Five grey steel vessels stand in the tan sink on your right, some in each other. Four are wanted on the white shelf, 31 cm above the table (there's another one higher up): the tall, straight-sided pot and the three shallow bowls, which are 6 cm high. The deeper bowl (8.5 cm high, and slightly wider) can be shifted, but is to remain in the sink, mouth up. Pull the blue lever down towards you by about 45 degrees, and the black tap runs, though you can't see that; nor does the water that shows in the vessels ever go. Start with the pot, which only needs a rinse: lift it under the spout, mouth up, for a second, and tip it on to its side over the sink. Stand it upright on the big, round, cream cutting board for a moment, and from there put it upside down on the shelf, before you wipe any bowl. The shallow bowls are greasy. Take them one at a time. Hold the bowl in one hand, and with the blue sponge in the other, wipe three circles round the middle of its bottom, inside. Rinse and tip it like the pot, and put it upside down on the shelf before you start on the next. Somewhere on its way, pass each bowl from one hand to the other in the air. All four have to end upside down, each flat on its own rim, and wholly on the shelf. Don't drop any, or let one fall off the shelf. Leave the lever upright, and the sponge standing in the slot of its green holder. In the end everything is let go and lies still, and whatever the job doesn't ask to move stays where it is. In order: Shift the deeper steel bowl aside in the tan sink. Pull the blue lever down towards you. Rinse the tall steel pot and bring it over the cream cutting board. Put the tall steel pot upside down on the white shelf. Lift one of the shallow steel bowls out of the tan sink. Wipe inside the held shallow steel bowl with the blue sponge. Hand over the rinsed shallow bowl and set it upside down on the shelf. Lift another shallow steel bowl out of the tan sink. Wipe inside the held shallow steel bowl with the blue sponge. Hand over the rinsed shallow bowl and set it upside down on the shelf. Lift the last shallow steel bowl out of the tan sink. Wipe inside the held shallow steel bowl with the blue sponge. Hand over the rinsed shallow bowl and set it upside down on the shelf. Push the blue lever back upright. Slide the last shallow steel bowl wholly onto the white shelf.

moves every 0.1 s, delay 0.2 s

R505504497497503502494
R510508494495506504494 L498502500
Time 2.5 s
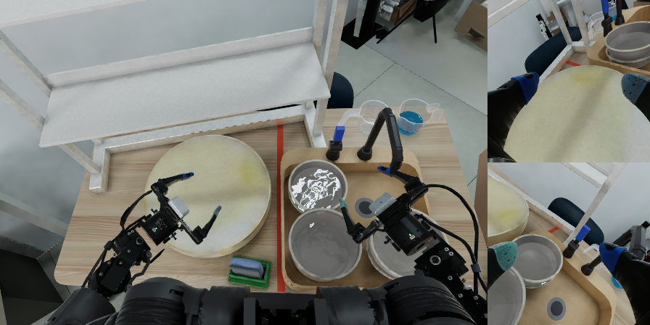C562 R544654316455519588578460548093e574633219 L461665320571517568560536429092e414630240

R522515488489512506473 L498502499
R531521483485517509476
R538524480483520510464
R541525479482522511476
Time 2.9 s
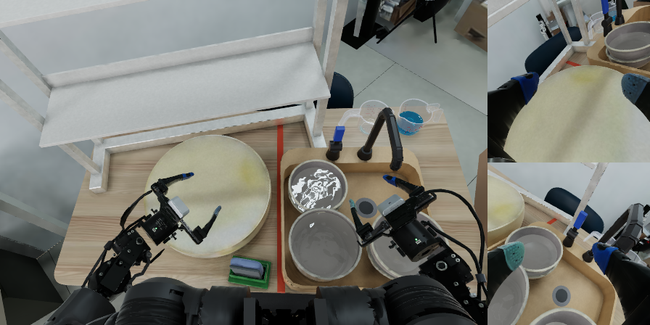C562 R550658313464525590585470543071e572632215 L461665320571517568560536429092e414630240

R543526478482522510478
R543526477482522510489
R544526476482523510494
R544524475483522510500
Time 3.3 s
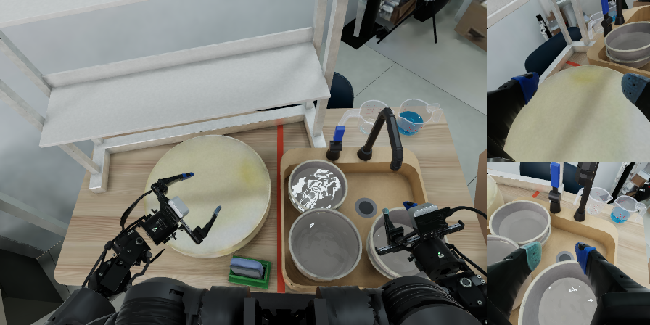C562 R565668305485543589598492521036e568628209 L461665320571517568560536429092e414630240

R544524473483522510500
R545523472483522510500
R538519476485519509500
R532515480488516507500e499504501
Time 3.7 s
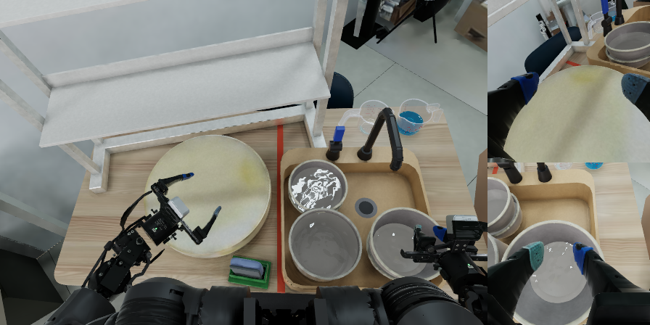C562 R582677295503562578599509490033e567626207 L461665320571517568560536429092e414630240

R518508489493509504500e498505501
R510503495498505502500
R503501499
hold
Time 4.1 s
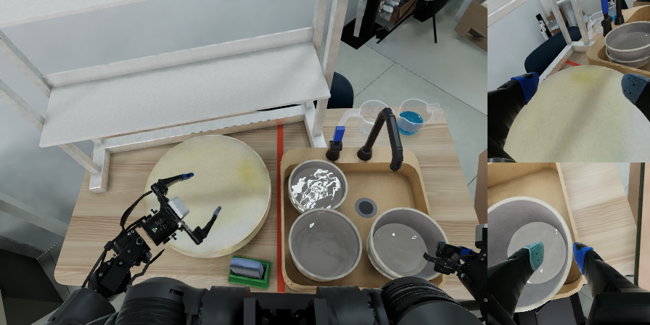C562 R592683287510574567595513470033e567626207 L461665320571517568560535429092e414630240

hold
hold
R500505500
R500510500
R499519500
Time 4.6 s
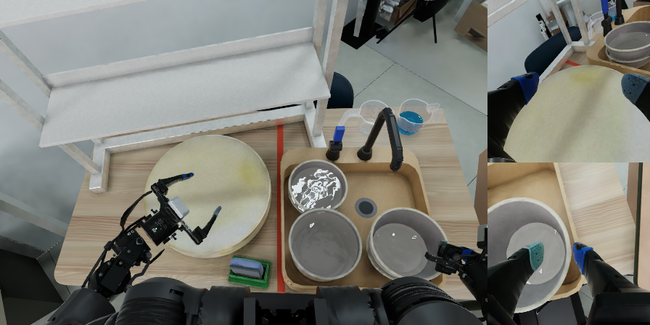C562 R593683287511574566594514469033e567627207 L461665320571517568560536429092e414630240

R498525500
R498525499
R498521500
R499513501500500500476
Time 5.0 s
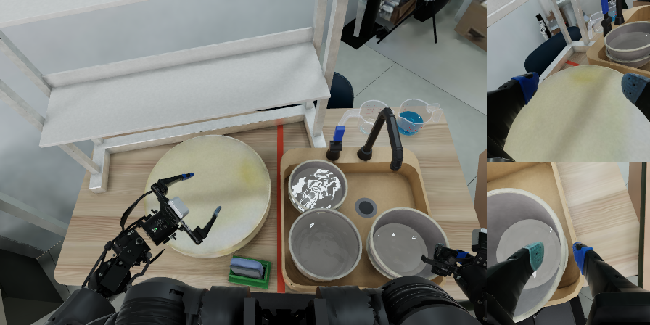C562 R593690287511574566594514469033e567630209 L461665320571517568560536429092e414630240

R499507501500500500476
R499502501500500500479
R499501500500500500492
R499501500500500500493
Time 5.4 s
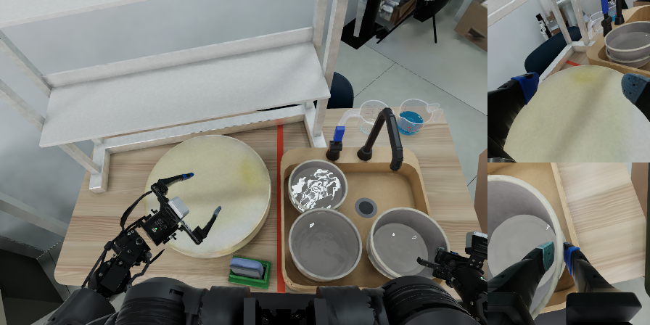C562 R593695287511574566594514469008e566632210 L461665320571517568560536429092e414630240

R499501500500500500493
R499501500500500500493
R499499500
R499496500
R500488499
R500480500
R499477507501502500493
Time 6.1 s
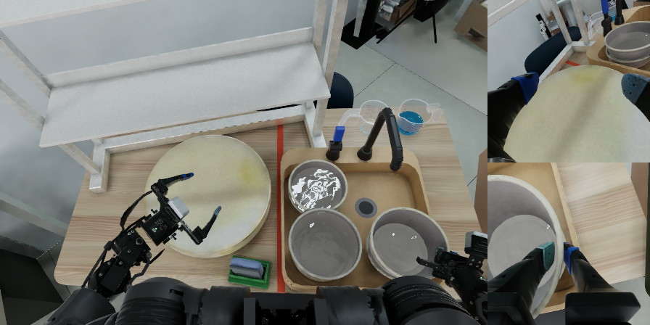C562 R593694287511575566594514469008e566632210 L461665320571517568560536429092e414630240

R498479514501504499493
R494487530502509499493
R492494543503514500493
R489496557504517500493
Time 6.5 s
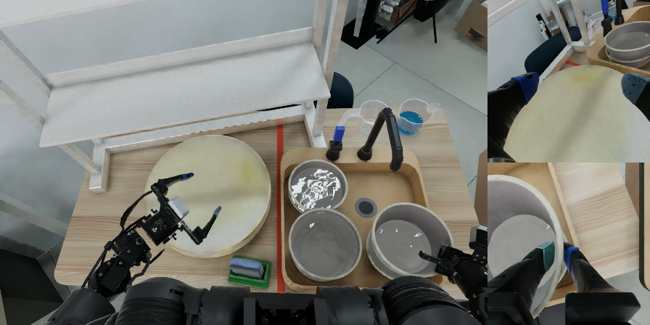C562 R593689288516576563591512461008e567631210 L461665320571517568560536429092e414630240

R490495562504518500493
R493492561504516500493
R496491555504515500493
R499491539504510500493e488521539
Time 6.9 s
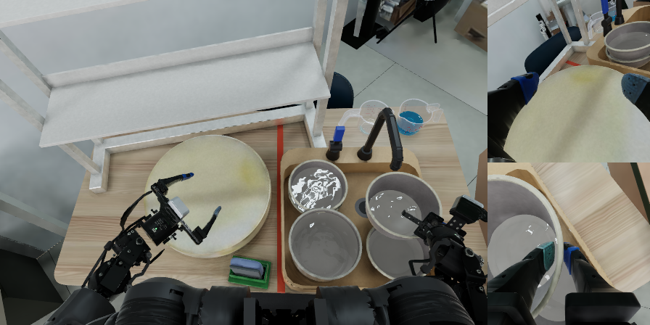C562 R591690306533576556578512438008e567643224 L461665320571517568560536429092e414630240

R499492525503505500493e485516525
R498496512502503502493
R500497506
R502496503
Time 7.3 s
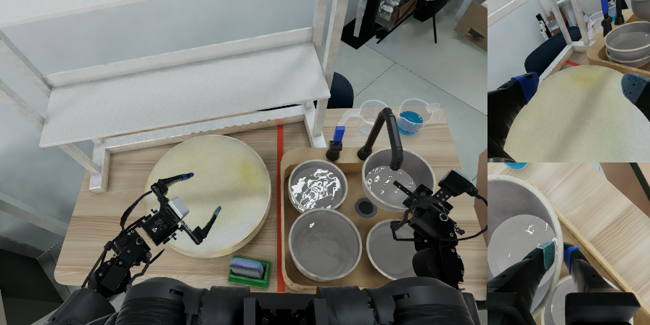C562 R590688318540575553570513430008e565650237 L461665320571517568560536429092e414630240

R502497502
R502496502
R502496502
R501497501
R501497501
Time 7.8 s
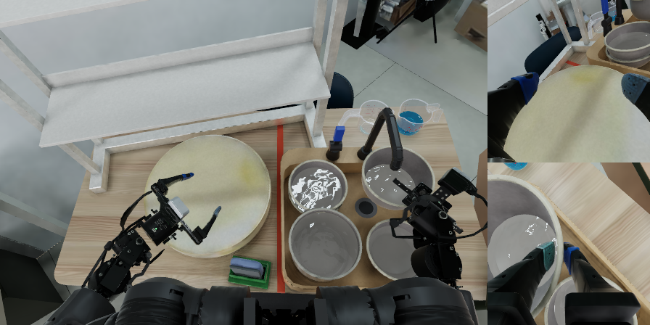C562 R590688319540575553569514429008e564651238 L461665320571517568560536429092e414630240

R501498501
hold
hold
hold
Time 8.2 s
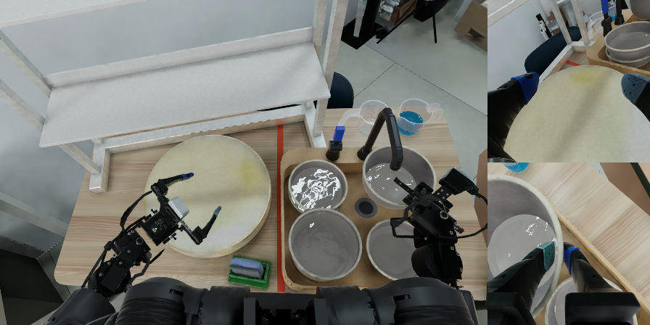C562 R591688319540575553569514429008e564651238 L461665320571517568560536429092e414630240

R500505500500501500493
R501510500500502500493
R500523500500504501493
R499532499500505501493e472514508
R497537498499503502493e470514508
R495537498499502504493
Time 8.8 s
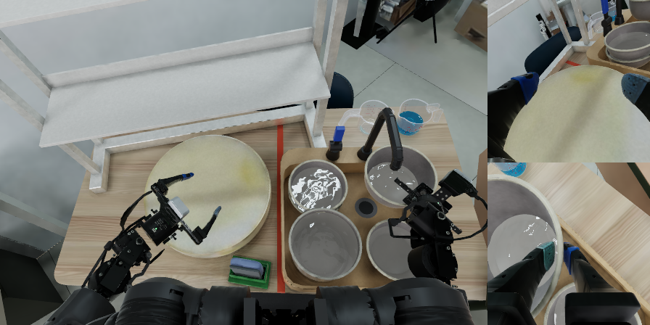C562 R592692319543573553567514427008e561652239 L461665320571517568560536429092e414630240

R497529499
R499522499
R498514500
R497509501e491503505
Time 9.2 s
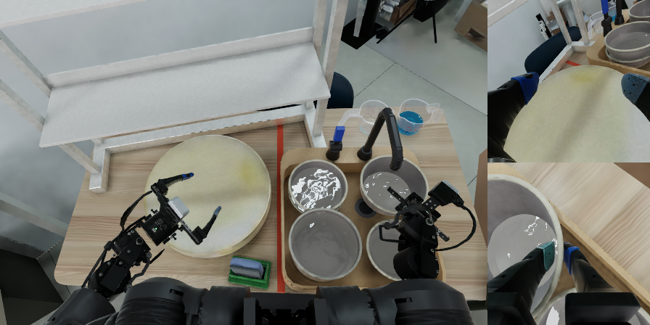C562 R592704319543574551565514425008e554656242 L461665320571517568560536429092e414630240

R498504502500500500519e492503504
R497503501500501501519
R497502501500500501515
R497504498
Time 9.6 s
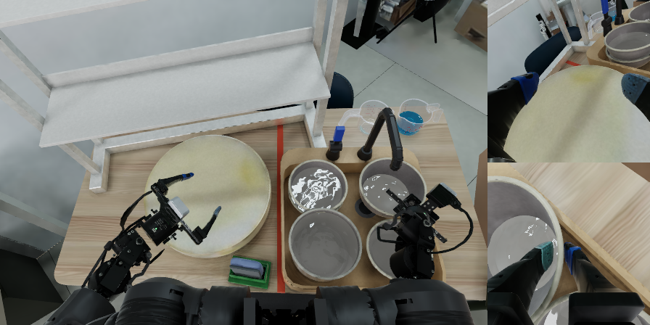C562 R592706319544573552565514425017e552657243 L461665320571517568560536429092e414630240

R498505497
R497505497
R498504498
R499501498
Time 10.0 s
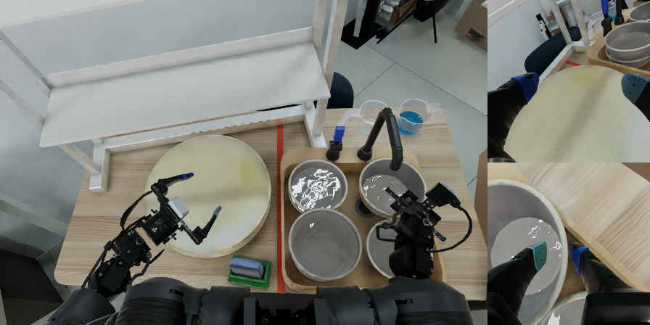C562 R592706320544573552565515425026e552657244 L461665320571517568560536429092e414630240

R499500498
R499490499
R499481500
R490470500503496497500
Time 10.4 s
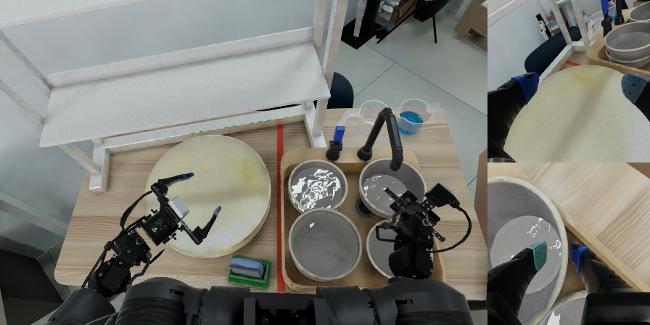C562 R591706319543574552564515425026e551657243 L461665320571517568560536429092e414630240

R482463499505492494500
R462466500509486491500e482499473
R447471500511482489500e476498470
R434482505511480492512
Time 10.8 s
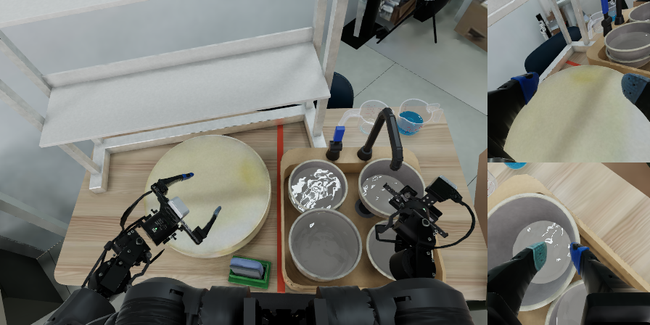C562 R587694320544568559570515430026e551656238 L461665320571517568560536429092e414630240

R433485513510479491512
R439487527509479491517
R443487538508478492511
R455482550508479492508
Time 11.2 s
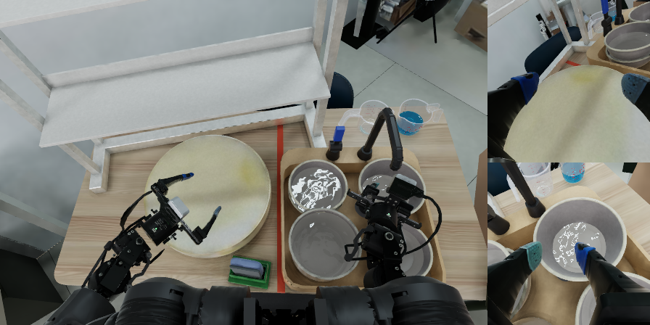C562 R564685325535552578588511454039e545656233 L461665320571517568560536429092e414630240

R463478557507480492500
R477475553506483492500e517500548
R484475547505485493500e517496544
R494482531503490494500
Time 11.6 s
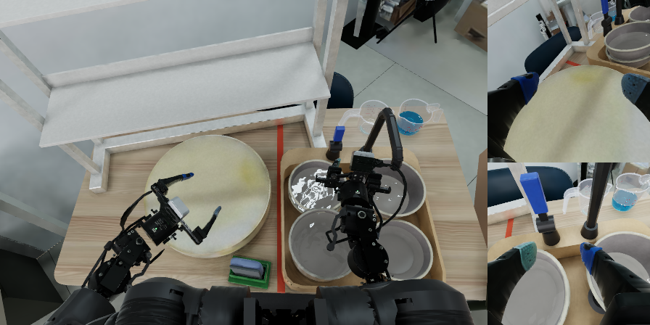C562 R547679344516542590598505481049e546658244 L461665320571517568560536429092e414630240

R498488518501495497500
R500496507
hold
hold
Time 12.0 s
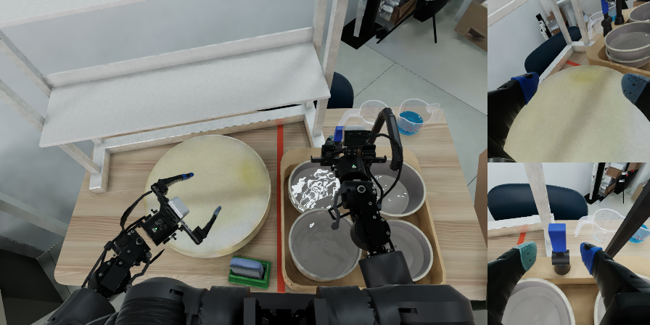C562 R544672355507537593600500492049e550657255 L461665320571517568560536429092e414630240

hold
hold
hold
hold
hold
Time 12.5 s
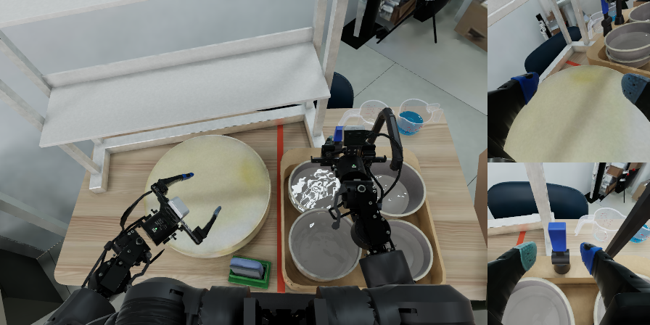C562 R544673355507538592600499493049e550657255 L461665320571517568560536429092e414630240

R500501503
R500503506
R500505513
R500506519
R499505518
R498503515
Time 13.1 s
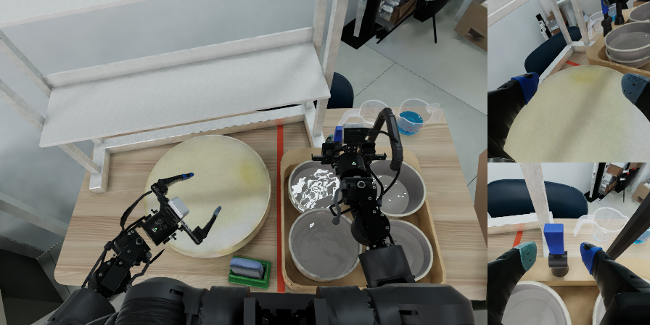C562 R545675358507539592600498493049e550656258 L461665320571517568560536429092e414630240

R497502509
R498500505
R498499502501500500460
R498499501501500500460
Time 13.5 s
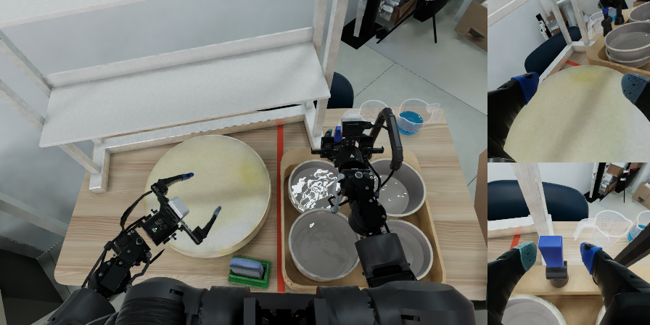C562 R546676363507539592600498493049e549655262 L461665320571517568560536429092e414630240

R497500500500500500472
R501500500500501500487
R501499500500501500487
R501500500500501500487
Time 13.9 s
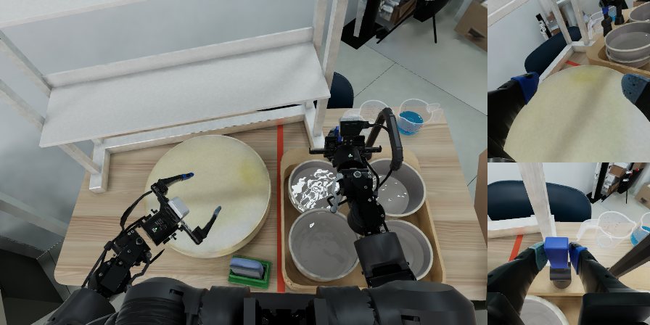C562 R544676363506538592600499494022e549655263 L461665320571517568560536429092e414630240

R501500498501501500490
R501500497
R501500492504500500490
R501501487506500500490
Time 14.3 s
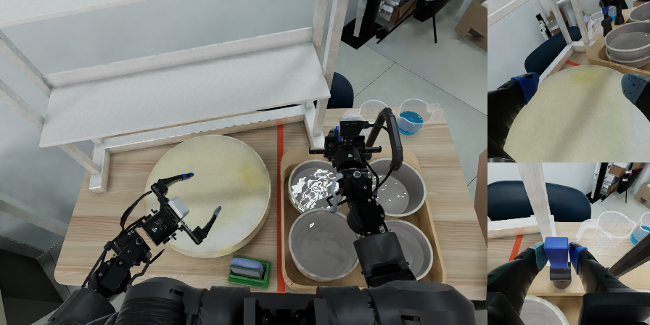C562 R544676363506538592600499494022e548656262 L461665320571517568560536429092e414630240

R500503482507500500490
R499506479507500500490
R499509479508500500490
R500512479507499500490
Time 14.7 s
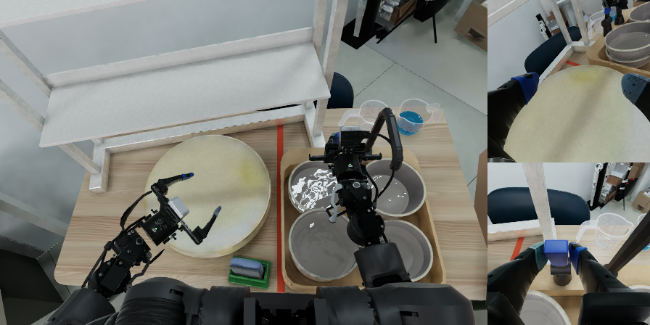C562 R544677359507530595600499493022e548657257 L461665320571517568560536429092e414630240

R500515480507499499490
R500518481506500500490
R500519483504500500490
R500519485503500500490
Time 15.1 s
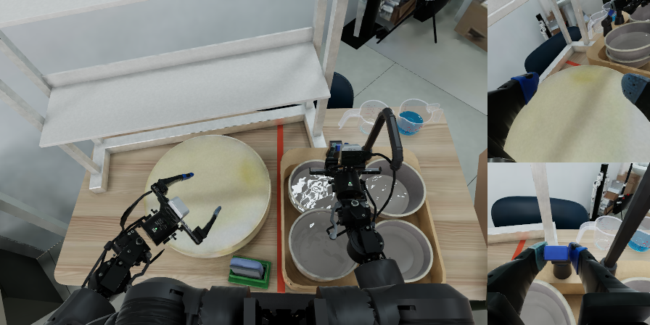C562 R544679353506517598600499494022e548658251 L461665320571517568560536429092e414630240

R500516488
R500515490e505499496
R500513492497500500519e506499496
R501512493497499499519
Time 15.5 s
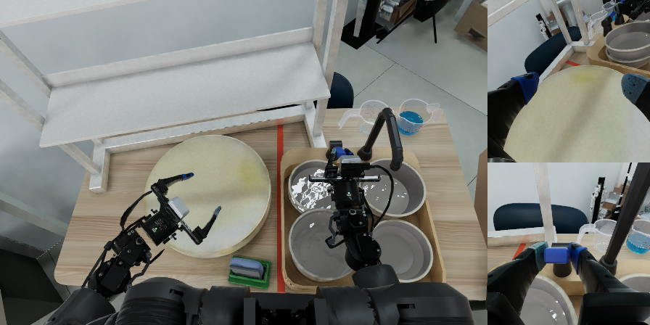C562 R544680351507509599600500493022e547658249 L461665320571517568560536429092e414630240

R500509494497499500514
R499502498
R499502499
hold
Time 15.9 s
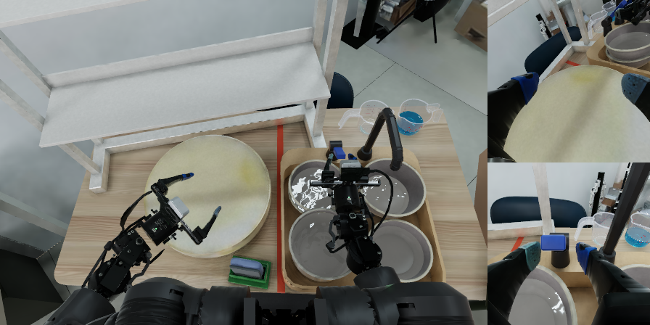C562 R544684349507512599600499493039e548658249 L461665320571517568560536429092e414630240

hold
R499499498
R499499496
R500499484498499500500
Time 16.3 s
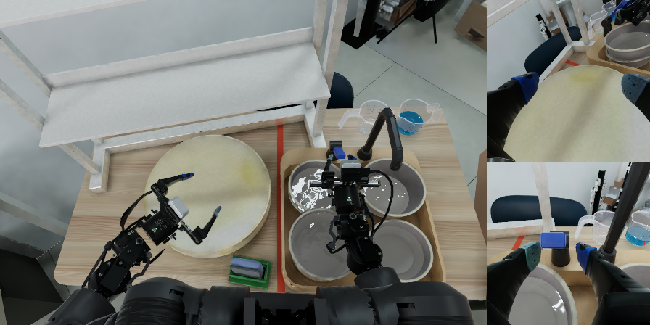C562 R544684349507513599600499493039e548658248 L461665320571517568560536429092e414630240

R501500474496498499500
R504503461489495498496
R506504453482492498500
R508502447478490497494
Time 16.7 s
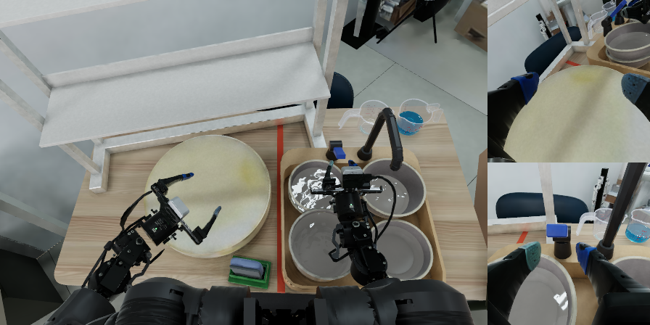C562 R544684342504517598600499496039e551656242 L461665320571517568560536429092e414630240

R508502445475488496500
R507502444474487495500
R507501444474487495500
R506501451478489495500
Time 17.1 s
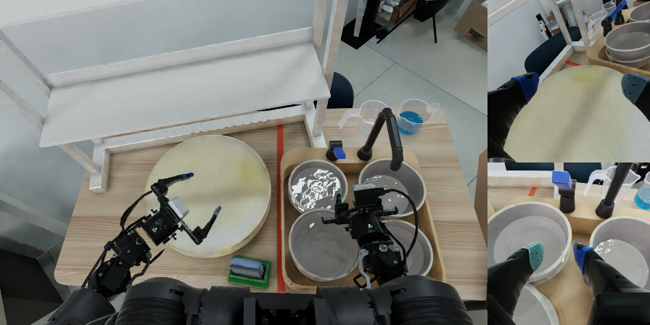C562 R545686322492548587599498511033e563648227 L461665320571517568560536429092e414630240

R505500459481491495500
R503500474488495497500
R502499487494497498500
R502500495
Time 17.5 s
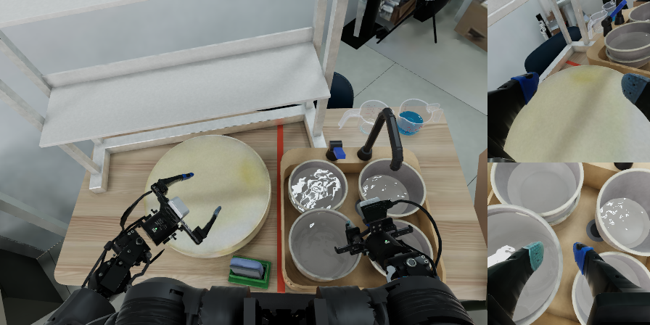C562 R547687304484572567597499525033e573637221 L461665320571517568560536429092e414630240

R502499499
hold
hold
hold
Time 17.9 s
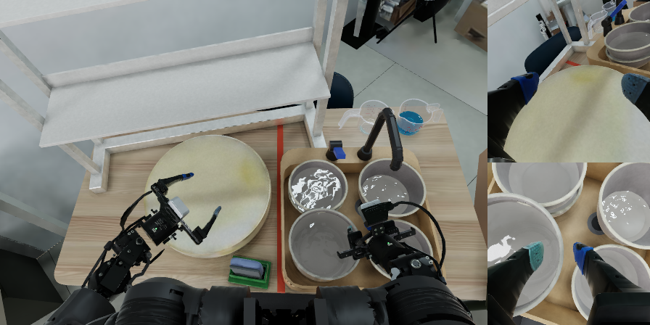C562 R547687302484575564596498526033e574635220 L461665320571517568560536429092e414630240

R500505499
R500510499
R500519499
R499526499
R499525500
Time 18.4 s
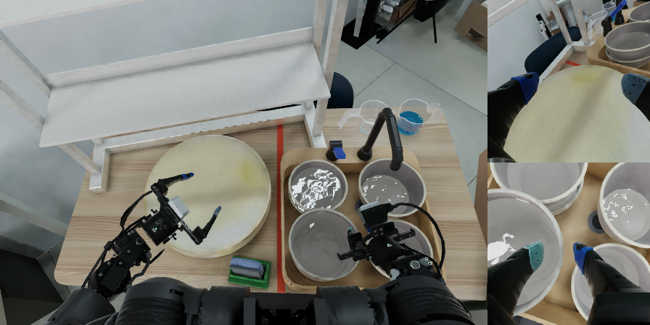C562 R547689301484575564596498527033e574635220 L461665320571517568560536429092e414630240

R499521501
R499512502501501501467
R498506501501500501467
R498502501501500500482
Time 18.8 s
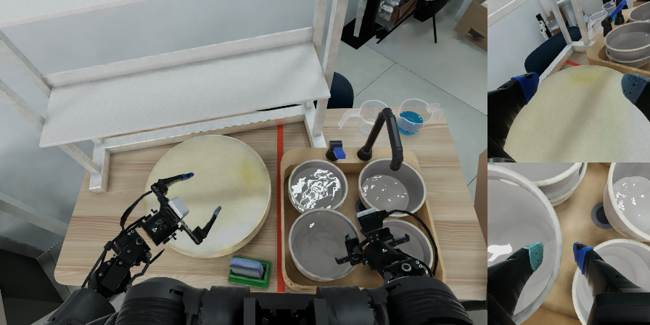C562 R547697301484575564596498527026e572638221 L461665320571517568560536429092e414630240

R501502501500501499495
R501500500500501499495
R502497499500501500495
R503486497
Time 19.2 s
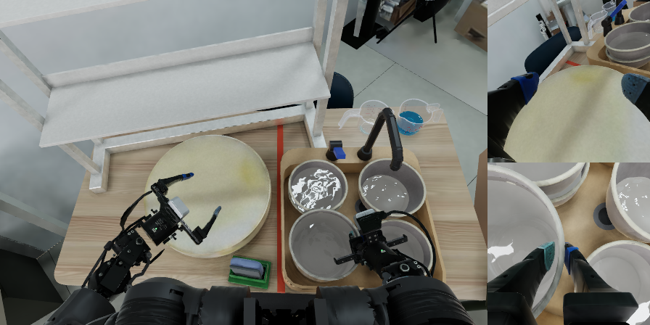C562 R547698301483575564596499527006e571638221 L461665320571517568560536429092e414630240

R504476497
R510463498
R513455499
R526456501503502499495
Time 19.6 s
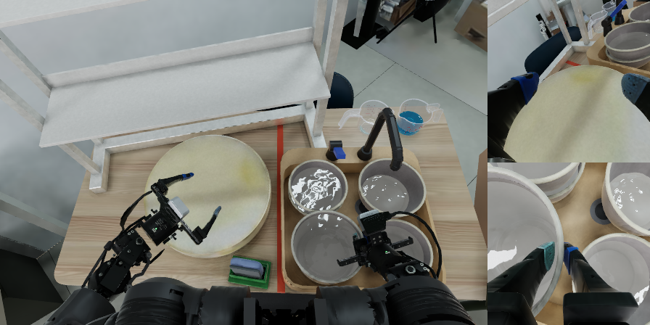C562 R549693298484577562597499526006e573634219 L461665320571517568560536429092e414630240

R536462501502504499495
R549471508502507498495
R554477514502508498495
R556482526503511499495
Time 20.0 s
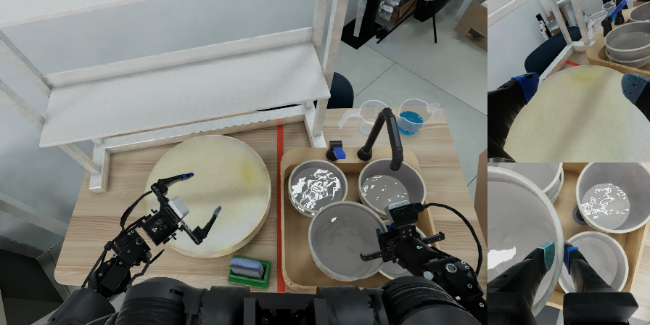C562 R560679298486576563598500521006e577625216 L461665320571517568560536429092e414630240

R553484535503512499495
R544486546504512499495
R538486554505512499495
R525489549504510499495
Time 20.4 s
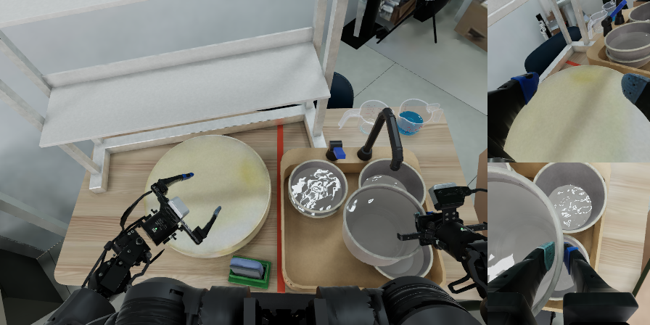C562 R580675305496578563600499507006e581623220 L461665320571517568560536429092e414630240

R517490542503508499495
R507492528503504500495
R504491518504502499495
R501493510504501500495
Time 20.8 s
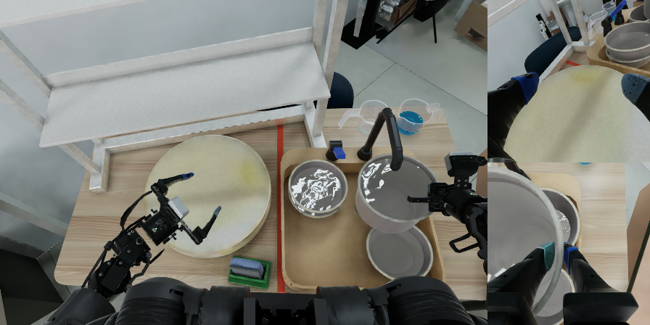C562 R589674319505577563600499493006e587623234 L461665320571517568560536429092e414630240

R500494507503500500495
R501493506503500500495
R501493506503500500495
R501493506503501500495
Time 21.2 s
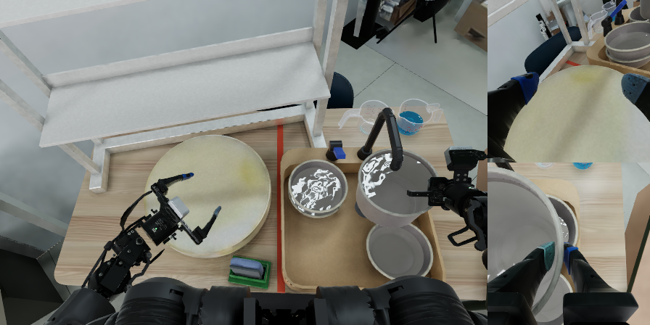C562 R590674321506577563600498492006e588623236 L461665320571517568560536429092e414630240

R500493506503501500495
R500494505503500500495
R499496503
R500498502
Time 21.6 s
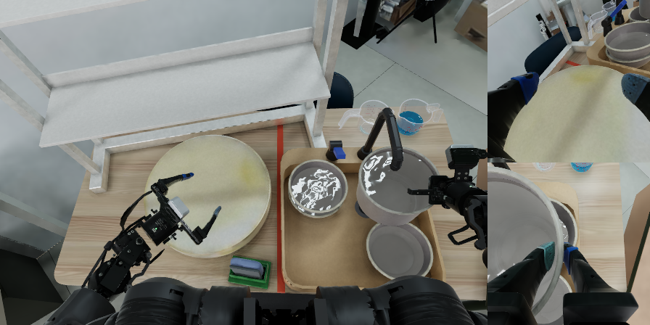C562 R590673322507576565600498492006e588623237 L461665320571517568560536429092e414630240

hold
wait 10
R501496500501499498495
R503491500502499496495
R507481499503497490495
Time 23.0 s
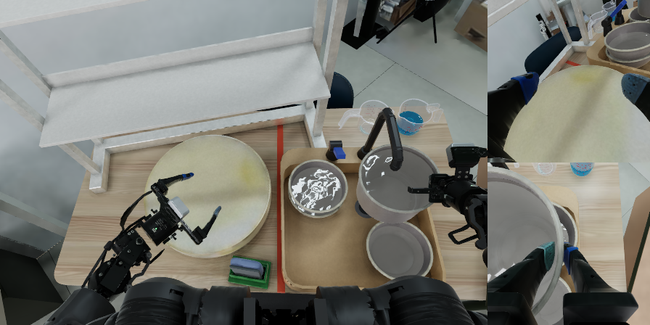C562 R590672323507575566600498492006e588623236 L461665320571517568560536429092e414630240

R510473498504495485495
R511472496505494480495
R511475493506493478495
R509480489505494478495
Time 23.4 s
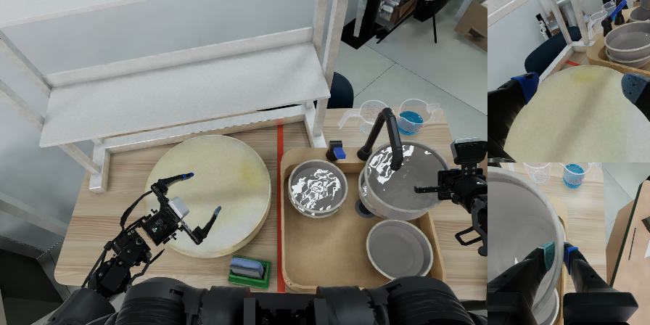C562 R593663323515570570598482497006e588621234 L461665320571517568560536429092e414630240

R508483487505495478495
R505483487506495478495
R504485486506495478495
R502489483506495478495
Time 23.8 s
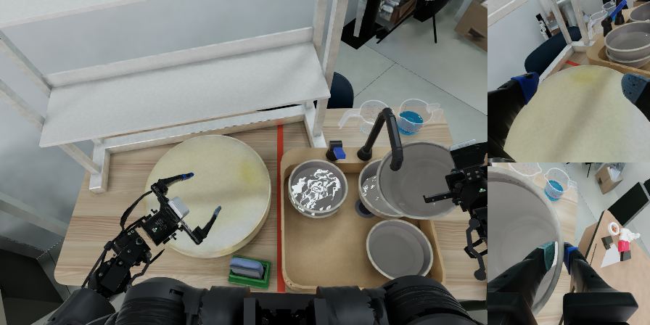C562 R596654321528557577587451505006e586621228 L461665320571517568560536429092e414630240

R500492482505496477495
R497496480505496477495
R494499480505495478495
R490505478504495479495
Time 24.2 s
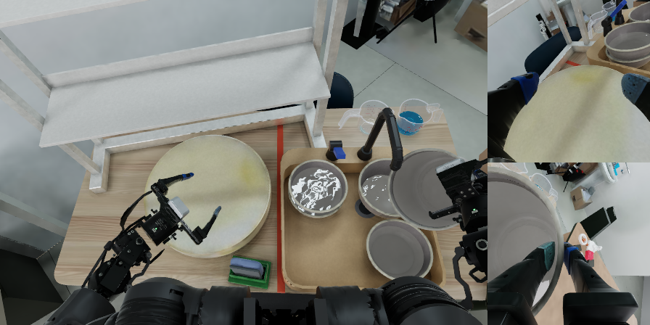C562 R596649316536540584566425507006e581621220 L461665320571517568560536429092e414630240

R489507477504495478495
R483509478505494478495e480506480
R480510479505494478495e477510481
R478509481507495480495
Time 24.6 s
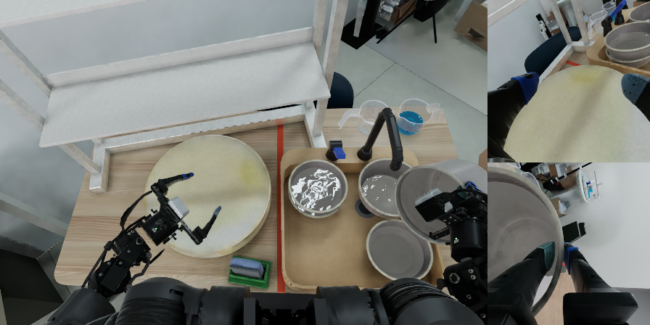C562 R591649309537523590537408508006e577620213 L461665320571517568560536429092e414630240

R475506483508494480495
R471506485507494480495
R472506486507495481495e468519487
R479503490507497486495e468518489
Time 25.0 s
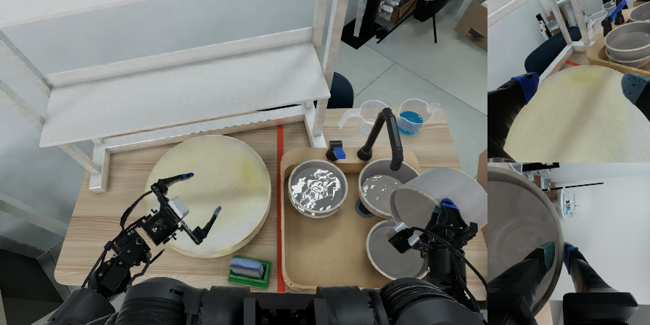C562 R580653303529506596506400505006e569624207 L461665320571517568560536429092e414630240

R486500492507499491495
R495496496505501495495
R499495498504501499495
R501494499503501500495
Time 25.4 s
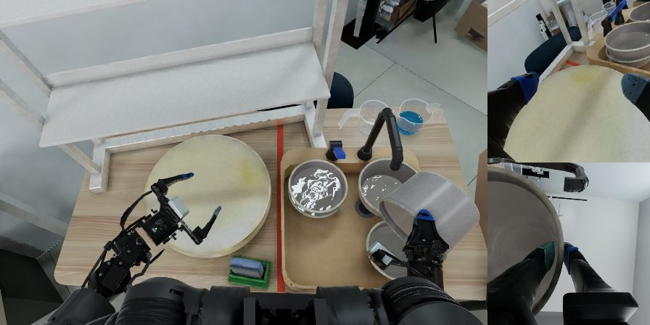C562 R571656299522497597488401500006e561629204 L461665320571517568560536429092e414630240

R501494499503501499495
R500493499503501499495
R500493499503501499495
R500494499
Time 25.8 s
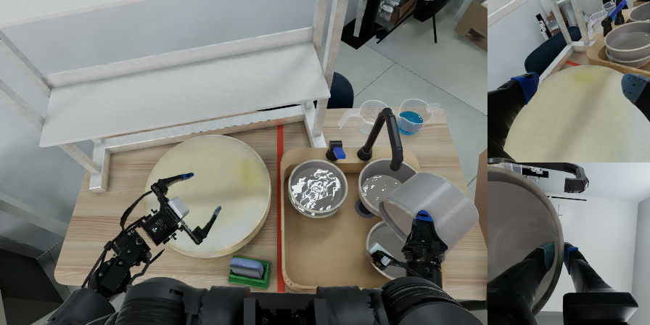C562 R571656299522497597487401500006e560629204 L461665320571517568560536429092e414630240

R500497499
hold
hold
hold
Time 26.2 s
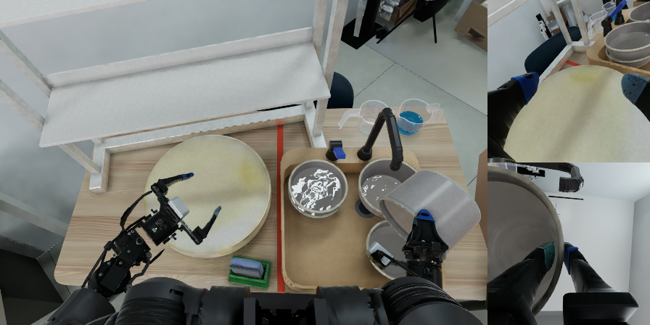C562 R571655299523494597487401497006e560629204 L461665320571517568560536429092e414630240

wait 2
R503498501498500503495
R505497503497499506495 L500500501
R509493507493498512495 L502498506497496500491
R511490510490497516495e516482501 L503495511495493499491
R511487510490495517495e514480500 L507486520492487497462
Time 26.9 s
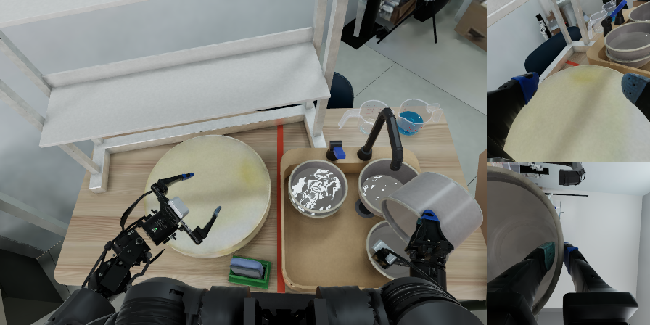C562 R573655299525500597495400501006e562627204 L461666321570519569561535429091e414630240

R511486509491495519495 L508483527488482497466
R509489506490496519495 L511474529487480495461
R504491504490495519495e502492499 L510470530486479494478
R498495502490494520495e496501497 L508466528486479494489
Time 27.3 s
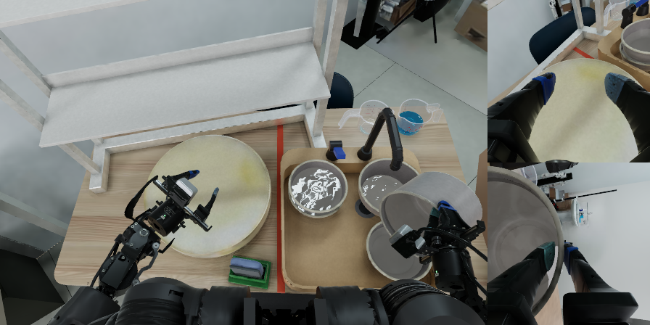C562 R579652302521520596524404515006e567620204 L462664328554531578575524438049e415633241

R497496500491496521495 L508462527486479493500
R491501501492497521495 L508463521488484493500
R484506502491496521495e500512504 L508463518492488494500
R475509505491494523495e500519508 L505473513497492497500
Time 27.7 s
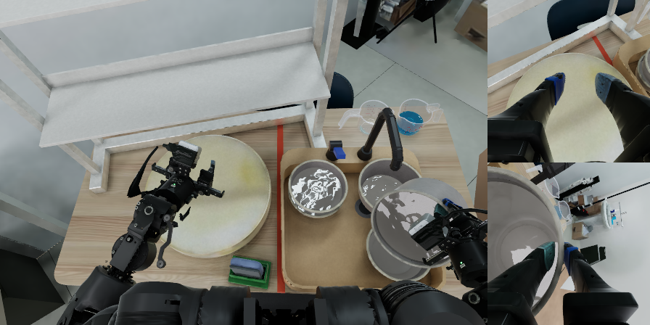C562 R579651302508538592549418530006e568618204 L462656337530550581592508462033e419639250

R472505510494496524495 L507481508500497497500
R465504516494496524495 L504491504
R456505520492494524495 L503495502
R448503526493493522495 L502498500
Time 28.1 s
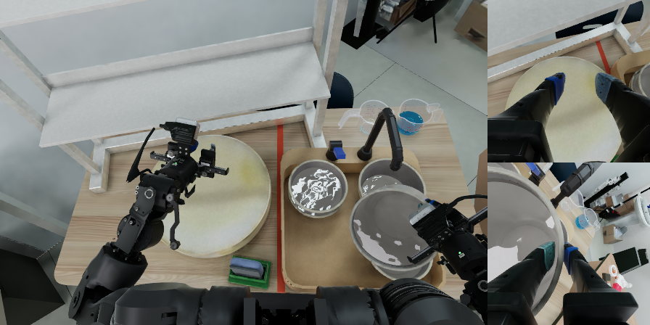C562 R571656304492549587570441540006e570623208 L463648341523555581596502471033e422640260

R443502530494494520495 L502499500
R440503531494494517495 L502500500
R437503530493494514495 L502499500
R437501529493495511495
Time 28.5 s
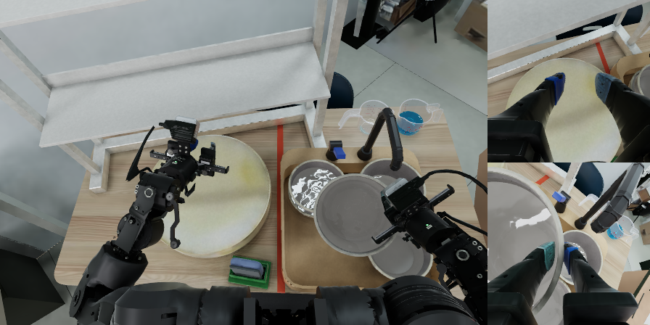C562 R555660314477555580583468546006e578629221 L463647342523554581596502472033e422640260

R437500529493497509495
R433498531492498509495
R426497532492497509495
R422496533492497508495
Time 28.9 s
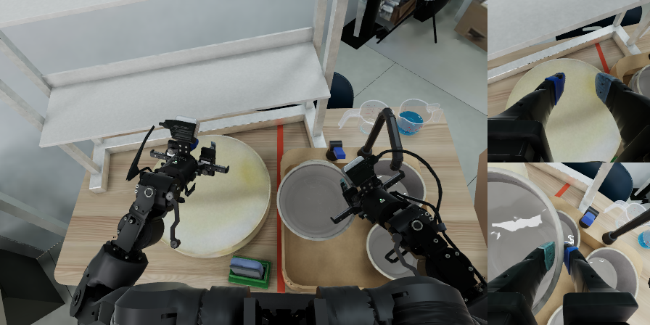C562 R536664323471562573586483548006e578639241 L463647342523554581596501471033e422640260

R423496531493497508495
R428501528494497506495
R434507525493498504495
R438510521492498503495
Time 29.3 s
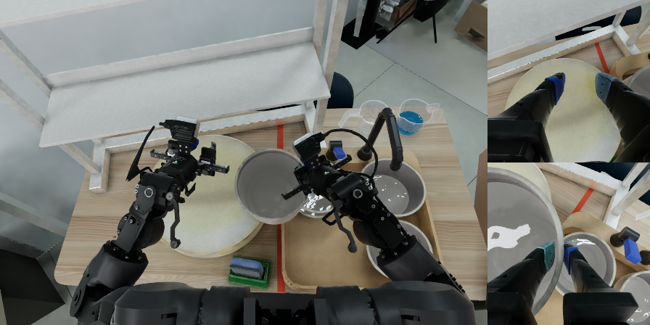C562 R512667334468569565588496548006e561651262 L464647342523554581596501471033e422640260

R442511518493498502495
R457511512496498501495
R469512508498498502495e485492514
R483512504e499494509
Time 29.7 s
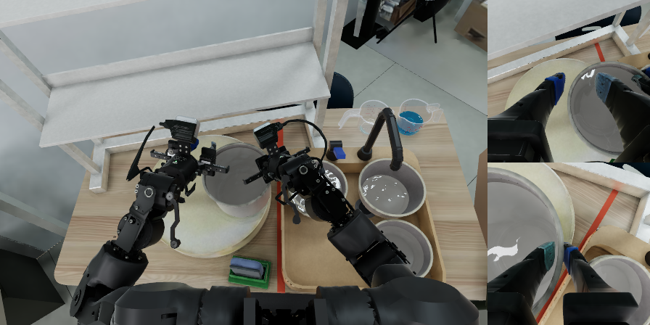C562 R493673342469576557589503545006e544651274 L464647342524554581596501471033e422640260

R492511503502497500495
R496507502502497500495
R497505501
R498504499500497500527
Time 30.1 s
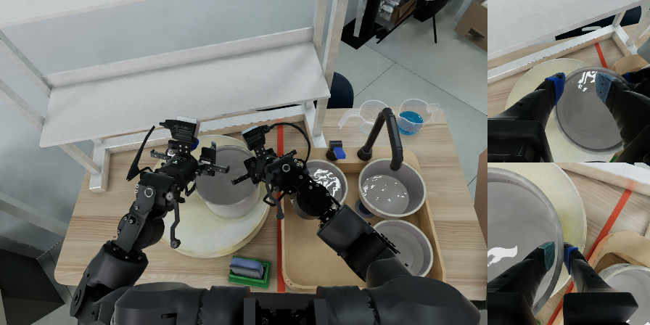C562 R488677344468576556589504545006e541650277 L464647342524554581596501471033e422640260

R497503498500497500527
R498504498500497500520
R498504498
R498504498
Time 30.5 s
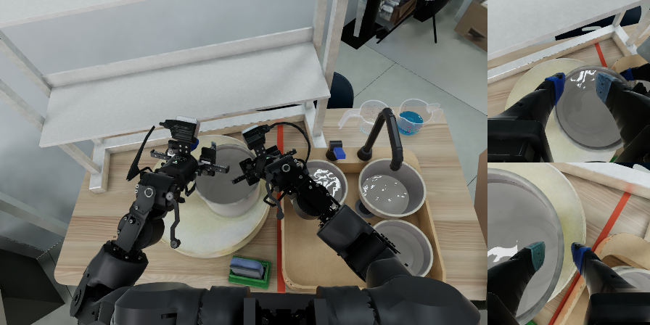C562 R487677345467575558589504545030e541650277 L464647342524554581596501471033e422640260

R499503498
R500503499
R500501499e505497504
Re505496506
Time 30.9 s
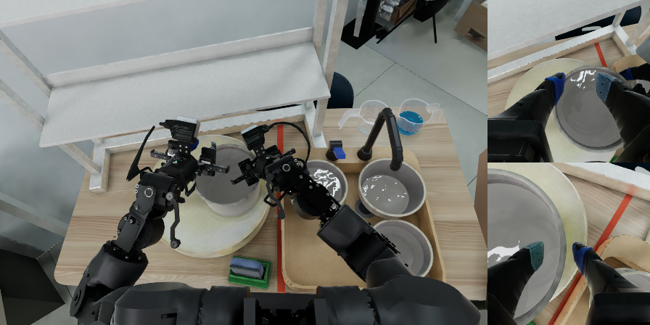C562 R487677345466575557588504547032e541650277 L464647342524554581596501471033e422640260

R501491502
R500482502
R508475497500503501500
R516471494501506501500
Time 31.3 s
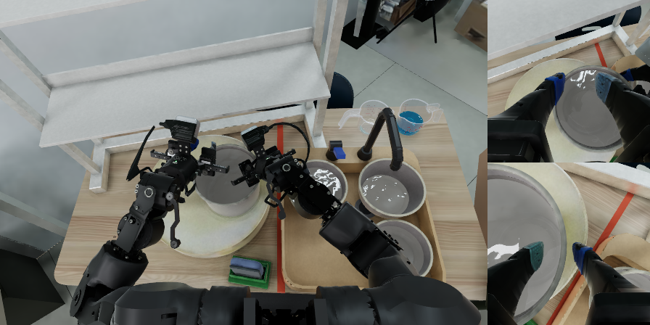C562 R487677344466576556588504548032e543649278 L464647342524554581596501471033e422640260

R535483488501511502500 L507506497
R548495482501514502500 L515511494498501500500
R559515474499516500500 L530521488497501501500
R560526471498517499500 L540528484496501501500
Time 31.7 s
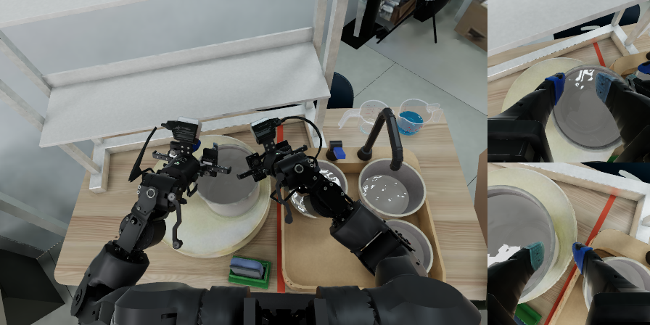C562 R496667342471573562592505538032e548649276 L466648341524555580596500471033e423641261

R559531469498517499500 L549531479496503500500
R558533468498516498500e518507440 L549530478496502500500
R556534465497516496500e510504437 L538524482496501500500
R553536461496517497500 L527516488e527519492
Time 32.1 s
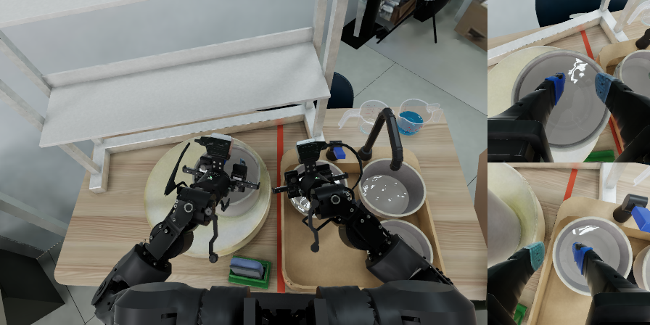C562 R519675332487573567599503516032e561652260 L480659334524559577595500470033e429646261

R551534458496518496500 L510507496e521514489
R552532457497519495500e498491446 L504506497
R548531455497519494500e487492447 L499504499
R545532452496521495500 L497502501
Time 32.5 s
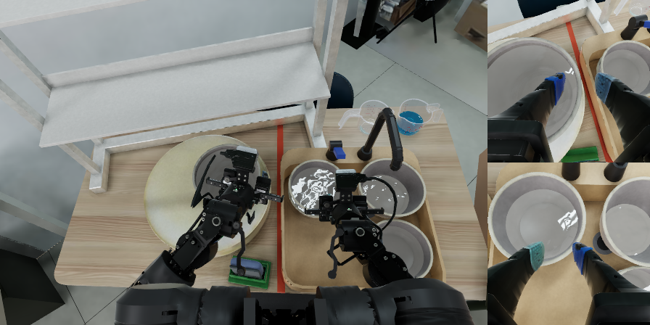C562 R541687318508573568600497492032e564651238 L490663330526561575595497469033e437652260

R535527458496518496500 L496502501e508505493
R528521466496515496500 L496502501e510506492
R514512480498509499500e476500482 L499503499
R505507490498504501500e474503487 L500502499
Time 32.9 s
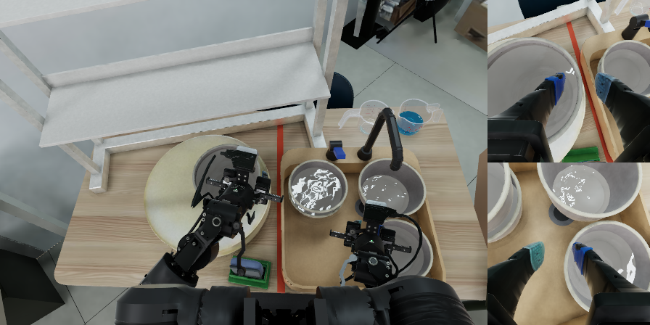C562 R557696303531573562594487468032e559648223 L490663330526561575595498469033e439653259

R499504494499503502500
R498502497 L498500501
R497502498
R498501499
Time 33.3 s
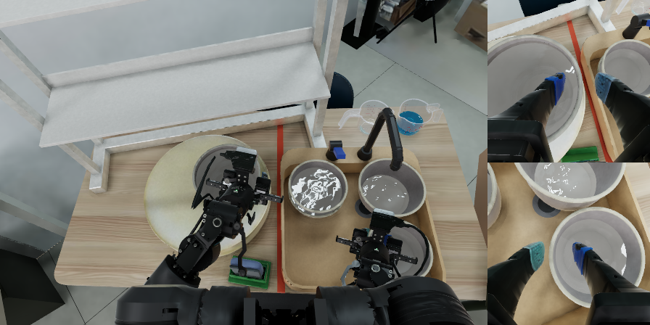C562 R560698299535573559592485464032e553648218 L490664330525561575595498470033e440654258

R497501499
R497501500
hold
L500504501
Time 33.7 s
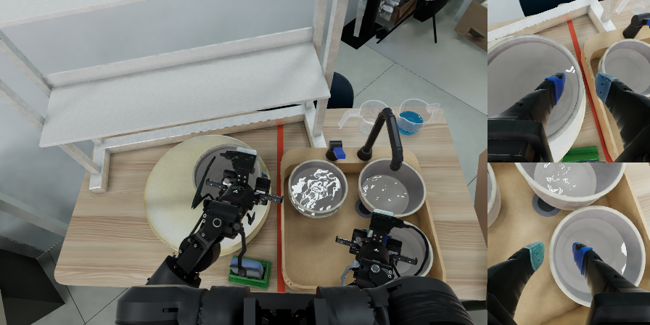C562 R560698299535573559592485463032e552648218 L490664330525561575595498469033e440654257

L501509501
L502519501
L503526500
L502528498
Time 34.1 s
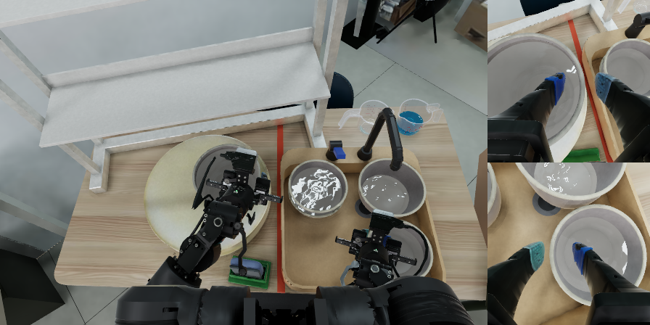C562 R560699299535573558592486463032e552648218 L490666331525561576595499470033e440654256

L502525496
L502516497
L503510497e505502494
L504503498498501498468e505502496
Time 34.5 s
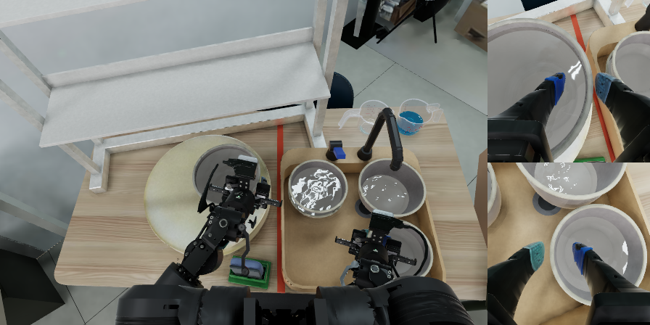C562 R560699299535573558592486463032e552648218 L489675331523560576596500471033e441655253

L502501498499500498468
L501500499500500499481
L501500499500500500494
L501500499500500500494
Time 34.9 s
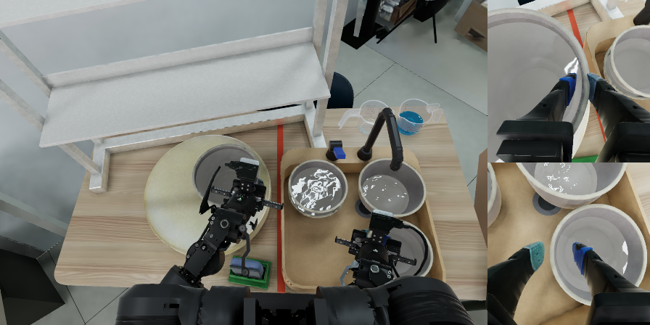C562 R560699299535573558592486463032e552648218 L490677330525561575595499470007e442655252

L501500500500500500494
L500498500
L500496500
L495491499500500503494
L491485499501500506494
L480481499504499513494
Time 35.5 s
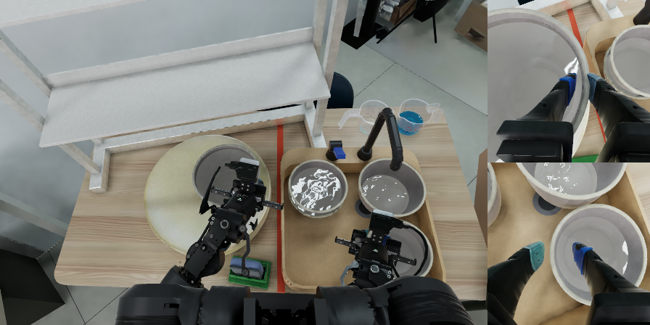C562 R560699299535573558592486463032e552648218 L490676330525562574595499469007e442655252

L470478500506498519494
L464477502509498523494
L462478503510498525494
L461482501508498526494
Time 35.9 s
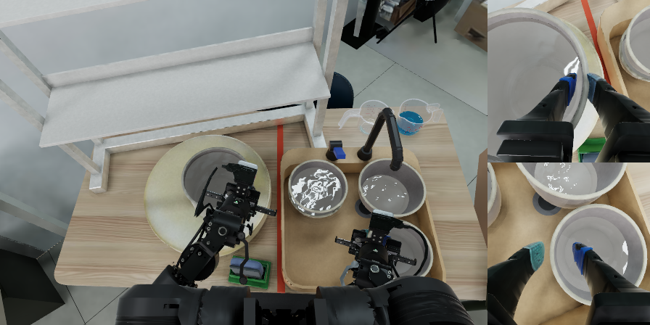C562 R560699299535573558592486463032e552648218 L482674326512567573594516470007e438653253

L462484501507499526494e487492498
L462483502507499526494e488493496
L462485501506499525494
L462487500504499526494
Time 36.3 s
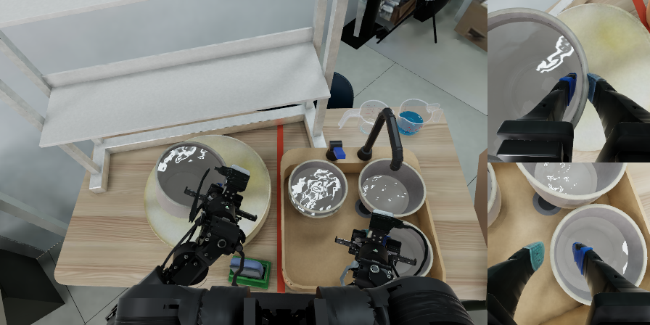C562 R560699299535573558592486463032e552648218 L467671325487563577584548474007e432650253

L462486500504500527494
L462485501504499527494e491493492
L462485501503499527494e493495489
L462485500502498526494
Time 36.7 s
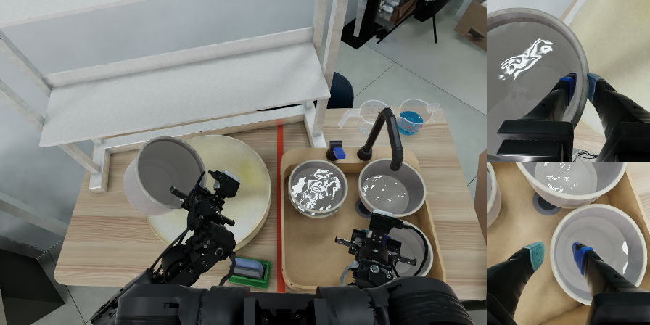C562 R560699299535573558592486463032e552648218 L453668324467553578563574476007e428647251

L463485500500498527494
L463480503500497528494
L466478504500498527494e498498494
L468475506501498527494e501501493
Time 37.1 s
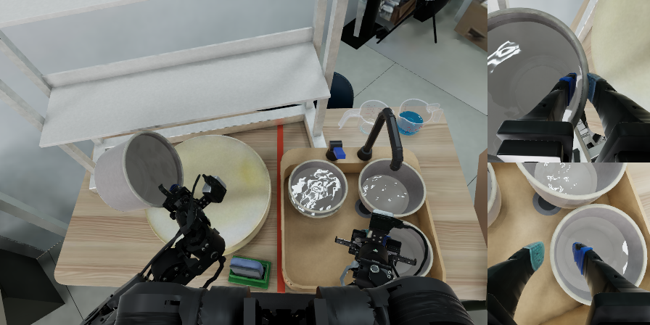C562 R560699299535573558592486463032e552648218 L439665323449540576535590475007e425645249

L469477504500496526494
L472480503498495525494
L471474505499495526494
L472468507500495527494e501501501
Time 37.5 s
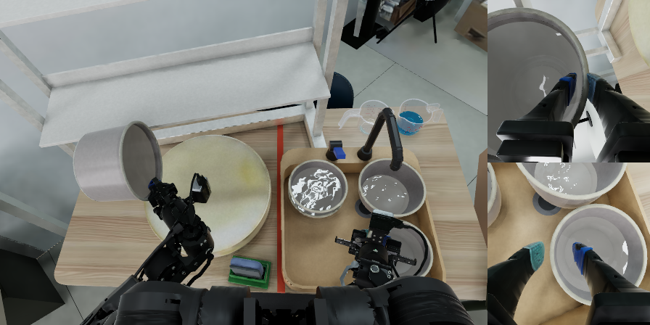C562 R560699299535573558592486463032e552648218 L428660324437524573503596471007e424644247

L473467508500494527494e504504500
L475471505499493525494
L478476505497494524494
L478470508499494526494
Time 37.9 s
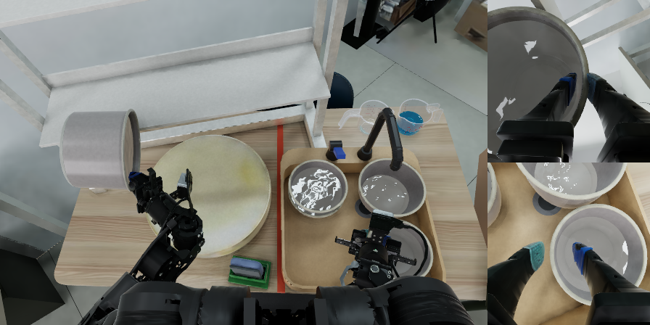C562 R560699299535573558592486463032e552648218 L417652326427505569473590465007e423643248

L477467509500493527494e500500507
L477468510500493527494e501501508
L478472509499492525494
L479476512497493525494
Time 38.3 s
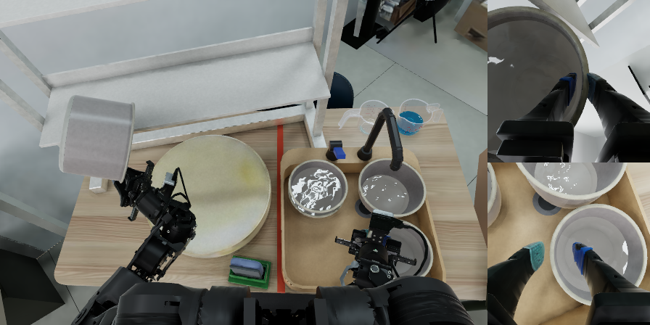C562 R560699299535573558592486463032e552648218 L409646328424486564448573455007e422642250

L479473515498493526494
L478474517497493526494
L479476518496493525494
L479478519496493525494
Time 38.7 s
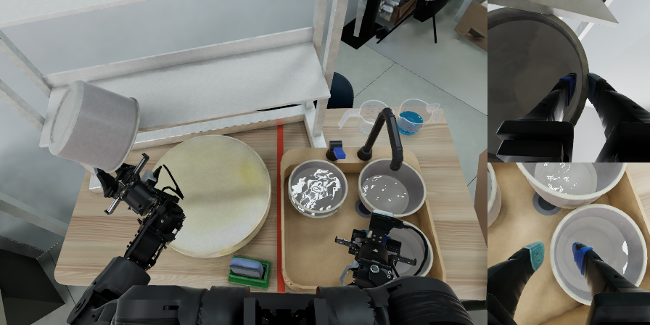C562 R560699299535573558592486463032e552648218 L400642333426468559433549444007e422641255

L479479519496493524494e496486527
L481480518496493523494e497485528
L481478518496493522494
L484479514498494516494
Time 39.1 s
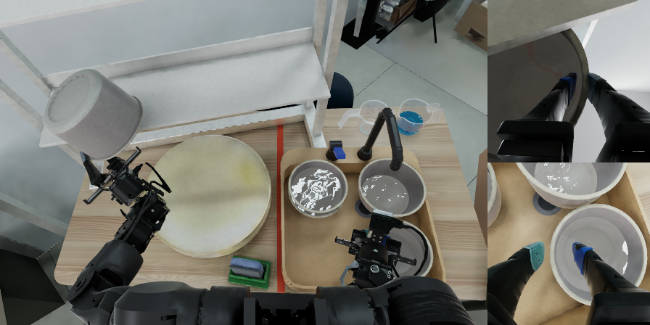C562 R560699299535573558592486463032e552648218 L393639339435452559427518434007e421639262

L491480511500496513494
L498483507503499508494
L501488504504500503494e499494508
L502489502504501502494e498494505
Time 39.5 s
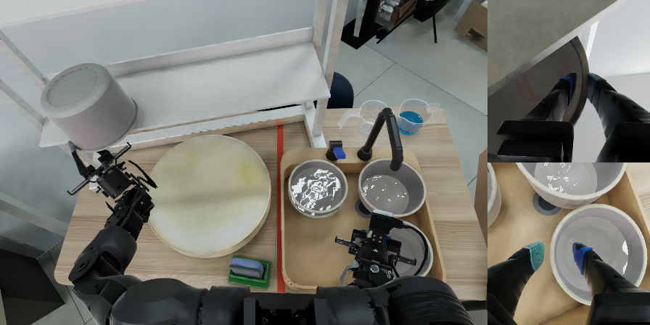C562 R560699299535573558592486463032e552648218 L387636343440445558431498427007e422636269

L499488501504500501494
L497487500504500501494
L497488499504500501494
L498491499503500501494
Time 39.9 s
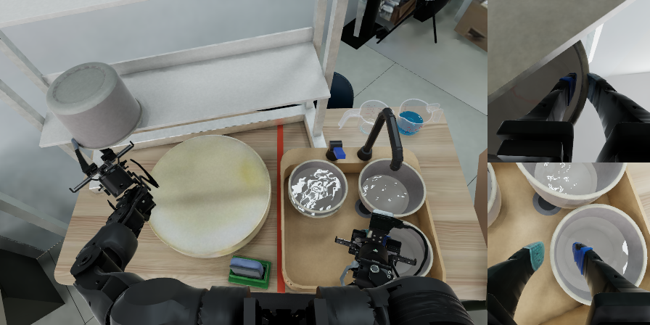C562 R560699299535573558592486463032e552648218 L389636344442443559430497428007e422635270

L499495500
L499498500
hold
hold
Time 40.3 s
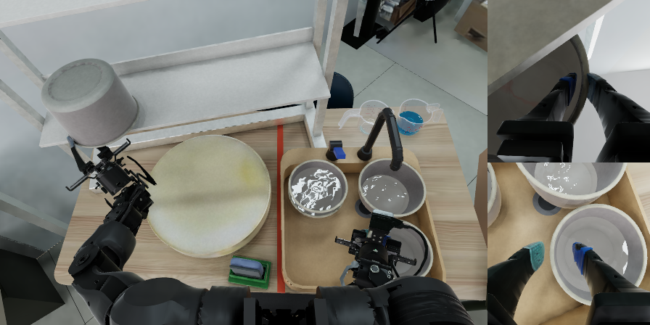C562 R560699299535573558592486463032e552648218 L388634344443441557430498428007e422635271

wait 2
L503503500500499500494
L504505499501498501494
L508510501501498502494
L510514503501497503494
L510514507501498502494
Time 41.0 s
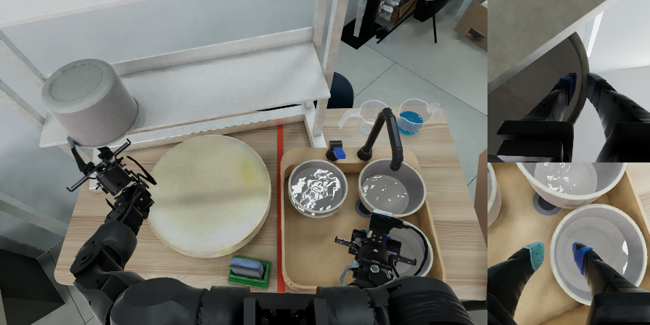C562 R560699299535573558592486463032e552648218 L388634344443440555432498427007e423636272

L510512511e520503523
L509509511e516499520
L505506509
L503506506499500500509
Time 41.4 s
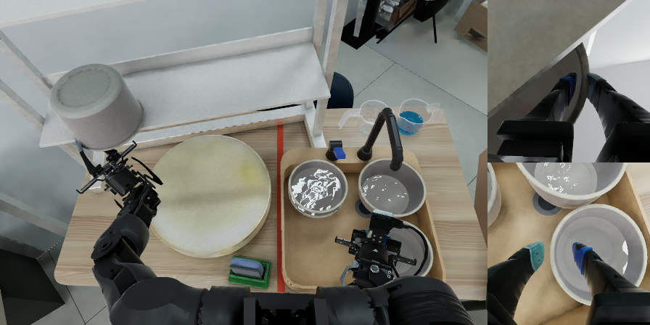C562 R560699299535573558592486463032e552648218 L390638345443437552434498425007e429638277

L503506504
L504506502498500500514
L505506501497501500510
L505510499496502499515
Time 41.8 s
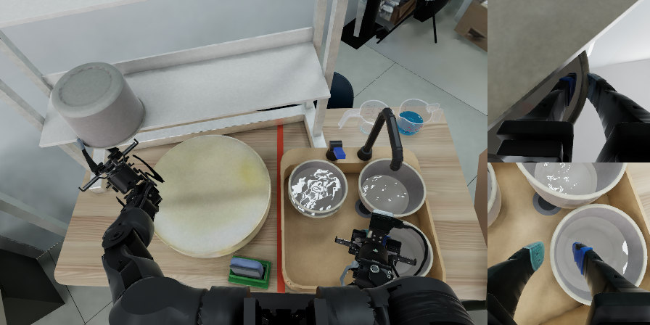C562 R560699299535573558592486463032e552648218 L390639346443436551434499425010e432638280

L505513497495502499509
L504520495493502500509
L504523495492504500505
L504531497491505495500
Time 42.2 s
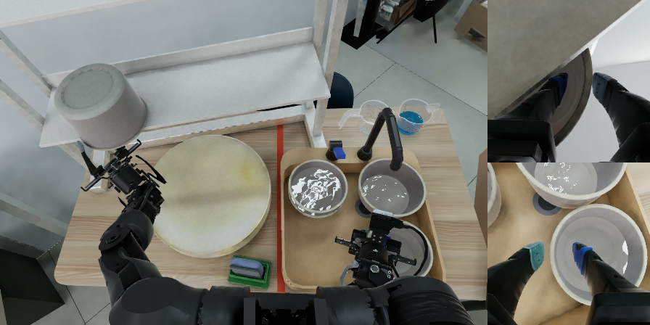C562 R560699299535573558592486463032e552648218 L392639346444436553432498426027e430638279

L505535499491507490500
L509535502494508482490
L510533504496507475490
L516527504500507472486
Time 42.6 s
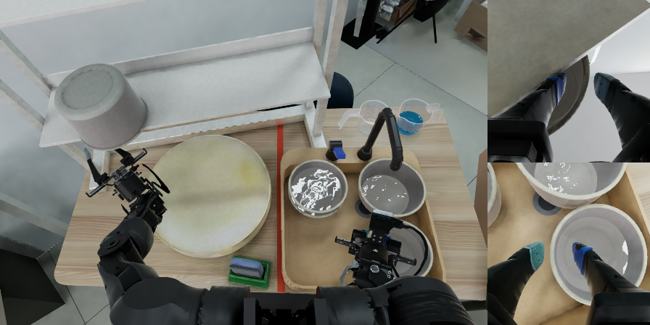C562 R560699299535573558592486463032e552648218 L394647345444443560427500432029e429639276

L520521504503507471491
L526516502504507471490
L529514501505507471494
L532511499507507472491
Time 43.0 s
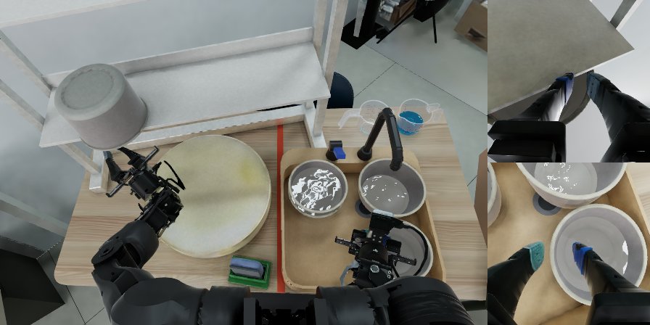C562 R560699299535573558592486463032e552648218 L400653348433463564426531440012e427640273

L533509497507507472495
L535507496508507472500
L535505496508506472500e510516487
L532500497508505472500e513517488
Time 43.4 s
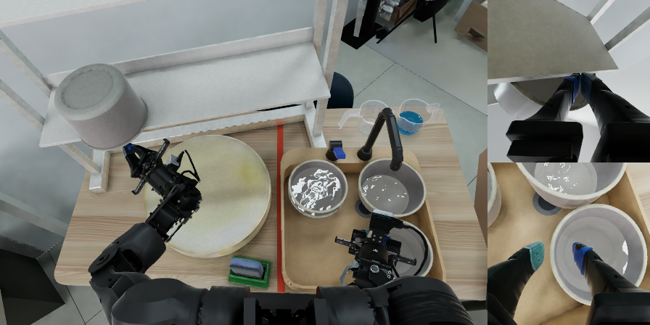C562 R560699299535573558592486463032e552648218 L411653348428480566440564453000e427641270

L532498499508506471500
L527493502508505472500
L521486504509504472500
L517480507510503473500e518512502
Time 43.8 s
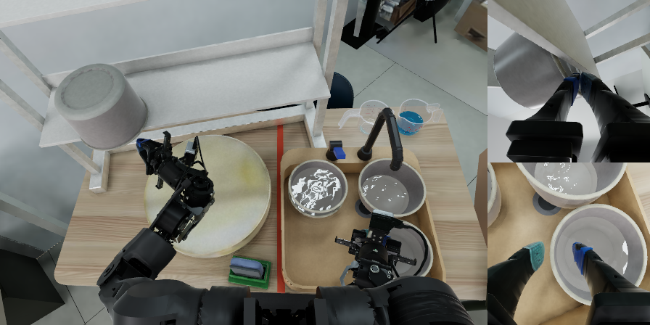C562 R560699299535573558592486463032e552648218 L421648347427497568467589469000e430645268

L515477509511503474500e522512505
L514484507509503478500
L513490507506504483500
L509496505502504491500
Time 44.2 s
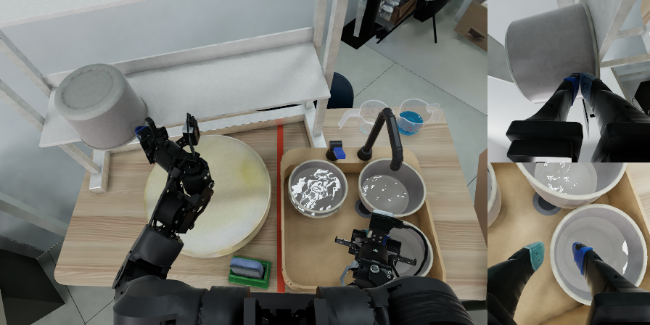C562 R560699299535573558592486463032e552648218 L425639349428511569500599484000e435648269

L507501503500503497500
L507505502498503499500
L506506502498503499500
L506506502498503499500
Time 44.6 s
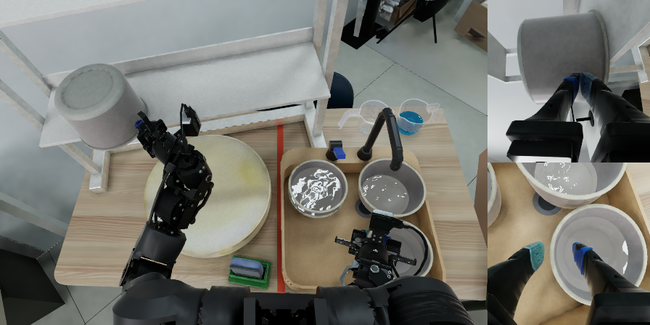C562 R560699299535573558592486463032e552648218 L427636350431515570510599488000e437648271

L506505502498503499500
L504505501
L503503501
L502502501
L501502500
hold
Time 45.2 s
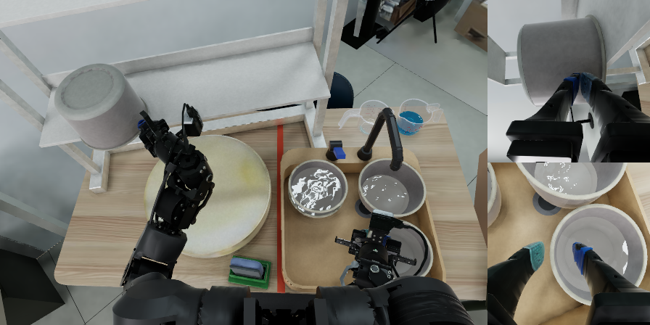C562 R560699299535573558592486463032e552648218 L428636350432516572511599487000e438648271

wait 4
R500505499 L496500501
R500510499 L492500503
R500520499 L483499506
R499526500e479507503 L477499509
R499526500e479508504 L472497511
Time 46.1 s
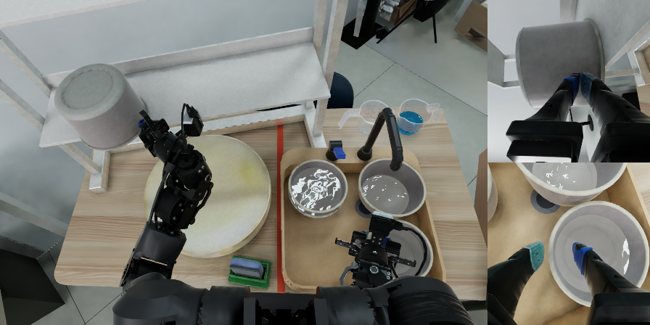C562 R560701298535573558592485463032e551648218 L427637351434518573511598486000e437648271

R500523499 L472495512
R501514501 L470494512502498501500
R500507501 L470494513502498501500
R501502502501501500468 L470494513
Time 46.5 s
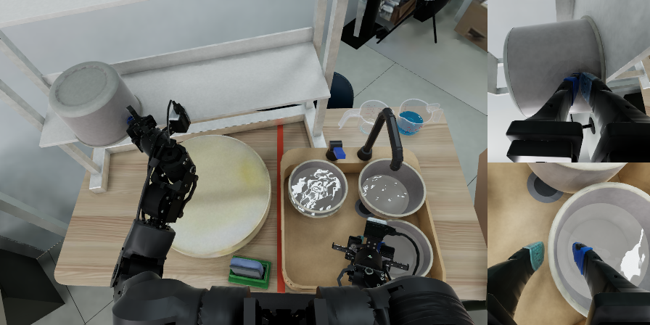C562 R560711298535574558592485463032e546650220 L419639356434519573511598485000e434646271

R500500501500500501468 L470494512
R500499501500500500482 L470493512
R499499501500500500492 L470494512
R492498501500500500492 L476493509
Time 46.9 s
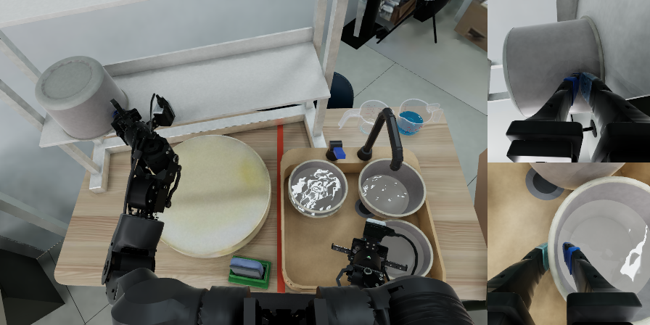C562 R560712298535574558592486463009e545651220 L409639361434518573510598485000e431642273

R484497502500500500492 L482492506
R473497504 L499492498501500500500
R466497506 L513493490500501499500
R469499506 L532497478496508496500
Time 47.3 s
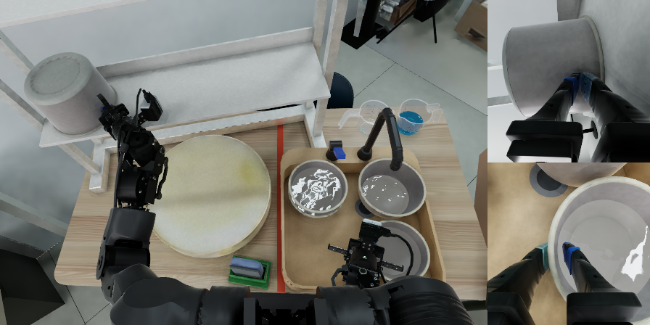C562 R556712298536574557591485463009e544651220 L403638365434518573511598485000e429640275

R476501505 L544507470491513494500
R487501503501500500524 L549516465488516492500
R493500503501500501524 L550526464485518491500
R497500502500500500518 L550534465483518491514e487498474
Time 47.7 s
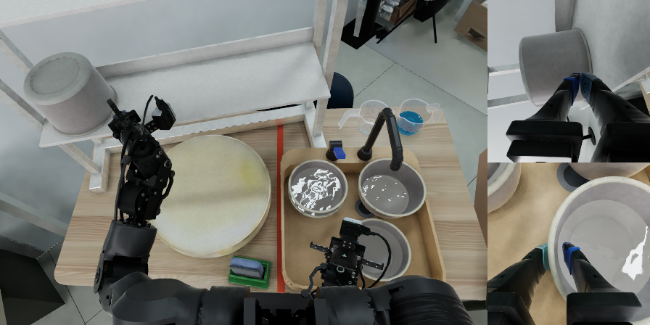C562 R546712299535574557592486463011e539652222 L416638356445528579515596476000e428642269

R499499502 L549538466482517491509e486494480
R499493501 L547537467480516493520
R499488500 L547535467479516492513
R503477501502498501500 L549535467478516491524e496497498
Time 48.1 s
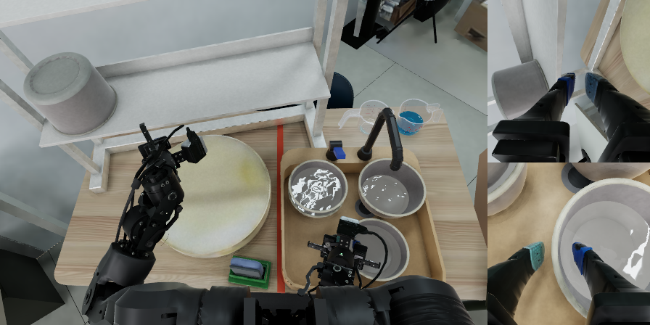C562 R545712300535574557592486462031e538652222 L436650342470553579519585450013e425643261

R507471499502497502500 L550534466478516491517e494493503
R525473497504492504500 L544530464479517493524
R541479495506489506500e535480479 L541525464480516492516
R562488489506486505500e545472478 L540528458479515490516
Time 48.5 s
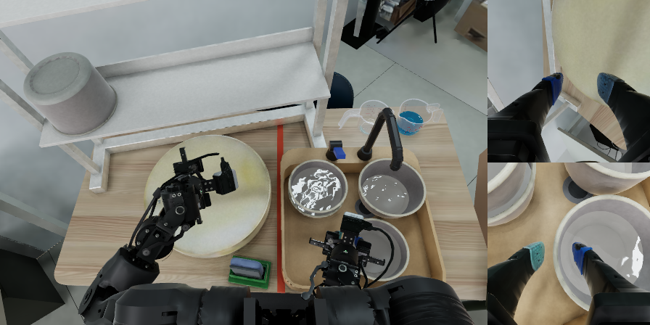C562 R546703301529574560593491466031e542650219 L456666327496579561512561422041e424643259

R569495485507483507500 L539529454479515489508e492492500
R565499484505486505500 L532529449479514487500e486487494
R556503482502489503500 L522528447479512488500
R531502489501493502500 L505526449480510488500
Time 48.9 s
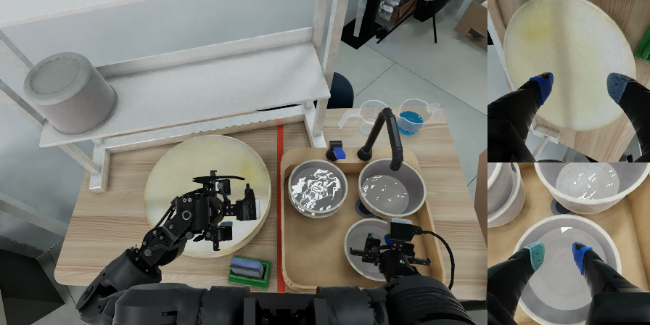C562 R565699298505569572599508485031e557642213 L473677309521592533499534406060e423641259

R519503493 L498528444478511486500
R505500499 L479524458482508493500
L469519474488507498500
L475508496497503501500
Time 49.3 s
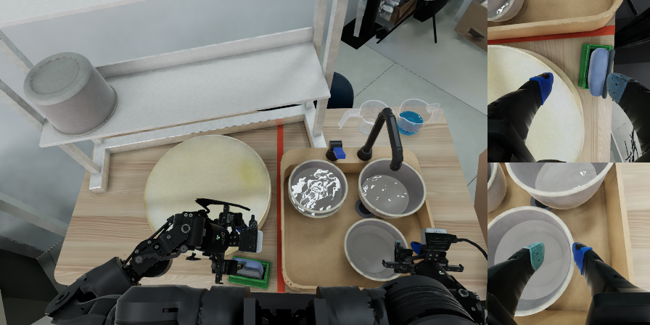C562 R576700294498568573599511493031e564637213 L480686287546589500488506401060e416633255

L483502509503500504500
L493499511504500502500
L497500506503500501500
L496501506503500502500
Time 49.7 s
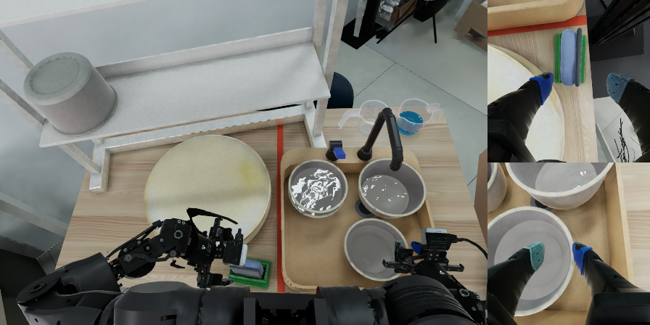C562 R576700294498568573599511493031e564637213 L474689281547587489483497402060e411624257

L496501505503500502500
L498501503
L499501502
hold
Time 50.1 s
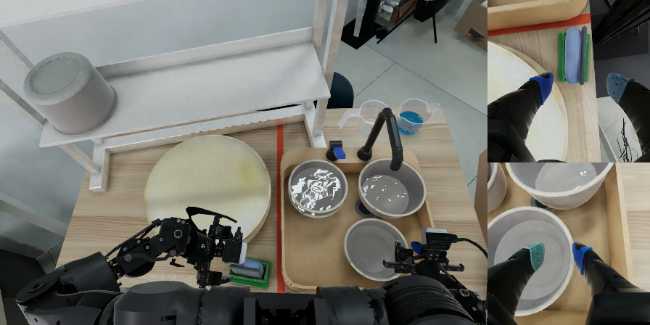C562 R576700294498568573599511493031e565637213 L473689282547588491483499401060e411623257

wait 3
R501505499 L503504500
R503510499 L505507501
R504519499 L511516501
R503524500 L515522500
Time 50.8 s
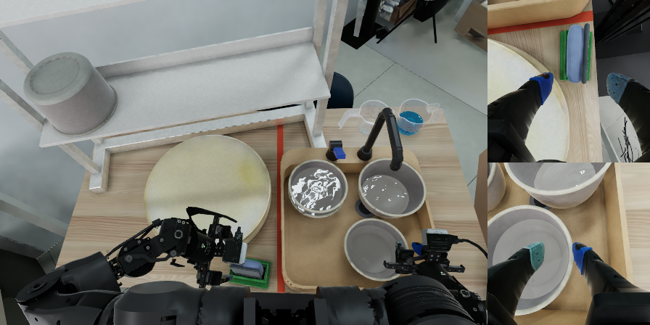C562 R577701293498568573599511493031e565637213 L473690283546588492483500401060e411624257

R501524501 L516524497e510516513
R500522501 L516523495e510513512
R498514503 L510515499
R497509502 L508508505
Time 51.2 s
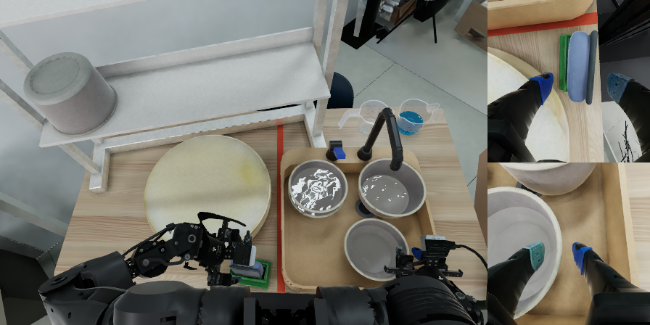C562 R579709292498569573599510493031e564640216 L477699282546589491483499401060e414630260

R496503503501499501469 L505503501500500499460
R497501502501499501469 L503502499499499500460
R498501501500500500482 L501500499499499500460
R499502499499500500493 L501500499499500499473
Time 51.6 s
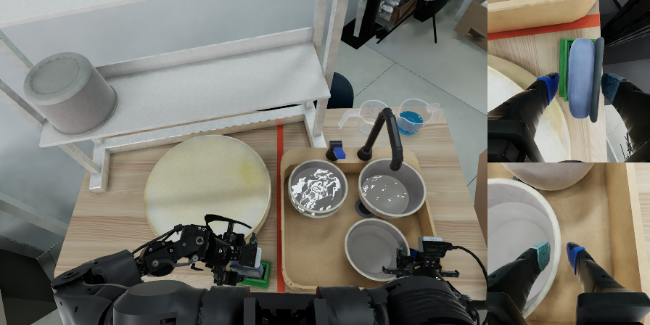C562 R579712293497568573599511494013e564642218 L479702283546589492483500401037e416632261

R499502500499500500493 L501500499499500499476
R499502499499500500493 L501500499499499500477
L501500499500500500477
R499499499
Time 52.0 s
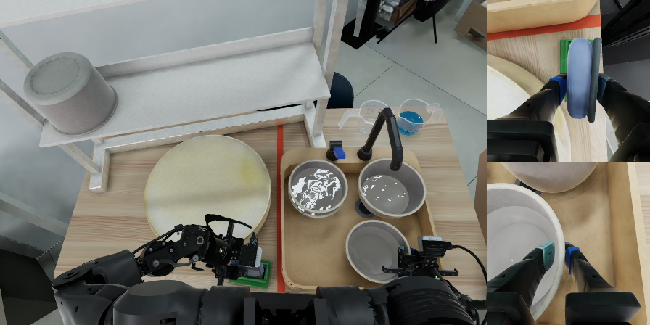C562 R579712293497568573599511494008e564642218 L480702283546589492484500401024e416632261

R499497499
R495486500502500499493 L500497499
R490475501504499499493 L500493500
R478458504508498498493 L501481500
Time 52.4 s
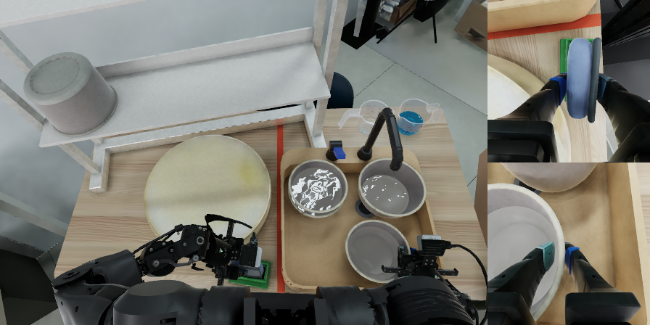C562 R578712293498569572599510494008e564641217 L480702283546589492484500401024e416632261

R470446507510499497493 L500471501
R461442513512498496493 L503459507501496498490
R458443518512498496493 L505453513502494497490
R456449528512499495493 L510445523503490494490
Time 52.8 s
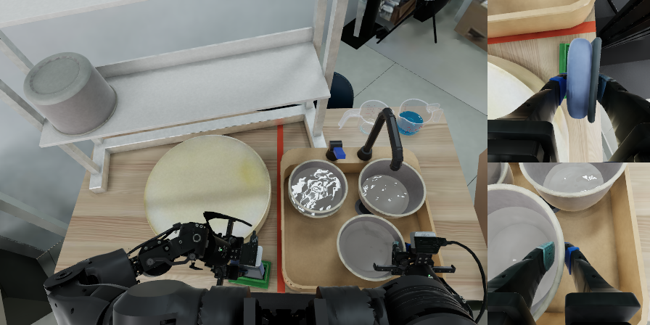C562 R570697294501564577600505495008e561637211 L480694282546588491484499401024e414629261

R453454536512500494493 L512442531504487493490
R452461545512501494493 L513440537505486491490
R450463552513501495493 L514439539505487490490
R456470548511500496493 L518443542504487490490e505493523
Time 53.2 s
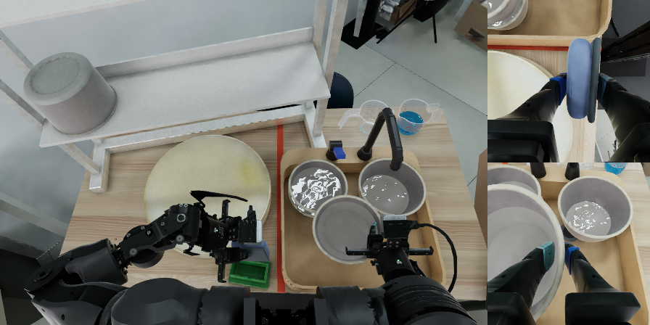C562 R555682304509555583600492495008e555639210 L485674290554584499499500400024e412624263

R462474541509500497493 L524447543503487489490e511499530
R478483526506500499493 L538456543501489487490
R487489515504499501493 L549465540499490487490
R496493506 L553476527497494488490
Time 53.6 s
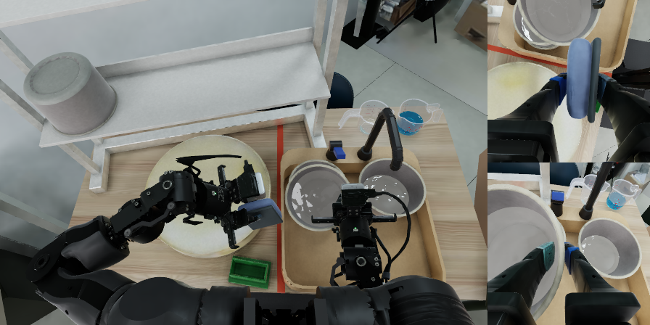C562 R541673319514546588599485492008e549651222 L492655305563577512519499402024e415622271

R498494504 L552482516496497489490
R499495502 L535490506497499493490
R499495502 L521494502499500496490e518512509
R499495502e505500502 L508497501e510510502
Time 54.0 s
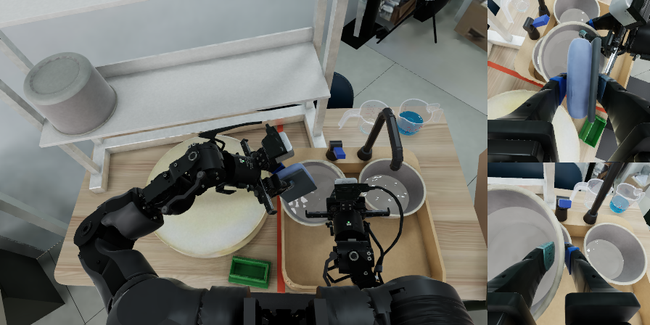C562 R539672321514546588599485492008e548653225 L510646316572568516530491405024e426627284

R499495502e505500502 L504499501
R499495503
R500496502
R500497501 L500500502
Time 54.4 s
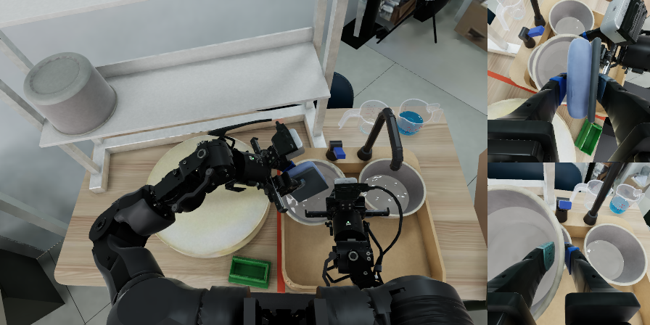C562 R539672321514545588599485492008e548653225 L513645315573566515529490405024e430630286

L500500502
hold
hold
hold
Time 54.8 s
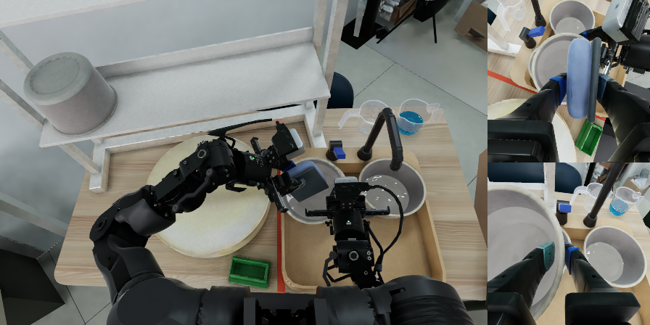C562 R539671322514544589599485492008e549653225 L513645315573566515529490405024e430630286

hold
L502515503500499499490
L505531507500497499490
L505533504498498500490
L507533500497499499490
L508533503499498498490
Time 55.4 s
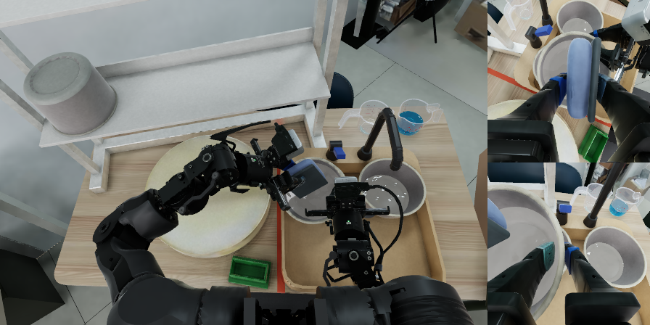C562 R539671322514544589599485492008e549653225 L514651319573565519533491406024e431633285

L507535503499498499490
L503528499499500498490
L500520498500501497490
L497519497500501497490
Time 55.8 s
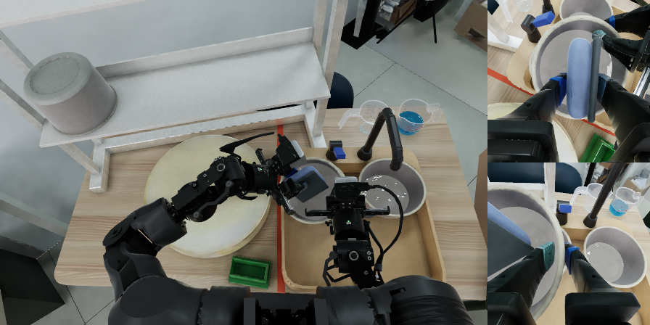C562 R539671322514544589599485492008e549653225 L516663321574564522536490407024e433637282

L495521497499501497490
L502517492495502497490
L509514487492503498490
L517506490491503502490
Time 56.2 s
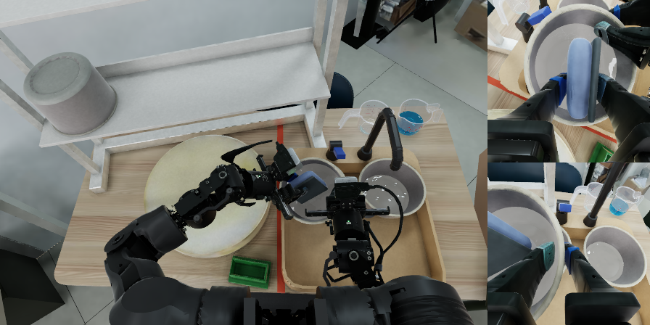C562 R539671322514544589599485492008e549653225 L517668321578559521534488407024e433640280

R499496501 L523500493491503504490
R499495502 L522492503496502505490
R499496502 L518487511500500506490
R496498501 L507487516505498505490
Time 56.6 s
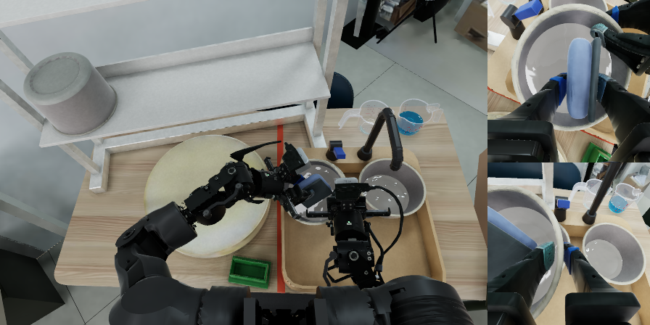C562 R540672321515545588598484491008e549653225 L521670320576563515533482407024e437640282

R495498500 L499488520508497503490
R494502499 L486495519510496500490
R494504498 L477501518512496499490
R494505498 L471508507508497497490
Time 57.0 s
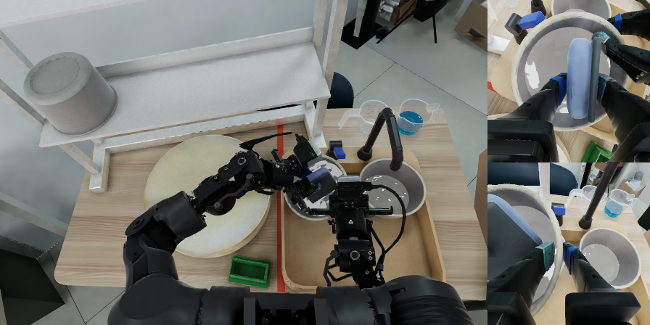C562 R541670322516542589598484490008e549653226 L524667323573566517533487407024e440639286

R499505498 L471514494503499496490
R502504498 L478516484498501496490
R502503499 L486517479494503496490e488506480
R502502499 L500513478492504497490e499507489
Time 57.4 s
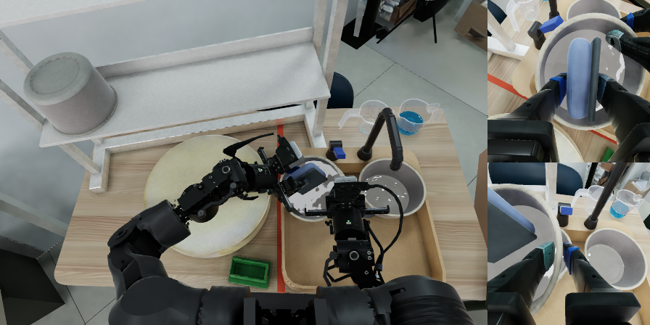C562 R539670322513543589599486493008e549653226 L517667325577558526536494407024e434639281

R501502499 L511509479490504498490
R501501500 L520502487490503501490
L528498492490503502490
R500497501 L526492501495502504490
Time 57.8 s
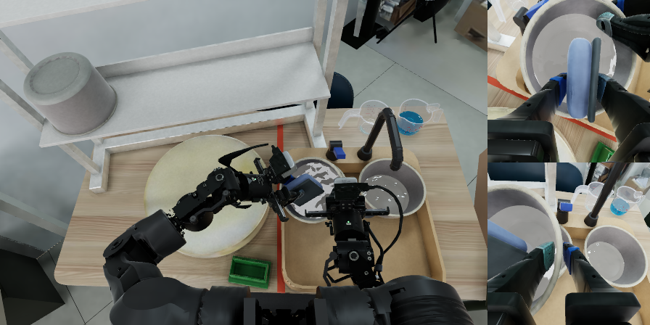C562 R539672322513545589599485493008e549653225 L516671320579558519533486407024e433641278

R499496502 L523486508499501505490
R497497501 L513486514503499504490
R495498501 L505486520507498503490
R494500499 L493492519509497501490
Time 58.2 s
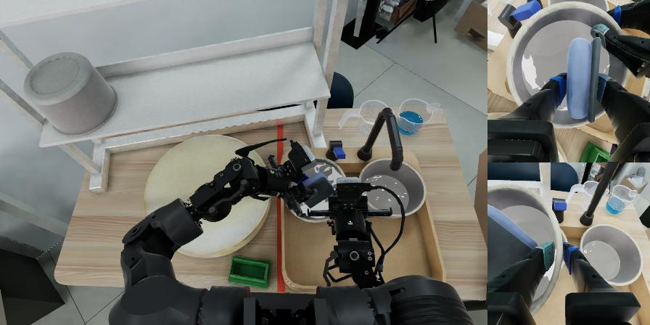C562 R541671322516544589598484490008e549653225 L523670321574565514533483407024e440641284

R494502498 L483497520511496500490
R494503498 L475505511509496498490
R496504498 L470512502505497497490
R501503498 L474515490500500496490
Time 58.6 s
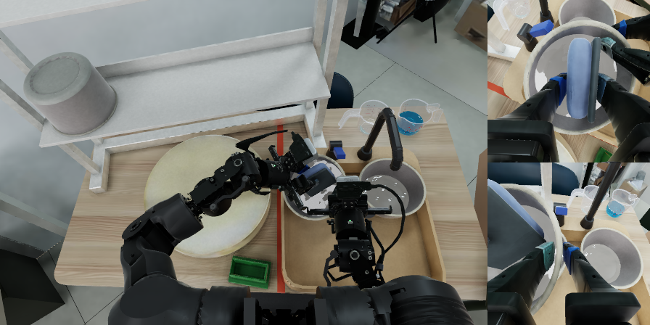C562 R540670322514542589598485491008e549653226 L522666325575562522534492406024e439639284

R504503499 L480516481497502496490
R504501500 L494515478493503497490
R503500500 L504512478491505498490
L516504484490504499490
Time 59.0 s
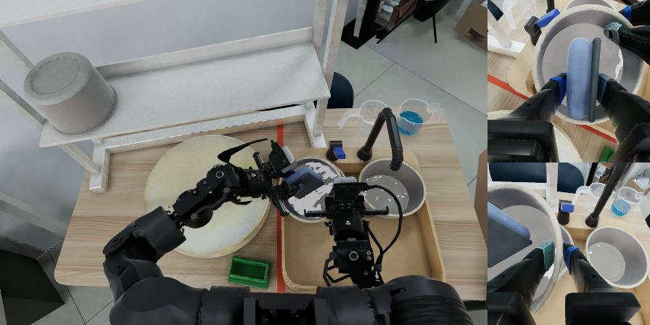C562 R538671322512544589599486493008e549653225 L515669323579556524534491406024e432640279

L524500487489504501490
L526493496493503503490
R499497502 L525487504496502504490
R498497502 L517485512501500504490
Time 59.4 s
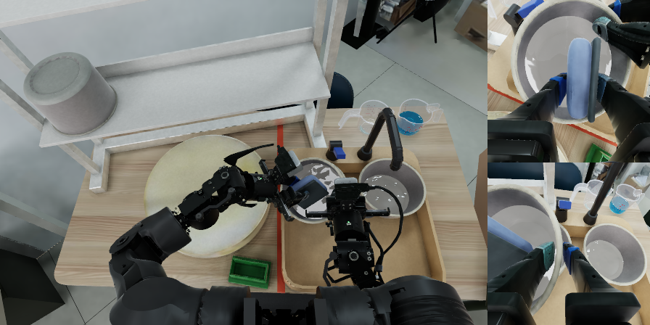C562 R540672321514545588599485492008e549653225 L519671320579560516532482407024e435641280

R497498501 L510485517505498504490
R495501499 L498490519508497502490
R495503498 L488494520510496501490
R495504498 L479502513510497499490
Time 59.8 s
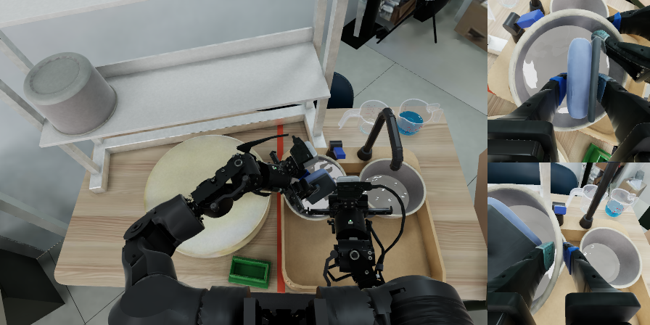C562 R541670322516542589598484490008e549653226 L524668322575564516533484407024e440640285

R496503498 L473509505508498498490
R499503498 L474514494503499496490
R501503498 L477516485498501496490
R502501499 L488515479494503497490
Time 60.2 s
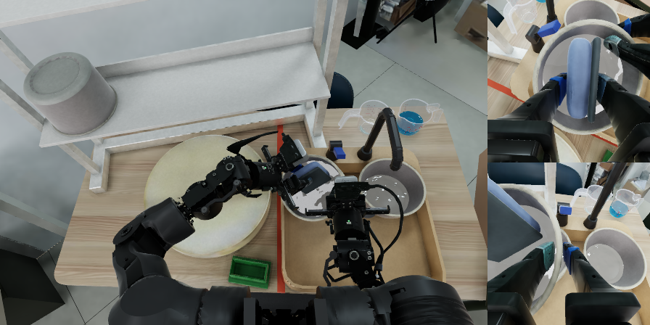C562 R539671322513543589599485493008e549653226 L519667326578558525534494406024e436639282

L498512477492504497490
L511505480490504498490
L520502484489504500490
L525496493492503503490
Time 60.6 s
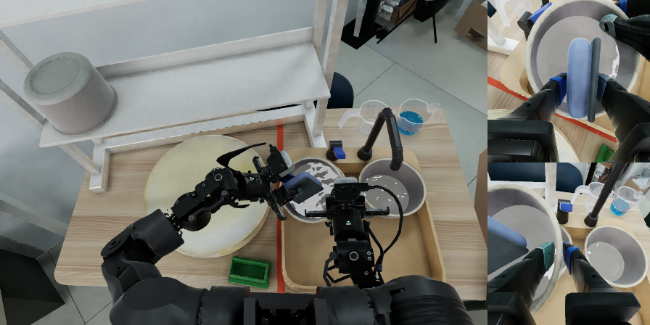C562 R539671322513544589599485493008e549653225 L515671321581556521533488406024e432640278

R500498502 L527490500494502504490
R499498502 L521486508499501505490e522499517
R498498501 L516484514503500505490
R497499501 L504487518507498503490
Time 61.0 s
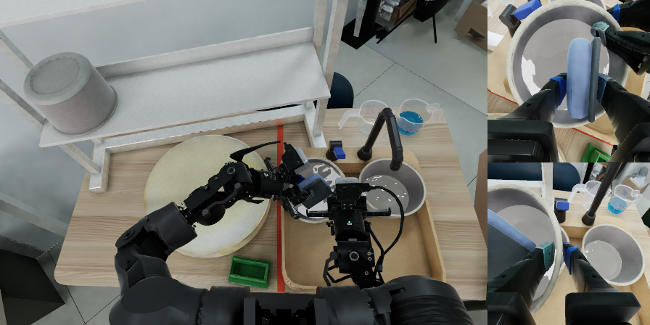C562 R540671321515544588598485491008e549653225 L521670320577562514533481407024e437641282

R495501499 L495490521510497501490
R495503498 L483498516510496499490
R495503498 L475505511509496498490
R498503498 L477501496503499498490
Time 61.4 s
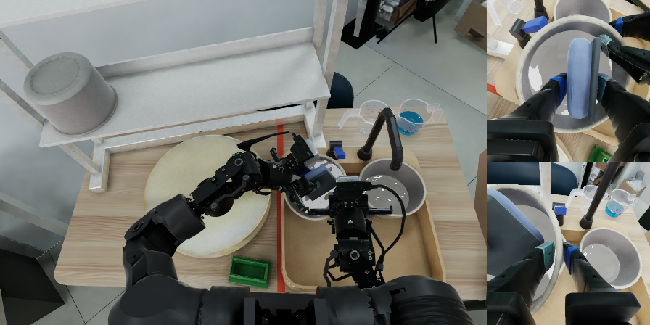C562 R540670322515542589598485491008e549653226 L523667324575563519533489406024e440640285

R502503498 L482496484497501498490
R503502499 L487479479496502499490
R503502500 L489468480496501498490
R503502500 L490461483498501498490
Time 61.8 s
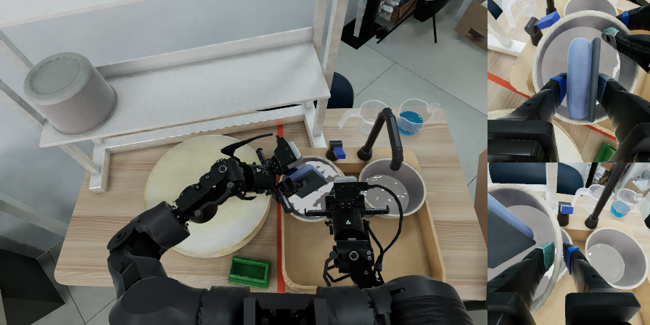C562 R539670322512543589599486493008e549653226 L516665323576561522534491407024e433639281

R502502500 L489460486498501499490
L494472492
L497486497
L499496498
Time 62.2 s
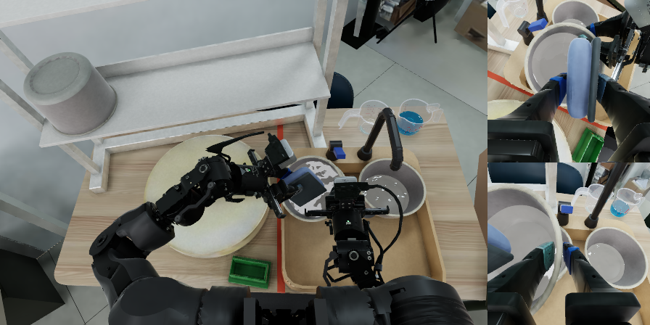C562 R539671322513543589599486493008e549653226 L512653316578560519533486407024e428635280

L500497498
L501498499
L502500499
L500500500
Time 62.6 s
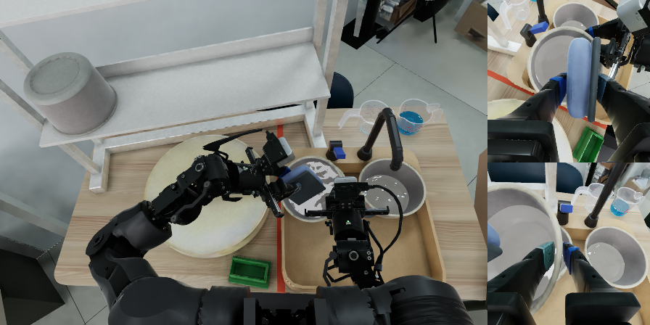C562 R539671322513544589599486493008e549653226 L512651316577560519533487407024e428634280

hold
hold
hold
hold
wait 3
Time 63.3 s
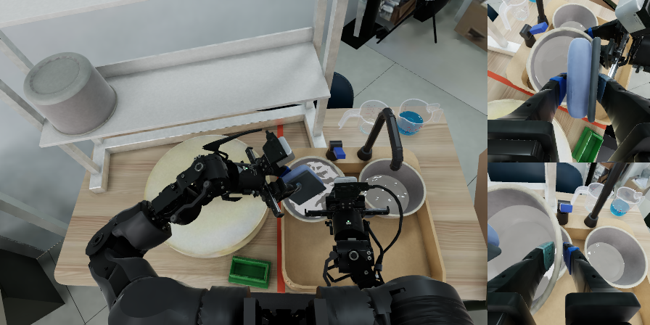C562 R539671322513544589599486493008e549653226 L512651316578560519533487407024e427634280

R503502499497500503493 L492501495502502503490
R507504498494501506493 L484502490503504506490
R520504499490501511493 L468508479505508511490
R531505500486500515493 L456514471506511514490
R551500503487501512493 L454527464505512517490
R562496506489501509493 L457539460502513518490
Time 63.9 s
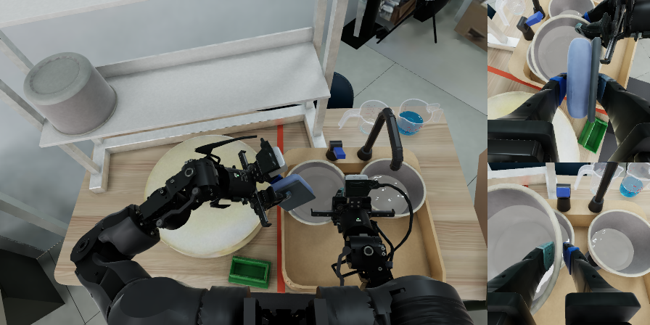C562 R543675320506558581600500493008e551652227 L504652310574566516525495403024e422631276

R571493511493502505493 L465549458501515518490
R573490514497501502493 L471556458499514517490
R562489514 L475556460497515515490
R551489513 L476555462496517513490
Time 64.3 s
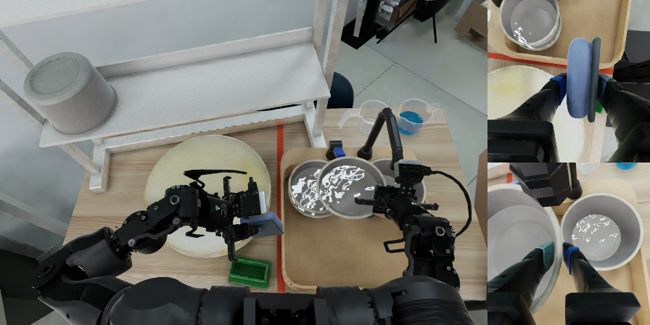C562 R564675321497569572599514491008e562651232 L490666297560580507505505400024e414625265

R528492509 L479546473497513509490
R515494506 L482538481497508506490
R503497503 L491527489498504503490
R501497502 L495522494499502503490e502502504
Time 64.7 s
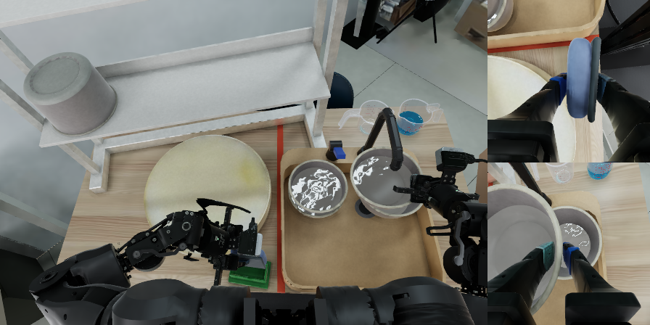C562 R581673325498570572599513490008e569648237 L482684285549587495485502401024e413626261

R500497502 L500520496e503504506
R500497502 L500521502
R500497502 L500522506
R500497502 L501523501
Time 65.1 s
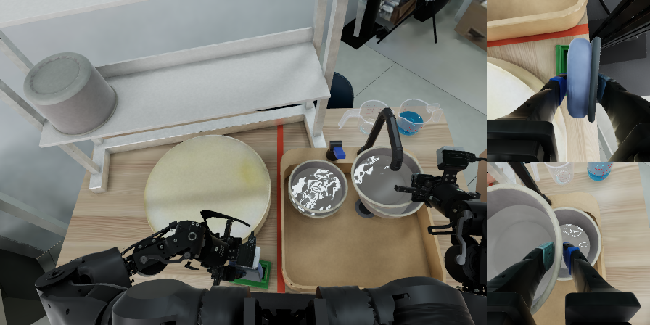C562 R581673325498570572599513490008e569648237 L479693281546588490482498402024e413628261

R500498502 L501517498
L501511496
L501505497
L500504498
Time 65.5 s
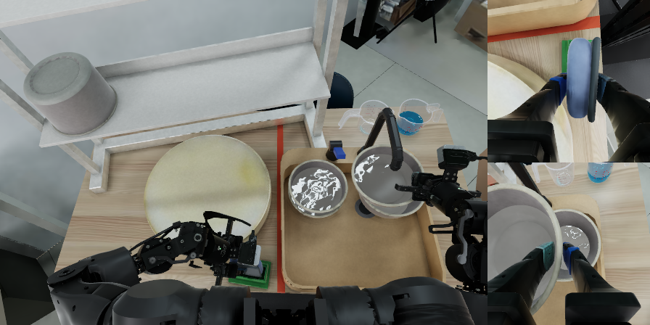C562 R582672326498569572599513490008e569647237 L480699284546588492482500402024e415630262

L500503498
L500503498
L500502498
L500502498
L500502498
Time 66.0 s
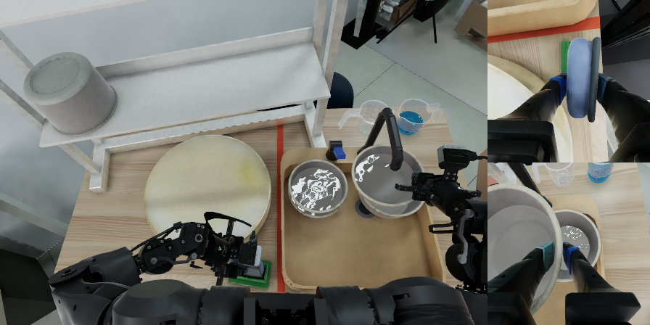C562 R582672326498569572599513491008e569647238 L480700283546588492482500402024e416631262

hold
hold
hold
hold
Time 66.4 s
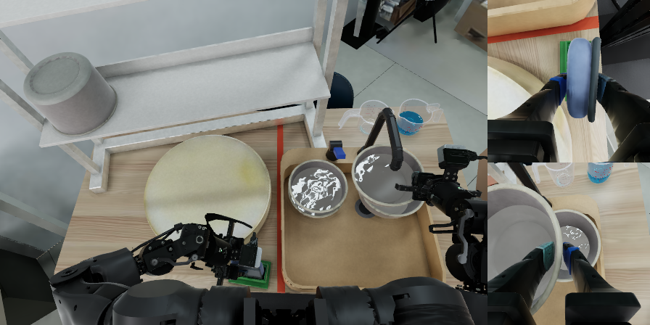C562 R582672326498569572599513491008e569647237 L480700283546588492482500402024e416631262

R494501498503499498493 L500500500500500500532
R488502496507498496493 L500500500500500500532
R473504491514497493493 L499499500500500500526
R463507486519496492493 L499499500500500500507
R454504483522494492493 L495491501
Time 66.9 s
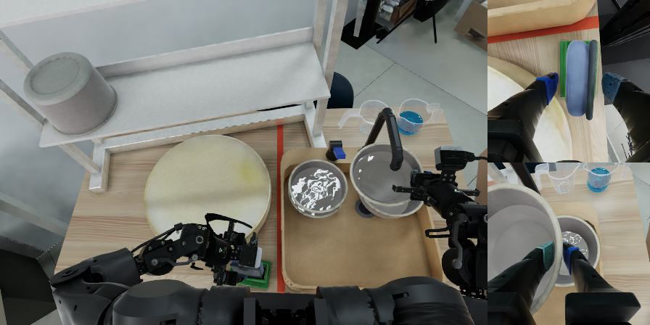C562 R580671326501562578599507493008e567648234 L480700283546588492482500402051e415631262

R455501482523495491493 L491482502
R460494485525495491493 L497472501498494497500
R464490488525496492493 L505467503498489495500
R472488490524498492493 L524470502495483492492
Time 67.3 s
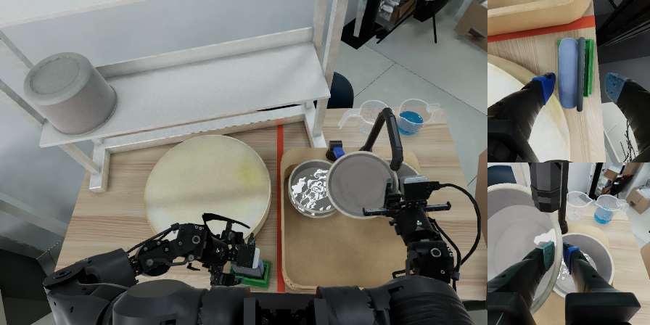C562 R565669322502532595600491501008e554649222 L478697282546588491482499402055e414629261

R474486492525498492493 L537476501492479490492
R477484493525498491493 L546477502489478487489
R477484493525498490493 L549476504487478485493
R477481494526498490493 L545473509485479485491
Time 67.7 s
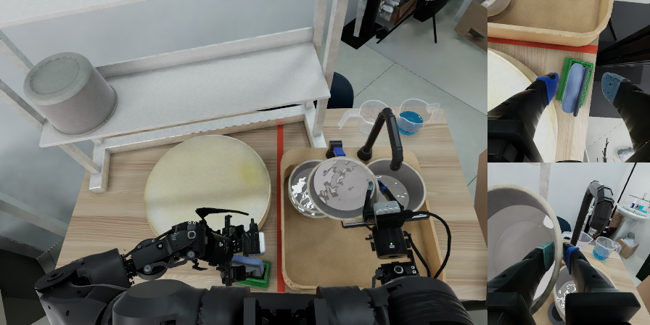C562 R553663319499496600597476500008e547649218 L487687284556583499508493401047e414628261

R477481494527498490493e500508514 L542470511484480484494
R477481494527498490493e503509517 L537467516485481484493
R476482494526497488493 L533465517485481483500
R478482494524497489493 L530464518485481483500
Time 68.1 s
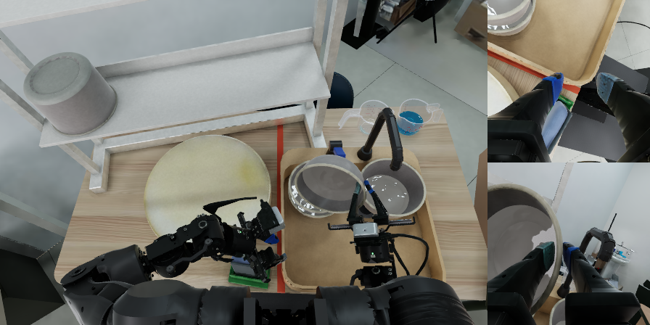C562 R545655316493460591592463491008e545651221 L504677288570572502535469412036e419636264

R481484495522498491493 L528465518485481482500
R486489497515499494493 L527466515486481481500
R491494498509499497493 L525468512487481481500e523525487
R495497498504500499493e505501504 L522471507486483480500e526528479
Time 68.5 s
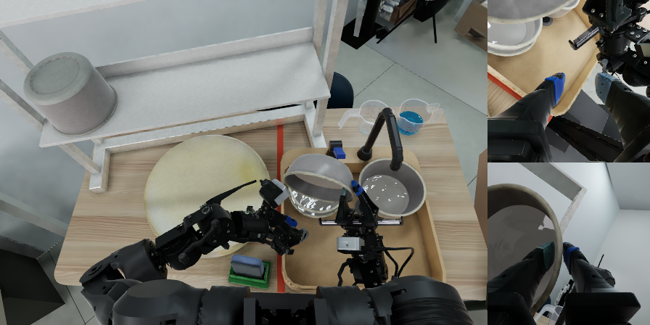C562 R537648314481436574587453481008e545655228 L514664296582556512548444433033e425641265

R497499500e506500501 L521471503485483478500
R497500500 L516472502483483477500
L512471503484485477500
L506474503485487478500e531518467
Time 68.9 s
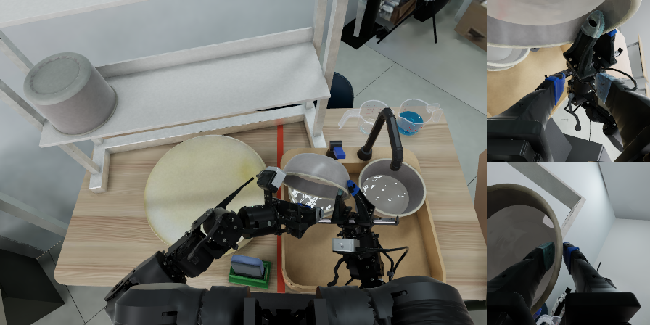C562 R535647314480432571586453479008e546655230 L521653301589538526546422457033e433650259

L503476503486488479500e534517465
L501483502489491484500
L501488500492495489500
L500492500496498494500e514504489
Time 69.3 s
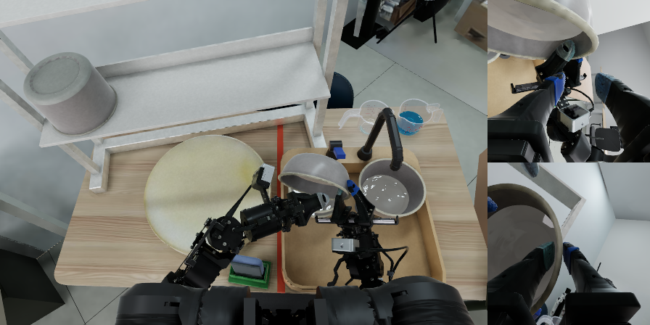C562 R535647314480432571586453479008e546655230 L523643304591520537529406480033e443655249

L500495499498499496500e510503492
L500498500
hold
hold
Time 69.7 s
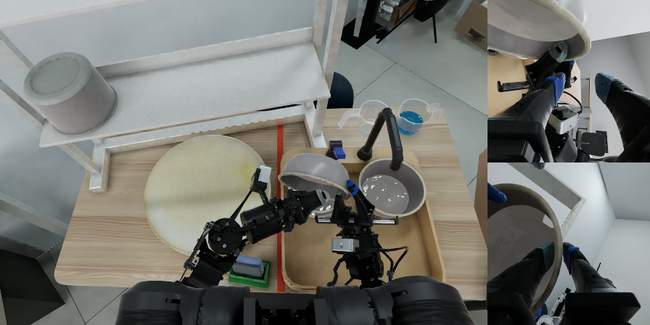C562 R535647314480432571586453479008e546655230 L523641304591516539523404487033e447657245

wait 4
L502499504
L503499509
L506497518499500501500
L508495524e527506519
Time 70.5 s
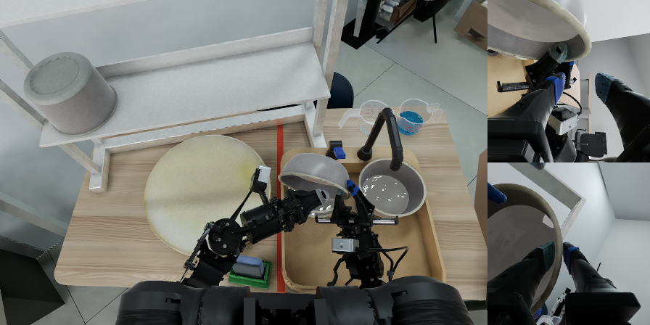C562 R535647314480432571586453479008e546655230 L523641305590515540522403487033e448657246

L509492524e530505517
L508491523
L506494515
L503496510
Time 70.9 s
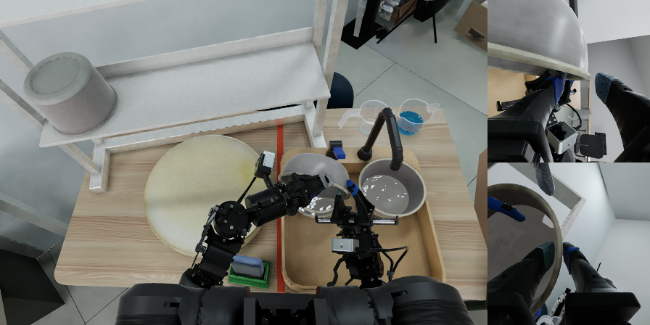C562 R535647314480432571586453479008e546655230 L526640312590516539523403488033e455658251

L501498504501499500468e509501501
L500499502501499501468e507501499
L501500501500499500481
L500500501500500500494
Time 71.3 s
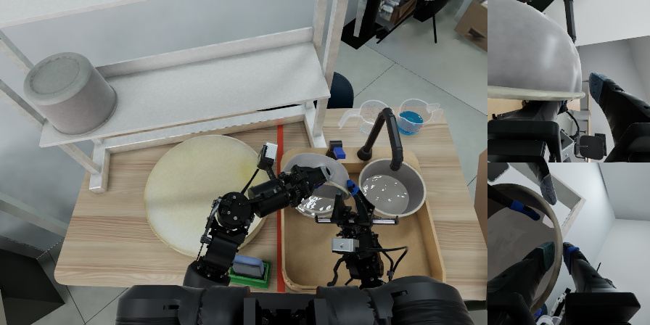C562 R535647314480432571586453479008e546655230 L527639315590516540522403488013e458659254

L500500501500500501494
L500500501500500500494
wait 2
R500500500500500500523
R500500500500500500523
R501500500500500500518
hold
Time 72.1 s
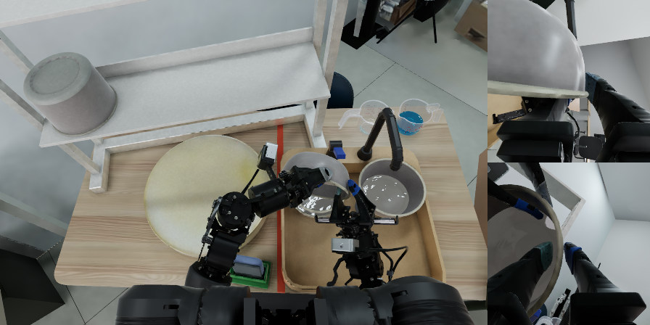C562 R535646313480432570586453479020e546655230 L527639315590516540523403489007e459659253

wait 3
R499501497
R498501494
R496504485498500501500 L499496502505498501494
R495507477497500502500 L497493505509496501494
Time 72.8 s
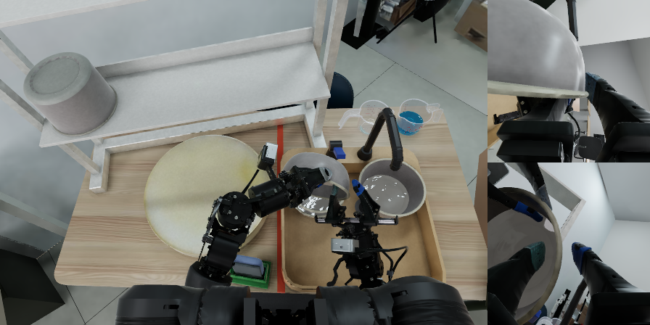C562 R535646313480431570586453479030e546655230 L527640316590517540523403489007e459659253

R499514477490502505500 L495487509516492502494
R505519481484503508500 L493485512521490503494
R512524489478504511500 L492483512525489502494
R515527497474504513500 L491483513525488503494
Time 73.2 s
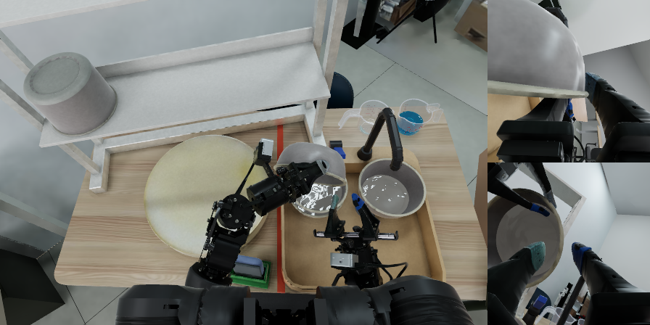C562 R534650306483436575587454481030e545652223 L525635319586510550525407474007e459659253

R516527502474504514500 L491484513524487503494e486498503
R516527503474504514500e512487486 L490482514525488503494e484498507
R516528505474504513500e514489490 L489486515526488504494
R513528506474502512500 L487485518527487504494
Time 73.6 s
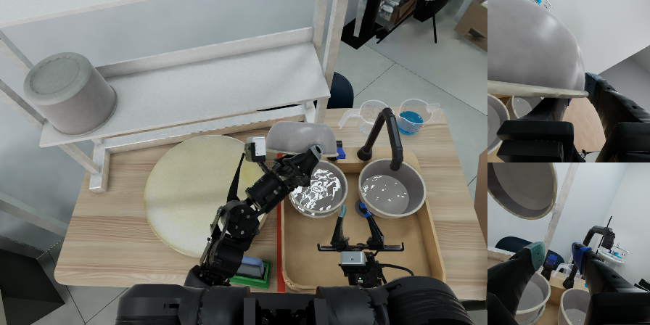C562 R541661306499465594594467489030e545647215 L522627325575490565533421449007e457659252

R514528506475503513500 L486492521526487504494
R515528507475504513500 L484496525526486504494e491496517
R515527508475504512500 L478507534525486504494e490495523
R513525510476504512500 L475513539526486506494
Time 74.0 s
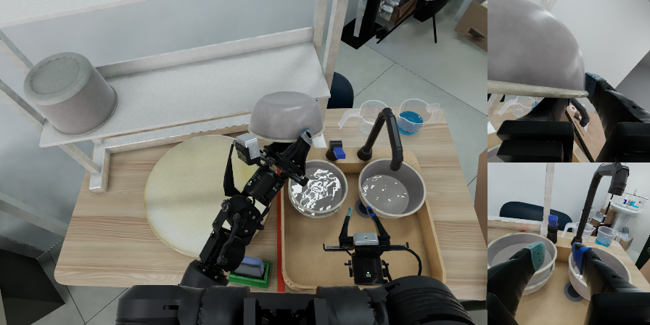C562 R547673309508502600598483493030e549644212 L516622332563466570547445431007e454658255

R509523514476505512500 L470521543523485506494
R506520520477505512500 L467521543522485505494
R498513532479506513500 L475514534516489504494
R492508541480507512500 L483506524511493504494
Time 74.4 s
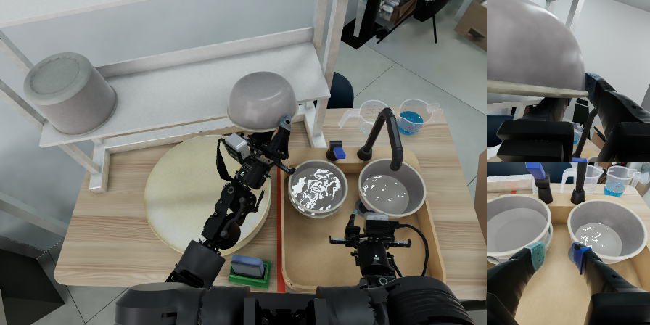C562 R552687311511541590599498489030e551646216 L506629345552446566563472427007e453656264

R486499546486506509500 L493496511508497502494
R481496544490504508500 L498496505504499501494
R486496530495502505500 L501495501
R491496518 L501497501e494497504
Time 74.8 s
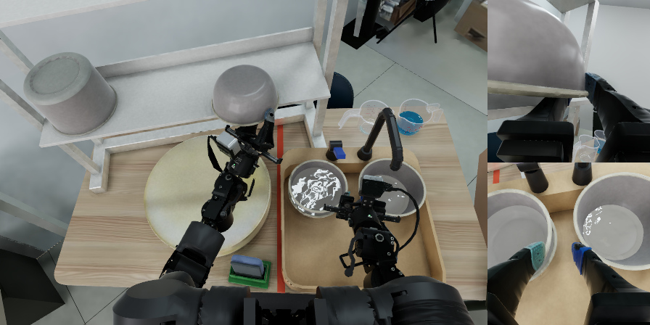C562 R549691324511566575597508479030e550655232 L500634354549440564570483431007e454653273

R496500505 L500497500e494497504
R497502500 L498497501
L495497502
L498498501
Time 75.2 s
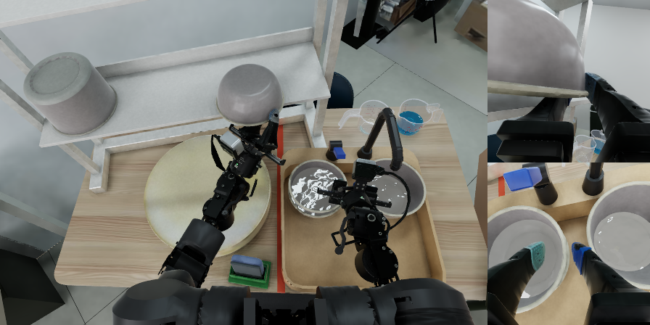C562 R547690331510567573597511477030e548657240 L502633353551440562568485429007e454652274

L499499501
hold
hold
hold
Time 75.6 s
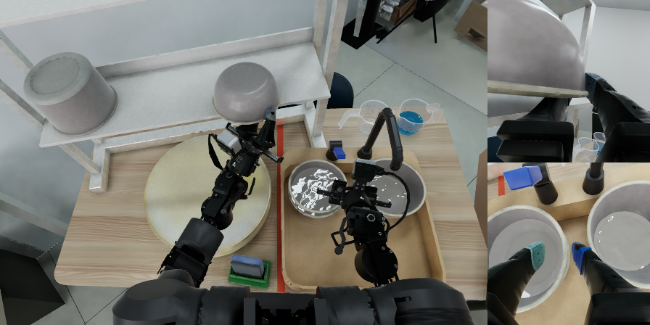C562 R547690331510568573597511477030e548657240 L501632353549439562569485430007e453652274

hold
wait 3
L501501502
L504502504
L508504508502500500494
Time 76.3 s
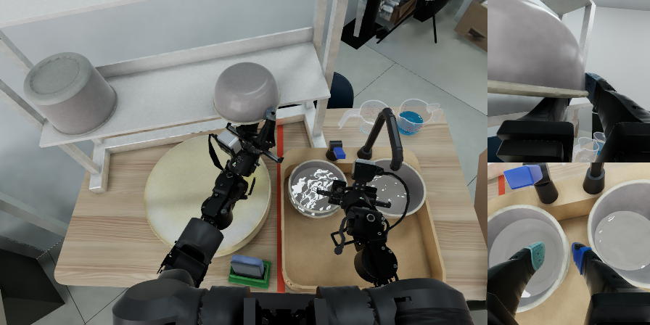C562 R547690331509568573597511477030e548657240 L501633354549439562569485430007e454652274

L512506511
L512506513502501502494
L510504512503501501494
L507502508
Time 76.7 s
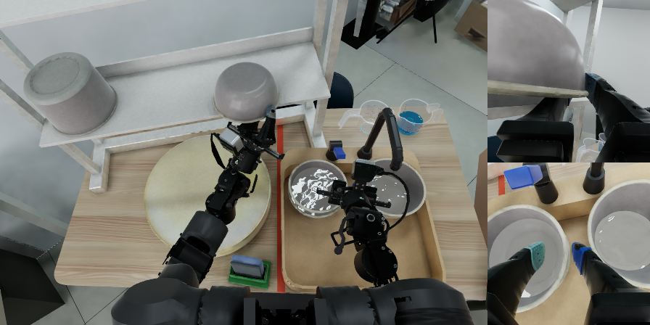C562 R547690331509568573597511477030e548657240 L501636358547439563571484432007e457650278

L508502504
L507501500501502501514
L506500499e498496504
L505501498500503502508e495498503
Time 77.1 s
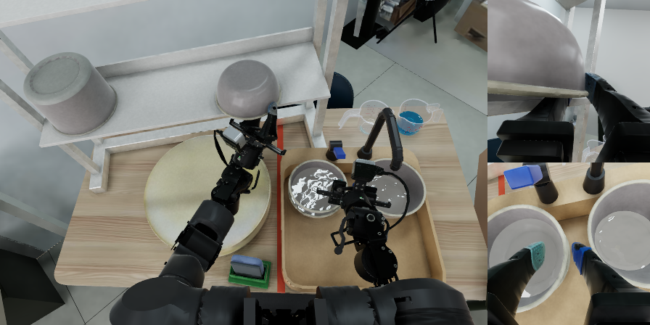C562 R547690331509568573597511477030e548657240 L502638361546437562572486432008e461647283

L502502498
L497506497499502501509
L498509494498504500510
L496515492496503500509
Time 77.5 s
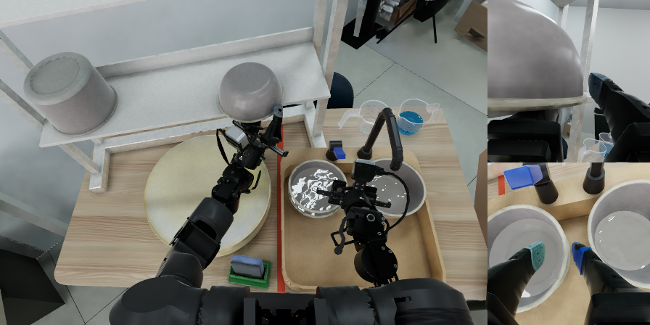C562 R547690331509568573597511477030e548657240 L504637360550437560569488429020e460646284

L495519491495502501500
L491525489492502503500
L487527488490502504500
L475526484487502510500
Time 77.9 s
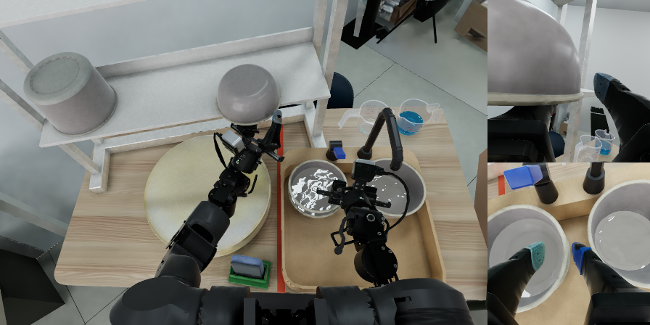C562 R547690331509568573597511477030e548657240 L502640357552438560567486427030e457647282

L466524481484503515500e442501467
L454512479483503520514e429487465
L452504479481504526514
L456488487482504527524
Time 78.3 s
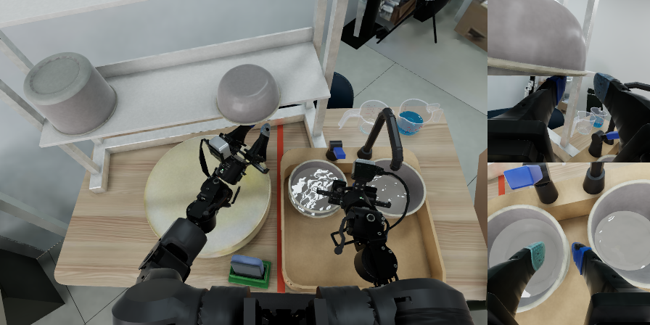C562 R547690331509568573597511477030e548657240 L494646352562457566565482427033e442648273

L462480496483503527517
L472478508484502526510
L478477519485501525500
L490482525489500518500
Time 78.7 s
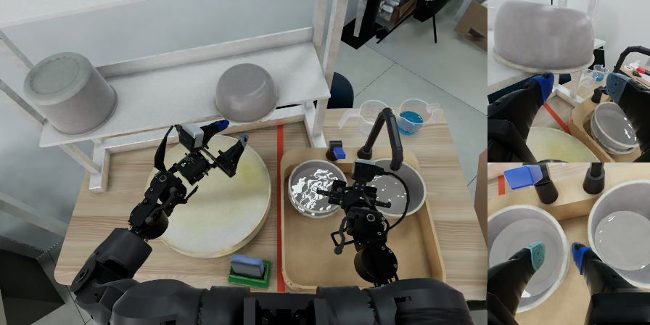C562 R547690331509568573597511477030e548657240 L481644349574500567567485427059e422637267

L500484527494500512500
L513495524496500507500
L522495521
L527497518
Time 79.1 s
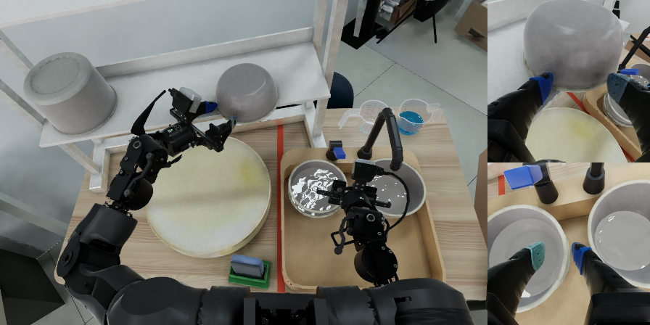C562 R547690331509568573597511477030e548657240 L477639358570527566570491429060e420630275

L526501517
L526501517
L526502517
L526501518
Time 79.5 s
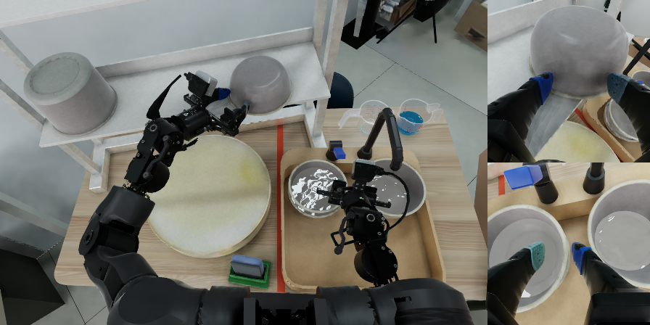C562 R547690331509568573597511477030e548657240 L485638365570527566570490429060e427630283

L527501518
L526501517
L526501516
L521501512
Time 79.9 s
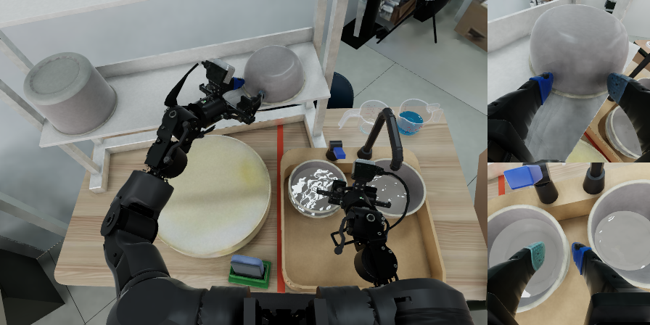C562 R547690331509568573597511477030e548657240 L493638372570527566570490429060e435630290

L516501508
L504501494500503503500
L495500482500505505500
L489502462500509509500
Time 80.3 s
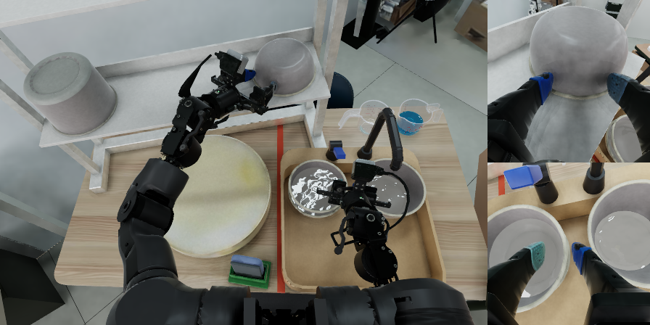C562 R547690331509568573597511477030e548657240 L499637376570527566570490429060e441629293

L487508448499512512500
L489517439498515515500
L491526436497516518500
L493537437496516518500
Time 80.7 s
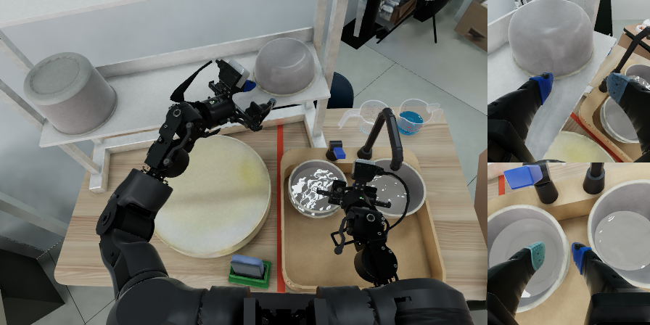C562 R547690331509568573597511477030e548657240 L498636361575535556560500420060e432629288

L493545439496516518500
L491552442495514518500
L490554444495514519500
L490554443494514519500
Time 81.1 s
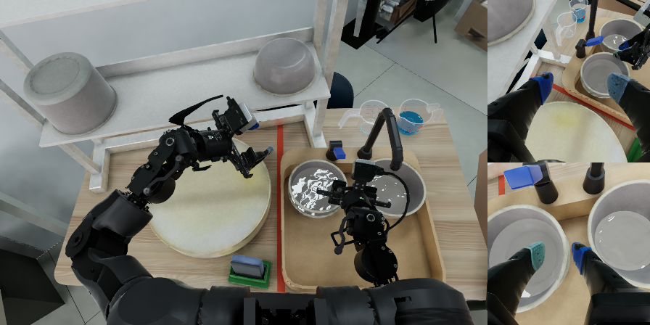C562 R547690331509568573597511477030e548657240 L496647338577552538539509408060e422628279

L490552443495514518500
L488550442495515518500
L485549442494515517500
L480546442494515516500
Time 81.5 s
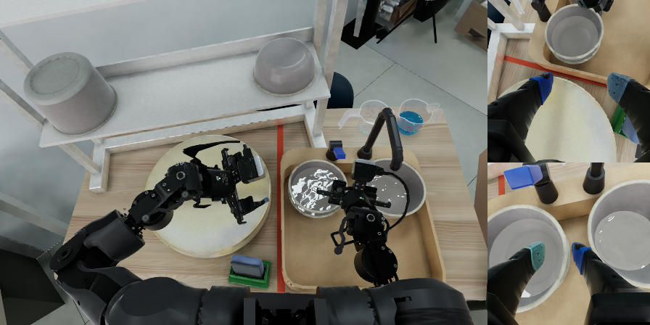C562 R547690331509568573597511477030e548657240 L493665317568570521518511402060e418628272

L475544443494515516500
L468537447494514514500
L463531452494514512500
L466522467496510509500
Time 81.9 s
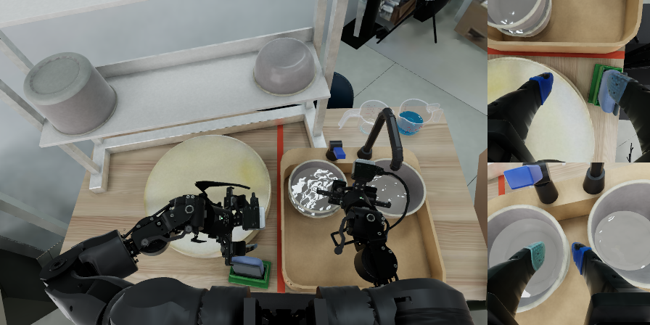C562 R547690331509568573597511477030e548657240 L486681296555583504496507400060e414627266

L472516478497506507500
L484509489498503504500
L491506493498502503500
L496504497
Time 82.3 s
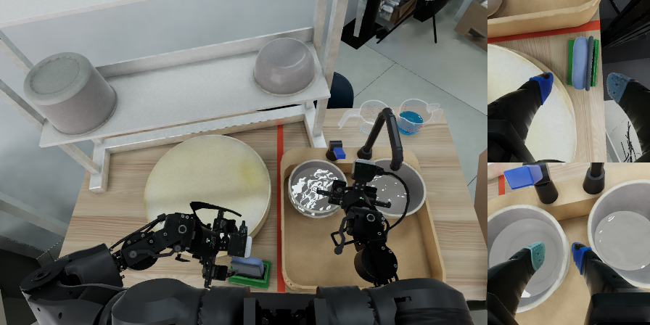C562 R547690331509568573597511477030e548657240 L476688285548588494484502401060e411623261

L497503498
L497503498
L498503498
L498503498
L498502498
hold
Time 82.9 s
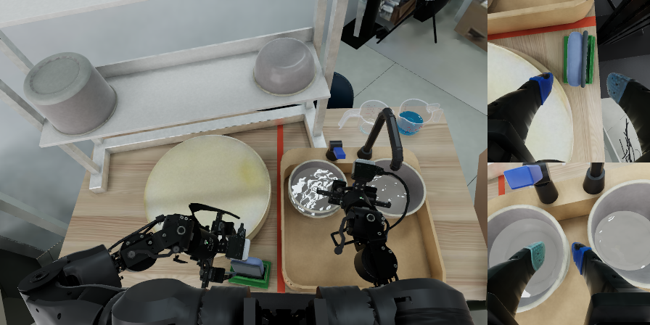C562 R547690331509568573597511477030e548657240 L475689284547588492483500402060e411622260

hold
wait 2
R500505500 L502504501498500501500
R499510500 L503507502495499501500
R498519500 L510513503493499500500
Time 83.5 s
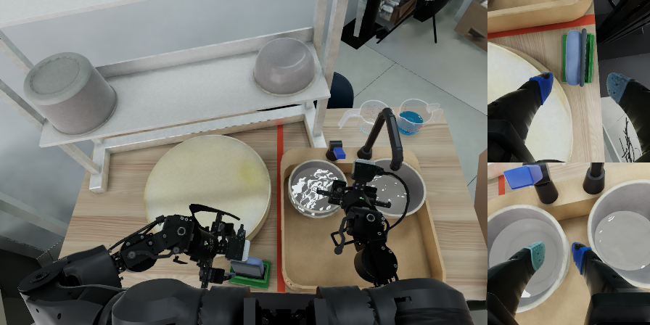C562 R547690331510568573597511477030e548657240 L474689284545589492482500402060e411623261

R497525500 L514518504492499499500
R497525499 L518520502495499498500
R498521500 L518519501
R499512501500501500493 L515514499
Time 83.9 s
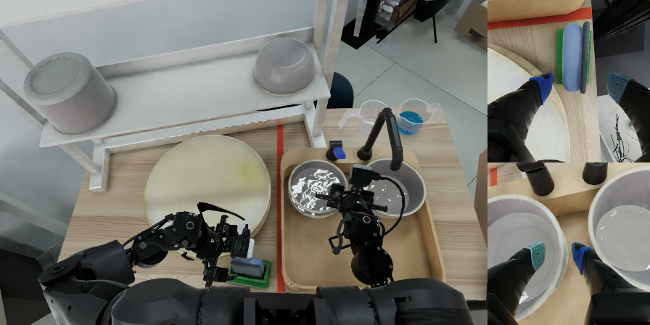C562 R547698331510568573597510477030e547657240 L475696284542589483483490402060e414628264

R499506500499501500493 L509511497
R498501501500500501473e507499502 L506505498499500499460
R499500501500500500476e507499502 L503502500499500500460
R502500501501499499489 L502500501500499500460
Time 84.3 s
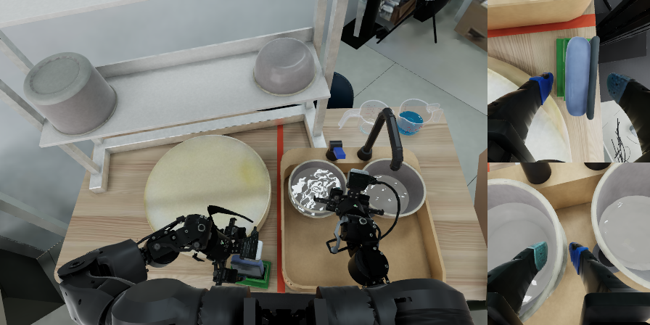C562 R546702330510569572596511476018e546658241 L479701283544588483482490402054e417632266

R502500501501499499494 L502499502500499499473
R502500500500500499494 L501499501500499499476
R502500500500500500494 L501499501500499499476
L501499501500500499476
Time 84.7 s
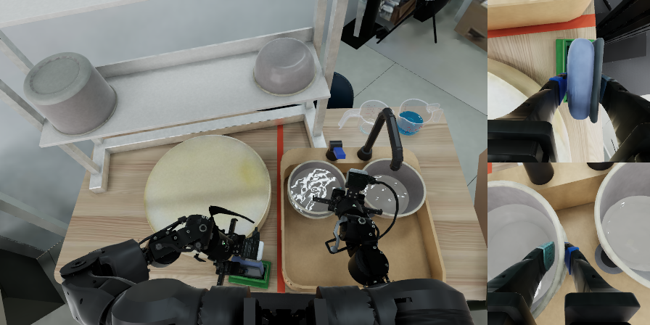C562 R545702331510568573597511477007e547658241 L480702283543588483482489402025e418633266

R501497500
R501495499
R500488499 L500497501
R499479500 L500495500
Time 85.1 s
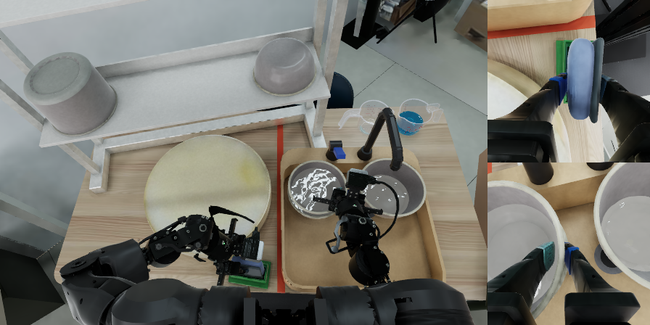C562 R545702331509569572597511477007e548657241 L480702283544588482482489402025e418633266

R497472493503498497494 L500485500
R496469484504496494494 L500474499
R493470469505492489494 L506461505501496499490
R492470460507489484494 L509454509502493498490
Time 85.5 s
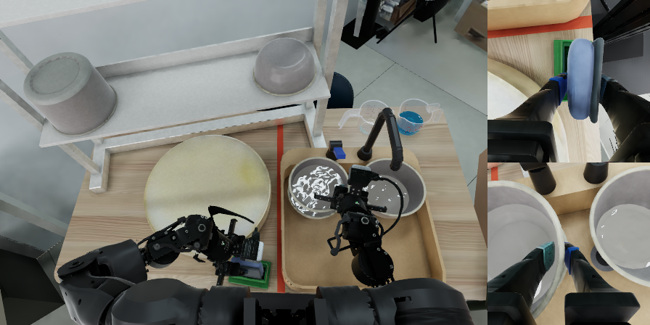C562 R546694329511567573597508478007e549656238 L480699282543588482483488402025e417631266

R492477464506489486494 L517447517503489495490
R494482473505491489494 L521444525504485495490
R498489486503496494494 L525443532503484493490
R498494495e494498491 L526444536502486490490
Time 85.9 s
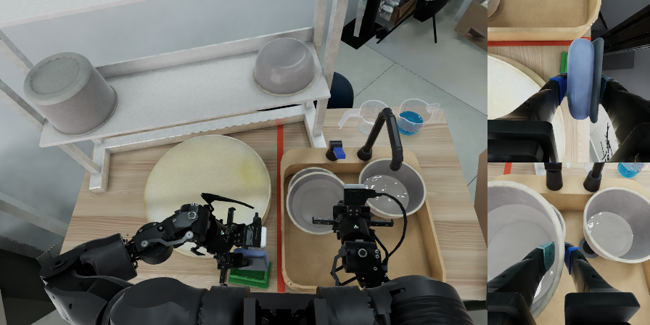C562 R544684316514560579599490490007e554651226 L485682286548587488495489401025e415627267

R498497499e490501495 L533452543501486489490
R499497500 L539460545500486488490
R500498500 L549472540497488487490
R500497501 L557479532495490486490
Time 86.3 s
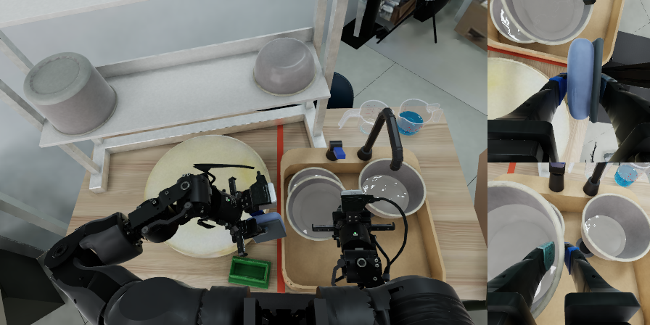C562 R543682314514558580599486493007e554650222 L495663300559581500517488402025e419626275

R500498501 L552486519494494489490e540523524
L544489509495498491490e536521516
L526495502497499494490
L510501499
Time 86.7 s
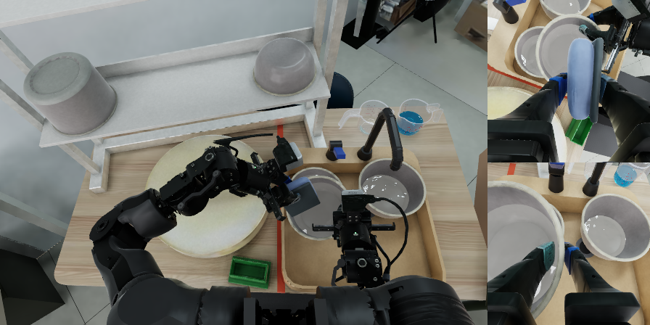C562 R543682314514558581599486492007e554650222 L513656312569572505529478407025e430631285

hold
hold
hold
hold
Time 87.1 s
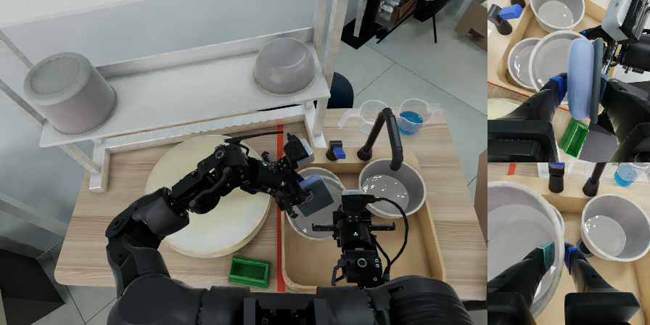C562 R543682314514558581599487492007e554650222 L518655312572570503528475407025e435634287

hold
hold
L503515502
L506531503501500499490
L505531500
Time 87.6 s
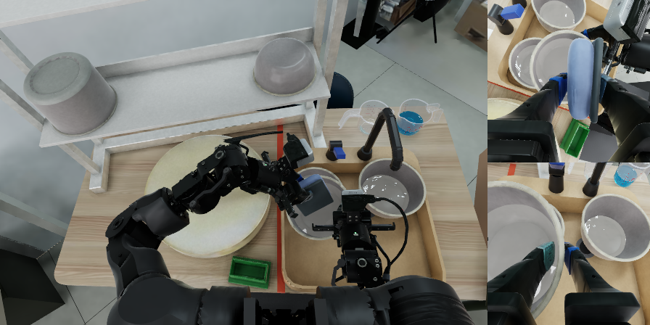C562 R543682314514557581599487492007e554650222 L518656313572569504529476407025e435635286

L506532497499500499490
L508535501
L507537500
L502528496499500498490
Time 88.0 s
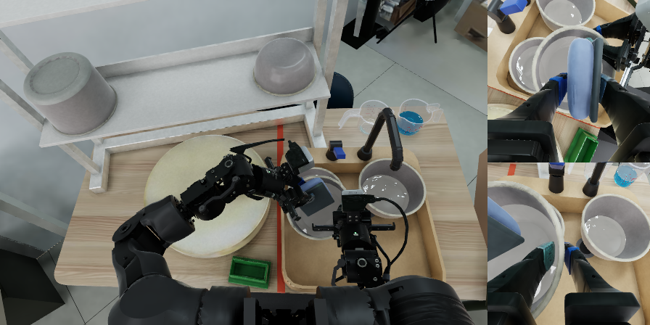C562 R543682314514557581599487492007e554650222 L520667315573568507530477407025e437638284

L499519496500500496490
L496519495499501496490
L494521495499501497490
L502516490496502498490
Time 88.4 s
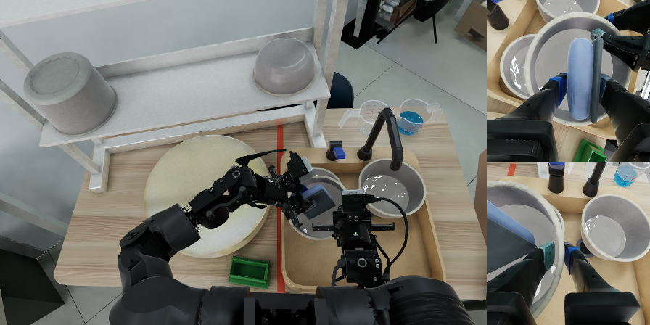C562 R543682314514557581599487492007e554650222 L521676315576564507529476407025e438642281

L509511484492503499490
L517503490491502502490
R499497502 L524497495492502504490
R499496503 L523492505497502506490
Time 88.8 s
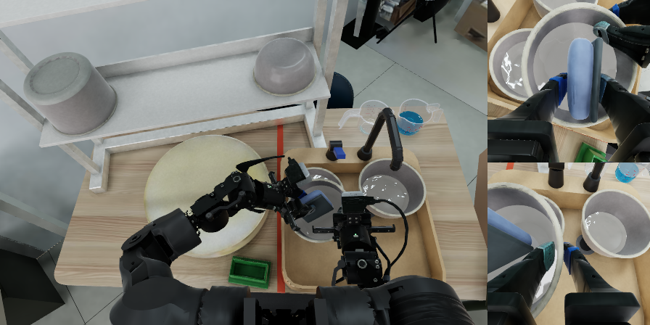C562 R543683313514559579599486493007e554650222 L522680313578563504528472408025e439643280

R496496503 L519489512501501506490
R494497502501497501493 L508490517505499504490
R494498501 L499493520508498502490
R494500500 L487499517510497500490
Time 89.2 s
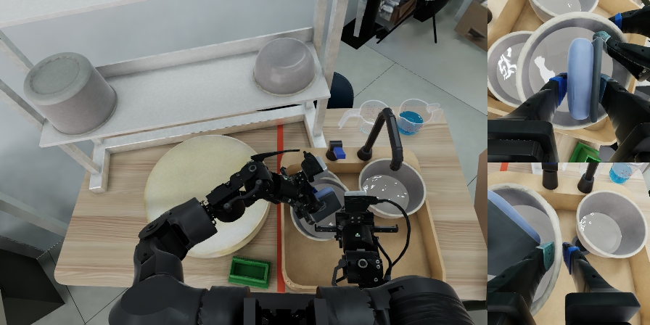C562 R545683313517558580598485490008e554650222 L528679315572570501529472409025e446642285

R495501499 L478504514510497499490
R496503497 L472509505507497497490
R498505496 L469513497503497496490e476506478
R501504497 L476513487498499496490e481506478
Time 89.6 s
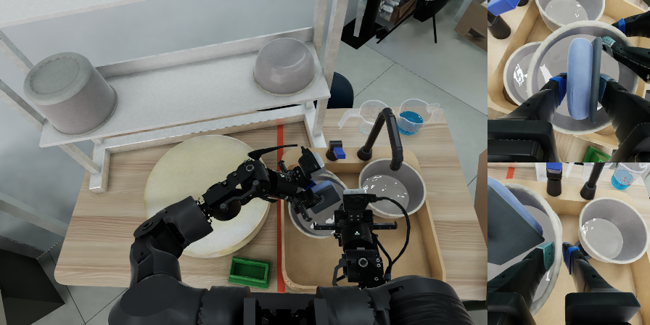C562 R543681315514556582599486492008e554650222 L526677318575566508528480406025e443642284

R503502499 L486513478494501496490
R503502499 L500509477491504497490
R502501500 L510504478489504498490
L520500487490503501490
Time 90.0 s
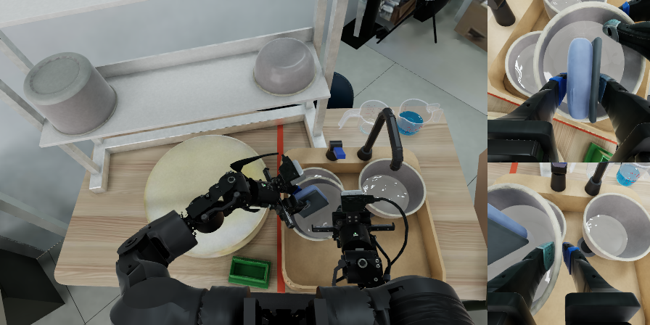C562 R542682314513558580599487494008e554650222 L519680316578561510529478407025e437643279

L527497493492503503490
R500498501 L526492504496502504490
R499497502 L523487511500501504490
R495498501 L513488517504499504490
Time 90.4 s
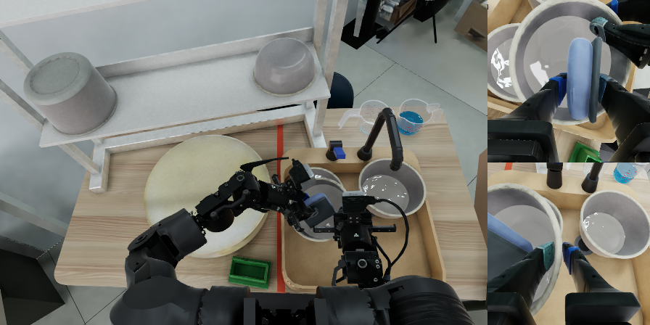C562 R544683313516559580599485492008e554650222 L524681312576565501527469409025e442644281

R494498501 L505490522507498504490
R494499500 L491497520509498502490
R496501499 L482502519511497500490
R497502498 L474507510509496497490
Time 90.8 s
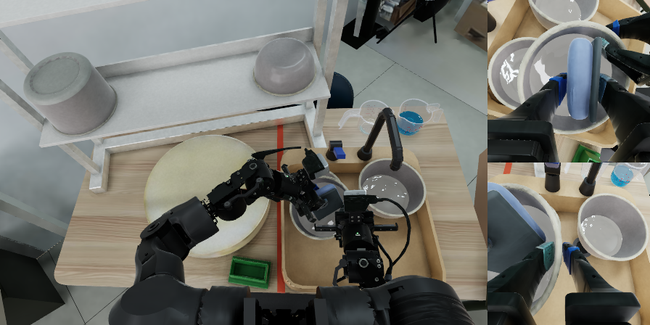C562 R544682314515557581599485492008e554650222 L528678316573568502528473408025e446643285

R498503498 L470511503506496497490
R500503498 L473514491500498496490
R504502499 L480513482496501496490
R504501499 L494512477492503497490
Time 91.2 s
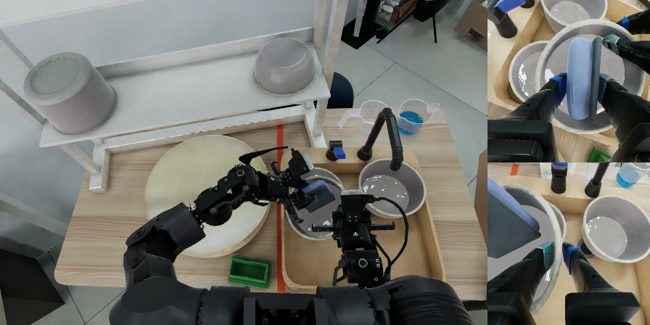C562 R542682314512558581599487494008e554650222 L522678319578562511529481406025e440643282

R504500500 L505508477490504497490
R502500500 L516502482490504499490
L524500488490503502490
L526495498494502504490
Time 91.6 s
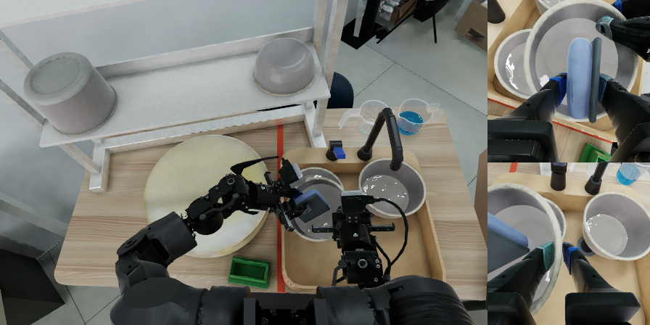C562 R543683313513559580599487494008e554649222 L520681314580560506526473407025e437643278

R499497502 L525489507497502505490
R496497502 L517488514502501505490
R493498502 L510487520506499504490
R493499501 L497493521508497503490
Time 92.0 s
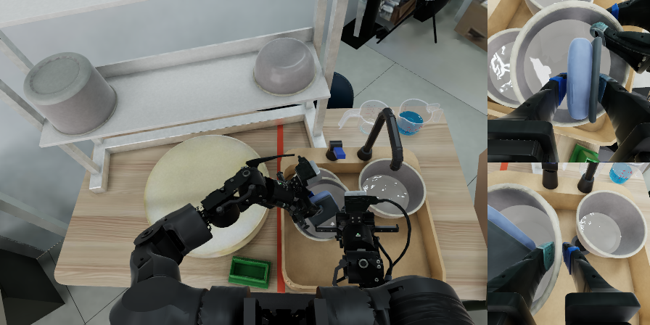C562 R545683313517558580598484491008e554649222 L527680313575566499527469409025e444644283

R494500500 L487500520510496502490
R495502498 L479505513509496499490
R497502498 L472511507508496497490
R499503498 L472513496503498496490
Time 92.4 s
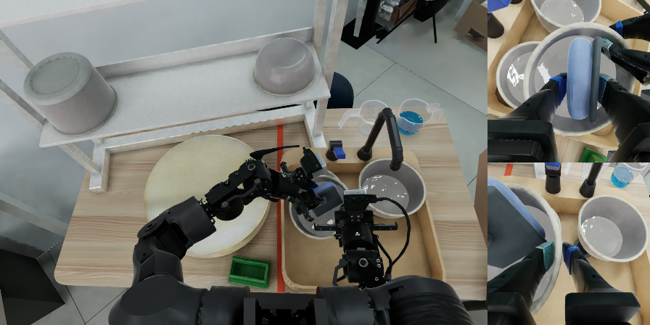C562 R544681314515557581599485492008e554650222 L527677318575566506527477406025e445642284

R502502498 L474514486498499496490
R504501499 L486511479494502497490
R503500500 L497510476491504498490
R503499501 L511504481490504499490
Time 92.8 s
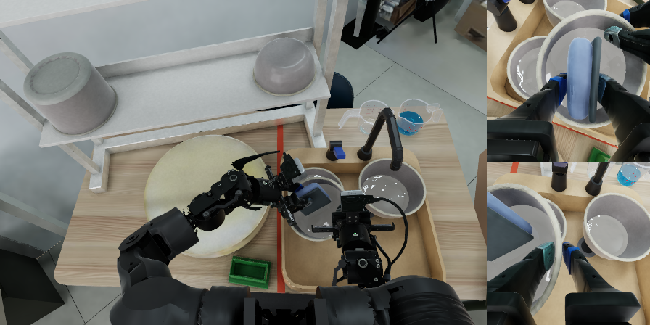C562 R542682313512558580599487494008e554650222 L519680317580560511528479406025e438643280

R502499501 L520500485490504501490
R501499501 L526497494492503503490
R500498502 L527492502495502505490
R499498502 L521488510500501505490
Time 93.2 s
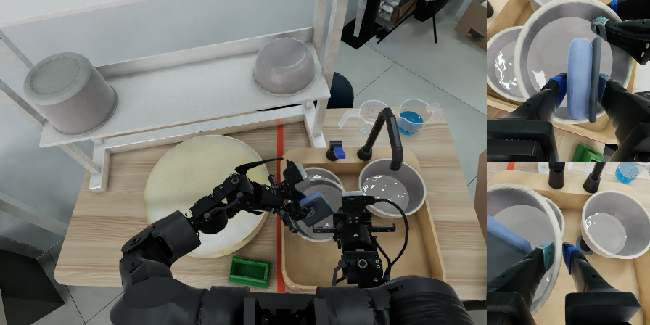C562 R543683313514559580599486493008e554649222 L522681312579561502526469408025e439644280

R494498502 L515486517504500505490
R493499501 L503491521507497503490
R493500500 L493495522509496502490
R495502498 L482502516510496500490
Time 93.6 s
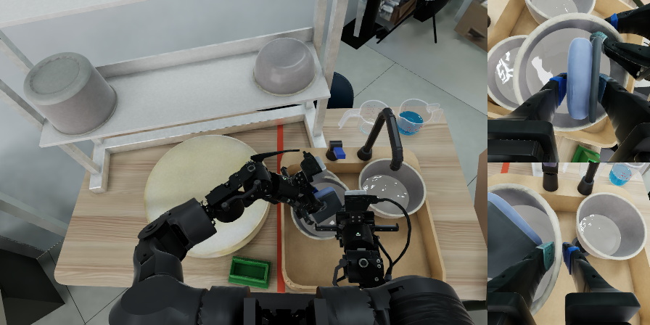C562 R545682314516557580598485491008e554650222 L528678315574567501527471408025e445643284

R496502498 L474506511509496498490
R498503497 L475500499503497498490
R501503497 L480492488497500499490
R504501499 L486475485496501499490
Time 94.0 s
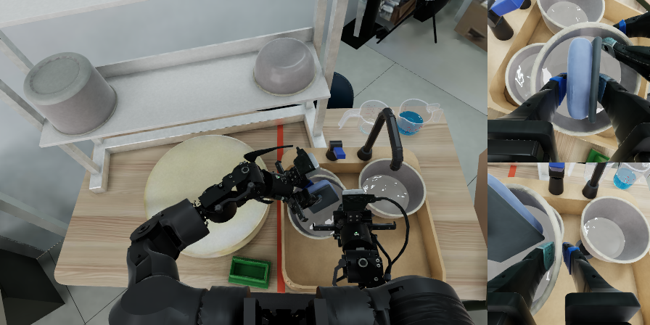C562 R543682314513557581599487494008e554650222 L524677319576564509528480406025e441642284

R504502499 L490463487496501498490
R504502499 L490457490497501498490
R503502499 L489454493
R502501500 L493470497
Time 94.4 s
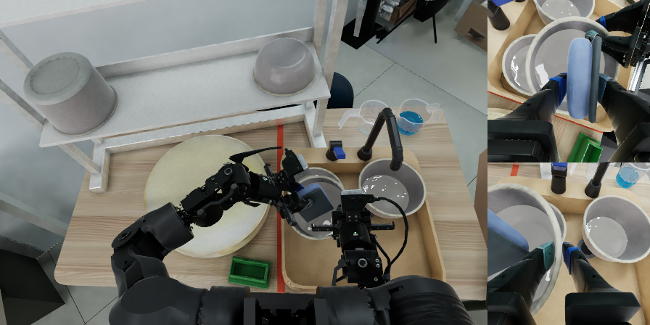C562 R542682314513557581599487494008e554650222 L519669313576564506528475407025e435640281

L497488500
hold
hold
L500500500
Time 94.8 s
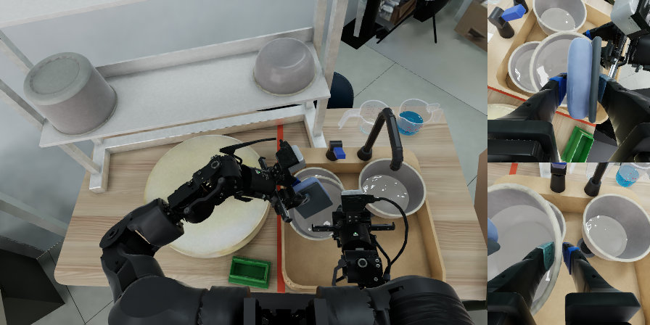C562 R543682314513558581599487494008e554650222 L517659312577563506527475407025e432636282

hold
hold
hold
hold
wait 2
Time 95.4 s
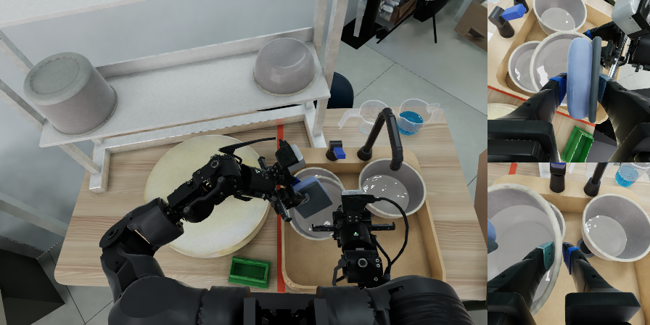C562 R543682314513558581599487493008e554650222 L516659312577563506528475407025e431636282

hold
R505501500498501503493 L492501495503502502490
R510501501497501507493 L484502489505504504490
R526498505495501513493 L468507477508509509490
R540496508493502516493 L455513469511513512490
R559492515494503512493 L449525463510514515490
R567491520496502509493 L449533460509514517490
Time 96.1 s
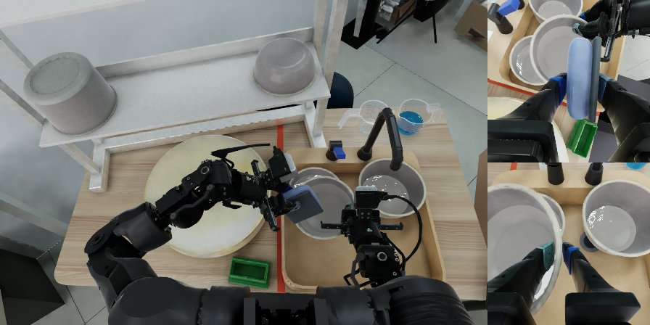C562 R548684314504566575600502492008e557649223 L509659307574567504520484403025e426633278

R568490524499502503493 L454542458506515517490
R563491525500502500493 L458547458504516516490
R543493519 L463548464502514514490
R529494515 L467545469501513511490
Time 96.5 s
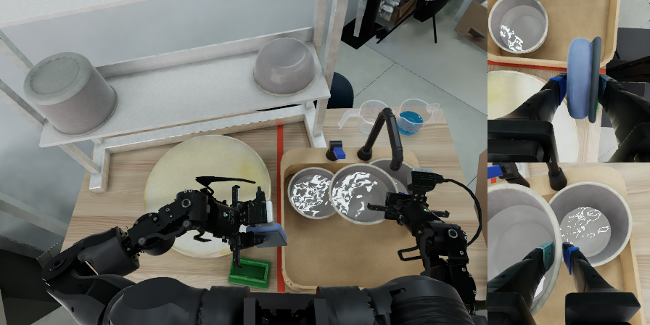C562 R571682320498571571598514489008e567647230 L491672293560580500500500400025e415627267

R511496508 L478536479500509508490
R504497504 L484529487499505506490
R499498502 L495521493499503502490
R499498502 L499519496
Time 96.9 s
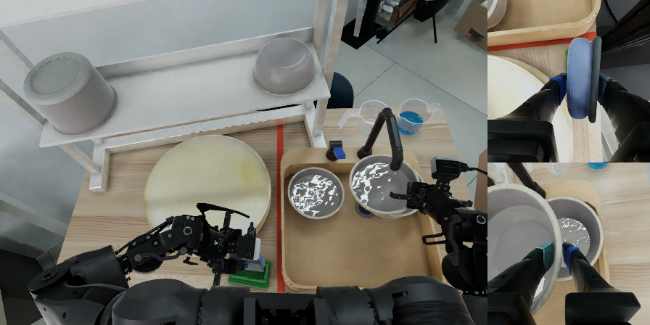C562 R582681324499571571598513488008e571646235 L481687284549587494485501401025e413626261

R499498502 L501521497
R499498502 L501525497
R499498502 L501523497
L502519496
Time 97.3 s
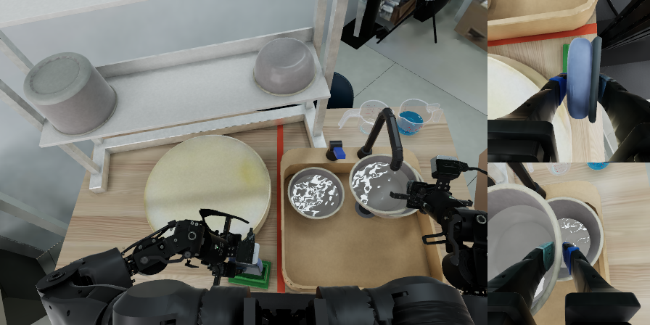C562 R582681324499570571598513488008e571646235 L479694283548588493483501401024e414628261

L502511497
L501506497
L501503498
L500503498
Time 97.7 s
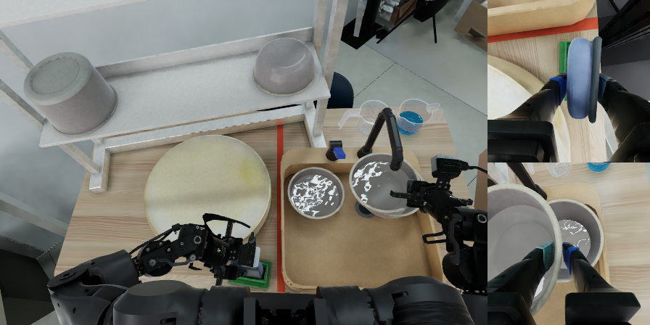C562 R582681324499570571598514488008e571645235 L480700283547588491483500401024e415631261

L500502499
L500502498
L501501499
hold
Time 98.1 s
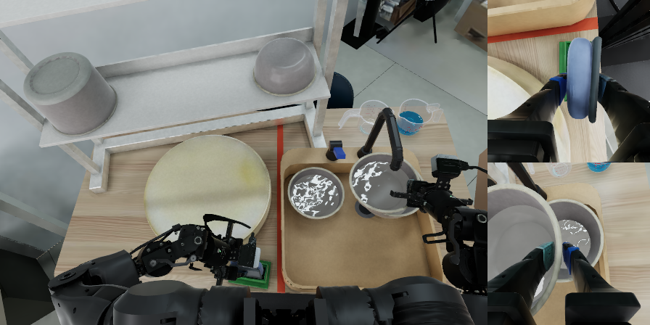C562 R582680325499570571598514488008e571645235 L480700282547588491482500402024e415631261

hold
hold
hold
R497499499504500499493 L499500500501500500532
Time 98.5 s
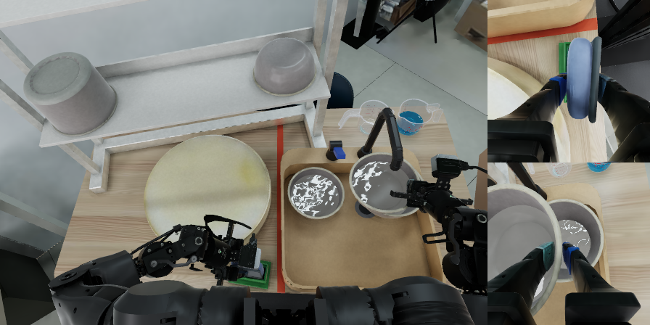C562 R582680325499570571598514488008e571646235 L480701282548588491482500402024e416632261

R493499498507500497493 L499500500501500500532
R483498494515499493493 L499500500500500500526
R476498490520499490493 L499499500500500500507
R469496486523499491493 L495490501
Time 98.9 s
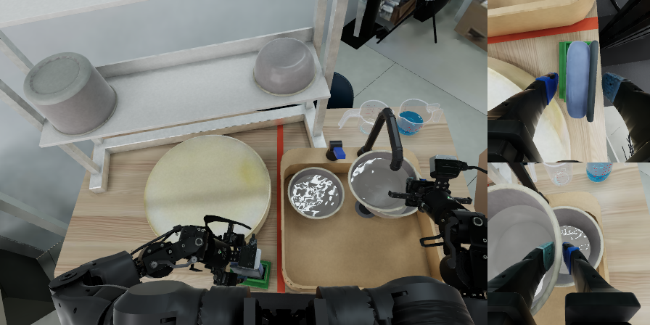C562 R581678326502563578599509490008e569646233 L480701282547588492482501402052e415631261

R467495484524499491493 L491482502
R468492485525499491493 L497472503498494498500
R468490487525499491493 L503466507498489496500
R470487492525499491493 L521467510496483492492
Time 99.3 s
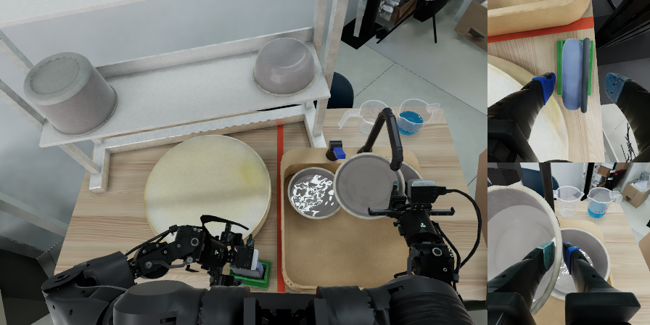C562 R570674322508531595600495494008e559648223 L478697281547588491483499401055e414629260

R471486496525500491493 L533471513494478490492
R472482501526500491493 L543471515492476488488
R472479504527500491493 L545470518490477486493
R472476506527500491493 L543467522489478485490
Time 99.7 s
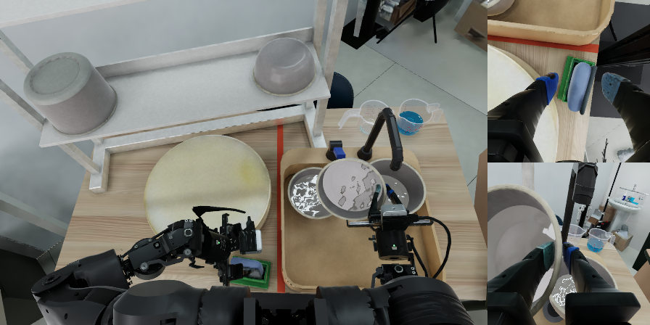C562 R559668320508495600598481492008e550650220 L486686285556583499510493401047e413628260

R472476507527499490493 L540466525488478485493
R471474507528499490493 L537464526488479484494
R472474507528500490493 L535463525488480483500
R474477506524500491493e496509532 L532464525488480483500
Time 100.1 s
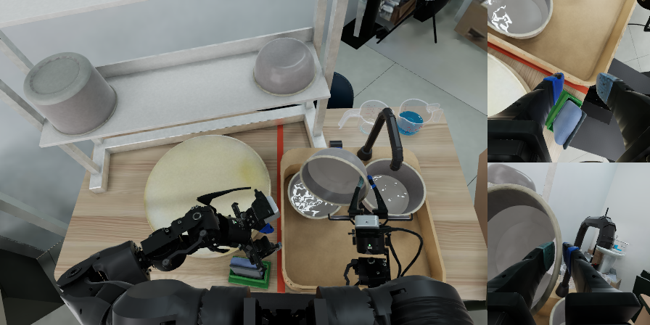C562 R548658322502457590594471484008e545654228 L501674294569572508539472412035e419635265

R477480506520500492493e499506530 L530464523487480482500
R483487504513499495493 L529465520487481481500
R491492503507499497493 L529467518487482481500
R496497500503500499493 L527469515486483480500e533527495
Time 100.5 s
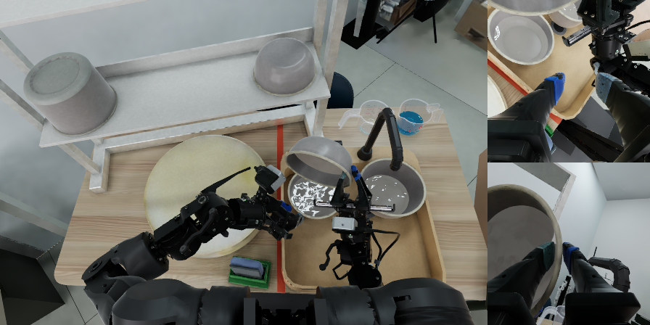C562 R539650324495432573590466474008e543658239 L512661304579559518554448434033e426641268

R497498499 L526470512485484479500e538530489
R497499499 L523473509483486478500
R497499499 L520474508483488478500
R497499499 L514478508487491482500
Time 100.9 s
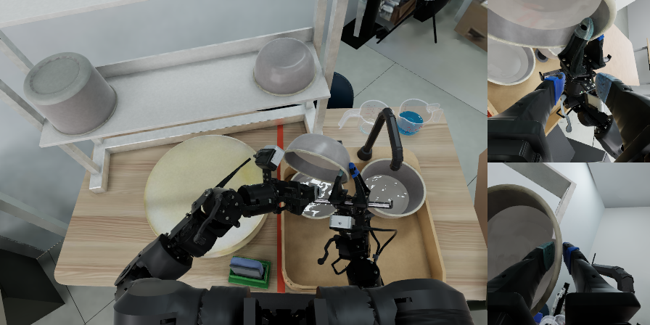C562 R538649324494430571590465473008e543658241 L521649312585543530552425459033e437649267

R497499499e504500501 L510483504490494486500e531514487
R498499499e505500501 L505491501494497492500e523510489
L504497500497498496500
hold
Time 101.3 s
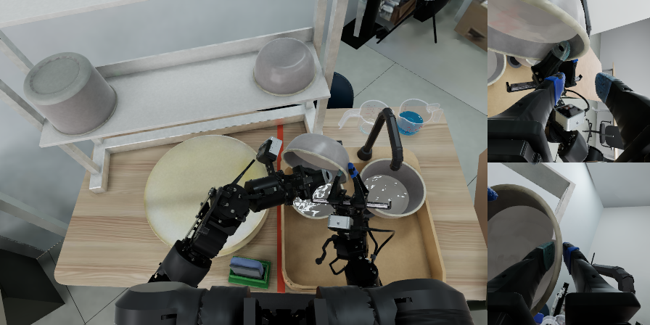C562 R538649324495429571590466473008e543658241 L525641315589530534539411477033e447654265

hold
hold
hold
hold
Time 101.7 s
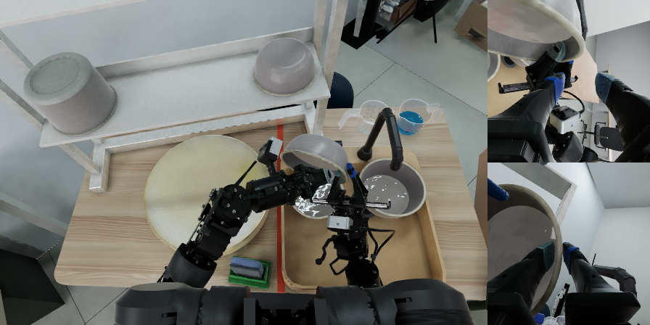C562 R537649324494429570590466473008e543658241 L526641314589528535537410479033e449656263

hold
hold
L501501505
L502501509498500500500
L506500517
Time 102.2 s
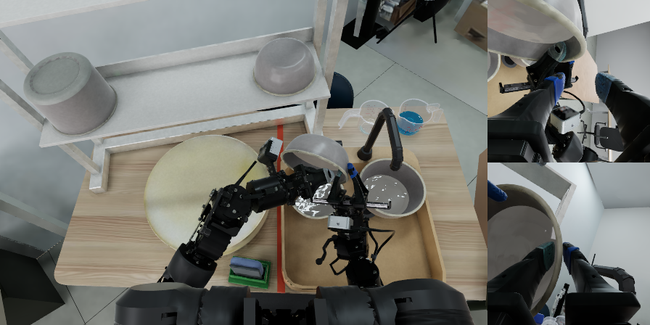C562 R538649324494429570590466473008e544658241 L526641315589529535537410479033e450656263

L509496523499500499500e525500513
L511493523e528500513
L512490520
L509491513
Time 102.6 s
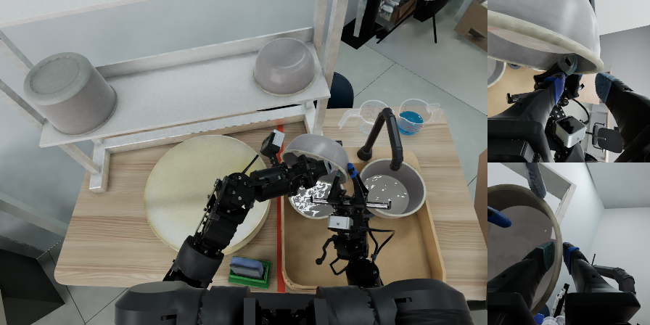C562 R538649324494429570590466473008e544658241 L528644321588532534539409484033e454655266

L504493509
L501494505502500499467
L500495503501500499467e505500500
L500496502501500500481
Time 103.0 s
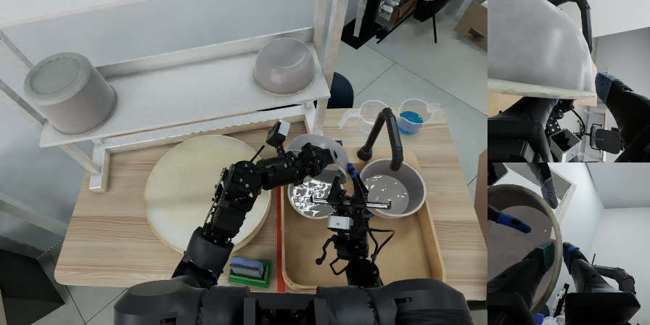C562 R538649324494429570590466473008e544658241 L531643325589531534538409484026e459655270

L499500502501499501493
L498501502501499501494
L498501502501499501494
L498500502
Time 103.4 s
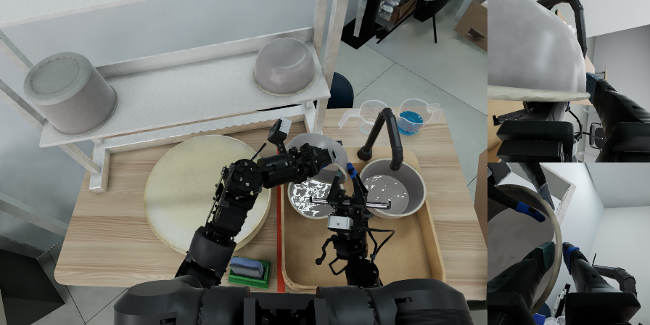C562 R537648324494429570591467474008e544658241 L531641325590529533536408482007e460655270

L498500502
R500501500500500499523 L498501502
R500500500500500499523 L499501502
R501500501500500501517
L503497497
L502497497
L502497498
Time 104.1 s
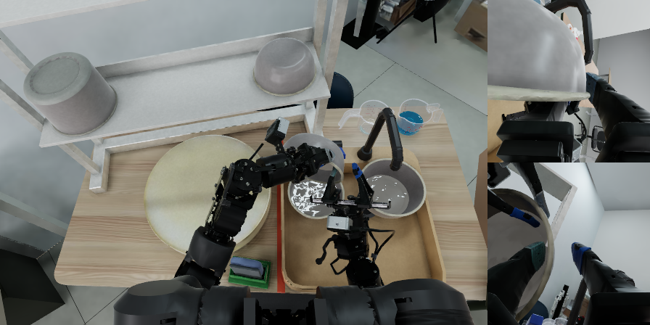C562 R537648324493429570589465473029e544658241 L530643327588532535539409484007e460655270

L502497498
R499501497 L501497498
R497501495 L501498499
R494504485499500501500 L498496500504499500494
R491506476497500502500 L496494502508497500494
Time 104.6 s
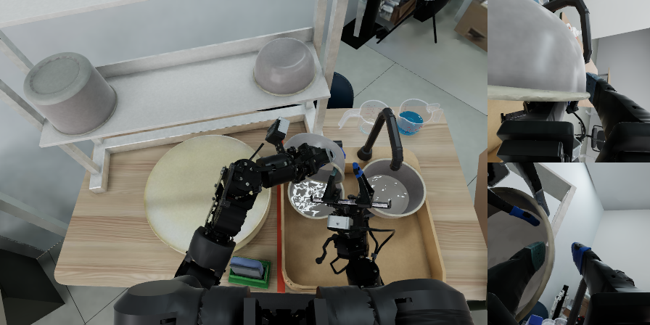C562 R537648324493428570590465473029e544658241 L530642326588531535538409483007e460655269

R494515475490500505500 L491489504515492500494
R499521477485501508500 L486488506521488501494
R506527486479502512500 L483485505524487502494
R510531494475502514500 L483485504524487502494
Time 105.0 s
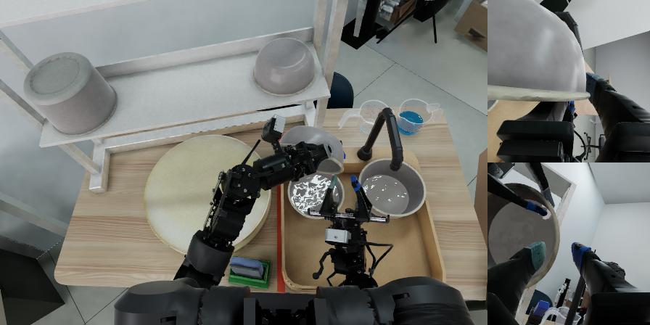C562 R536651317497434575591467474029e543657233 L528636328586522546537412471007e459656267

R511532500474502515500 L481484504526487502494e482502485
R510532502475502514500 L481485503526487502494e480500486
R510531504475501514500 L478487504526487503494
R510532505475501514500e513495493 L476488505526487502494
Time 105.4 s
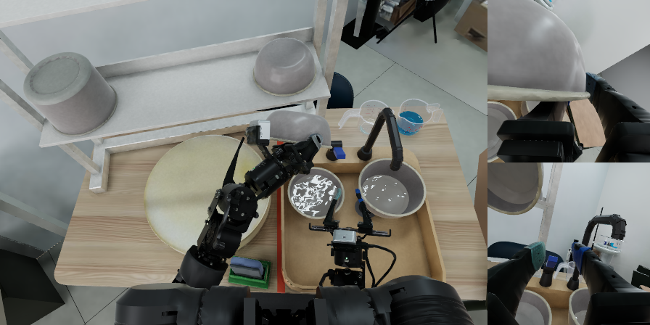C562 R541664316511463592595478480029e542653224 L522628330576500565543426449007e455657261

R510531506475502514500e515496497 L473493510525486502494
R508530507475501514500 L471499514525486503494
R508528507476501514500 L465511524524485503494
R508528508476502513500 L461518531524485503494
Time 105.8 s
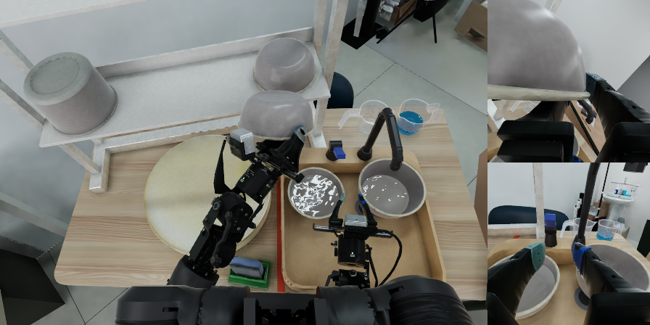C562 R545678318518502598598493482029e546652222 L513620332564472571553448432007e450657257

R508528510476503512500 L455527538523484503494
R505524514477502513500 L452526540524485503494
R500521520478502511500 L457521536520488503494
R496518526479503509500 L464515531516490503494
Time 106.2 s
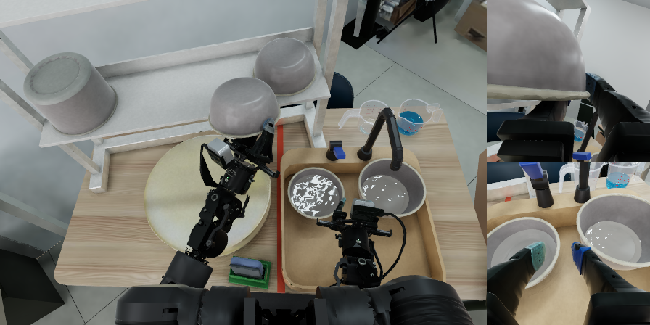C562 R548693320517542589598506479029e548653225 L497628343550447569566471431007e448656260

R494511526485503506500 L479504519512494502494
R492506521490501503500 L492499511506497502494
R493503511495500501500 L501496504503500502494
R496501505 L503498502
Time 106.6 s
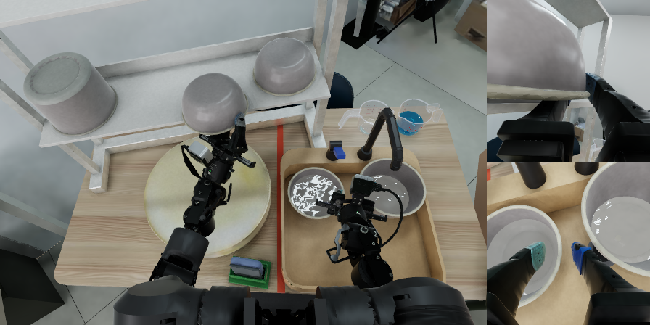C562 R547700328514566574596510473029e549657237 L483635353541436565575484436007e449653270

L503499501
L503499500
L504499500
L504499500
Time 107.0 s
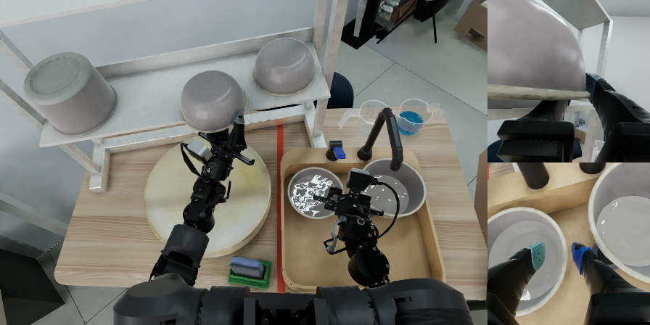C562 R546700330514568572596510472029e548657241 L483634354541435564575484436007e449653271

L502499500
hold
hold
hold
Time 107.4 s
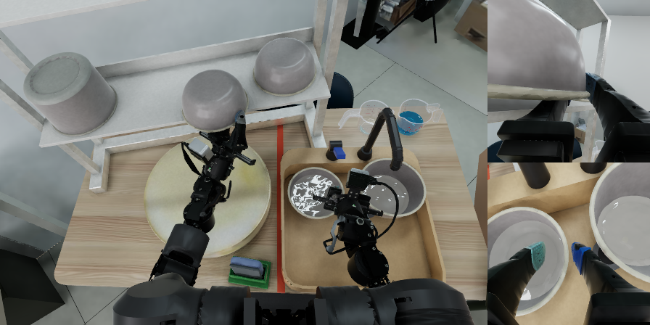C562 R546700330513568572596510472029e548657241 L484634354542435563575486435007e449653271

L498502500501501501494
L496504500501503501494
L495507504501504501494
L492509508501504501494
L494508510
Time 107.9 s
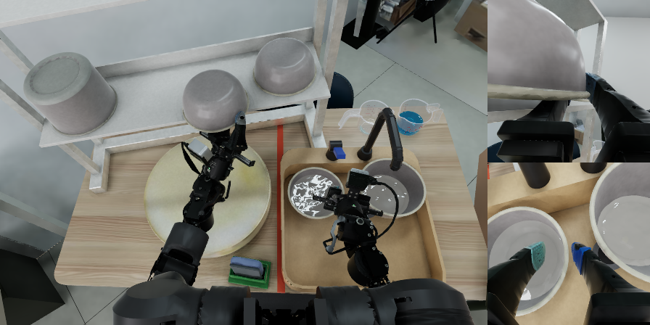C562 R546700330514568572596510472029e548657241 L484635353544434561573487433007e449652273

L497505510
L500503506
L502502503e498495507
L501500500500500499514e495496503
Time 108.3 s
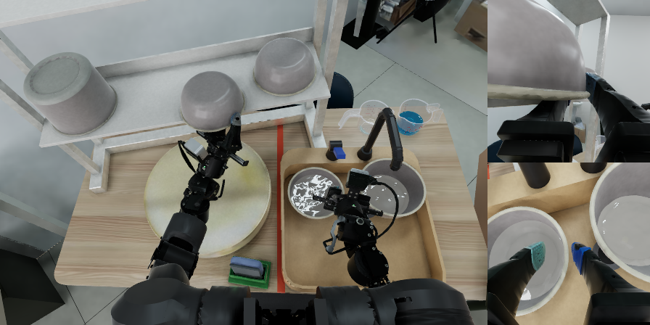C562 R546700330514568572596510472029e548657241 L481639356547435560571488431007e449649278

L497500501499499499506
L493502500498498500514
L493504498498497500508
L492510495497496499514
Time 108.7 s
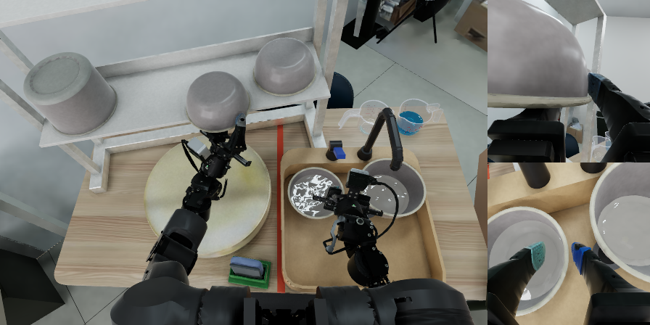C562 R546700330514568572596510472029e548657241 L483638356548434558570489429016e449648279

L491516493494496499509
L489522491491494500505
L487526490490492502500
L481527486486489506500
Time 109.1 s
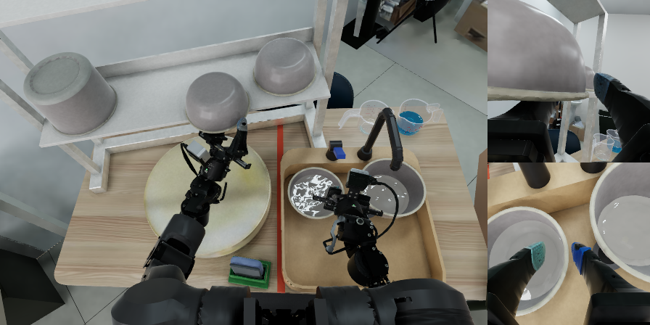C562 R546700330514568572596510472029e548657241 L482640354547436561572488432030e447650275

L475524482483486510500e467502456
L470515478481485514515e459494450
L471511476479486517515
L473499480479486517524
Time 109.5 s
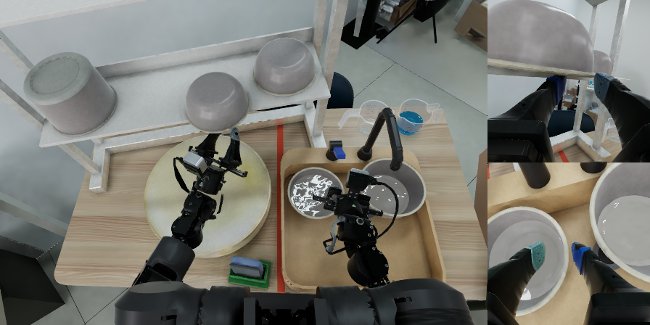C562 R546700330514568572596510472029e548657241 L476646351541452578584487448033e439651264

L477493485478486518517
L484483496481488516509
L489478504482490515500
L494481514487493510500
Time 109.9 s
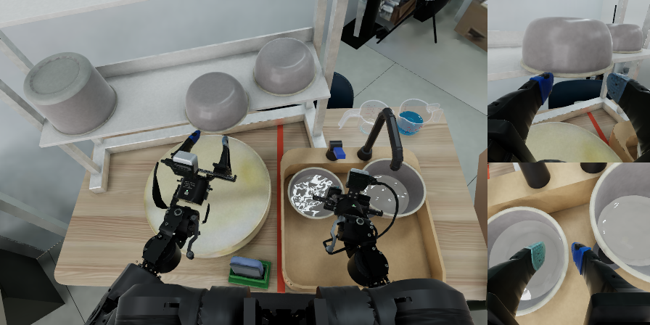C562 R546700330514568572596510472029e548657241 L467644346530484594595499469060e426646252

L499479522495496506500
L500489528498498503500
L502494529
L502497530
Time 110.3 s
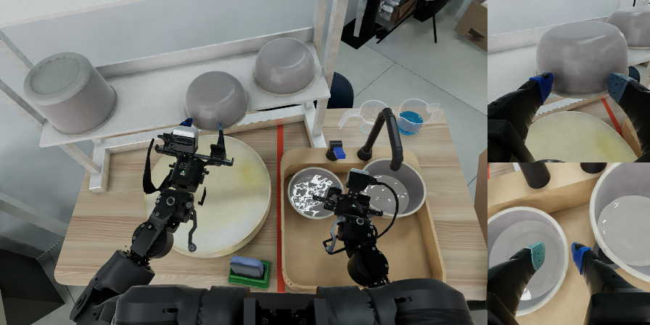C562 R546700330514568572596510472029e548657241 L465638352522503597597507478060e423642257

L503499529
L503499527
L503499525
L503500513
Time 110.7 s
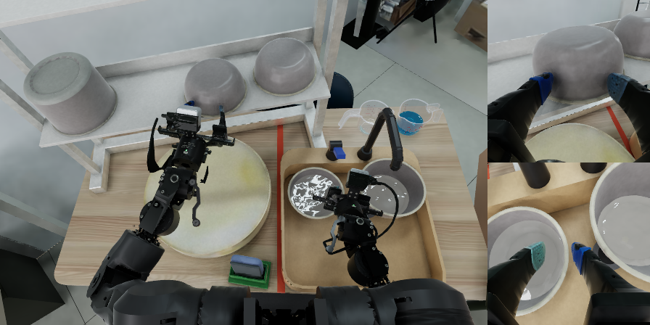C562 R546700330514568572596510472029e548657241 L465637363522503598597508478060e427643266

L502500502
L505505484497504503500
L508508470495507506500
L512518461490513511500
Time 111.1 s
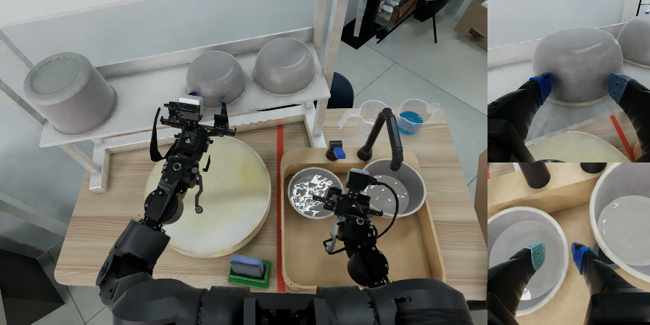C562 R546700330514568572596510472029e548657241 L467636367522502597597508478060e429643270

L517527457487517515500
L518533457486519517500
L519539458484520517500
L517542459484520517500
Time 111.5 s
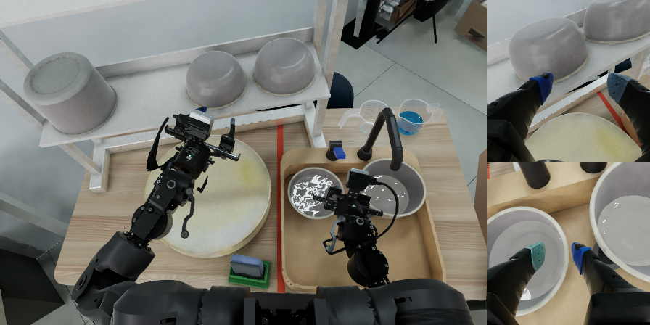C562 R546700330514568572596510472029e548657241 L474640353540515591588521458060e422639264

L515541458484520516500
L513542456484520516500
L511542456485520516500
L509540454485521516500
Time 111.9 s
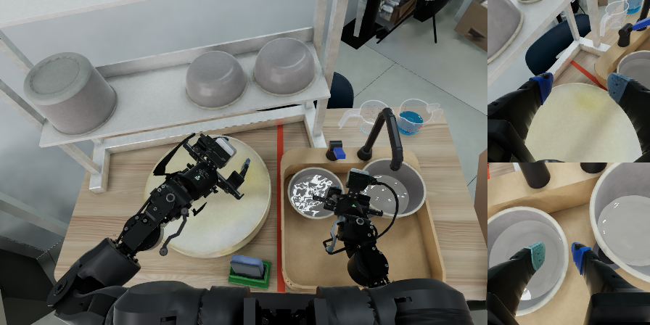C562 R546700330514568572596510472029e548657241 L482654336557542571565529430060e416633261

L507539454486521517500
L503536453487521516500
L501535451487521515500
L494533447487521515500
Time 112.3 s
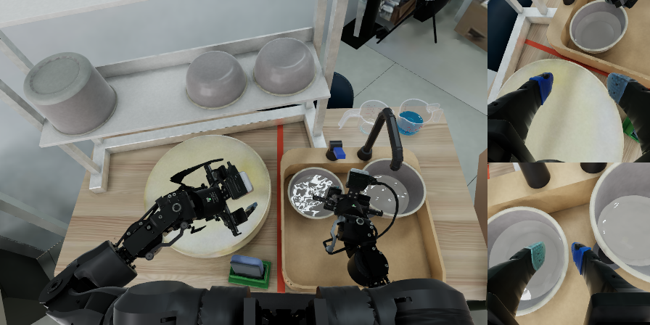C562 R546700330514568572596510472029e548657241 L486670317562567541534524409060e415631260

L488532445488521515500
L478529448488519514500
L471527450488518512500
L472520464491512509500
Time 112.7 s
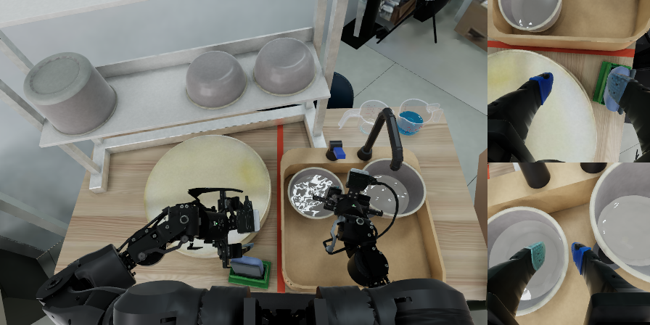C562 R546700330514568572596510472029e548657241 L484682297556582511500513401060e414629260

L477514475493507507500e493484500
L486508487496503504500e496488503
L491503499
L495500506
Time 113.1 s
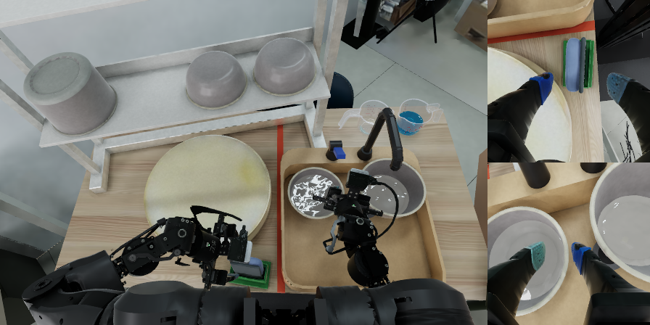C562 R546700330514568572596510472029e548657241 L476689282548587491482500402060e411625258

L497501502
L497501501
L497501500
L498501500
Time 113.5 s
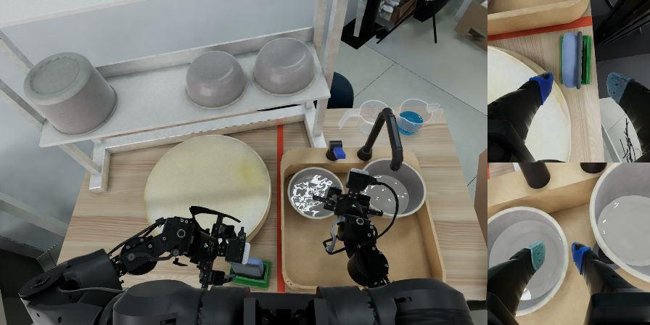C562 R546700330514568572596510472029e548657241 L475689283547588491481500402060e411623259

hold
hold
hold
hold
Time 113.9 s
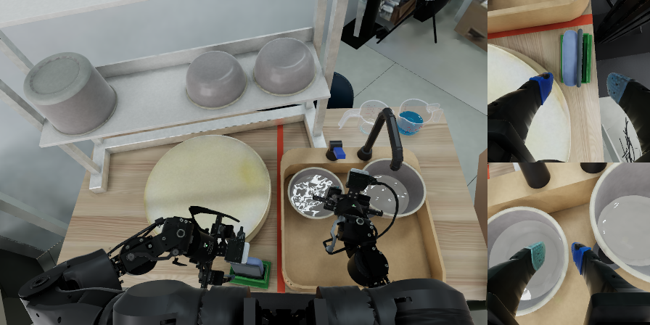C562 R546700330514568572596510472029e548657241 L474689283546588491482500402060e411624259

R500504499 L502504501498499500500
R500509499 L504508504496499500500
R499519498 L510514505495499500500
R498526498 L515519506495499499500
R498525498 L517521501496499498500e512515516
R499521499 L517520499e511513512
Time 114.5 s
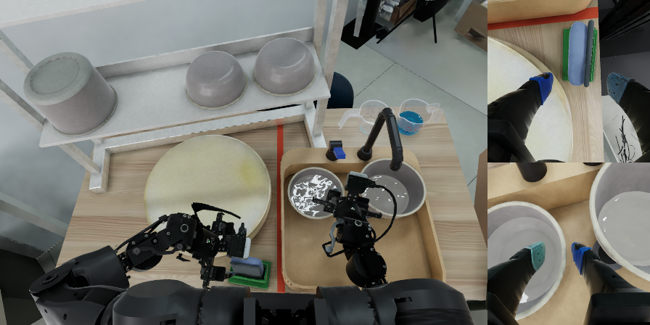C562 R546705330514568572596510472029e547658241 L474694285544589490485496401060e413627261

R500512500 L513513500
R500507500 L509509501
R500502501500500501471 L506505499500501499460
R500500501500500501471e505499502 L503502499500501500460
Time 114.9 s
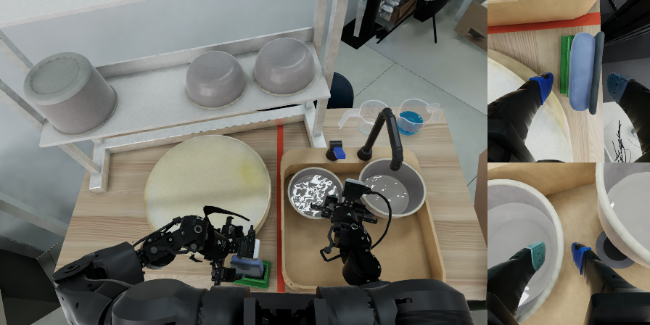C562 R545712329514568572596510473029e545658242 L479701285545588487485493401060e417632264

R500499501501500501484e505499502 L502501499500501500460
R502500500500500499494 L502500499500501500473
R502500501500500499494 L502500499500501500475
R501500501500500500494 L502500499500501500476
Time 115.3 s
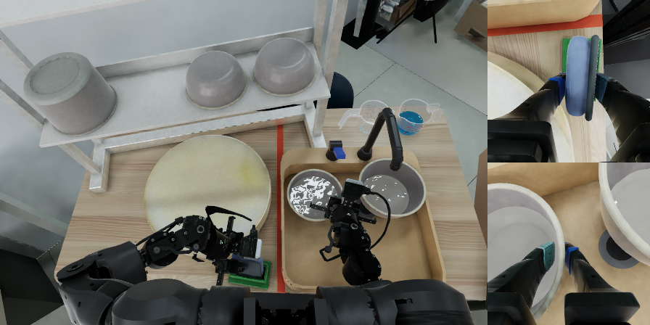C562 R545712329513569572595511472007e546658243 L480702285545588487485493401026e417632265

R501500500 L501500499500501499476
R501497500
R501495500
R502484494501498497494 L499498501
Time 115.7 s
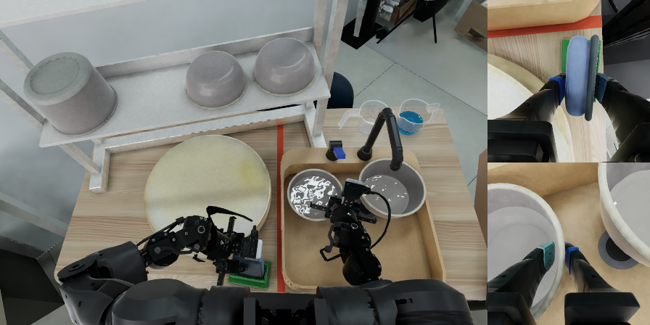C562 R545712329513569572595511472007e546658243 L480702285545588487484493401025e417633265

R502473489502496496494 L499495501
R501461475503491491494 L500483500
R500455464503487487494 L500472500
R496459462502486487494 L507460505500496498490
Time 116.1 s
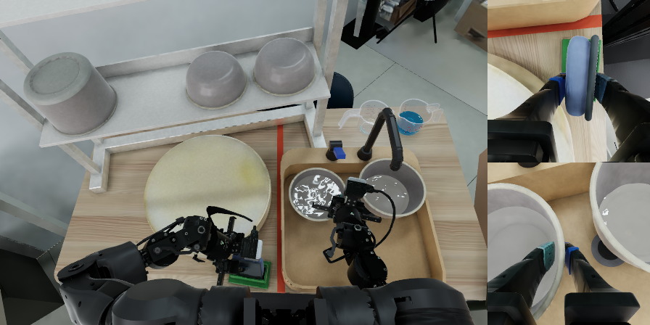C562 R546705326514567573597506476007e550656238 L480701285544589487484493401025e417632265

R494467466501487489494 L512454509500492497490
R495480478501492494494 L522448520500487494490
R496489488500496497494e498494486 L528447529500484493490
R498497495e491500492 L534448538499484491490
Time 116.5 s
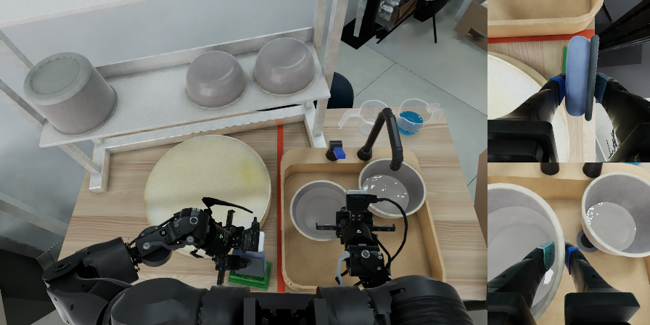C562 R546691314513563576599490492007e558650226 L483687286546588488492491401025e415628266

R498497499 L540450539497485489490
R499498500 L548460541495485487490
L554469541494486487490
L558479531493489487490
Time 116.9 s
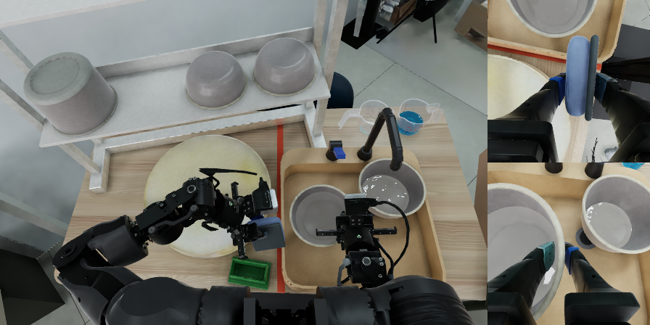C562 R545689312512564576599487495007e558649224 L495669299556583497515486402025e420629274

L560484523493491487490
L546490512494495490490
Re493501497 L532492505495498493490e526513508
Re494501497 L516494501497499496490e514510502
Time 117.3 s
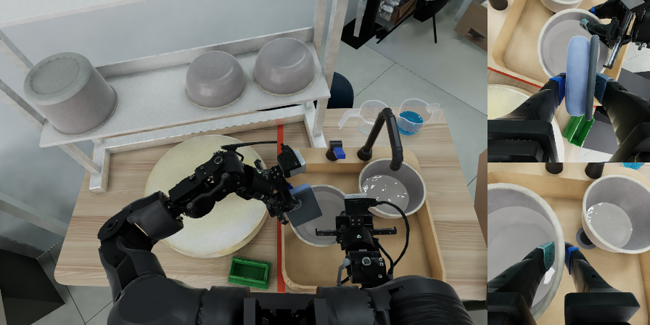C562 R545689312512563576599488494007e558649223 L514664311566575501530474408025e433634285

L508497499499499497490
L502501498
hold
hold
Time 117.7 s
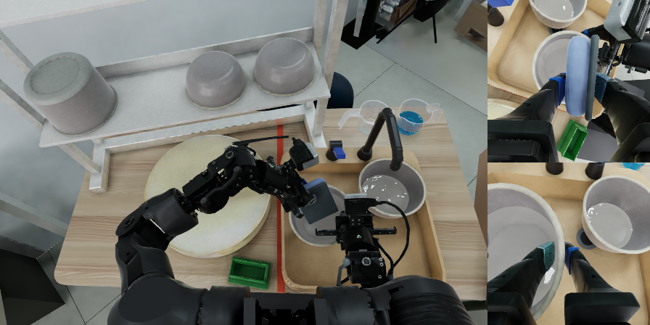C562 R545689312512563577599488494007e556649223 L520662312570572499530470409025e438636287

hold
L502514500500498499490
L505530500500496497490
L505532497498497498490
L504536494497497499490
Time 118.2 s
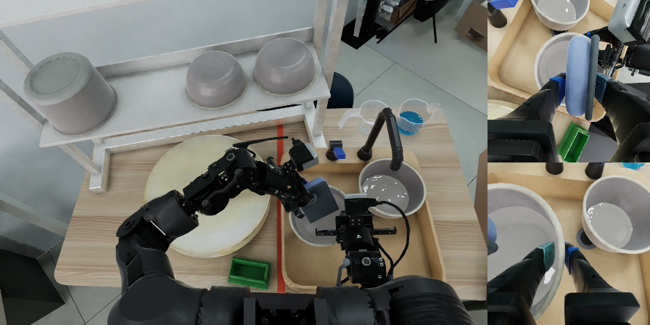C562 R545689312512563576599488494007e556649223 L521664313571570503532471410025e439638286

L506536496499496497490
L505535495499497498490
L501528493499499498490
L498520494500500496490
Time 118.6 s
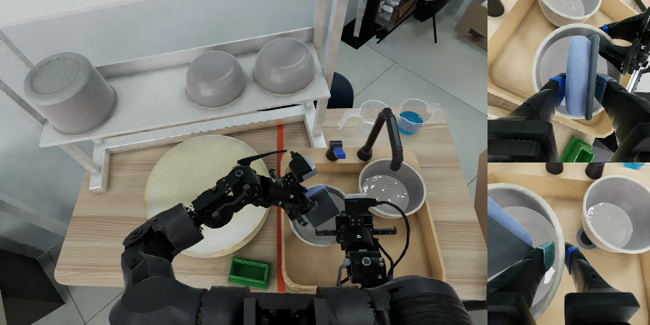C562 R545689312512563576599488494007e556649223 L522677313573568506536470412025e440642281

L496519493499500496490
L494520492498500497490
L502515490495502497490
L510510486492503498490
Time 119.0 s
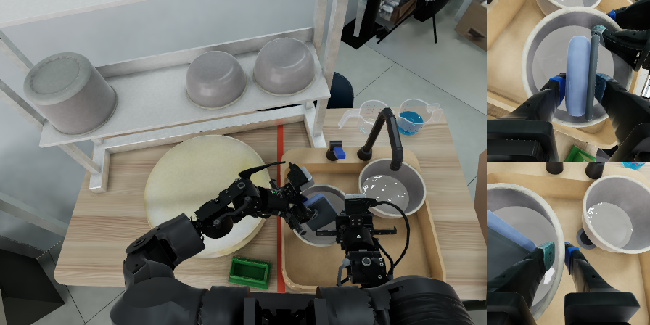C562 R545689312512564576599488494007e556649223 L523684311577563507534468412025e440645278

R500499502 L518504493492502502490
R500497503 L524498499493502504490
R498495504503499501494 L522492508497502505490
R496495504503499501494 L518490515501501506490
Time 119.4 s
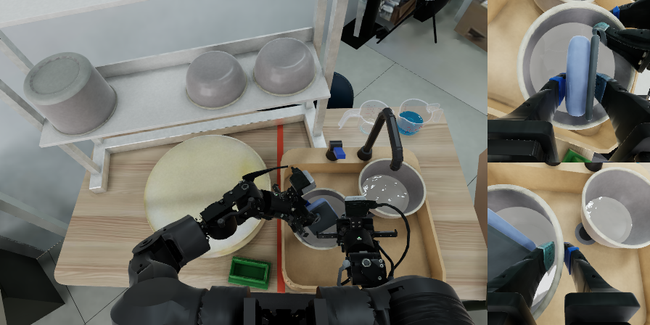C562 R546690311514565575599487494007e556649222 L526687310576565502534462414025e443646279

R494497502 L507493518505499505490
R492499501500497502493 L498495521509497503490
R491500500499497503493 L485501518510497501490
R492500499499497502493 L476505513510496499490
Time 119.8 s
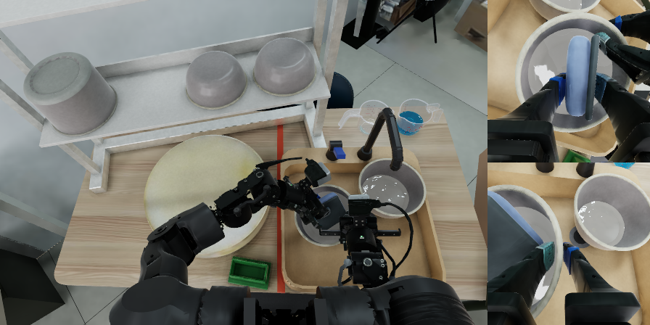C562 R548689312516563576599485491008e556649222 L530685313572570500534465413025e448645283

R494502498 L471509504507496497490
R497503497 L470512493503497496490
R501503498 L477511483497499496490
R504501499 L485510477494501496490
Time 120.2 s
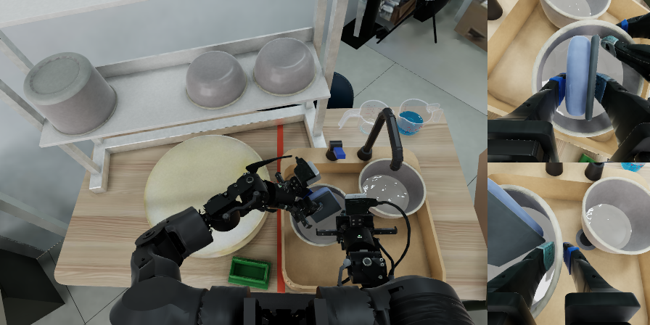C562 R545689312511563577599488495008e556649223 L525685316576564510535473410025e443645281

R503500500 L500506478491503497490e499507489
R502500500 L511504480489503498490e509508496
R502499501 L522500487489503500490
L527499495491503502490
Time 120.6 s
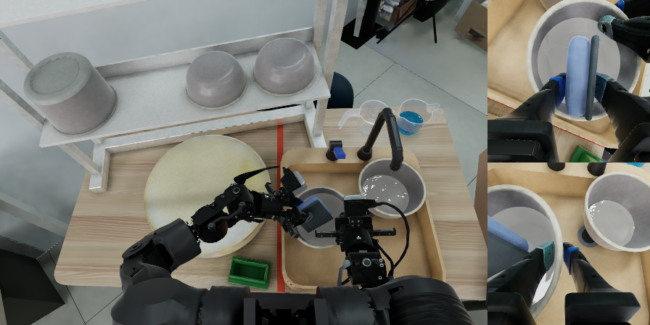C562 R544689311511564576599488495008e556649222 L521687311578562507533467411025e439646276

R500498502 L525494506496502504490
R498498502 L523489513499501505490
R495498502 L512491518504500504490
R493498502501498502493 L504492523508498503490
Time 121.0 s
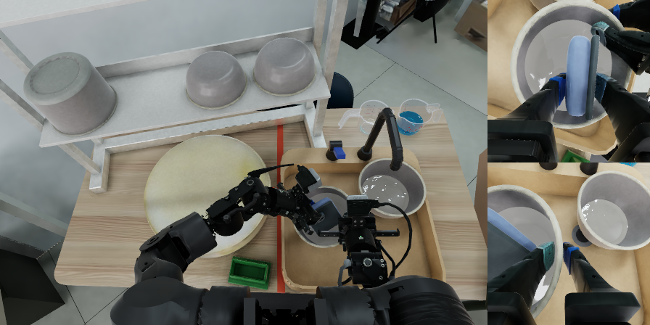C562 R547690311515564575599486492008e556649222 L528687310575566499533462414025e446647280

R492499500500498502493 L491498521510496502490
R492501498499498502493 L481503519511495501490
R493502498499498502493 L473507507508496498490
R497503497 L470511498505497496490
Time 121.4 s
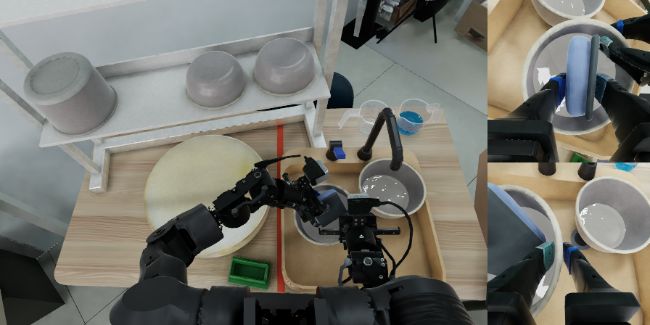C562 R547688312515562577599486493008e556649223 L530684315574567504534469411025e448645282

R501503498 L474511489500498495490
R504501499 L481511480495500496490
R504501499 L494508477492502497490
R504500500 L506506478490503497490
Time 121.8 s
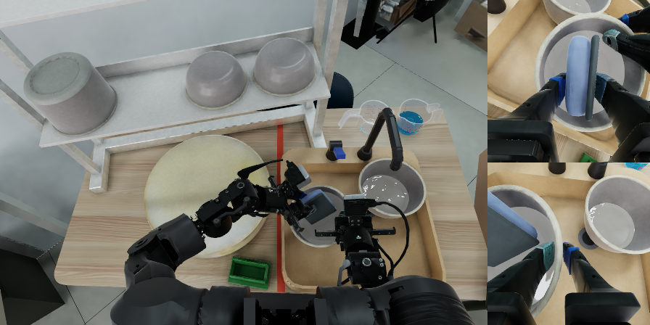C562 R544689312511563577599489495008e556649222 L522686315579561511534472410025e440646278

R503500501 L517503485490503499490
R501499501 L526501490490504500490
R500498502 L526496501494503503490
R498497502 L525490509497502505490
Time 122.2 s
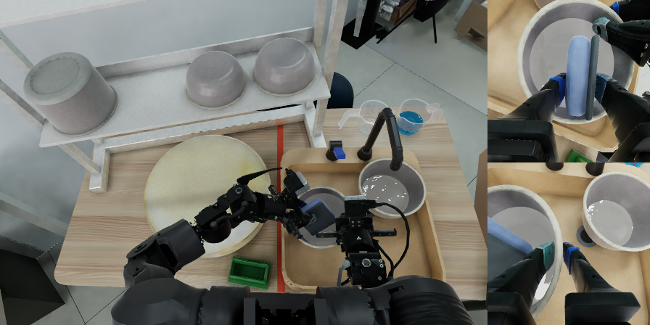C562 R545690311513564576599487494008e556649222 L523688310579561503532463413025e441647277

R496497502 L517489515502500505490
R493497502501497502493 L509490521506499504490
R492499501500497502493 L496495521508497503490
R492500500499497502493 L486499521511496502490
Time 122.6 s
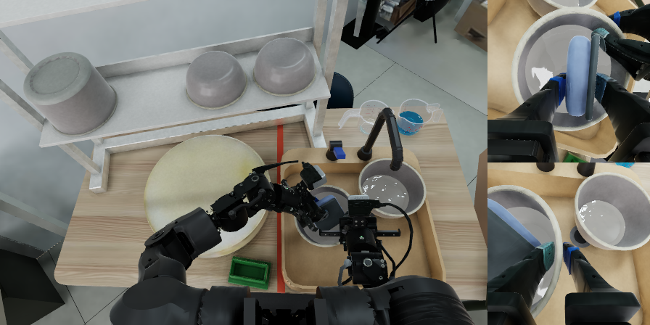C562 R548689312516563576599486491008e556649222 L530686312575567499533462413025e447646281

R492501499499498502493 L477505512509496499490
R494502497 L471510504507496497490
R498503497 L472512492502497496490
R502502498 L476512483498499496490
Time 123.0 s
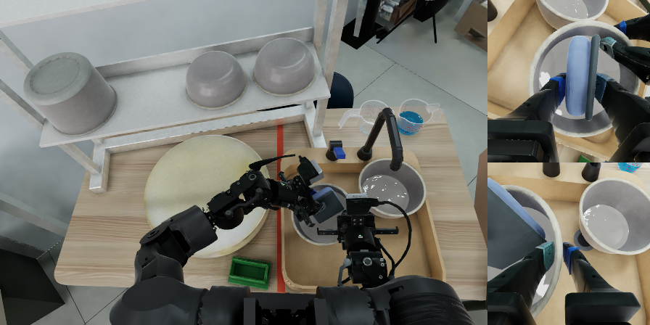C562 R545688312513562577599488494008e556649223 L527684316577564508533472410025e445645281

R504501500 L488511478494502497490
R503500500 L499509476491503497490
R502500500 L512504483490503499490
L521502486489504501490
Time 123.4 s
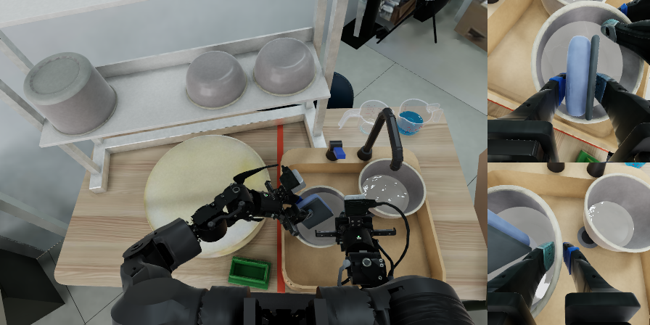C562 R544689311511564576599489495008e556649222 L521687313580559509533469411025e439646276

R501498502 L526497496492503503490
R499497503 L526491504495502505490
R497497503 L520489512500501505490
R495498502 L514489519504500505490
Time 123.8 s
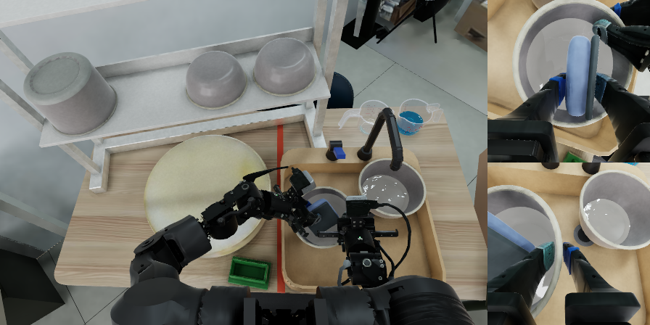C562 R546690311514564575599487493008e556649222 L526688310577563501533461414025e443647279

R494499501500497502493 L502493521507498503490
R492500499499497502493 L492497522510496502490
R492501498499497502493 L481502517510496500490
R493502498499498502493 L474506510508496499490
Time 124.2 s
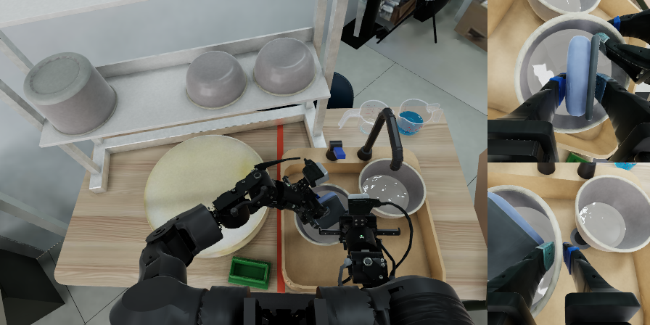C562 R547689312515562577599486492008e556649222 L530685314574567501533465412025e448645282

R496504496 L475499498502497498490e479502485
R501504497 L481490488497499498490e481501486
R504502498 L487475487496501499490
R504502498 L491464490496501499490
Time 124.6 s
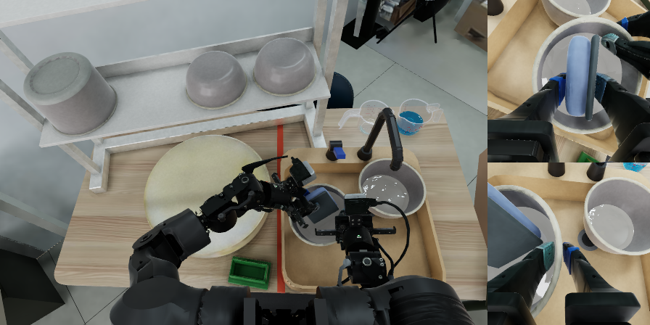C562 R544688312511562577599489495008e556649223 L523684316576564509534471411025e442645280

R503502499 L492456495498500498490
R502502499 L491454498499500498490
R502502499 L494470500
L497489502
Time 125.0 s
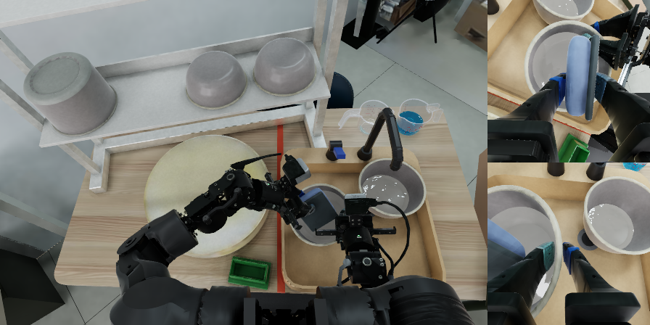C562 R544689312511563577599489495008e556649223 L520672311576564504534466412025e437643279

hold
hold
L500500500
hold
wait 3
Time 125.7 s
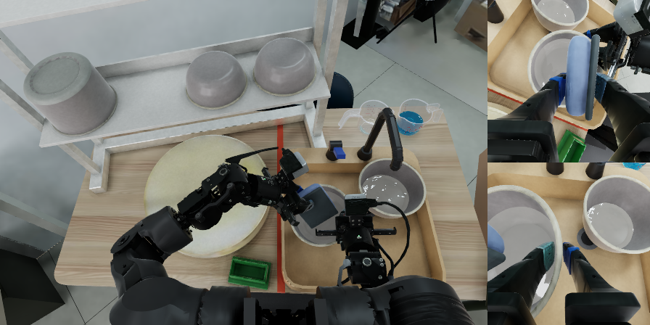C562 R545689312511563577599489494008e556649223 L519667311577564504533466412025e435641280

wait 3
R507498502499500503493 L492498496503503502490
R514497504498501507493 L483498491506505504490
R532492509498502512493 L466500480510511509490
R546488513497502515493 L453503471513515513490
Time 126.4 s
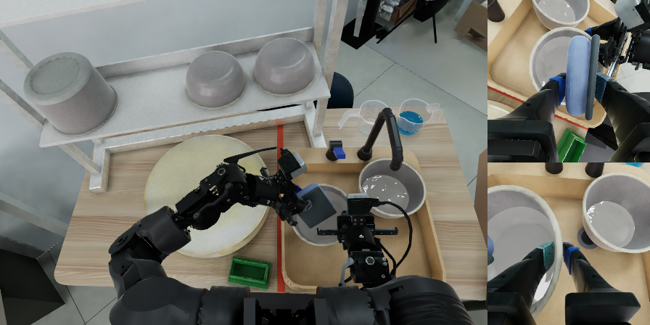C562 R546689312510564576600493494008e557649223 L517666310577564504532468411025e433640279

R562484519498502510493 L445515466514517516490
R566483523499502505493 L444525462513517517490
R561481527500501502493 L447537460510518516490
R553482528 L450542459507519516490
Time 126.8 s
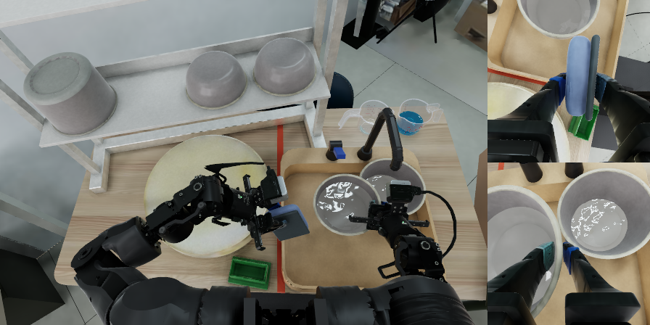C562 R563686316498569573599512491008e565646226 L501667300568574501514489402025e421633272

R534486521 L457543465504516514490
R520491513 L465539470502515511490
R506496506 L477531481501509507490
R502497503 L486525490500504505490
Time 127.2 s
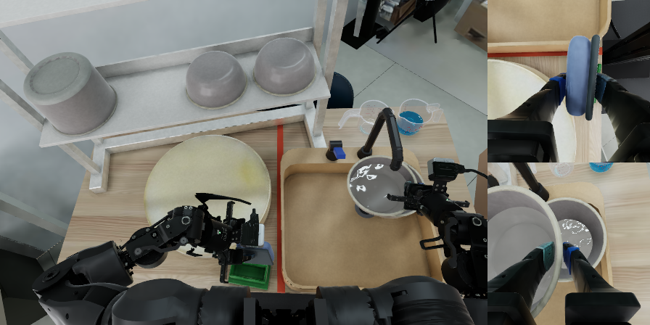C562 R580681324498569573599513490008e572644234 L485681287554584496490501401025e413627262

R499498502 L494520494499502502490e501500504
R499498501 L497520496e502502506
R499498501 L499521502
L500523506503500501490
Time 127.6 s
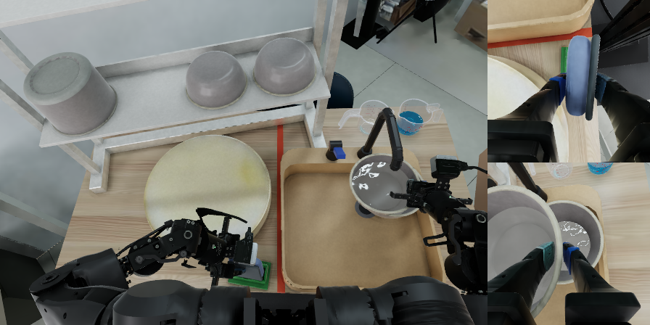C562 R582681325498569573599513490008e573644235 L479691281549586490483498401025e413627260

L501521500
L502517497
L502510497
L501505497
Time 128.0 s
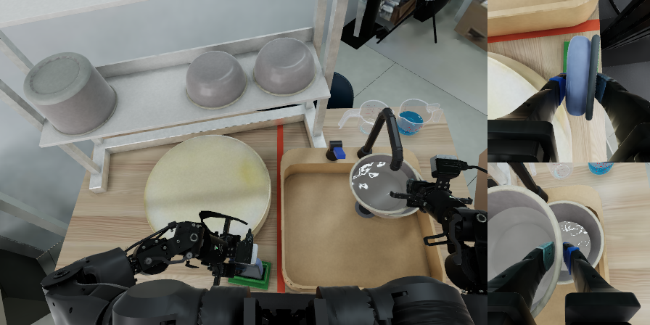C562 R581681325498569573599513490008e573644235 L479698284549587492484500401025e414629261

L501502497
L500502498
L500502498
L500502498
L501501498
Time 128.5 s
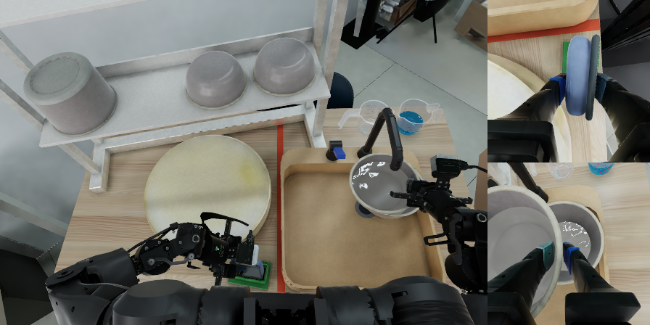C562 R581681325498569573599513491008e573644235 L479699284549587492484500401025e415630262

hold
hold
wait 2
R496499499504500498493 L500501500500500500532
R492499498507499496493 L500500500500501500532
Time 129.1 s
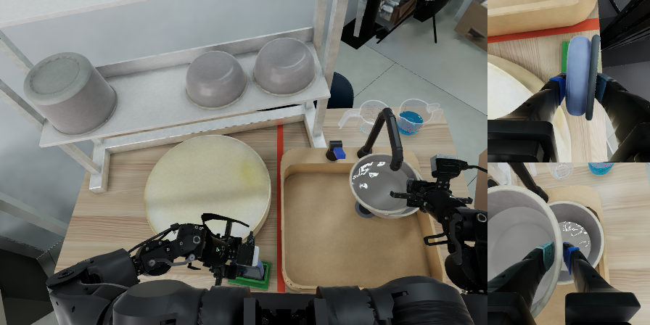C562 R581681325498569573599513491008e573644235 L479700283549587492483500401025e415630261

R481497495515498493493 L500499500500500500526
R474498490519497491493 L499499500501500500507
R466496486523496491493 L494491501
R465495485524496491493 L491482501
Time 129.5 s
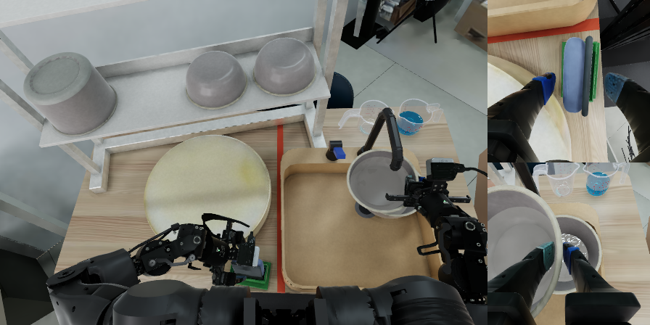C562 R579677326503555584600504494008e570645231 L480700283549587492483500401055e415630261

R465492485524497492493 L496474501498495498500
R466489486524497492493 L503469501497489496500
R467485489525496491493 L521471501494483492492
R469485491525497491493 L535476501492479490492
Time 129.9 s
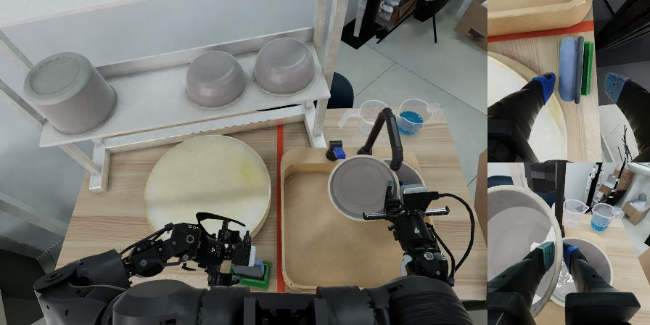C562 R566671323503521598599488499008e560646221 L479694282550586492487499401055e413627260

R470483492525497492493 L545479503489478487489
R470481494526496492493 L548478504487478485493
R470477496527496492493 L545475510486478485491
R470477496527496491493 L542472512485479484494
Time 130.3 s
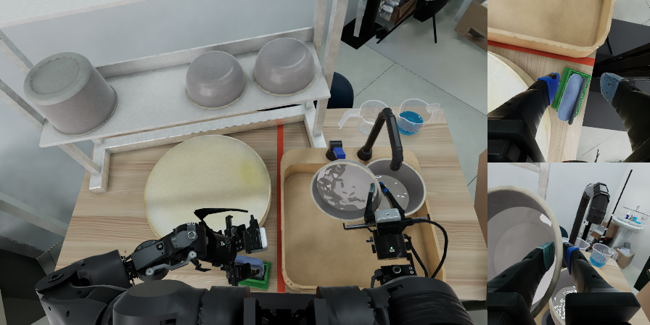C562 R555664319498485599597474498008e553649220 L491685284561579501517488402044e414629261

R469477495527496491493 L538470515485480484493
R470477495527496491493 L535468517484480484495
R473480496523496493493 L532467517485481483500
R477483496520497494493 L530467517485481482500
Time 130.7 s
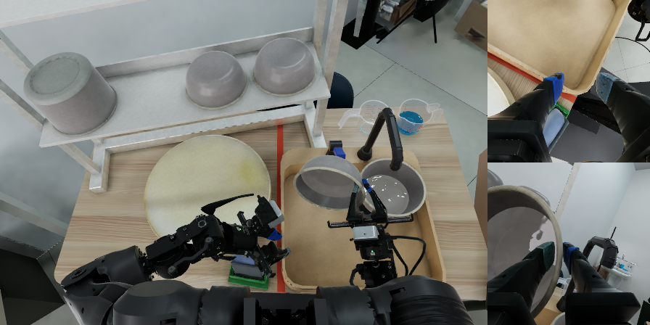C562 R544654317487450586592462492008e549653226 L506675290574567507542464417034e419636263

R484490497513498496493 L527468516486481481500
R490495499506499498493 L526468513486481481500e523525489
R495499499 L523469509485482481500e527528482
R496499499 L523469505484482478500
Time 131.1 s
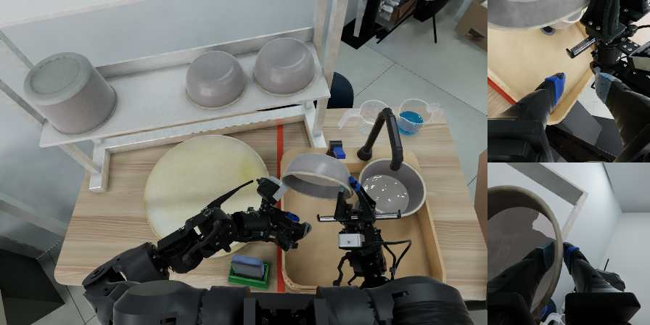C562 R537648316479434572589457486008e547656232 L516663299583552519552440439033e426643264

R496500499 L518471503483483477500
R496500499e505500502 L514471504484484477500
R496500499e505499502 L508472506484486478500e533519471
R496500499 L504473505485488478500e537517468
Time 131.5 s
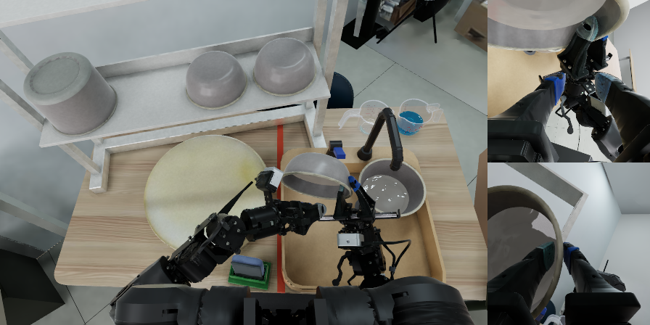C562 R536648316480433571589457485008e547656233 L522651303588534533545417467033e435651257

L502480504488491482500
L500487502491494487500
L500492501494497493500
L500496500497499496500e510502492
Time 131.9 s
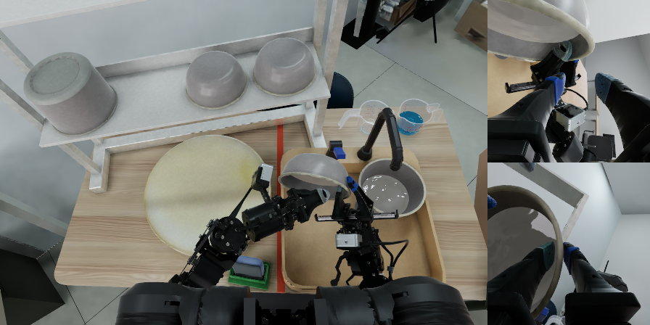C562 R536648316479433571589457486008e548656233 L523643306589520542527405487033e445656248

L500497499e508502494
hold
hold
hold
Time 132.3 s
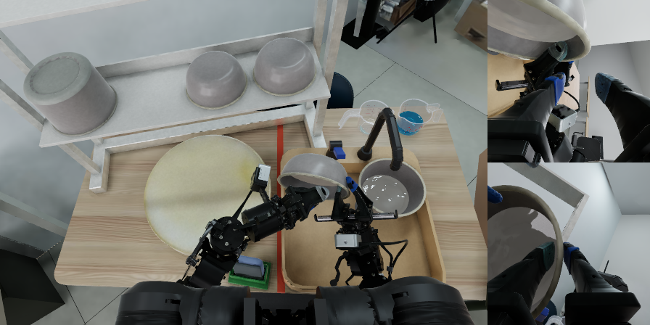C562 R535648316479433571589457486008e548656233 L523641306589518542523403492033e448657246

hold
hold
hold
hold
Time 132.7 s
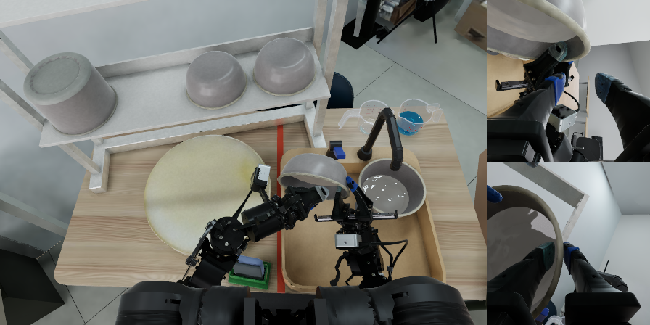C562 R535648316479433571589457486008e548656233 L523641306589517542523403492033e449657246

L501500505
L502500509499499500500
L505499518498498499500e521505509
L506497525e527505515
L507495526
L507493522
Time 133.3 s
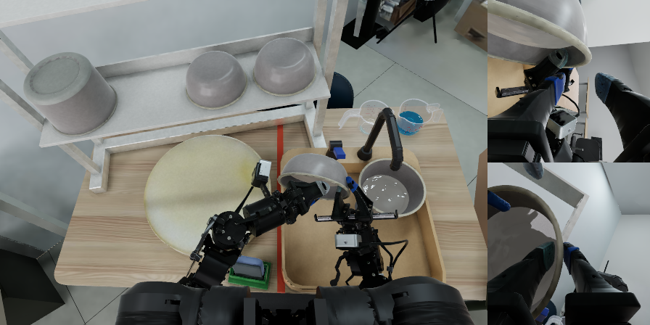C562 R535648316479433571589457486008e548656233 L524642310589518543522403493033e452658248

L505494515
L502496509e514501505
L501498504500500500468e512501500
L501498502499499499468
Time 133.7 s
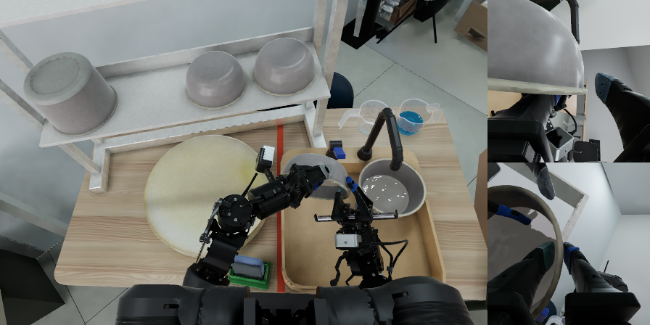C562 R535648316479433571589457486008e548656233 L526640316588517543522403493033e458659253

L501499500499500499482
L500502500499500501494
L500502500499500501494
L500502500499500501494
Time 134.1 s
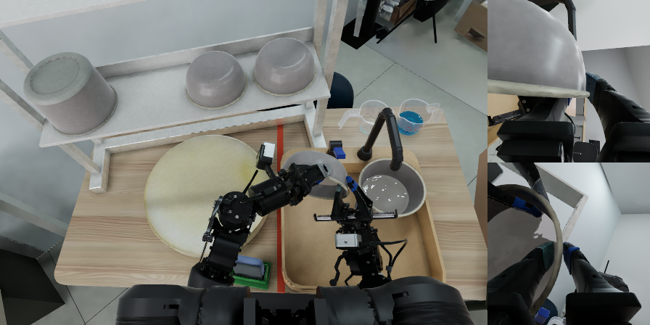C562 R535647316480432571590458486008e548656233 L527639317588516544521402493007e461659253

hold
hold
R500500500500500500523
R500500500501500500523
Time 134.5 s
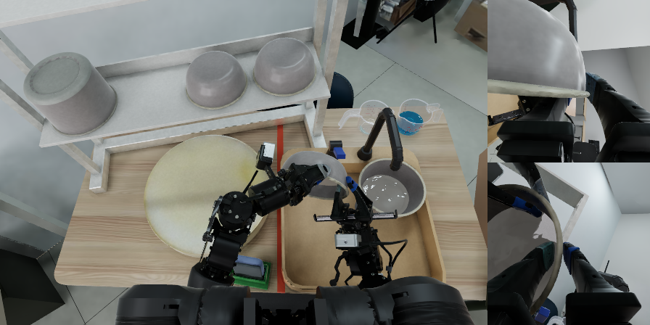C562 R535648316479432571590458486008e548656233 L527639317588516544521402494007e461659253

R501500500500500501517
L501496500
L501497500
L500497499
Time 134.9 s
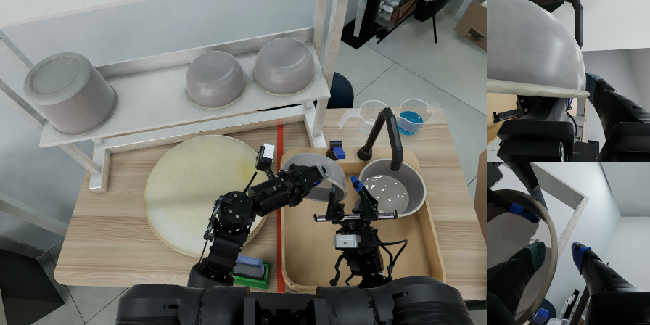C562 R535647316478432570589457485030e548656233 L526641318588519544523403496007e460659253

L500498499
R499501497
R498501493
R496504486499500501500 L495497502505497501494
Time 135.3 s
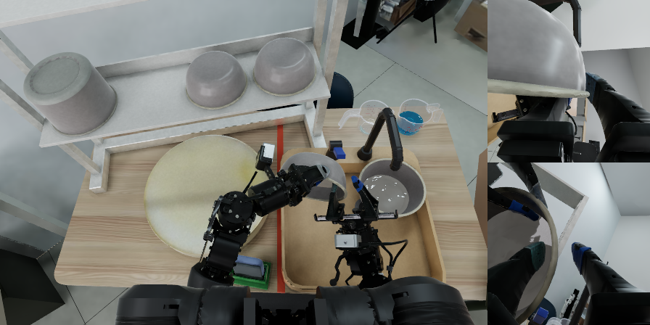C562 R535647316479432570589457485030e548656232 L526641318588518544523403495007e460659253

R494508480497500502500 L490496504509495502494
R498519491490501506488 L481494507514490505494
R503528504485501509488 L475494509518486507494
R508537521479502512482 L470491510522484507494
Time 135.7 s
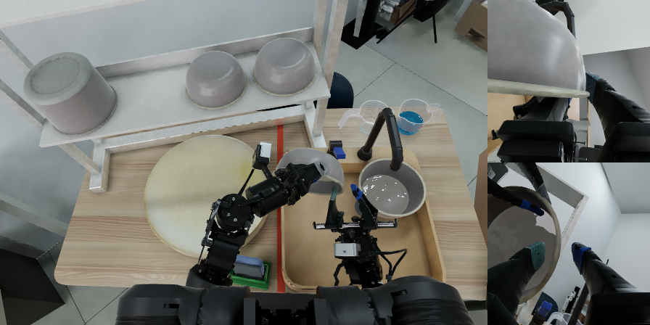C562 R534650312481434573590458486027e547655230 L524638319586514550524404487007e459659251

R510543532475503513488 L468492510522484508494
R510543538475503515494 L465492510521484508494
R510542539476503515500e502506523 L464491509522484508494
R508539542477503515500e502506527 L462491508523483508495e479494485
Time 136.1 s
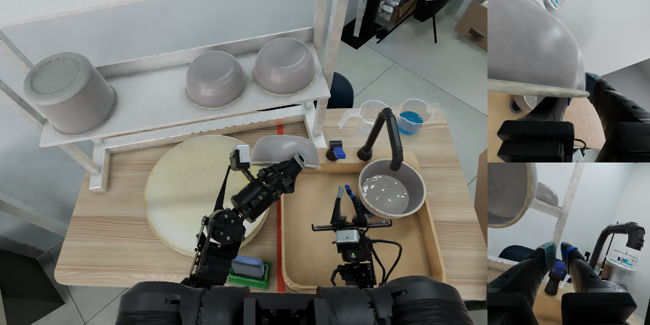C562 R539665320494457590596471493004e546655231 L513633323572501569536414464007e454658245

R506536545478501514500 L461491507522484509495e479493486
R505523544482502512500 L458491507522485510495
R504511542485502510500 L456491509523484509495
R501495532492501507500 L452497512522484509495
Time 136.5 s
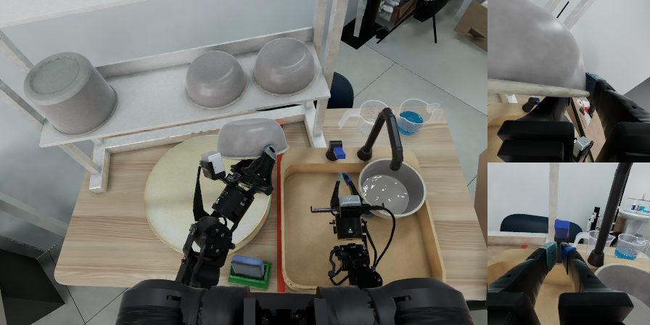C562 R543682336504490599599491495002e546658240 L498626327556480581552433447007e448656240

R501485524498501503500 L449501515522484509495
R500482520 L444509522521484509495
R500481519 L443514526520485508495
R500478522503500501500e507498517 L441516534518485507495
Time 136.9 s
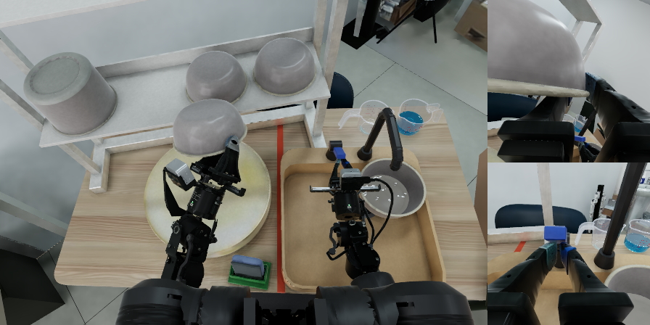C562 R544684347506504600600498494002e545658248 L479624331541457580569458442007e443655240

R501479524503500500500e507497520 L442516538517485507495
R501484524503499498500 L449512539515487507495e486493551
R501487522 L454508537514489506495e486487554
R501490516 L471502527510493506495
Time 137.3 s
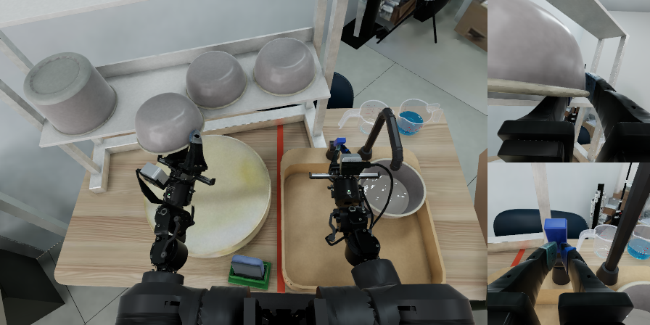C562 R544679354507504600600500493002e547658253 L457632343530441575583476449007e442655251

R500492510 L481496519506495504495
R499495497 L494494509504498502495
R499494488 L498496504
R498496473501500500536 L500498501e491494502
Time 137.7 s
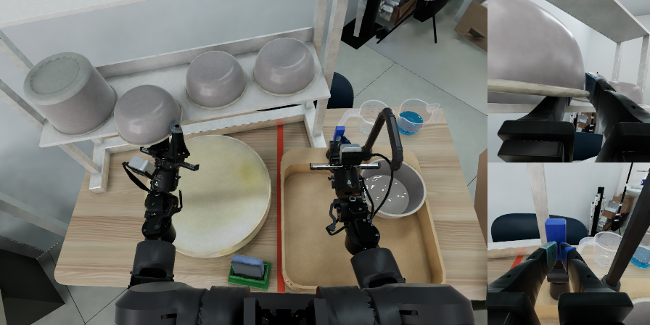C562 R545677358506503600600499494002e547657256 L447635352526435571588485454007e439652264

R500502461499500500536 Le489494502
R500504463499500500540 L497497501
R501503470499501499527 L494495501
R501500483500501499515 L497498501
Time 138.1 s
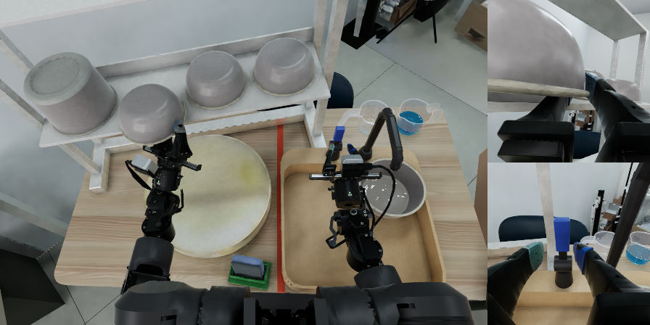C562 R543675349506501600600500494039e548658248 L448635352528435571587486453007e437650265

R501499492
R502499497e506499499
R502499499 Le494496500
Le494497500
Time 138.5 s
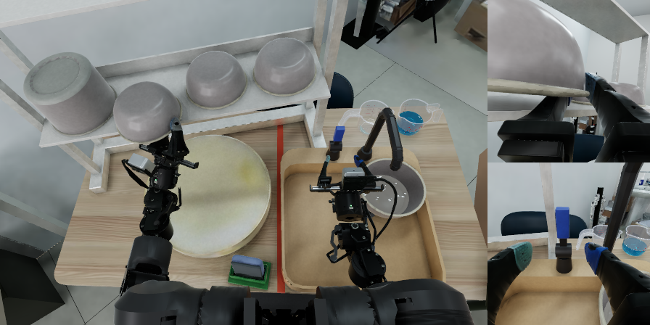C562 R543675343507502600600500493059e549657242 L447634352527434570588487454007e436650266

hold
hold
hold
hold
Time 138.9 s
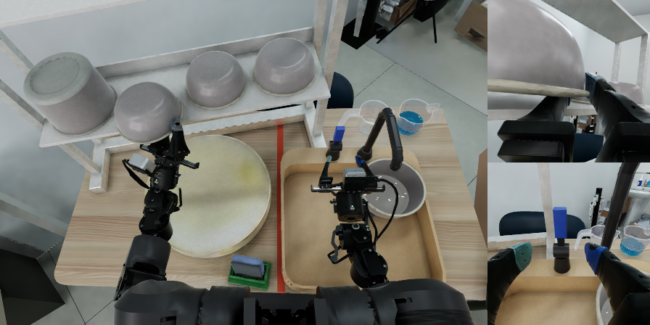C562 R544675343507502600600499493059e550657242 L447634352528434570588487453007e435649266

hold
hold
hold
hold
L502502500501499500495
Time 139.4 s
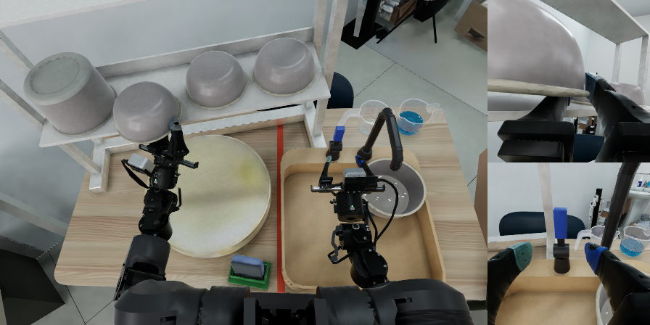C562 R544675343507501600600499493059e550657242 L447634352527434570588487454007e435649266

L503504501503498501495
L505508504503498502495
L509510508503499502495
L508508509
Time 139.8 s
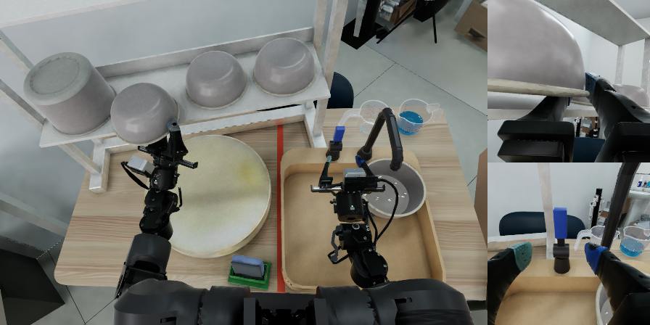C562 R544675343507501600600499493059e550657242 L446635352525432569589488456007e436649267

L507506509
L506503505501501501506
L506502503
L505502501500501501514
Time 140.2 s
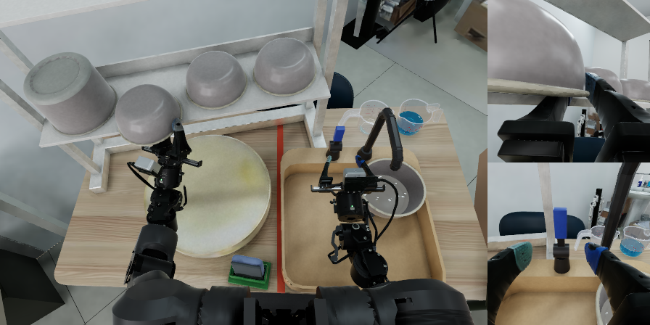C562 R544675343507501600600499493059e550657242 L446638355523431568591490459007e439648273

L505502500499501501507
L504504498498501501513
L504508497496500502509
L501513495493497501513
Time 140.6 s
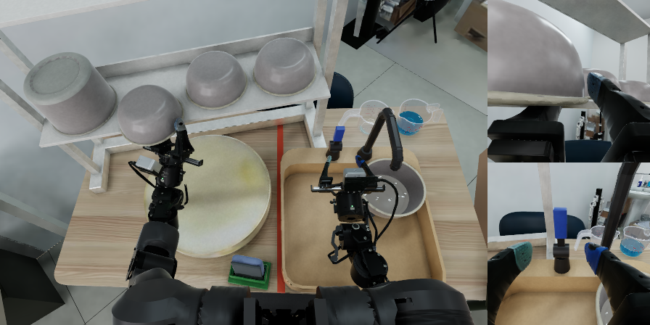C562 R544675343507501600600499493059e550657242 L447638355524429567590490458016e440648273

L497517492491494500508
L494524487488492500500e490506471
L494528483486491500500e489506466
L494527475482490503500
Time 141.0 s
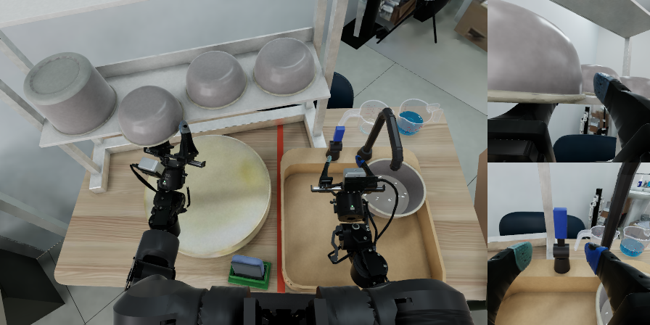C562 R544675343507501600600499493059e550657242 L447639354520434572593488464030e438650268

L493523468479488504500
L489510466476486506523
L488500467474485507523
L488485480476487507521
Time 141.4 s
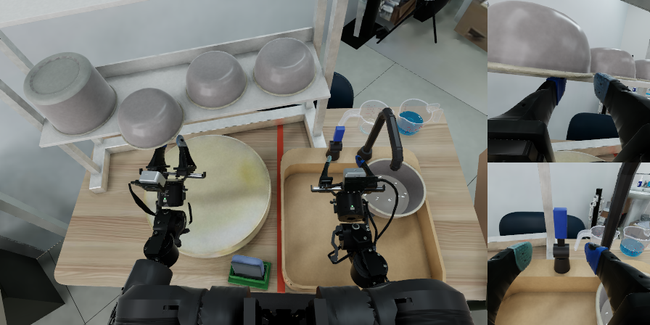C562 R544675343507501600600499493059e550657242 L443645347507452588598487485035e433650252

L490478493477489507509
L491477508484493506505
L493479517491497505500
L491490524495498502500
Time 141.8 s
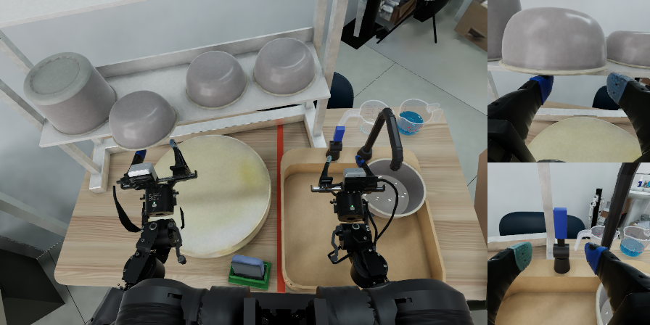C562 R544675343507501600600499493059e550657242 L437640342491483598600495509060e424643241

L491491527
L491497528
L491497528e508508524
L492497528e509507524
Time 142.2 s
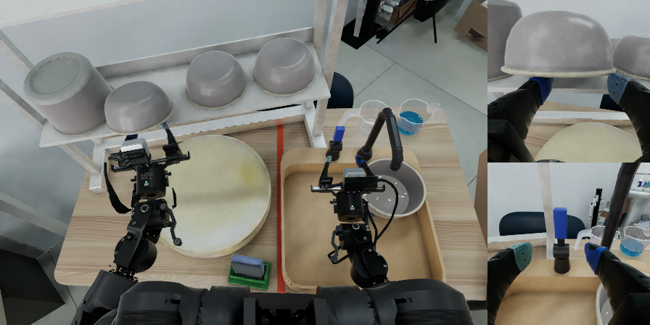C562 R544675343507501600600499493059e550657242 L433636351488489599599499512060e422642248

L492497527
L495497521
L497497516
L503498498
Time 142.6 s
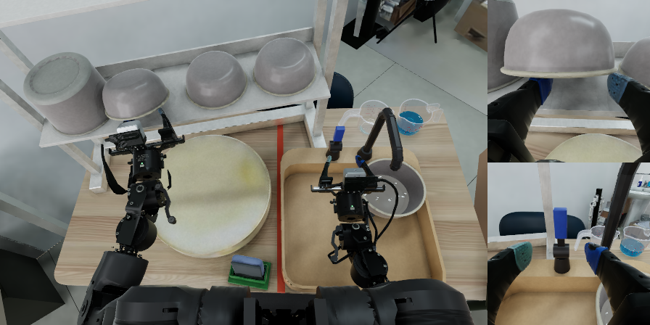C562 R544675343507501600600499493059e550657242 L430636361488489599599497512060e424644256

L508499483
L515503464
L516508452
L516510455497502502500
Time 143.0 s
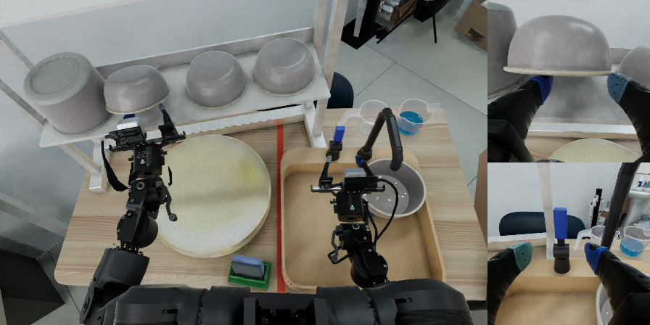C562 R544675343507501600600499493059e550657242 L431634359488487598599497512060e424643256

L513514463496502502500
L506512479496500501500e503499479
L504510491497500501500e504502489
L501506497
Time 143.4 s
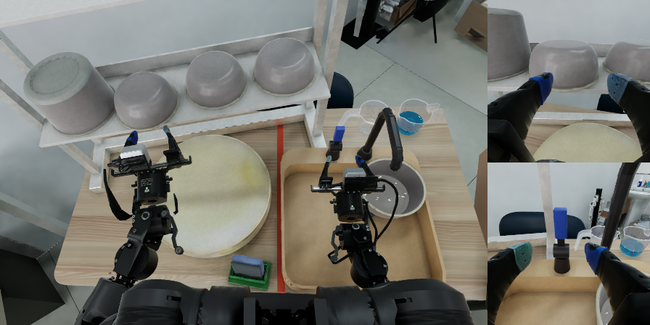C562 R544675343507501600600499493059e550657242 L436634344489487598599498511060e422642244

L501504498
L501504498
L501504498
L501502499
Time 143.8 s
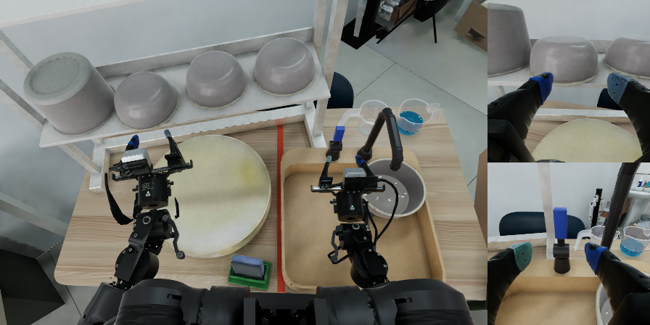C562 R544675343507501600600499493059e550657242 L436635343488488599599498512060e423642242

hold
hold
hold
hold
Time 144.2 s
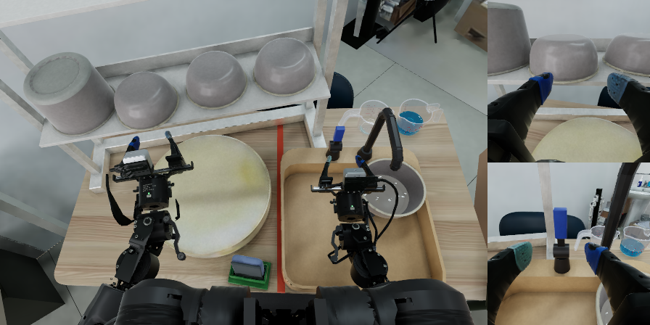C562 R544675343507501600600499493059e550657242 L436636343488488599599499512060e423642242

L497501504
L493501509499501500500
L486502519
L480499527499501499500
L480497530
L483495530501501499500
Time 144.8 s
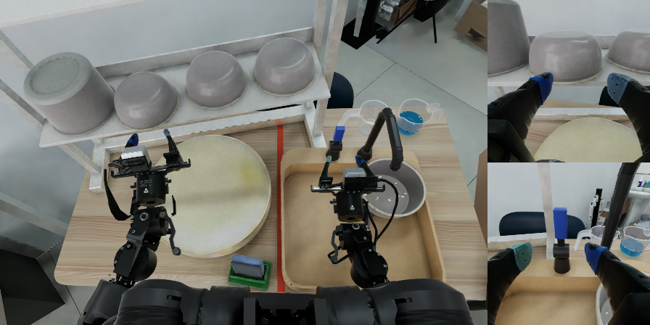C562 R544675343507501600600499493059e550657242 L433637347490490599599500510060e423642244

L491495528
L495494525
L500494522
L501494519
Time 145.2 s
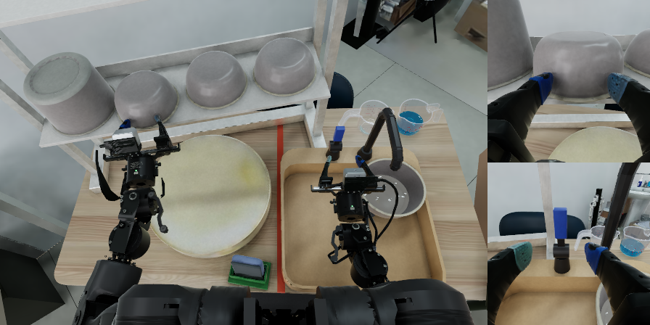C562 R544675343507501600600499493059e550657242 L428638357491491599600500509060e423643253

L501495513
L501495508
L501497500
L501498494
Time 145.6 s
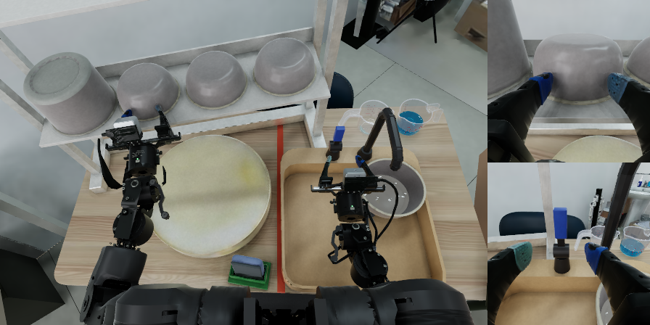C562 R544675343507501600600499493059e550657242 L428637363490490599600499509060e425643258

L501499480
L501501468
L501504461
L501509458497500499500
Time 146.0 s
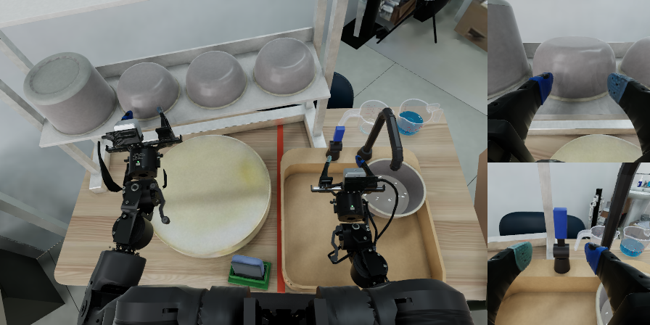C562 R544675343507501600600499493059e550657242 L429635359492489599600499508060e424643255

L501509468497500499500
L501510479497501500500
L500507490
L499504496
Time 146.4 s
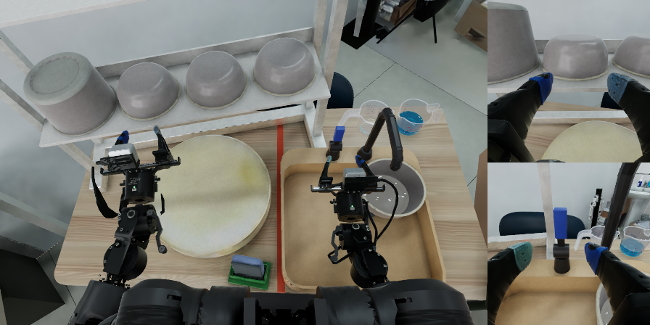C562 R544675343507501600600499493059e550657242 L430636346492489599600500509060e421640243

hold
hold
hold
hold
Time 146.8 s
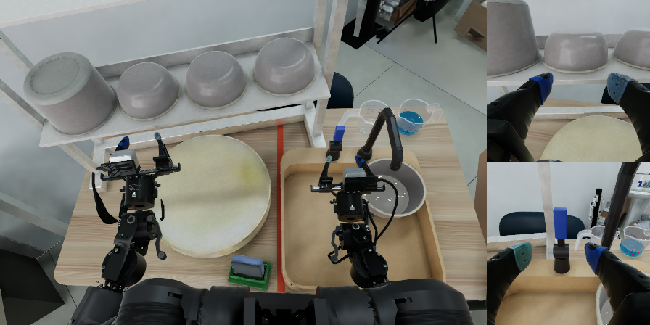C562 R544675343507501600600499493059e550657242 L430637344492490599600500508060e421639241

hold
hold
hold
hold
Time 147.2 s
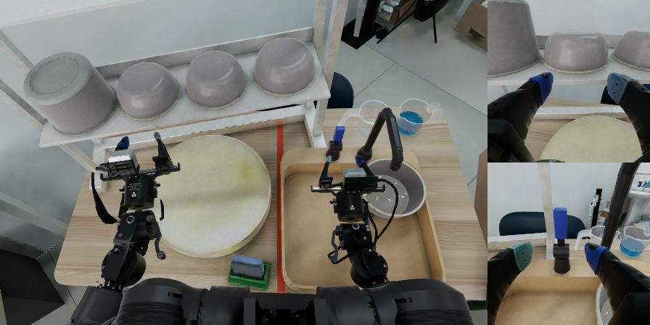C562 R544675343507501600600499493059e550657242 L429637344492490599600500508060e420639241

hold
hold
hold
hold
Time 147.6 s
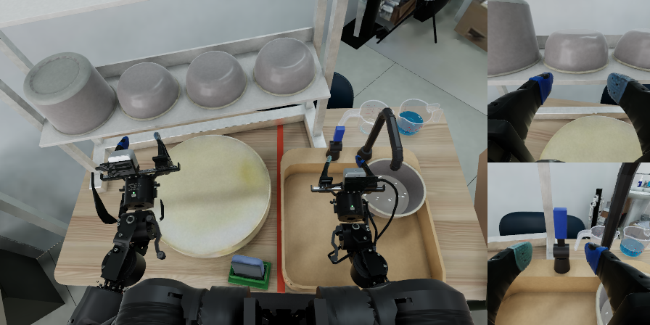C562 R544675343507501600600499493059e550657242 L429637344492490599600499508060e420639241

hold
hold
hold
hold
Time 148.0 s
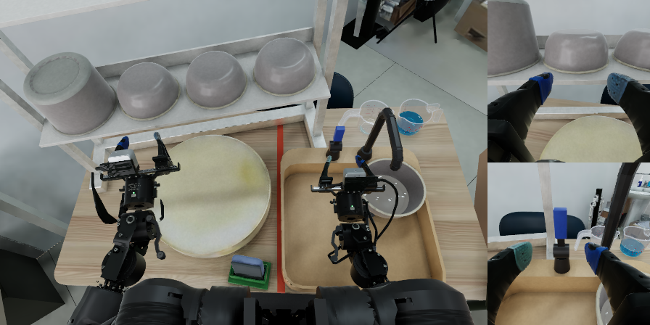C562 R544675343507501600600499493059e550657242 L429637344492490599600499508060e420639241

done
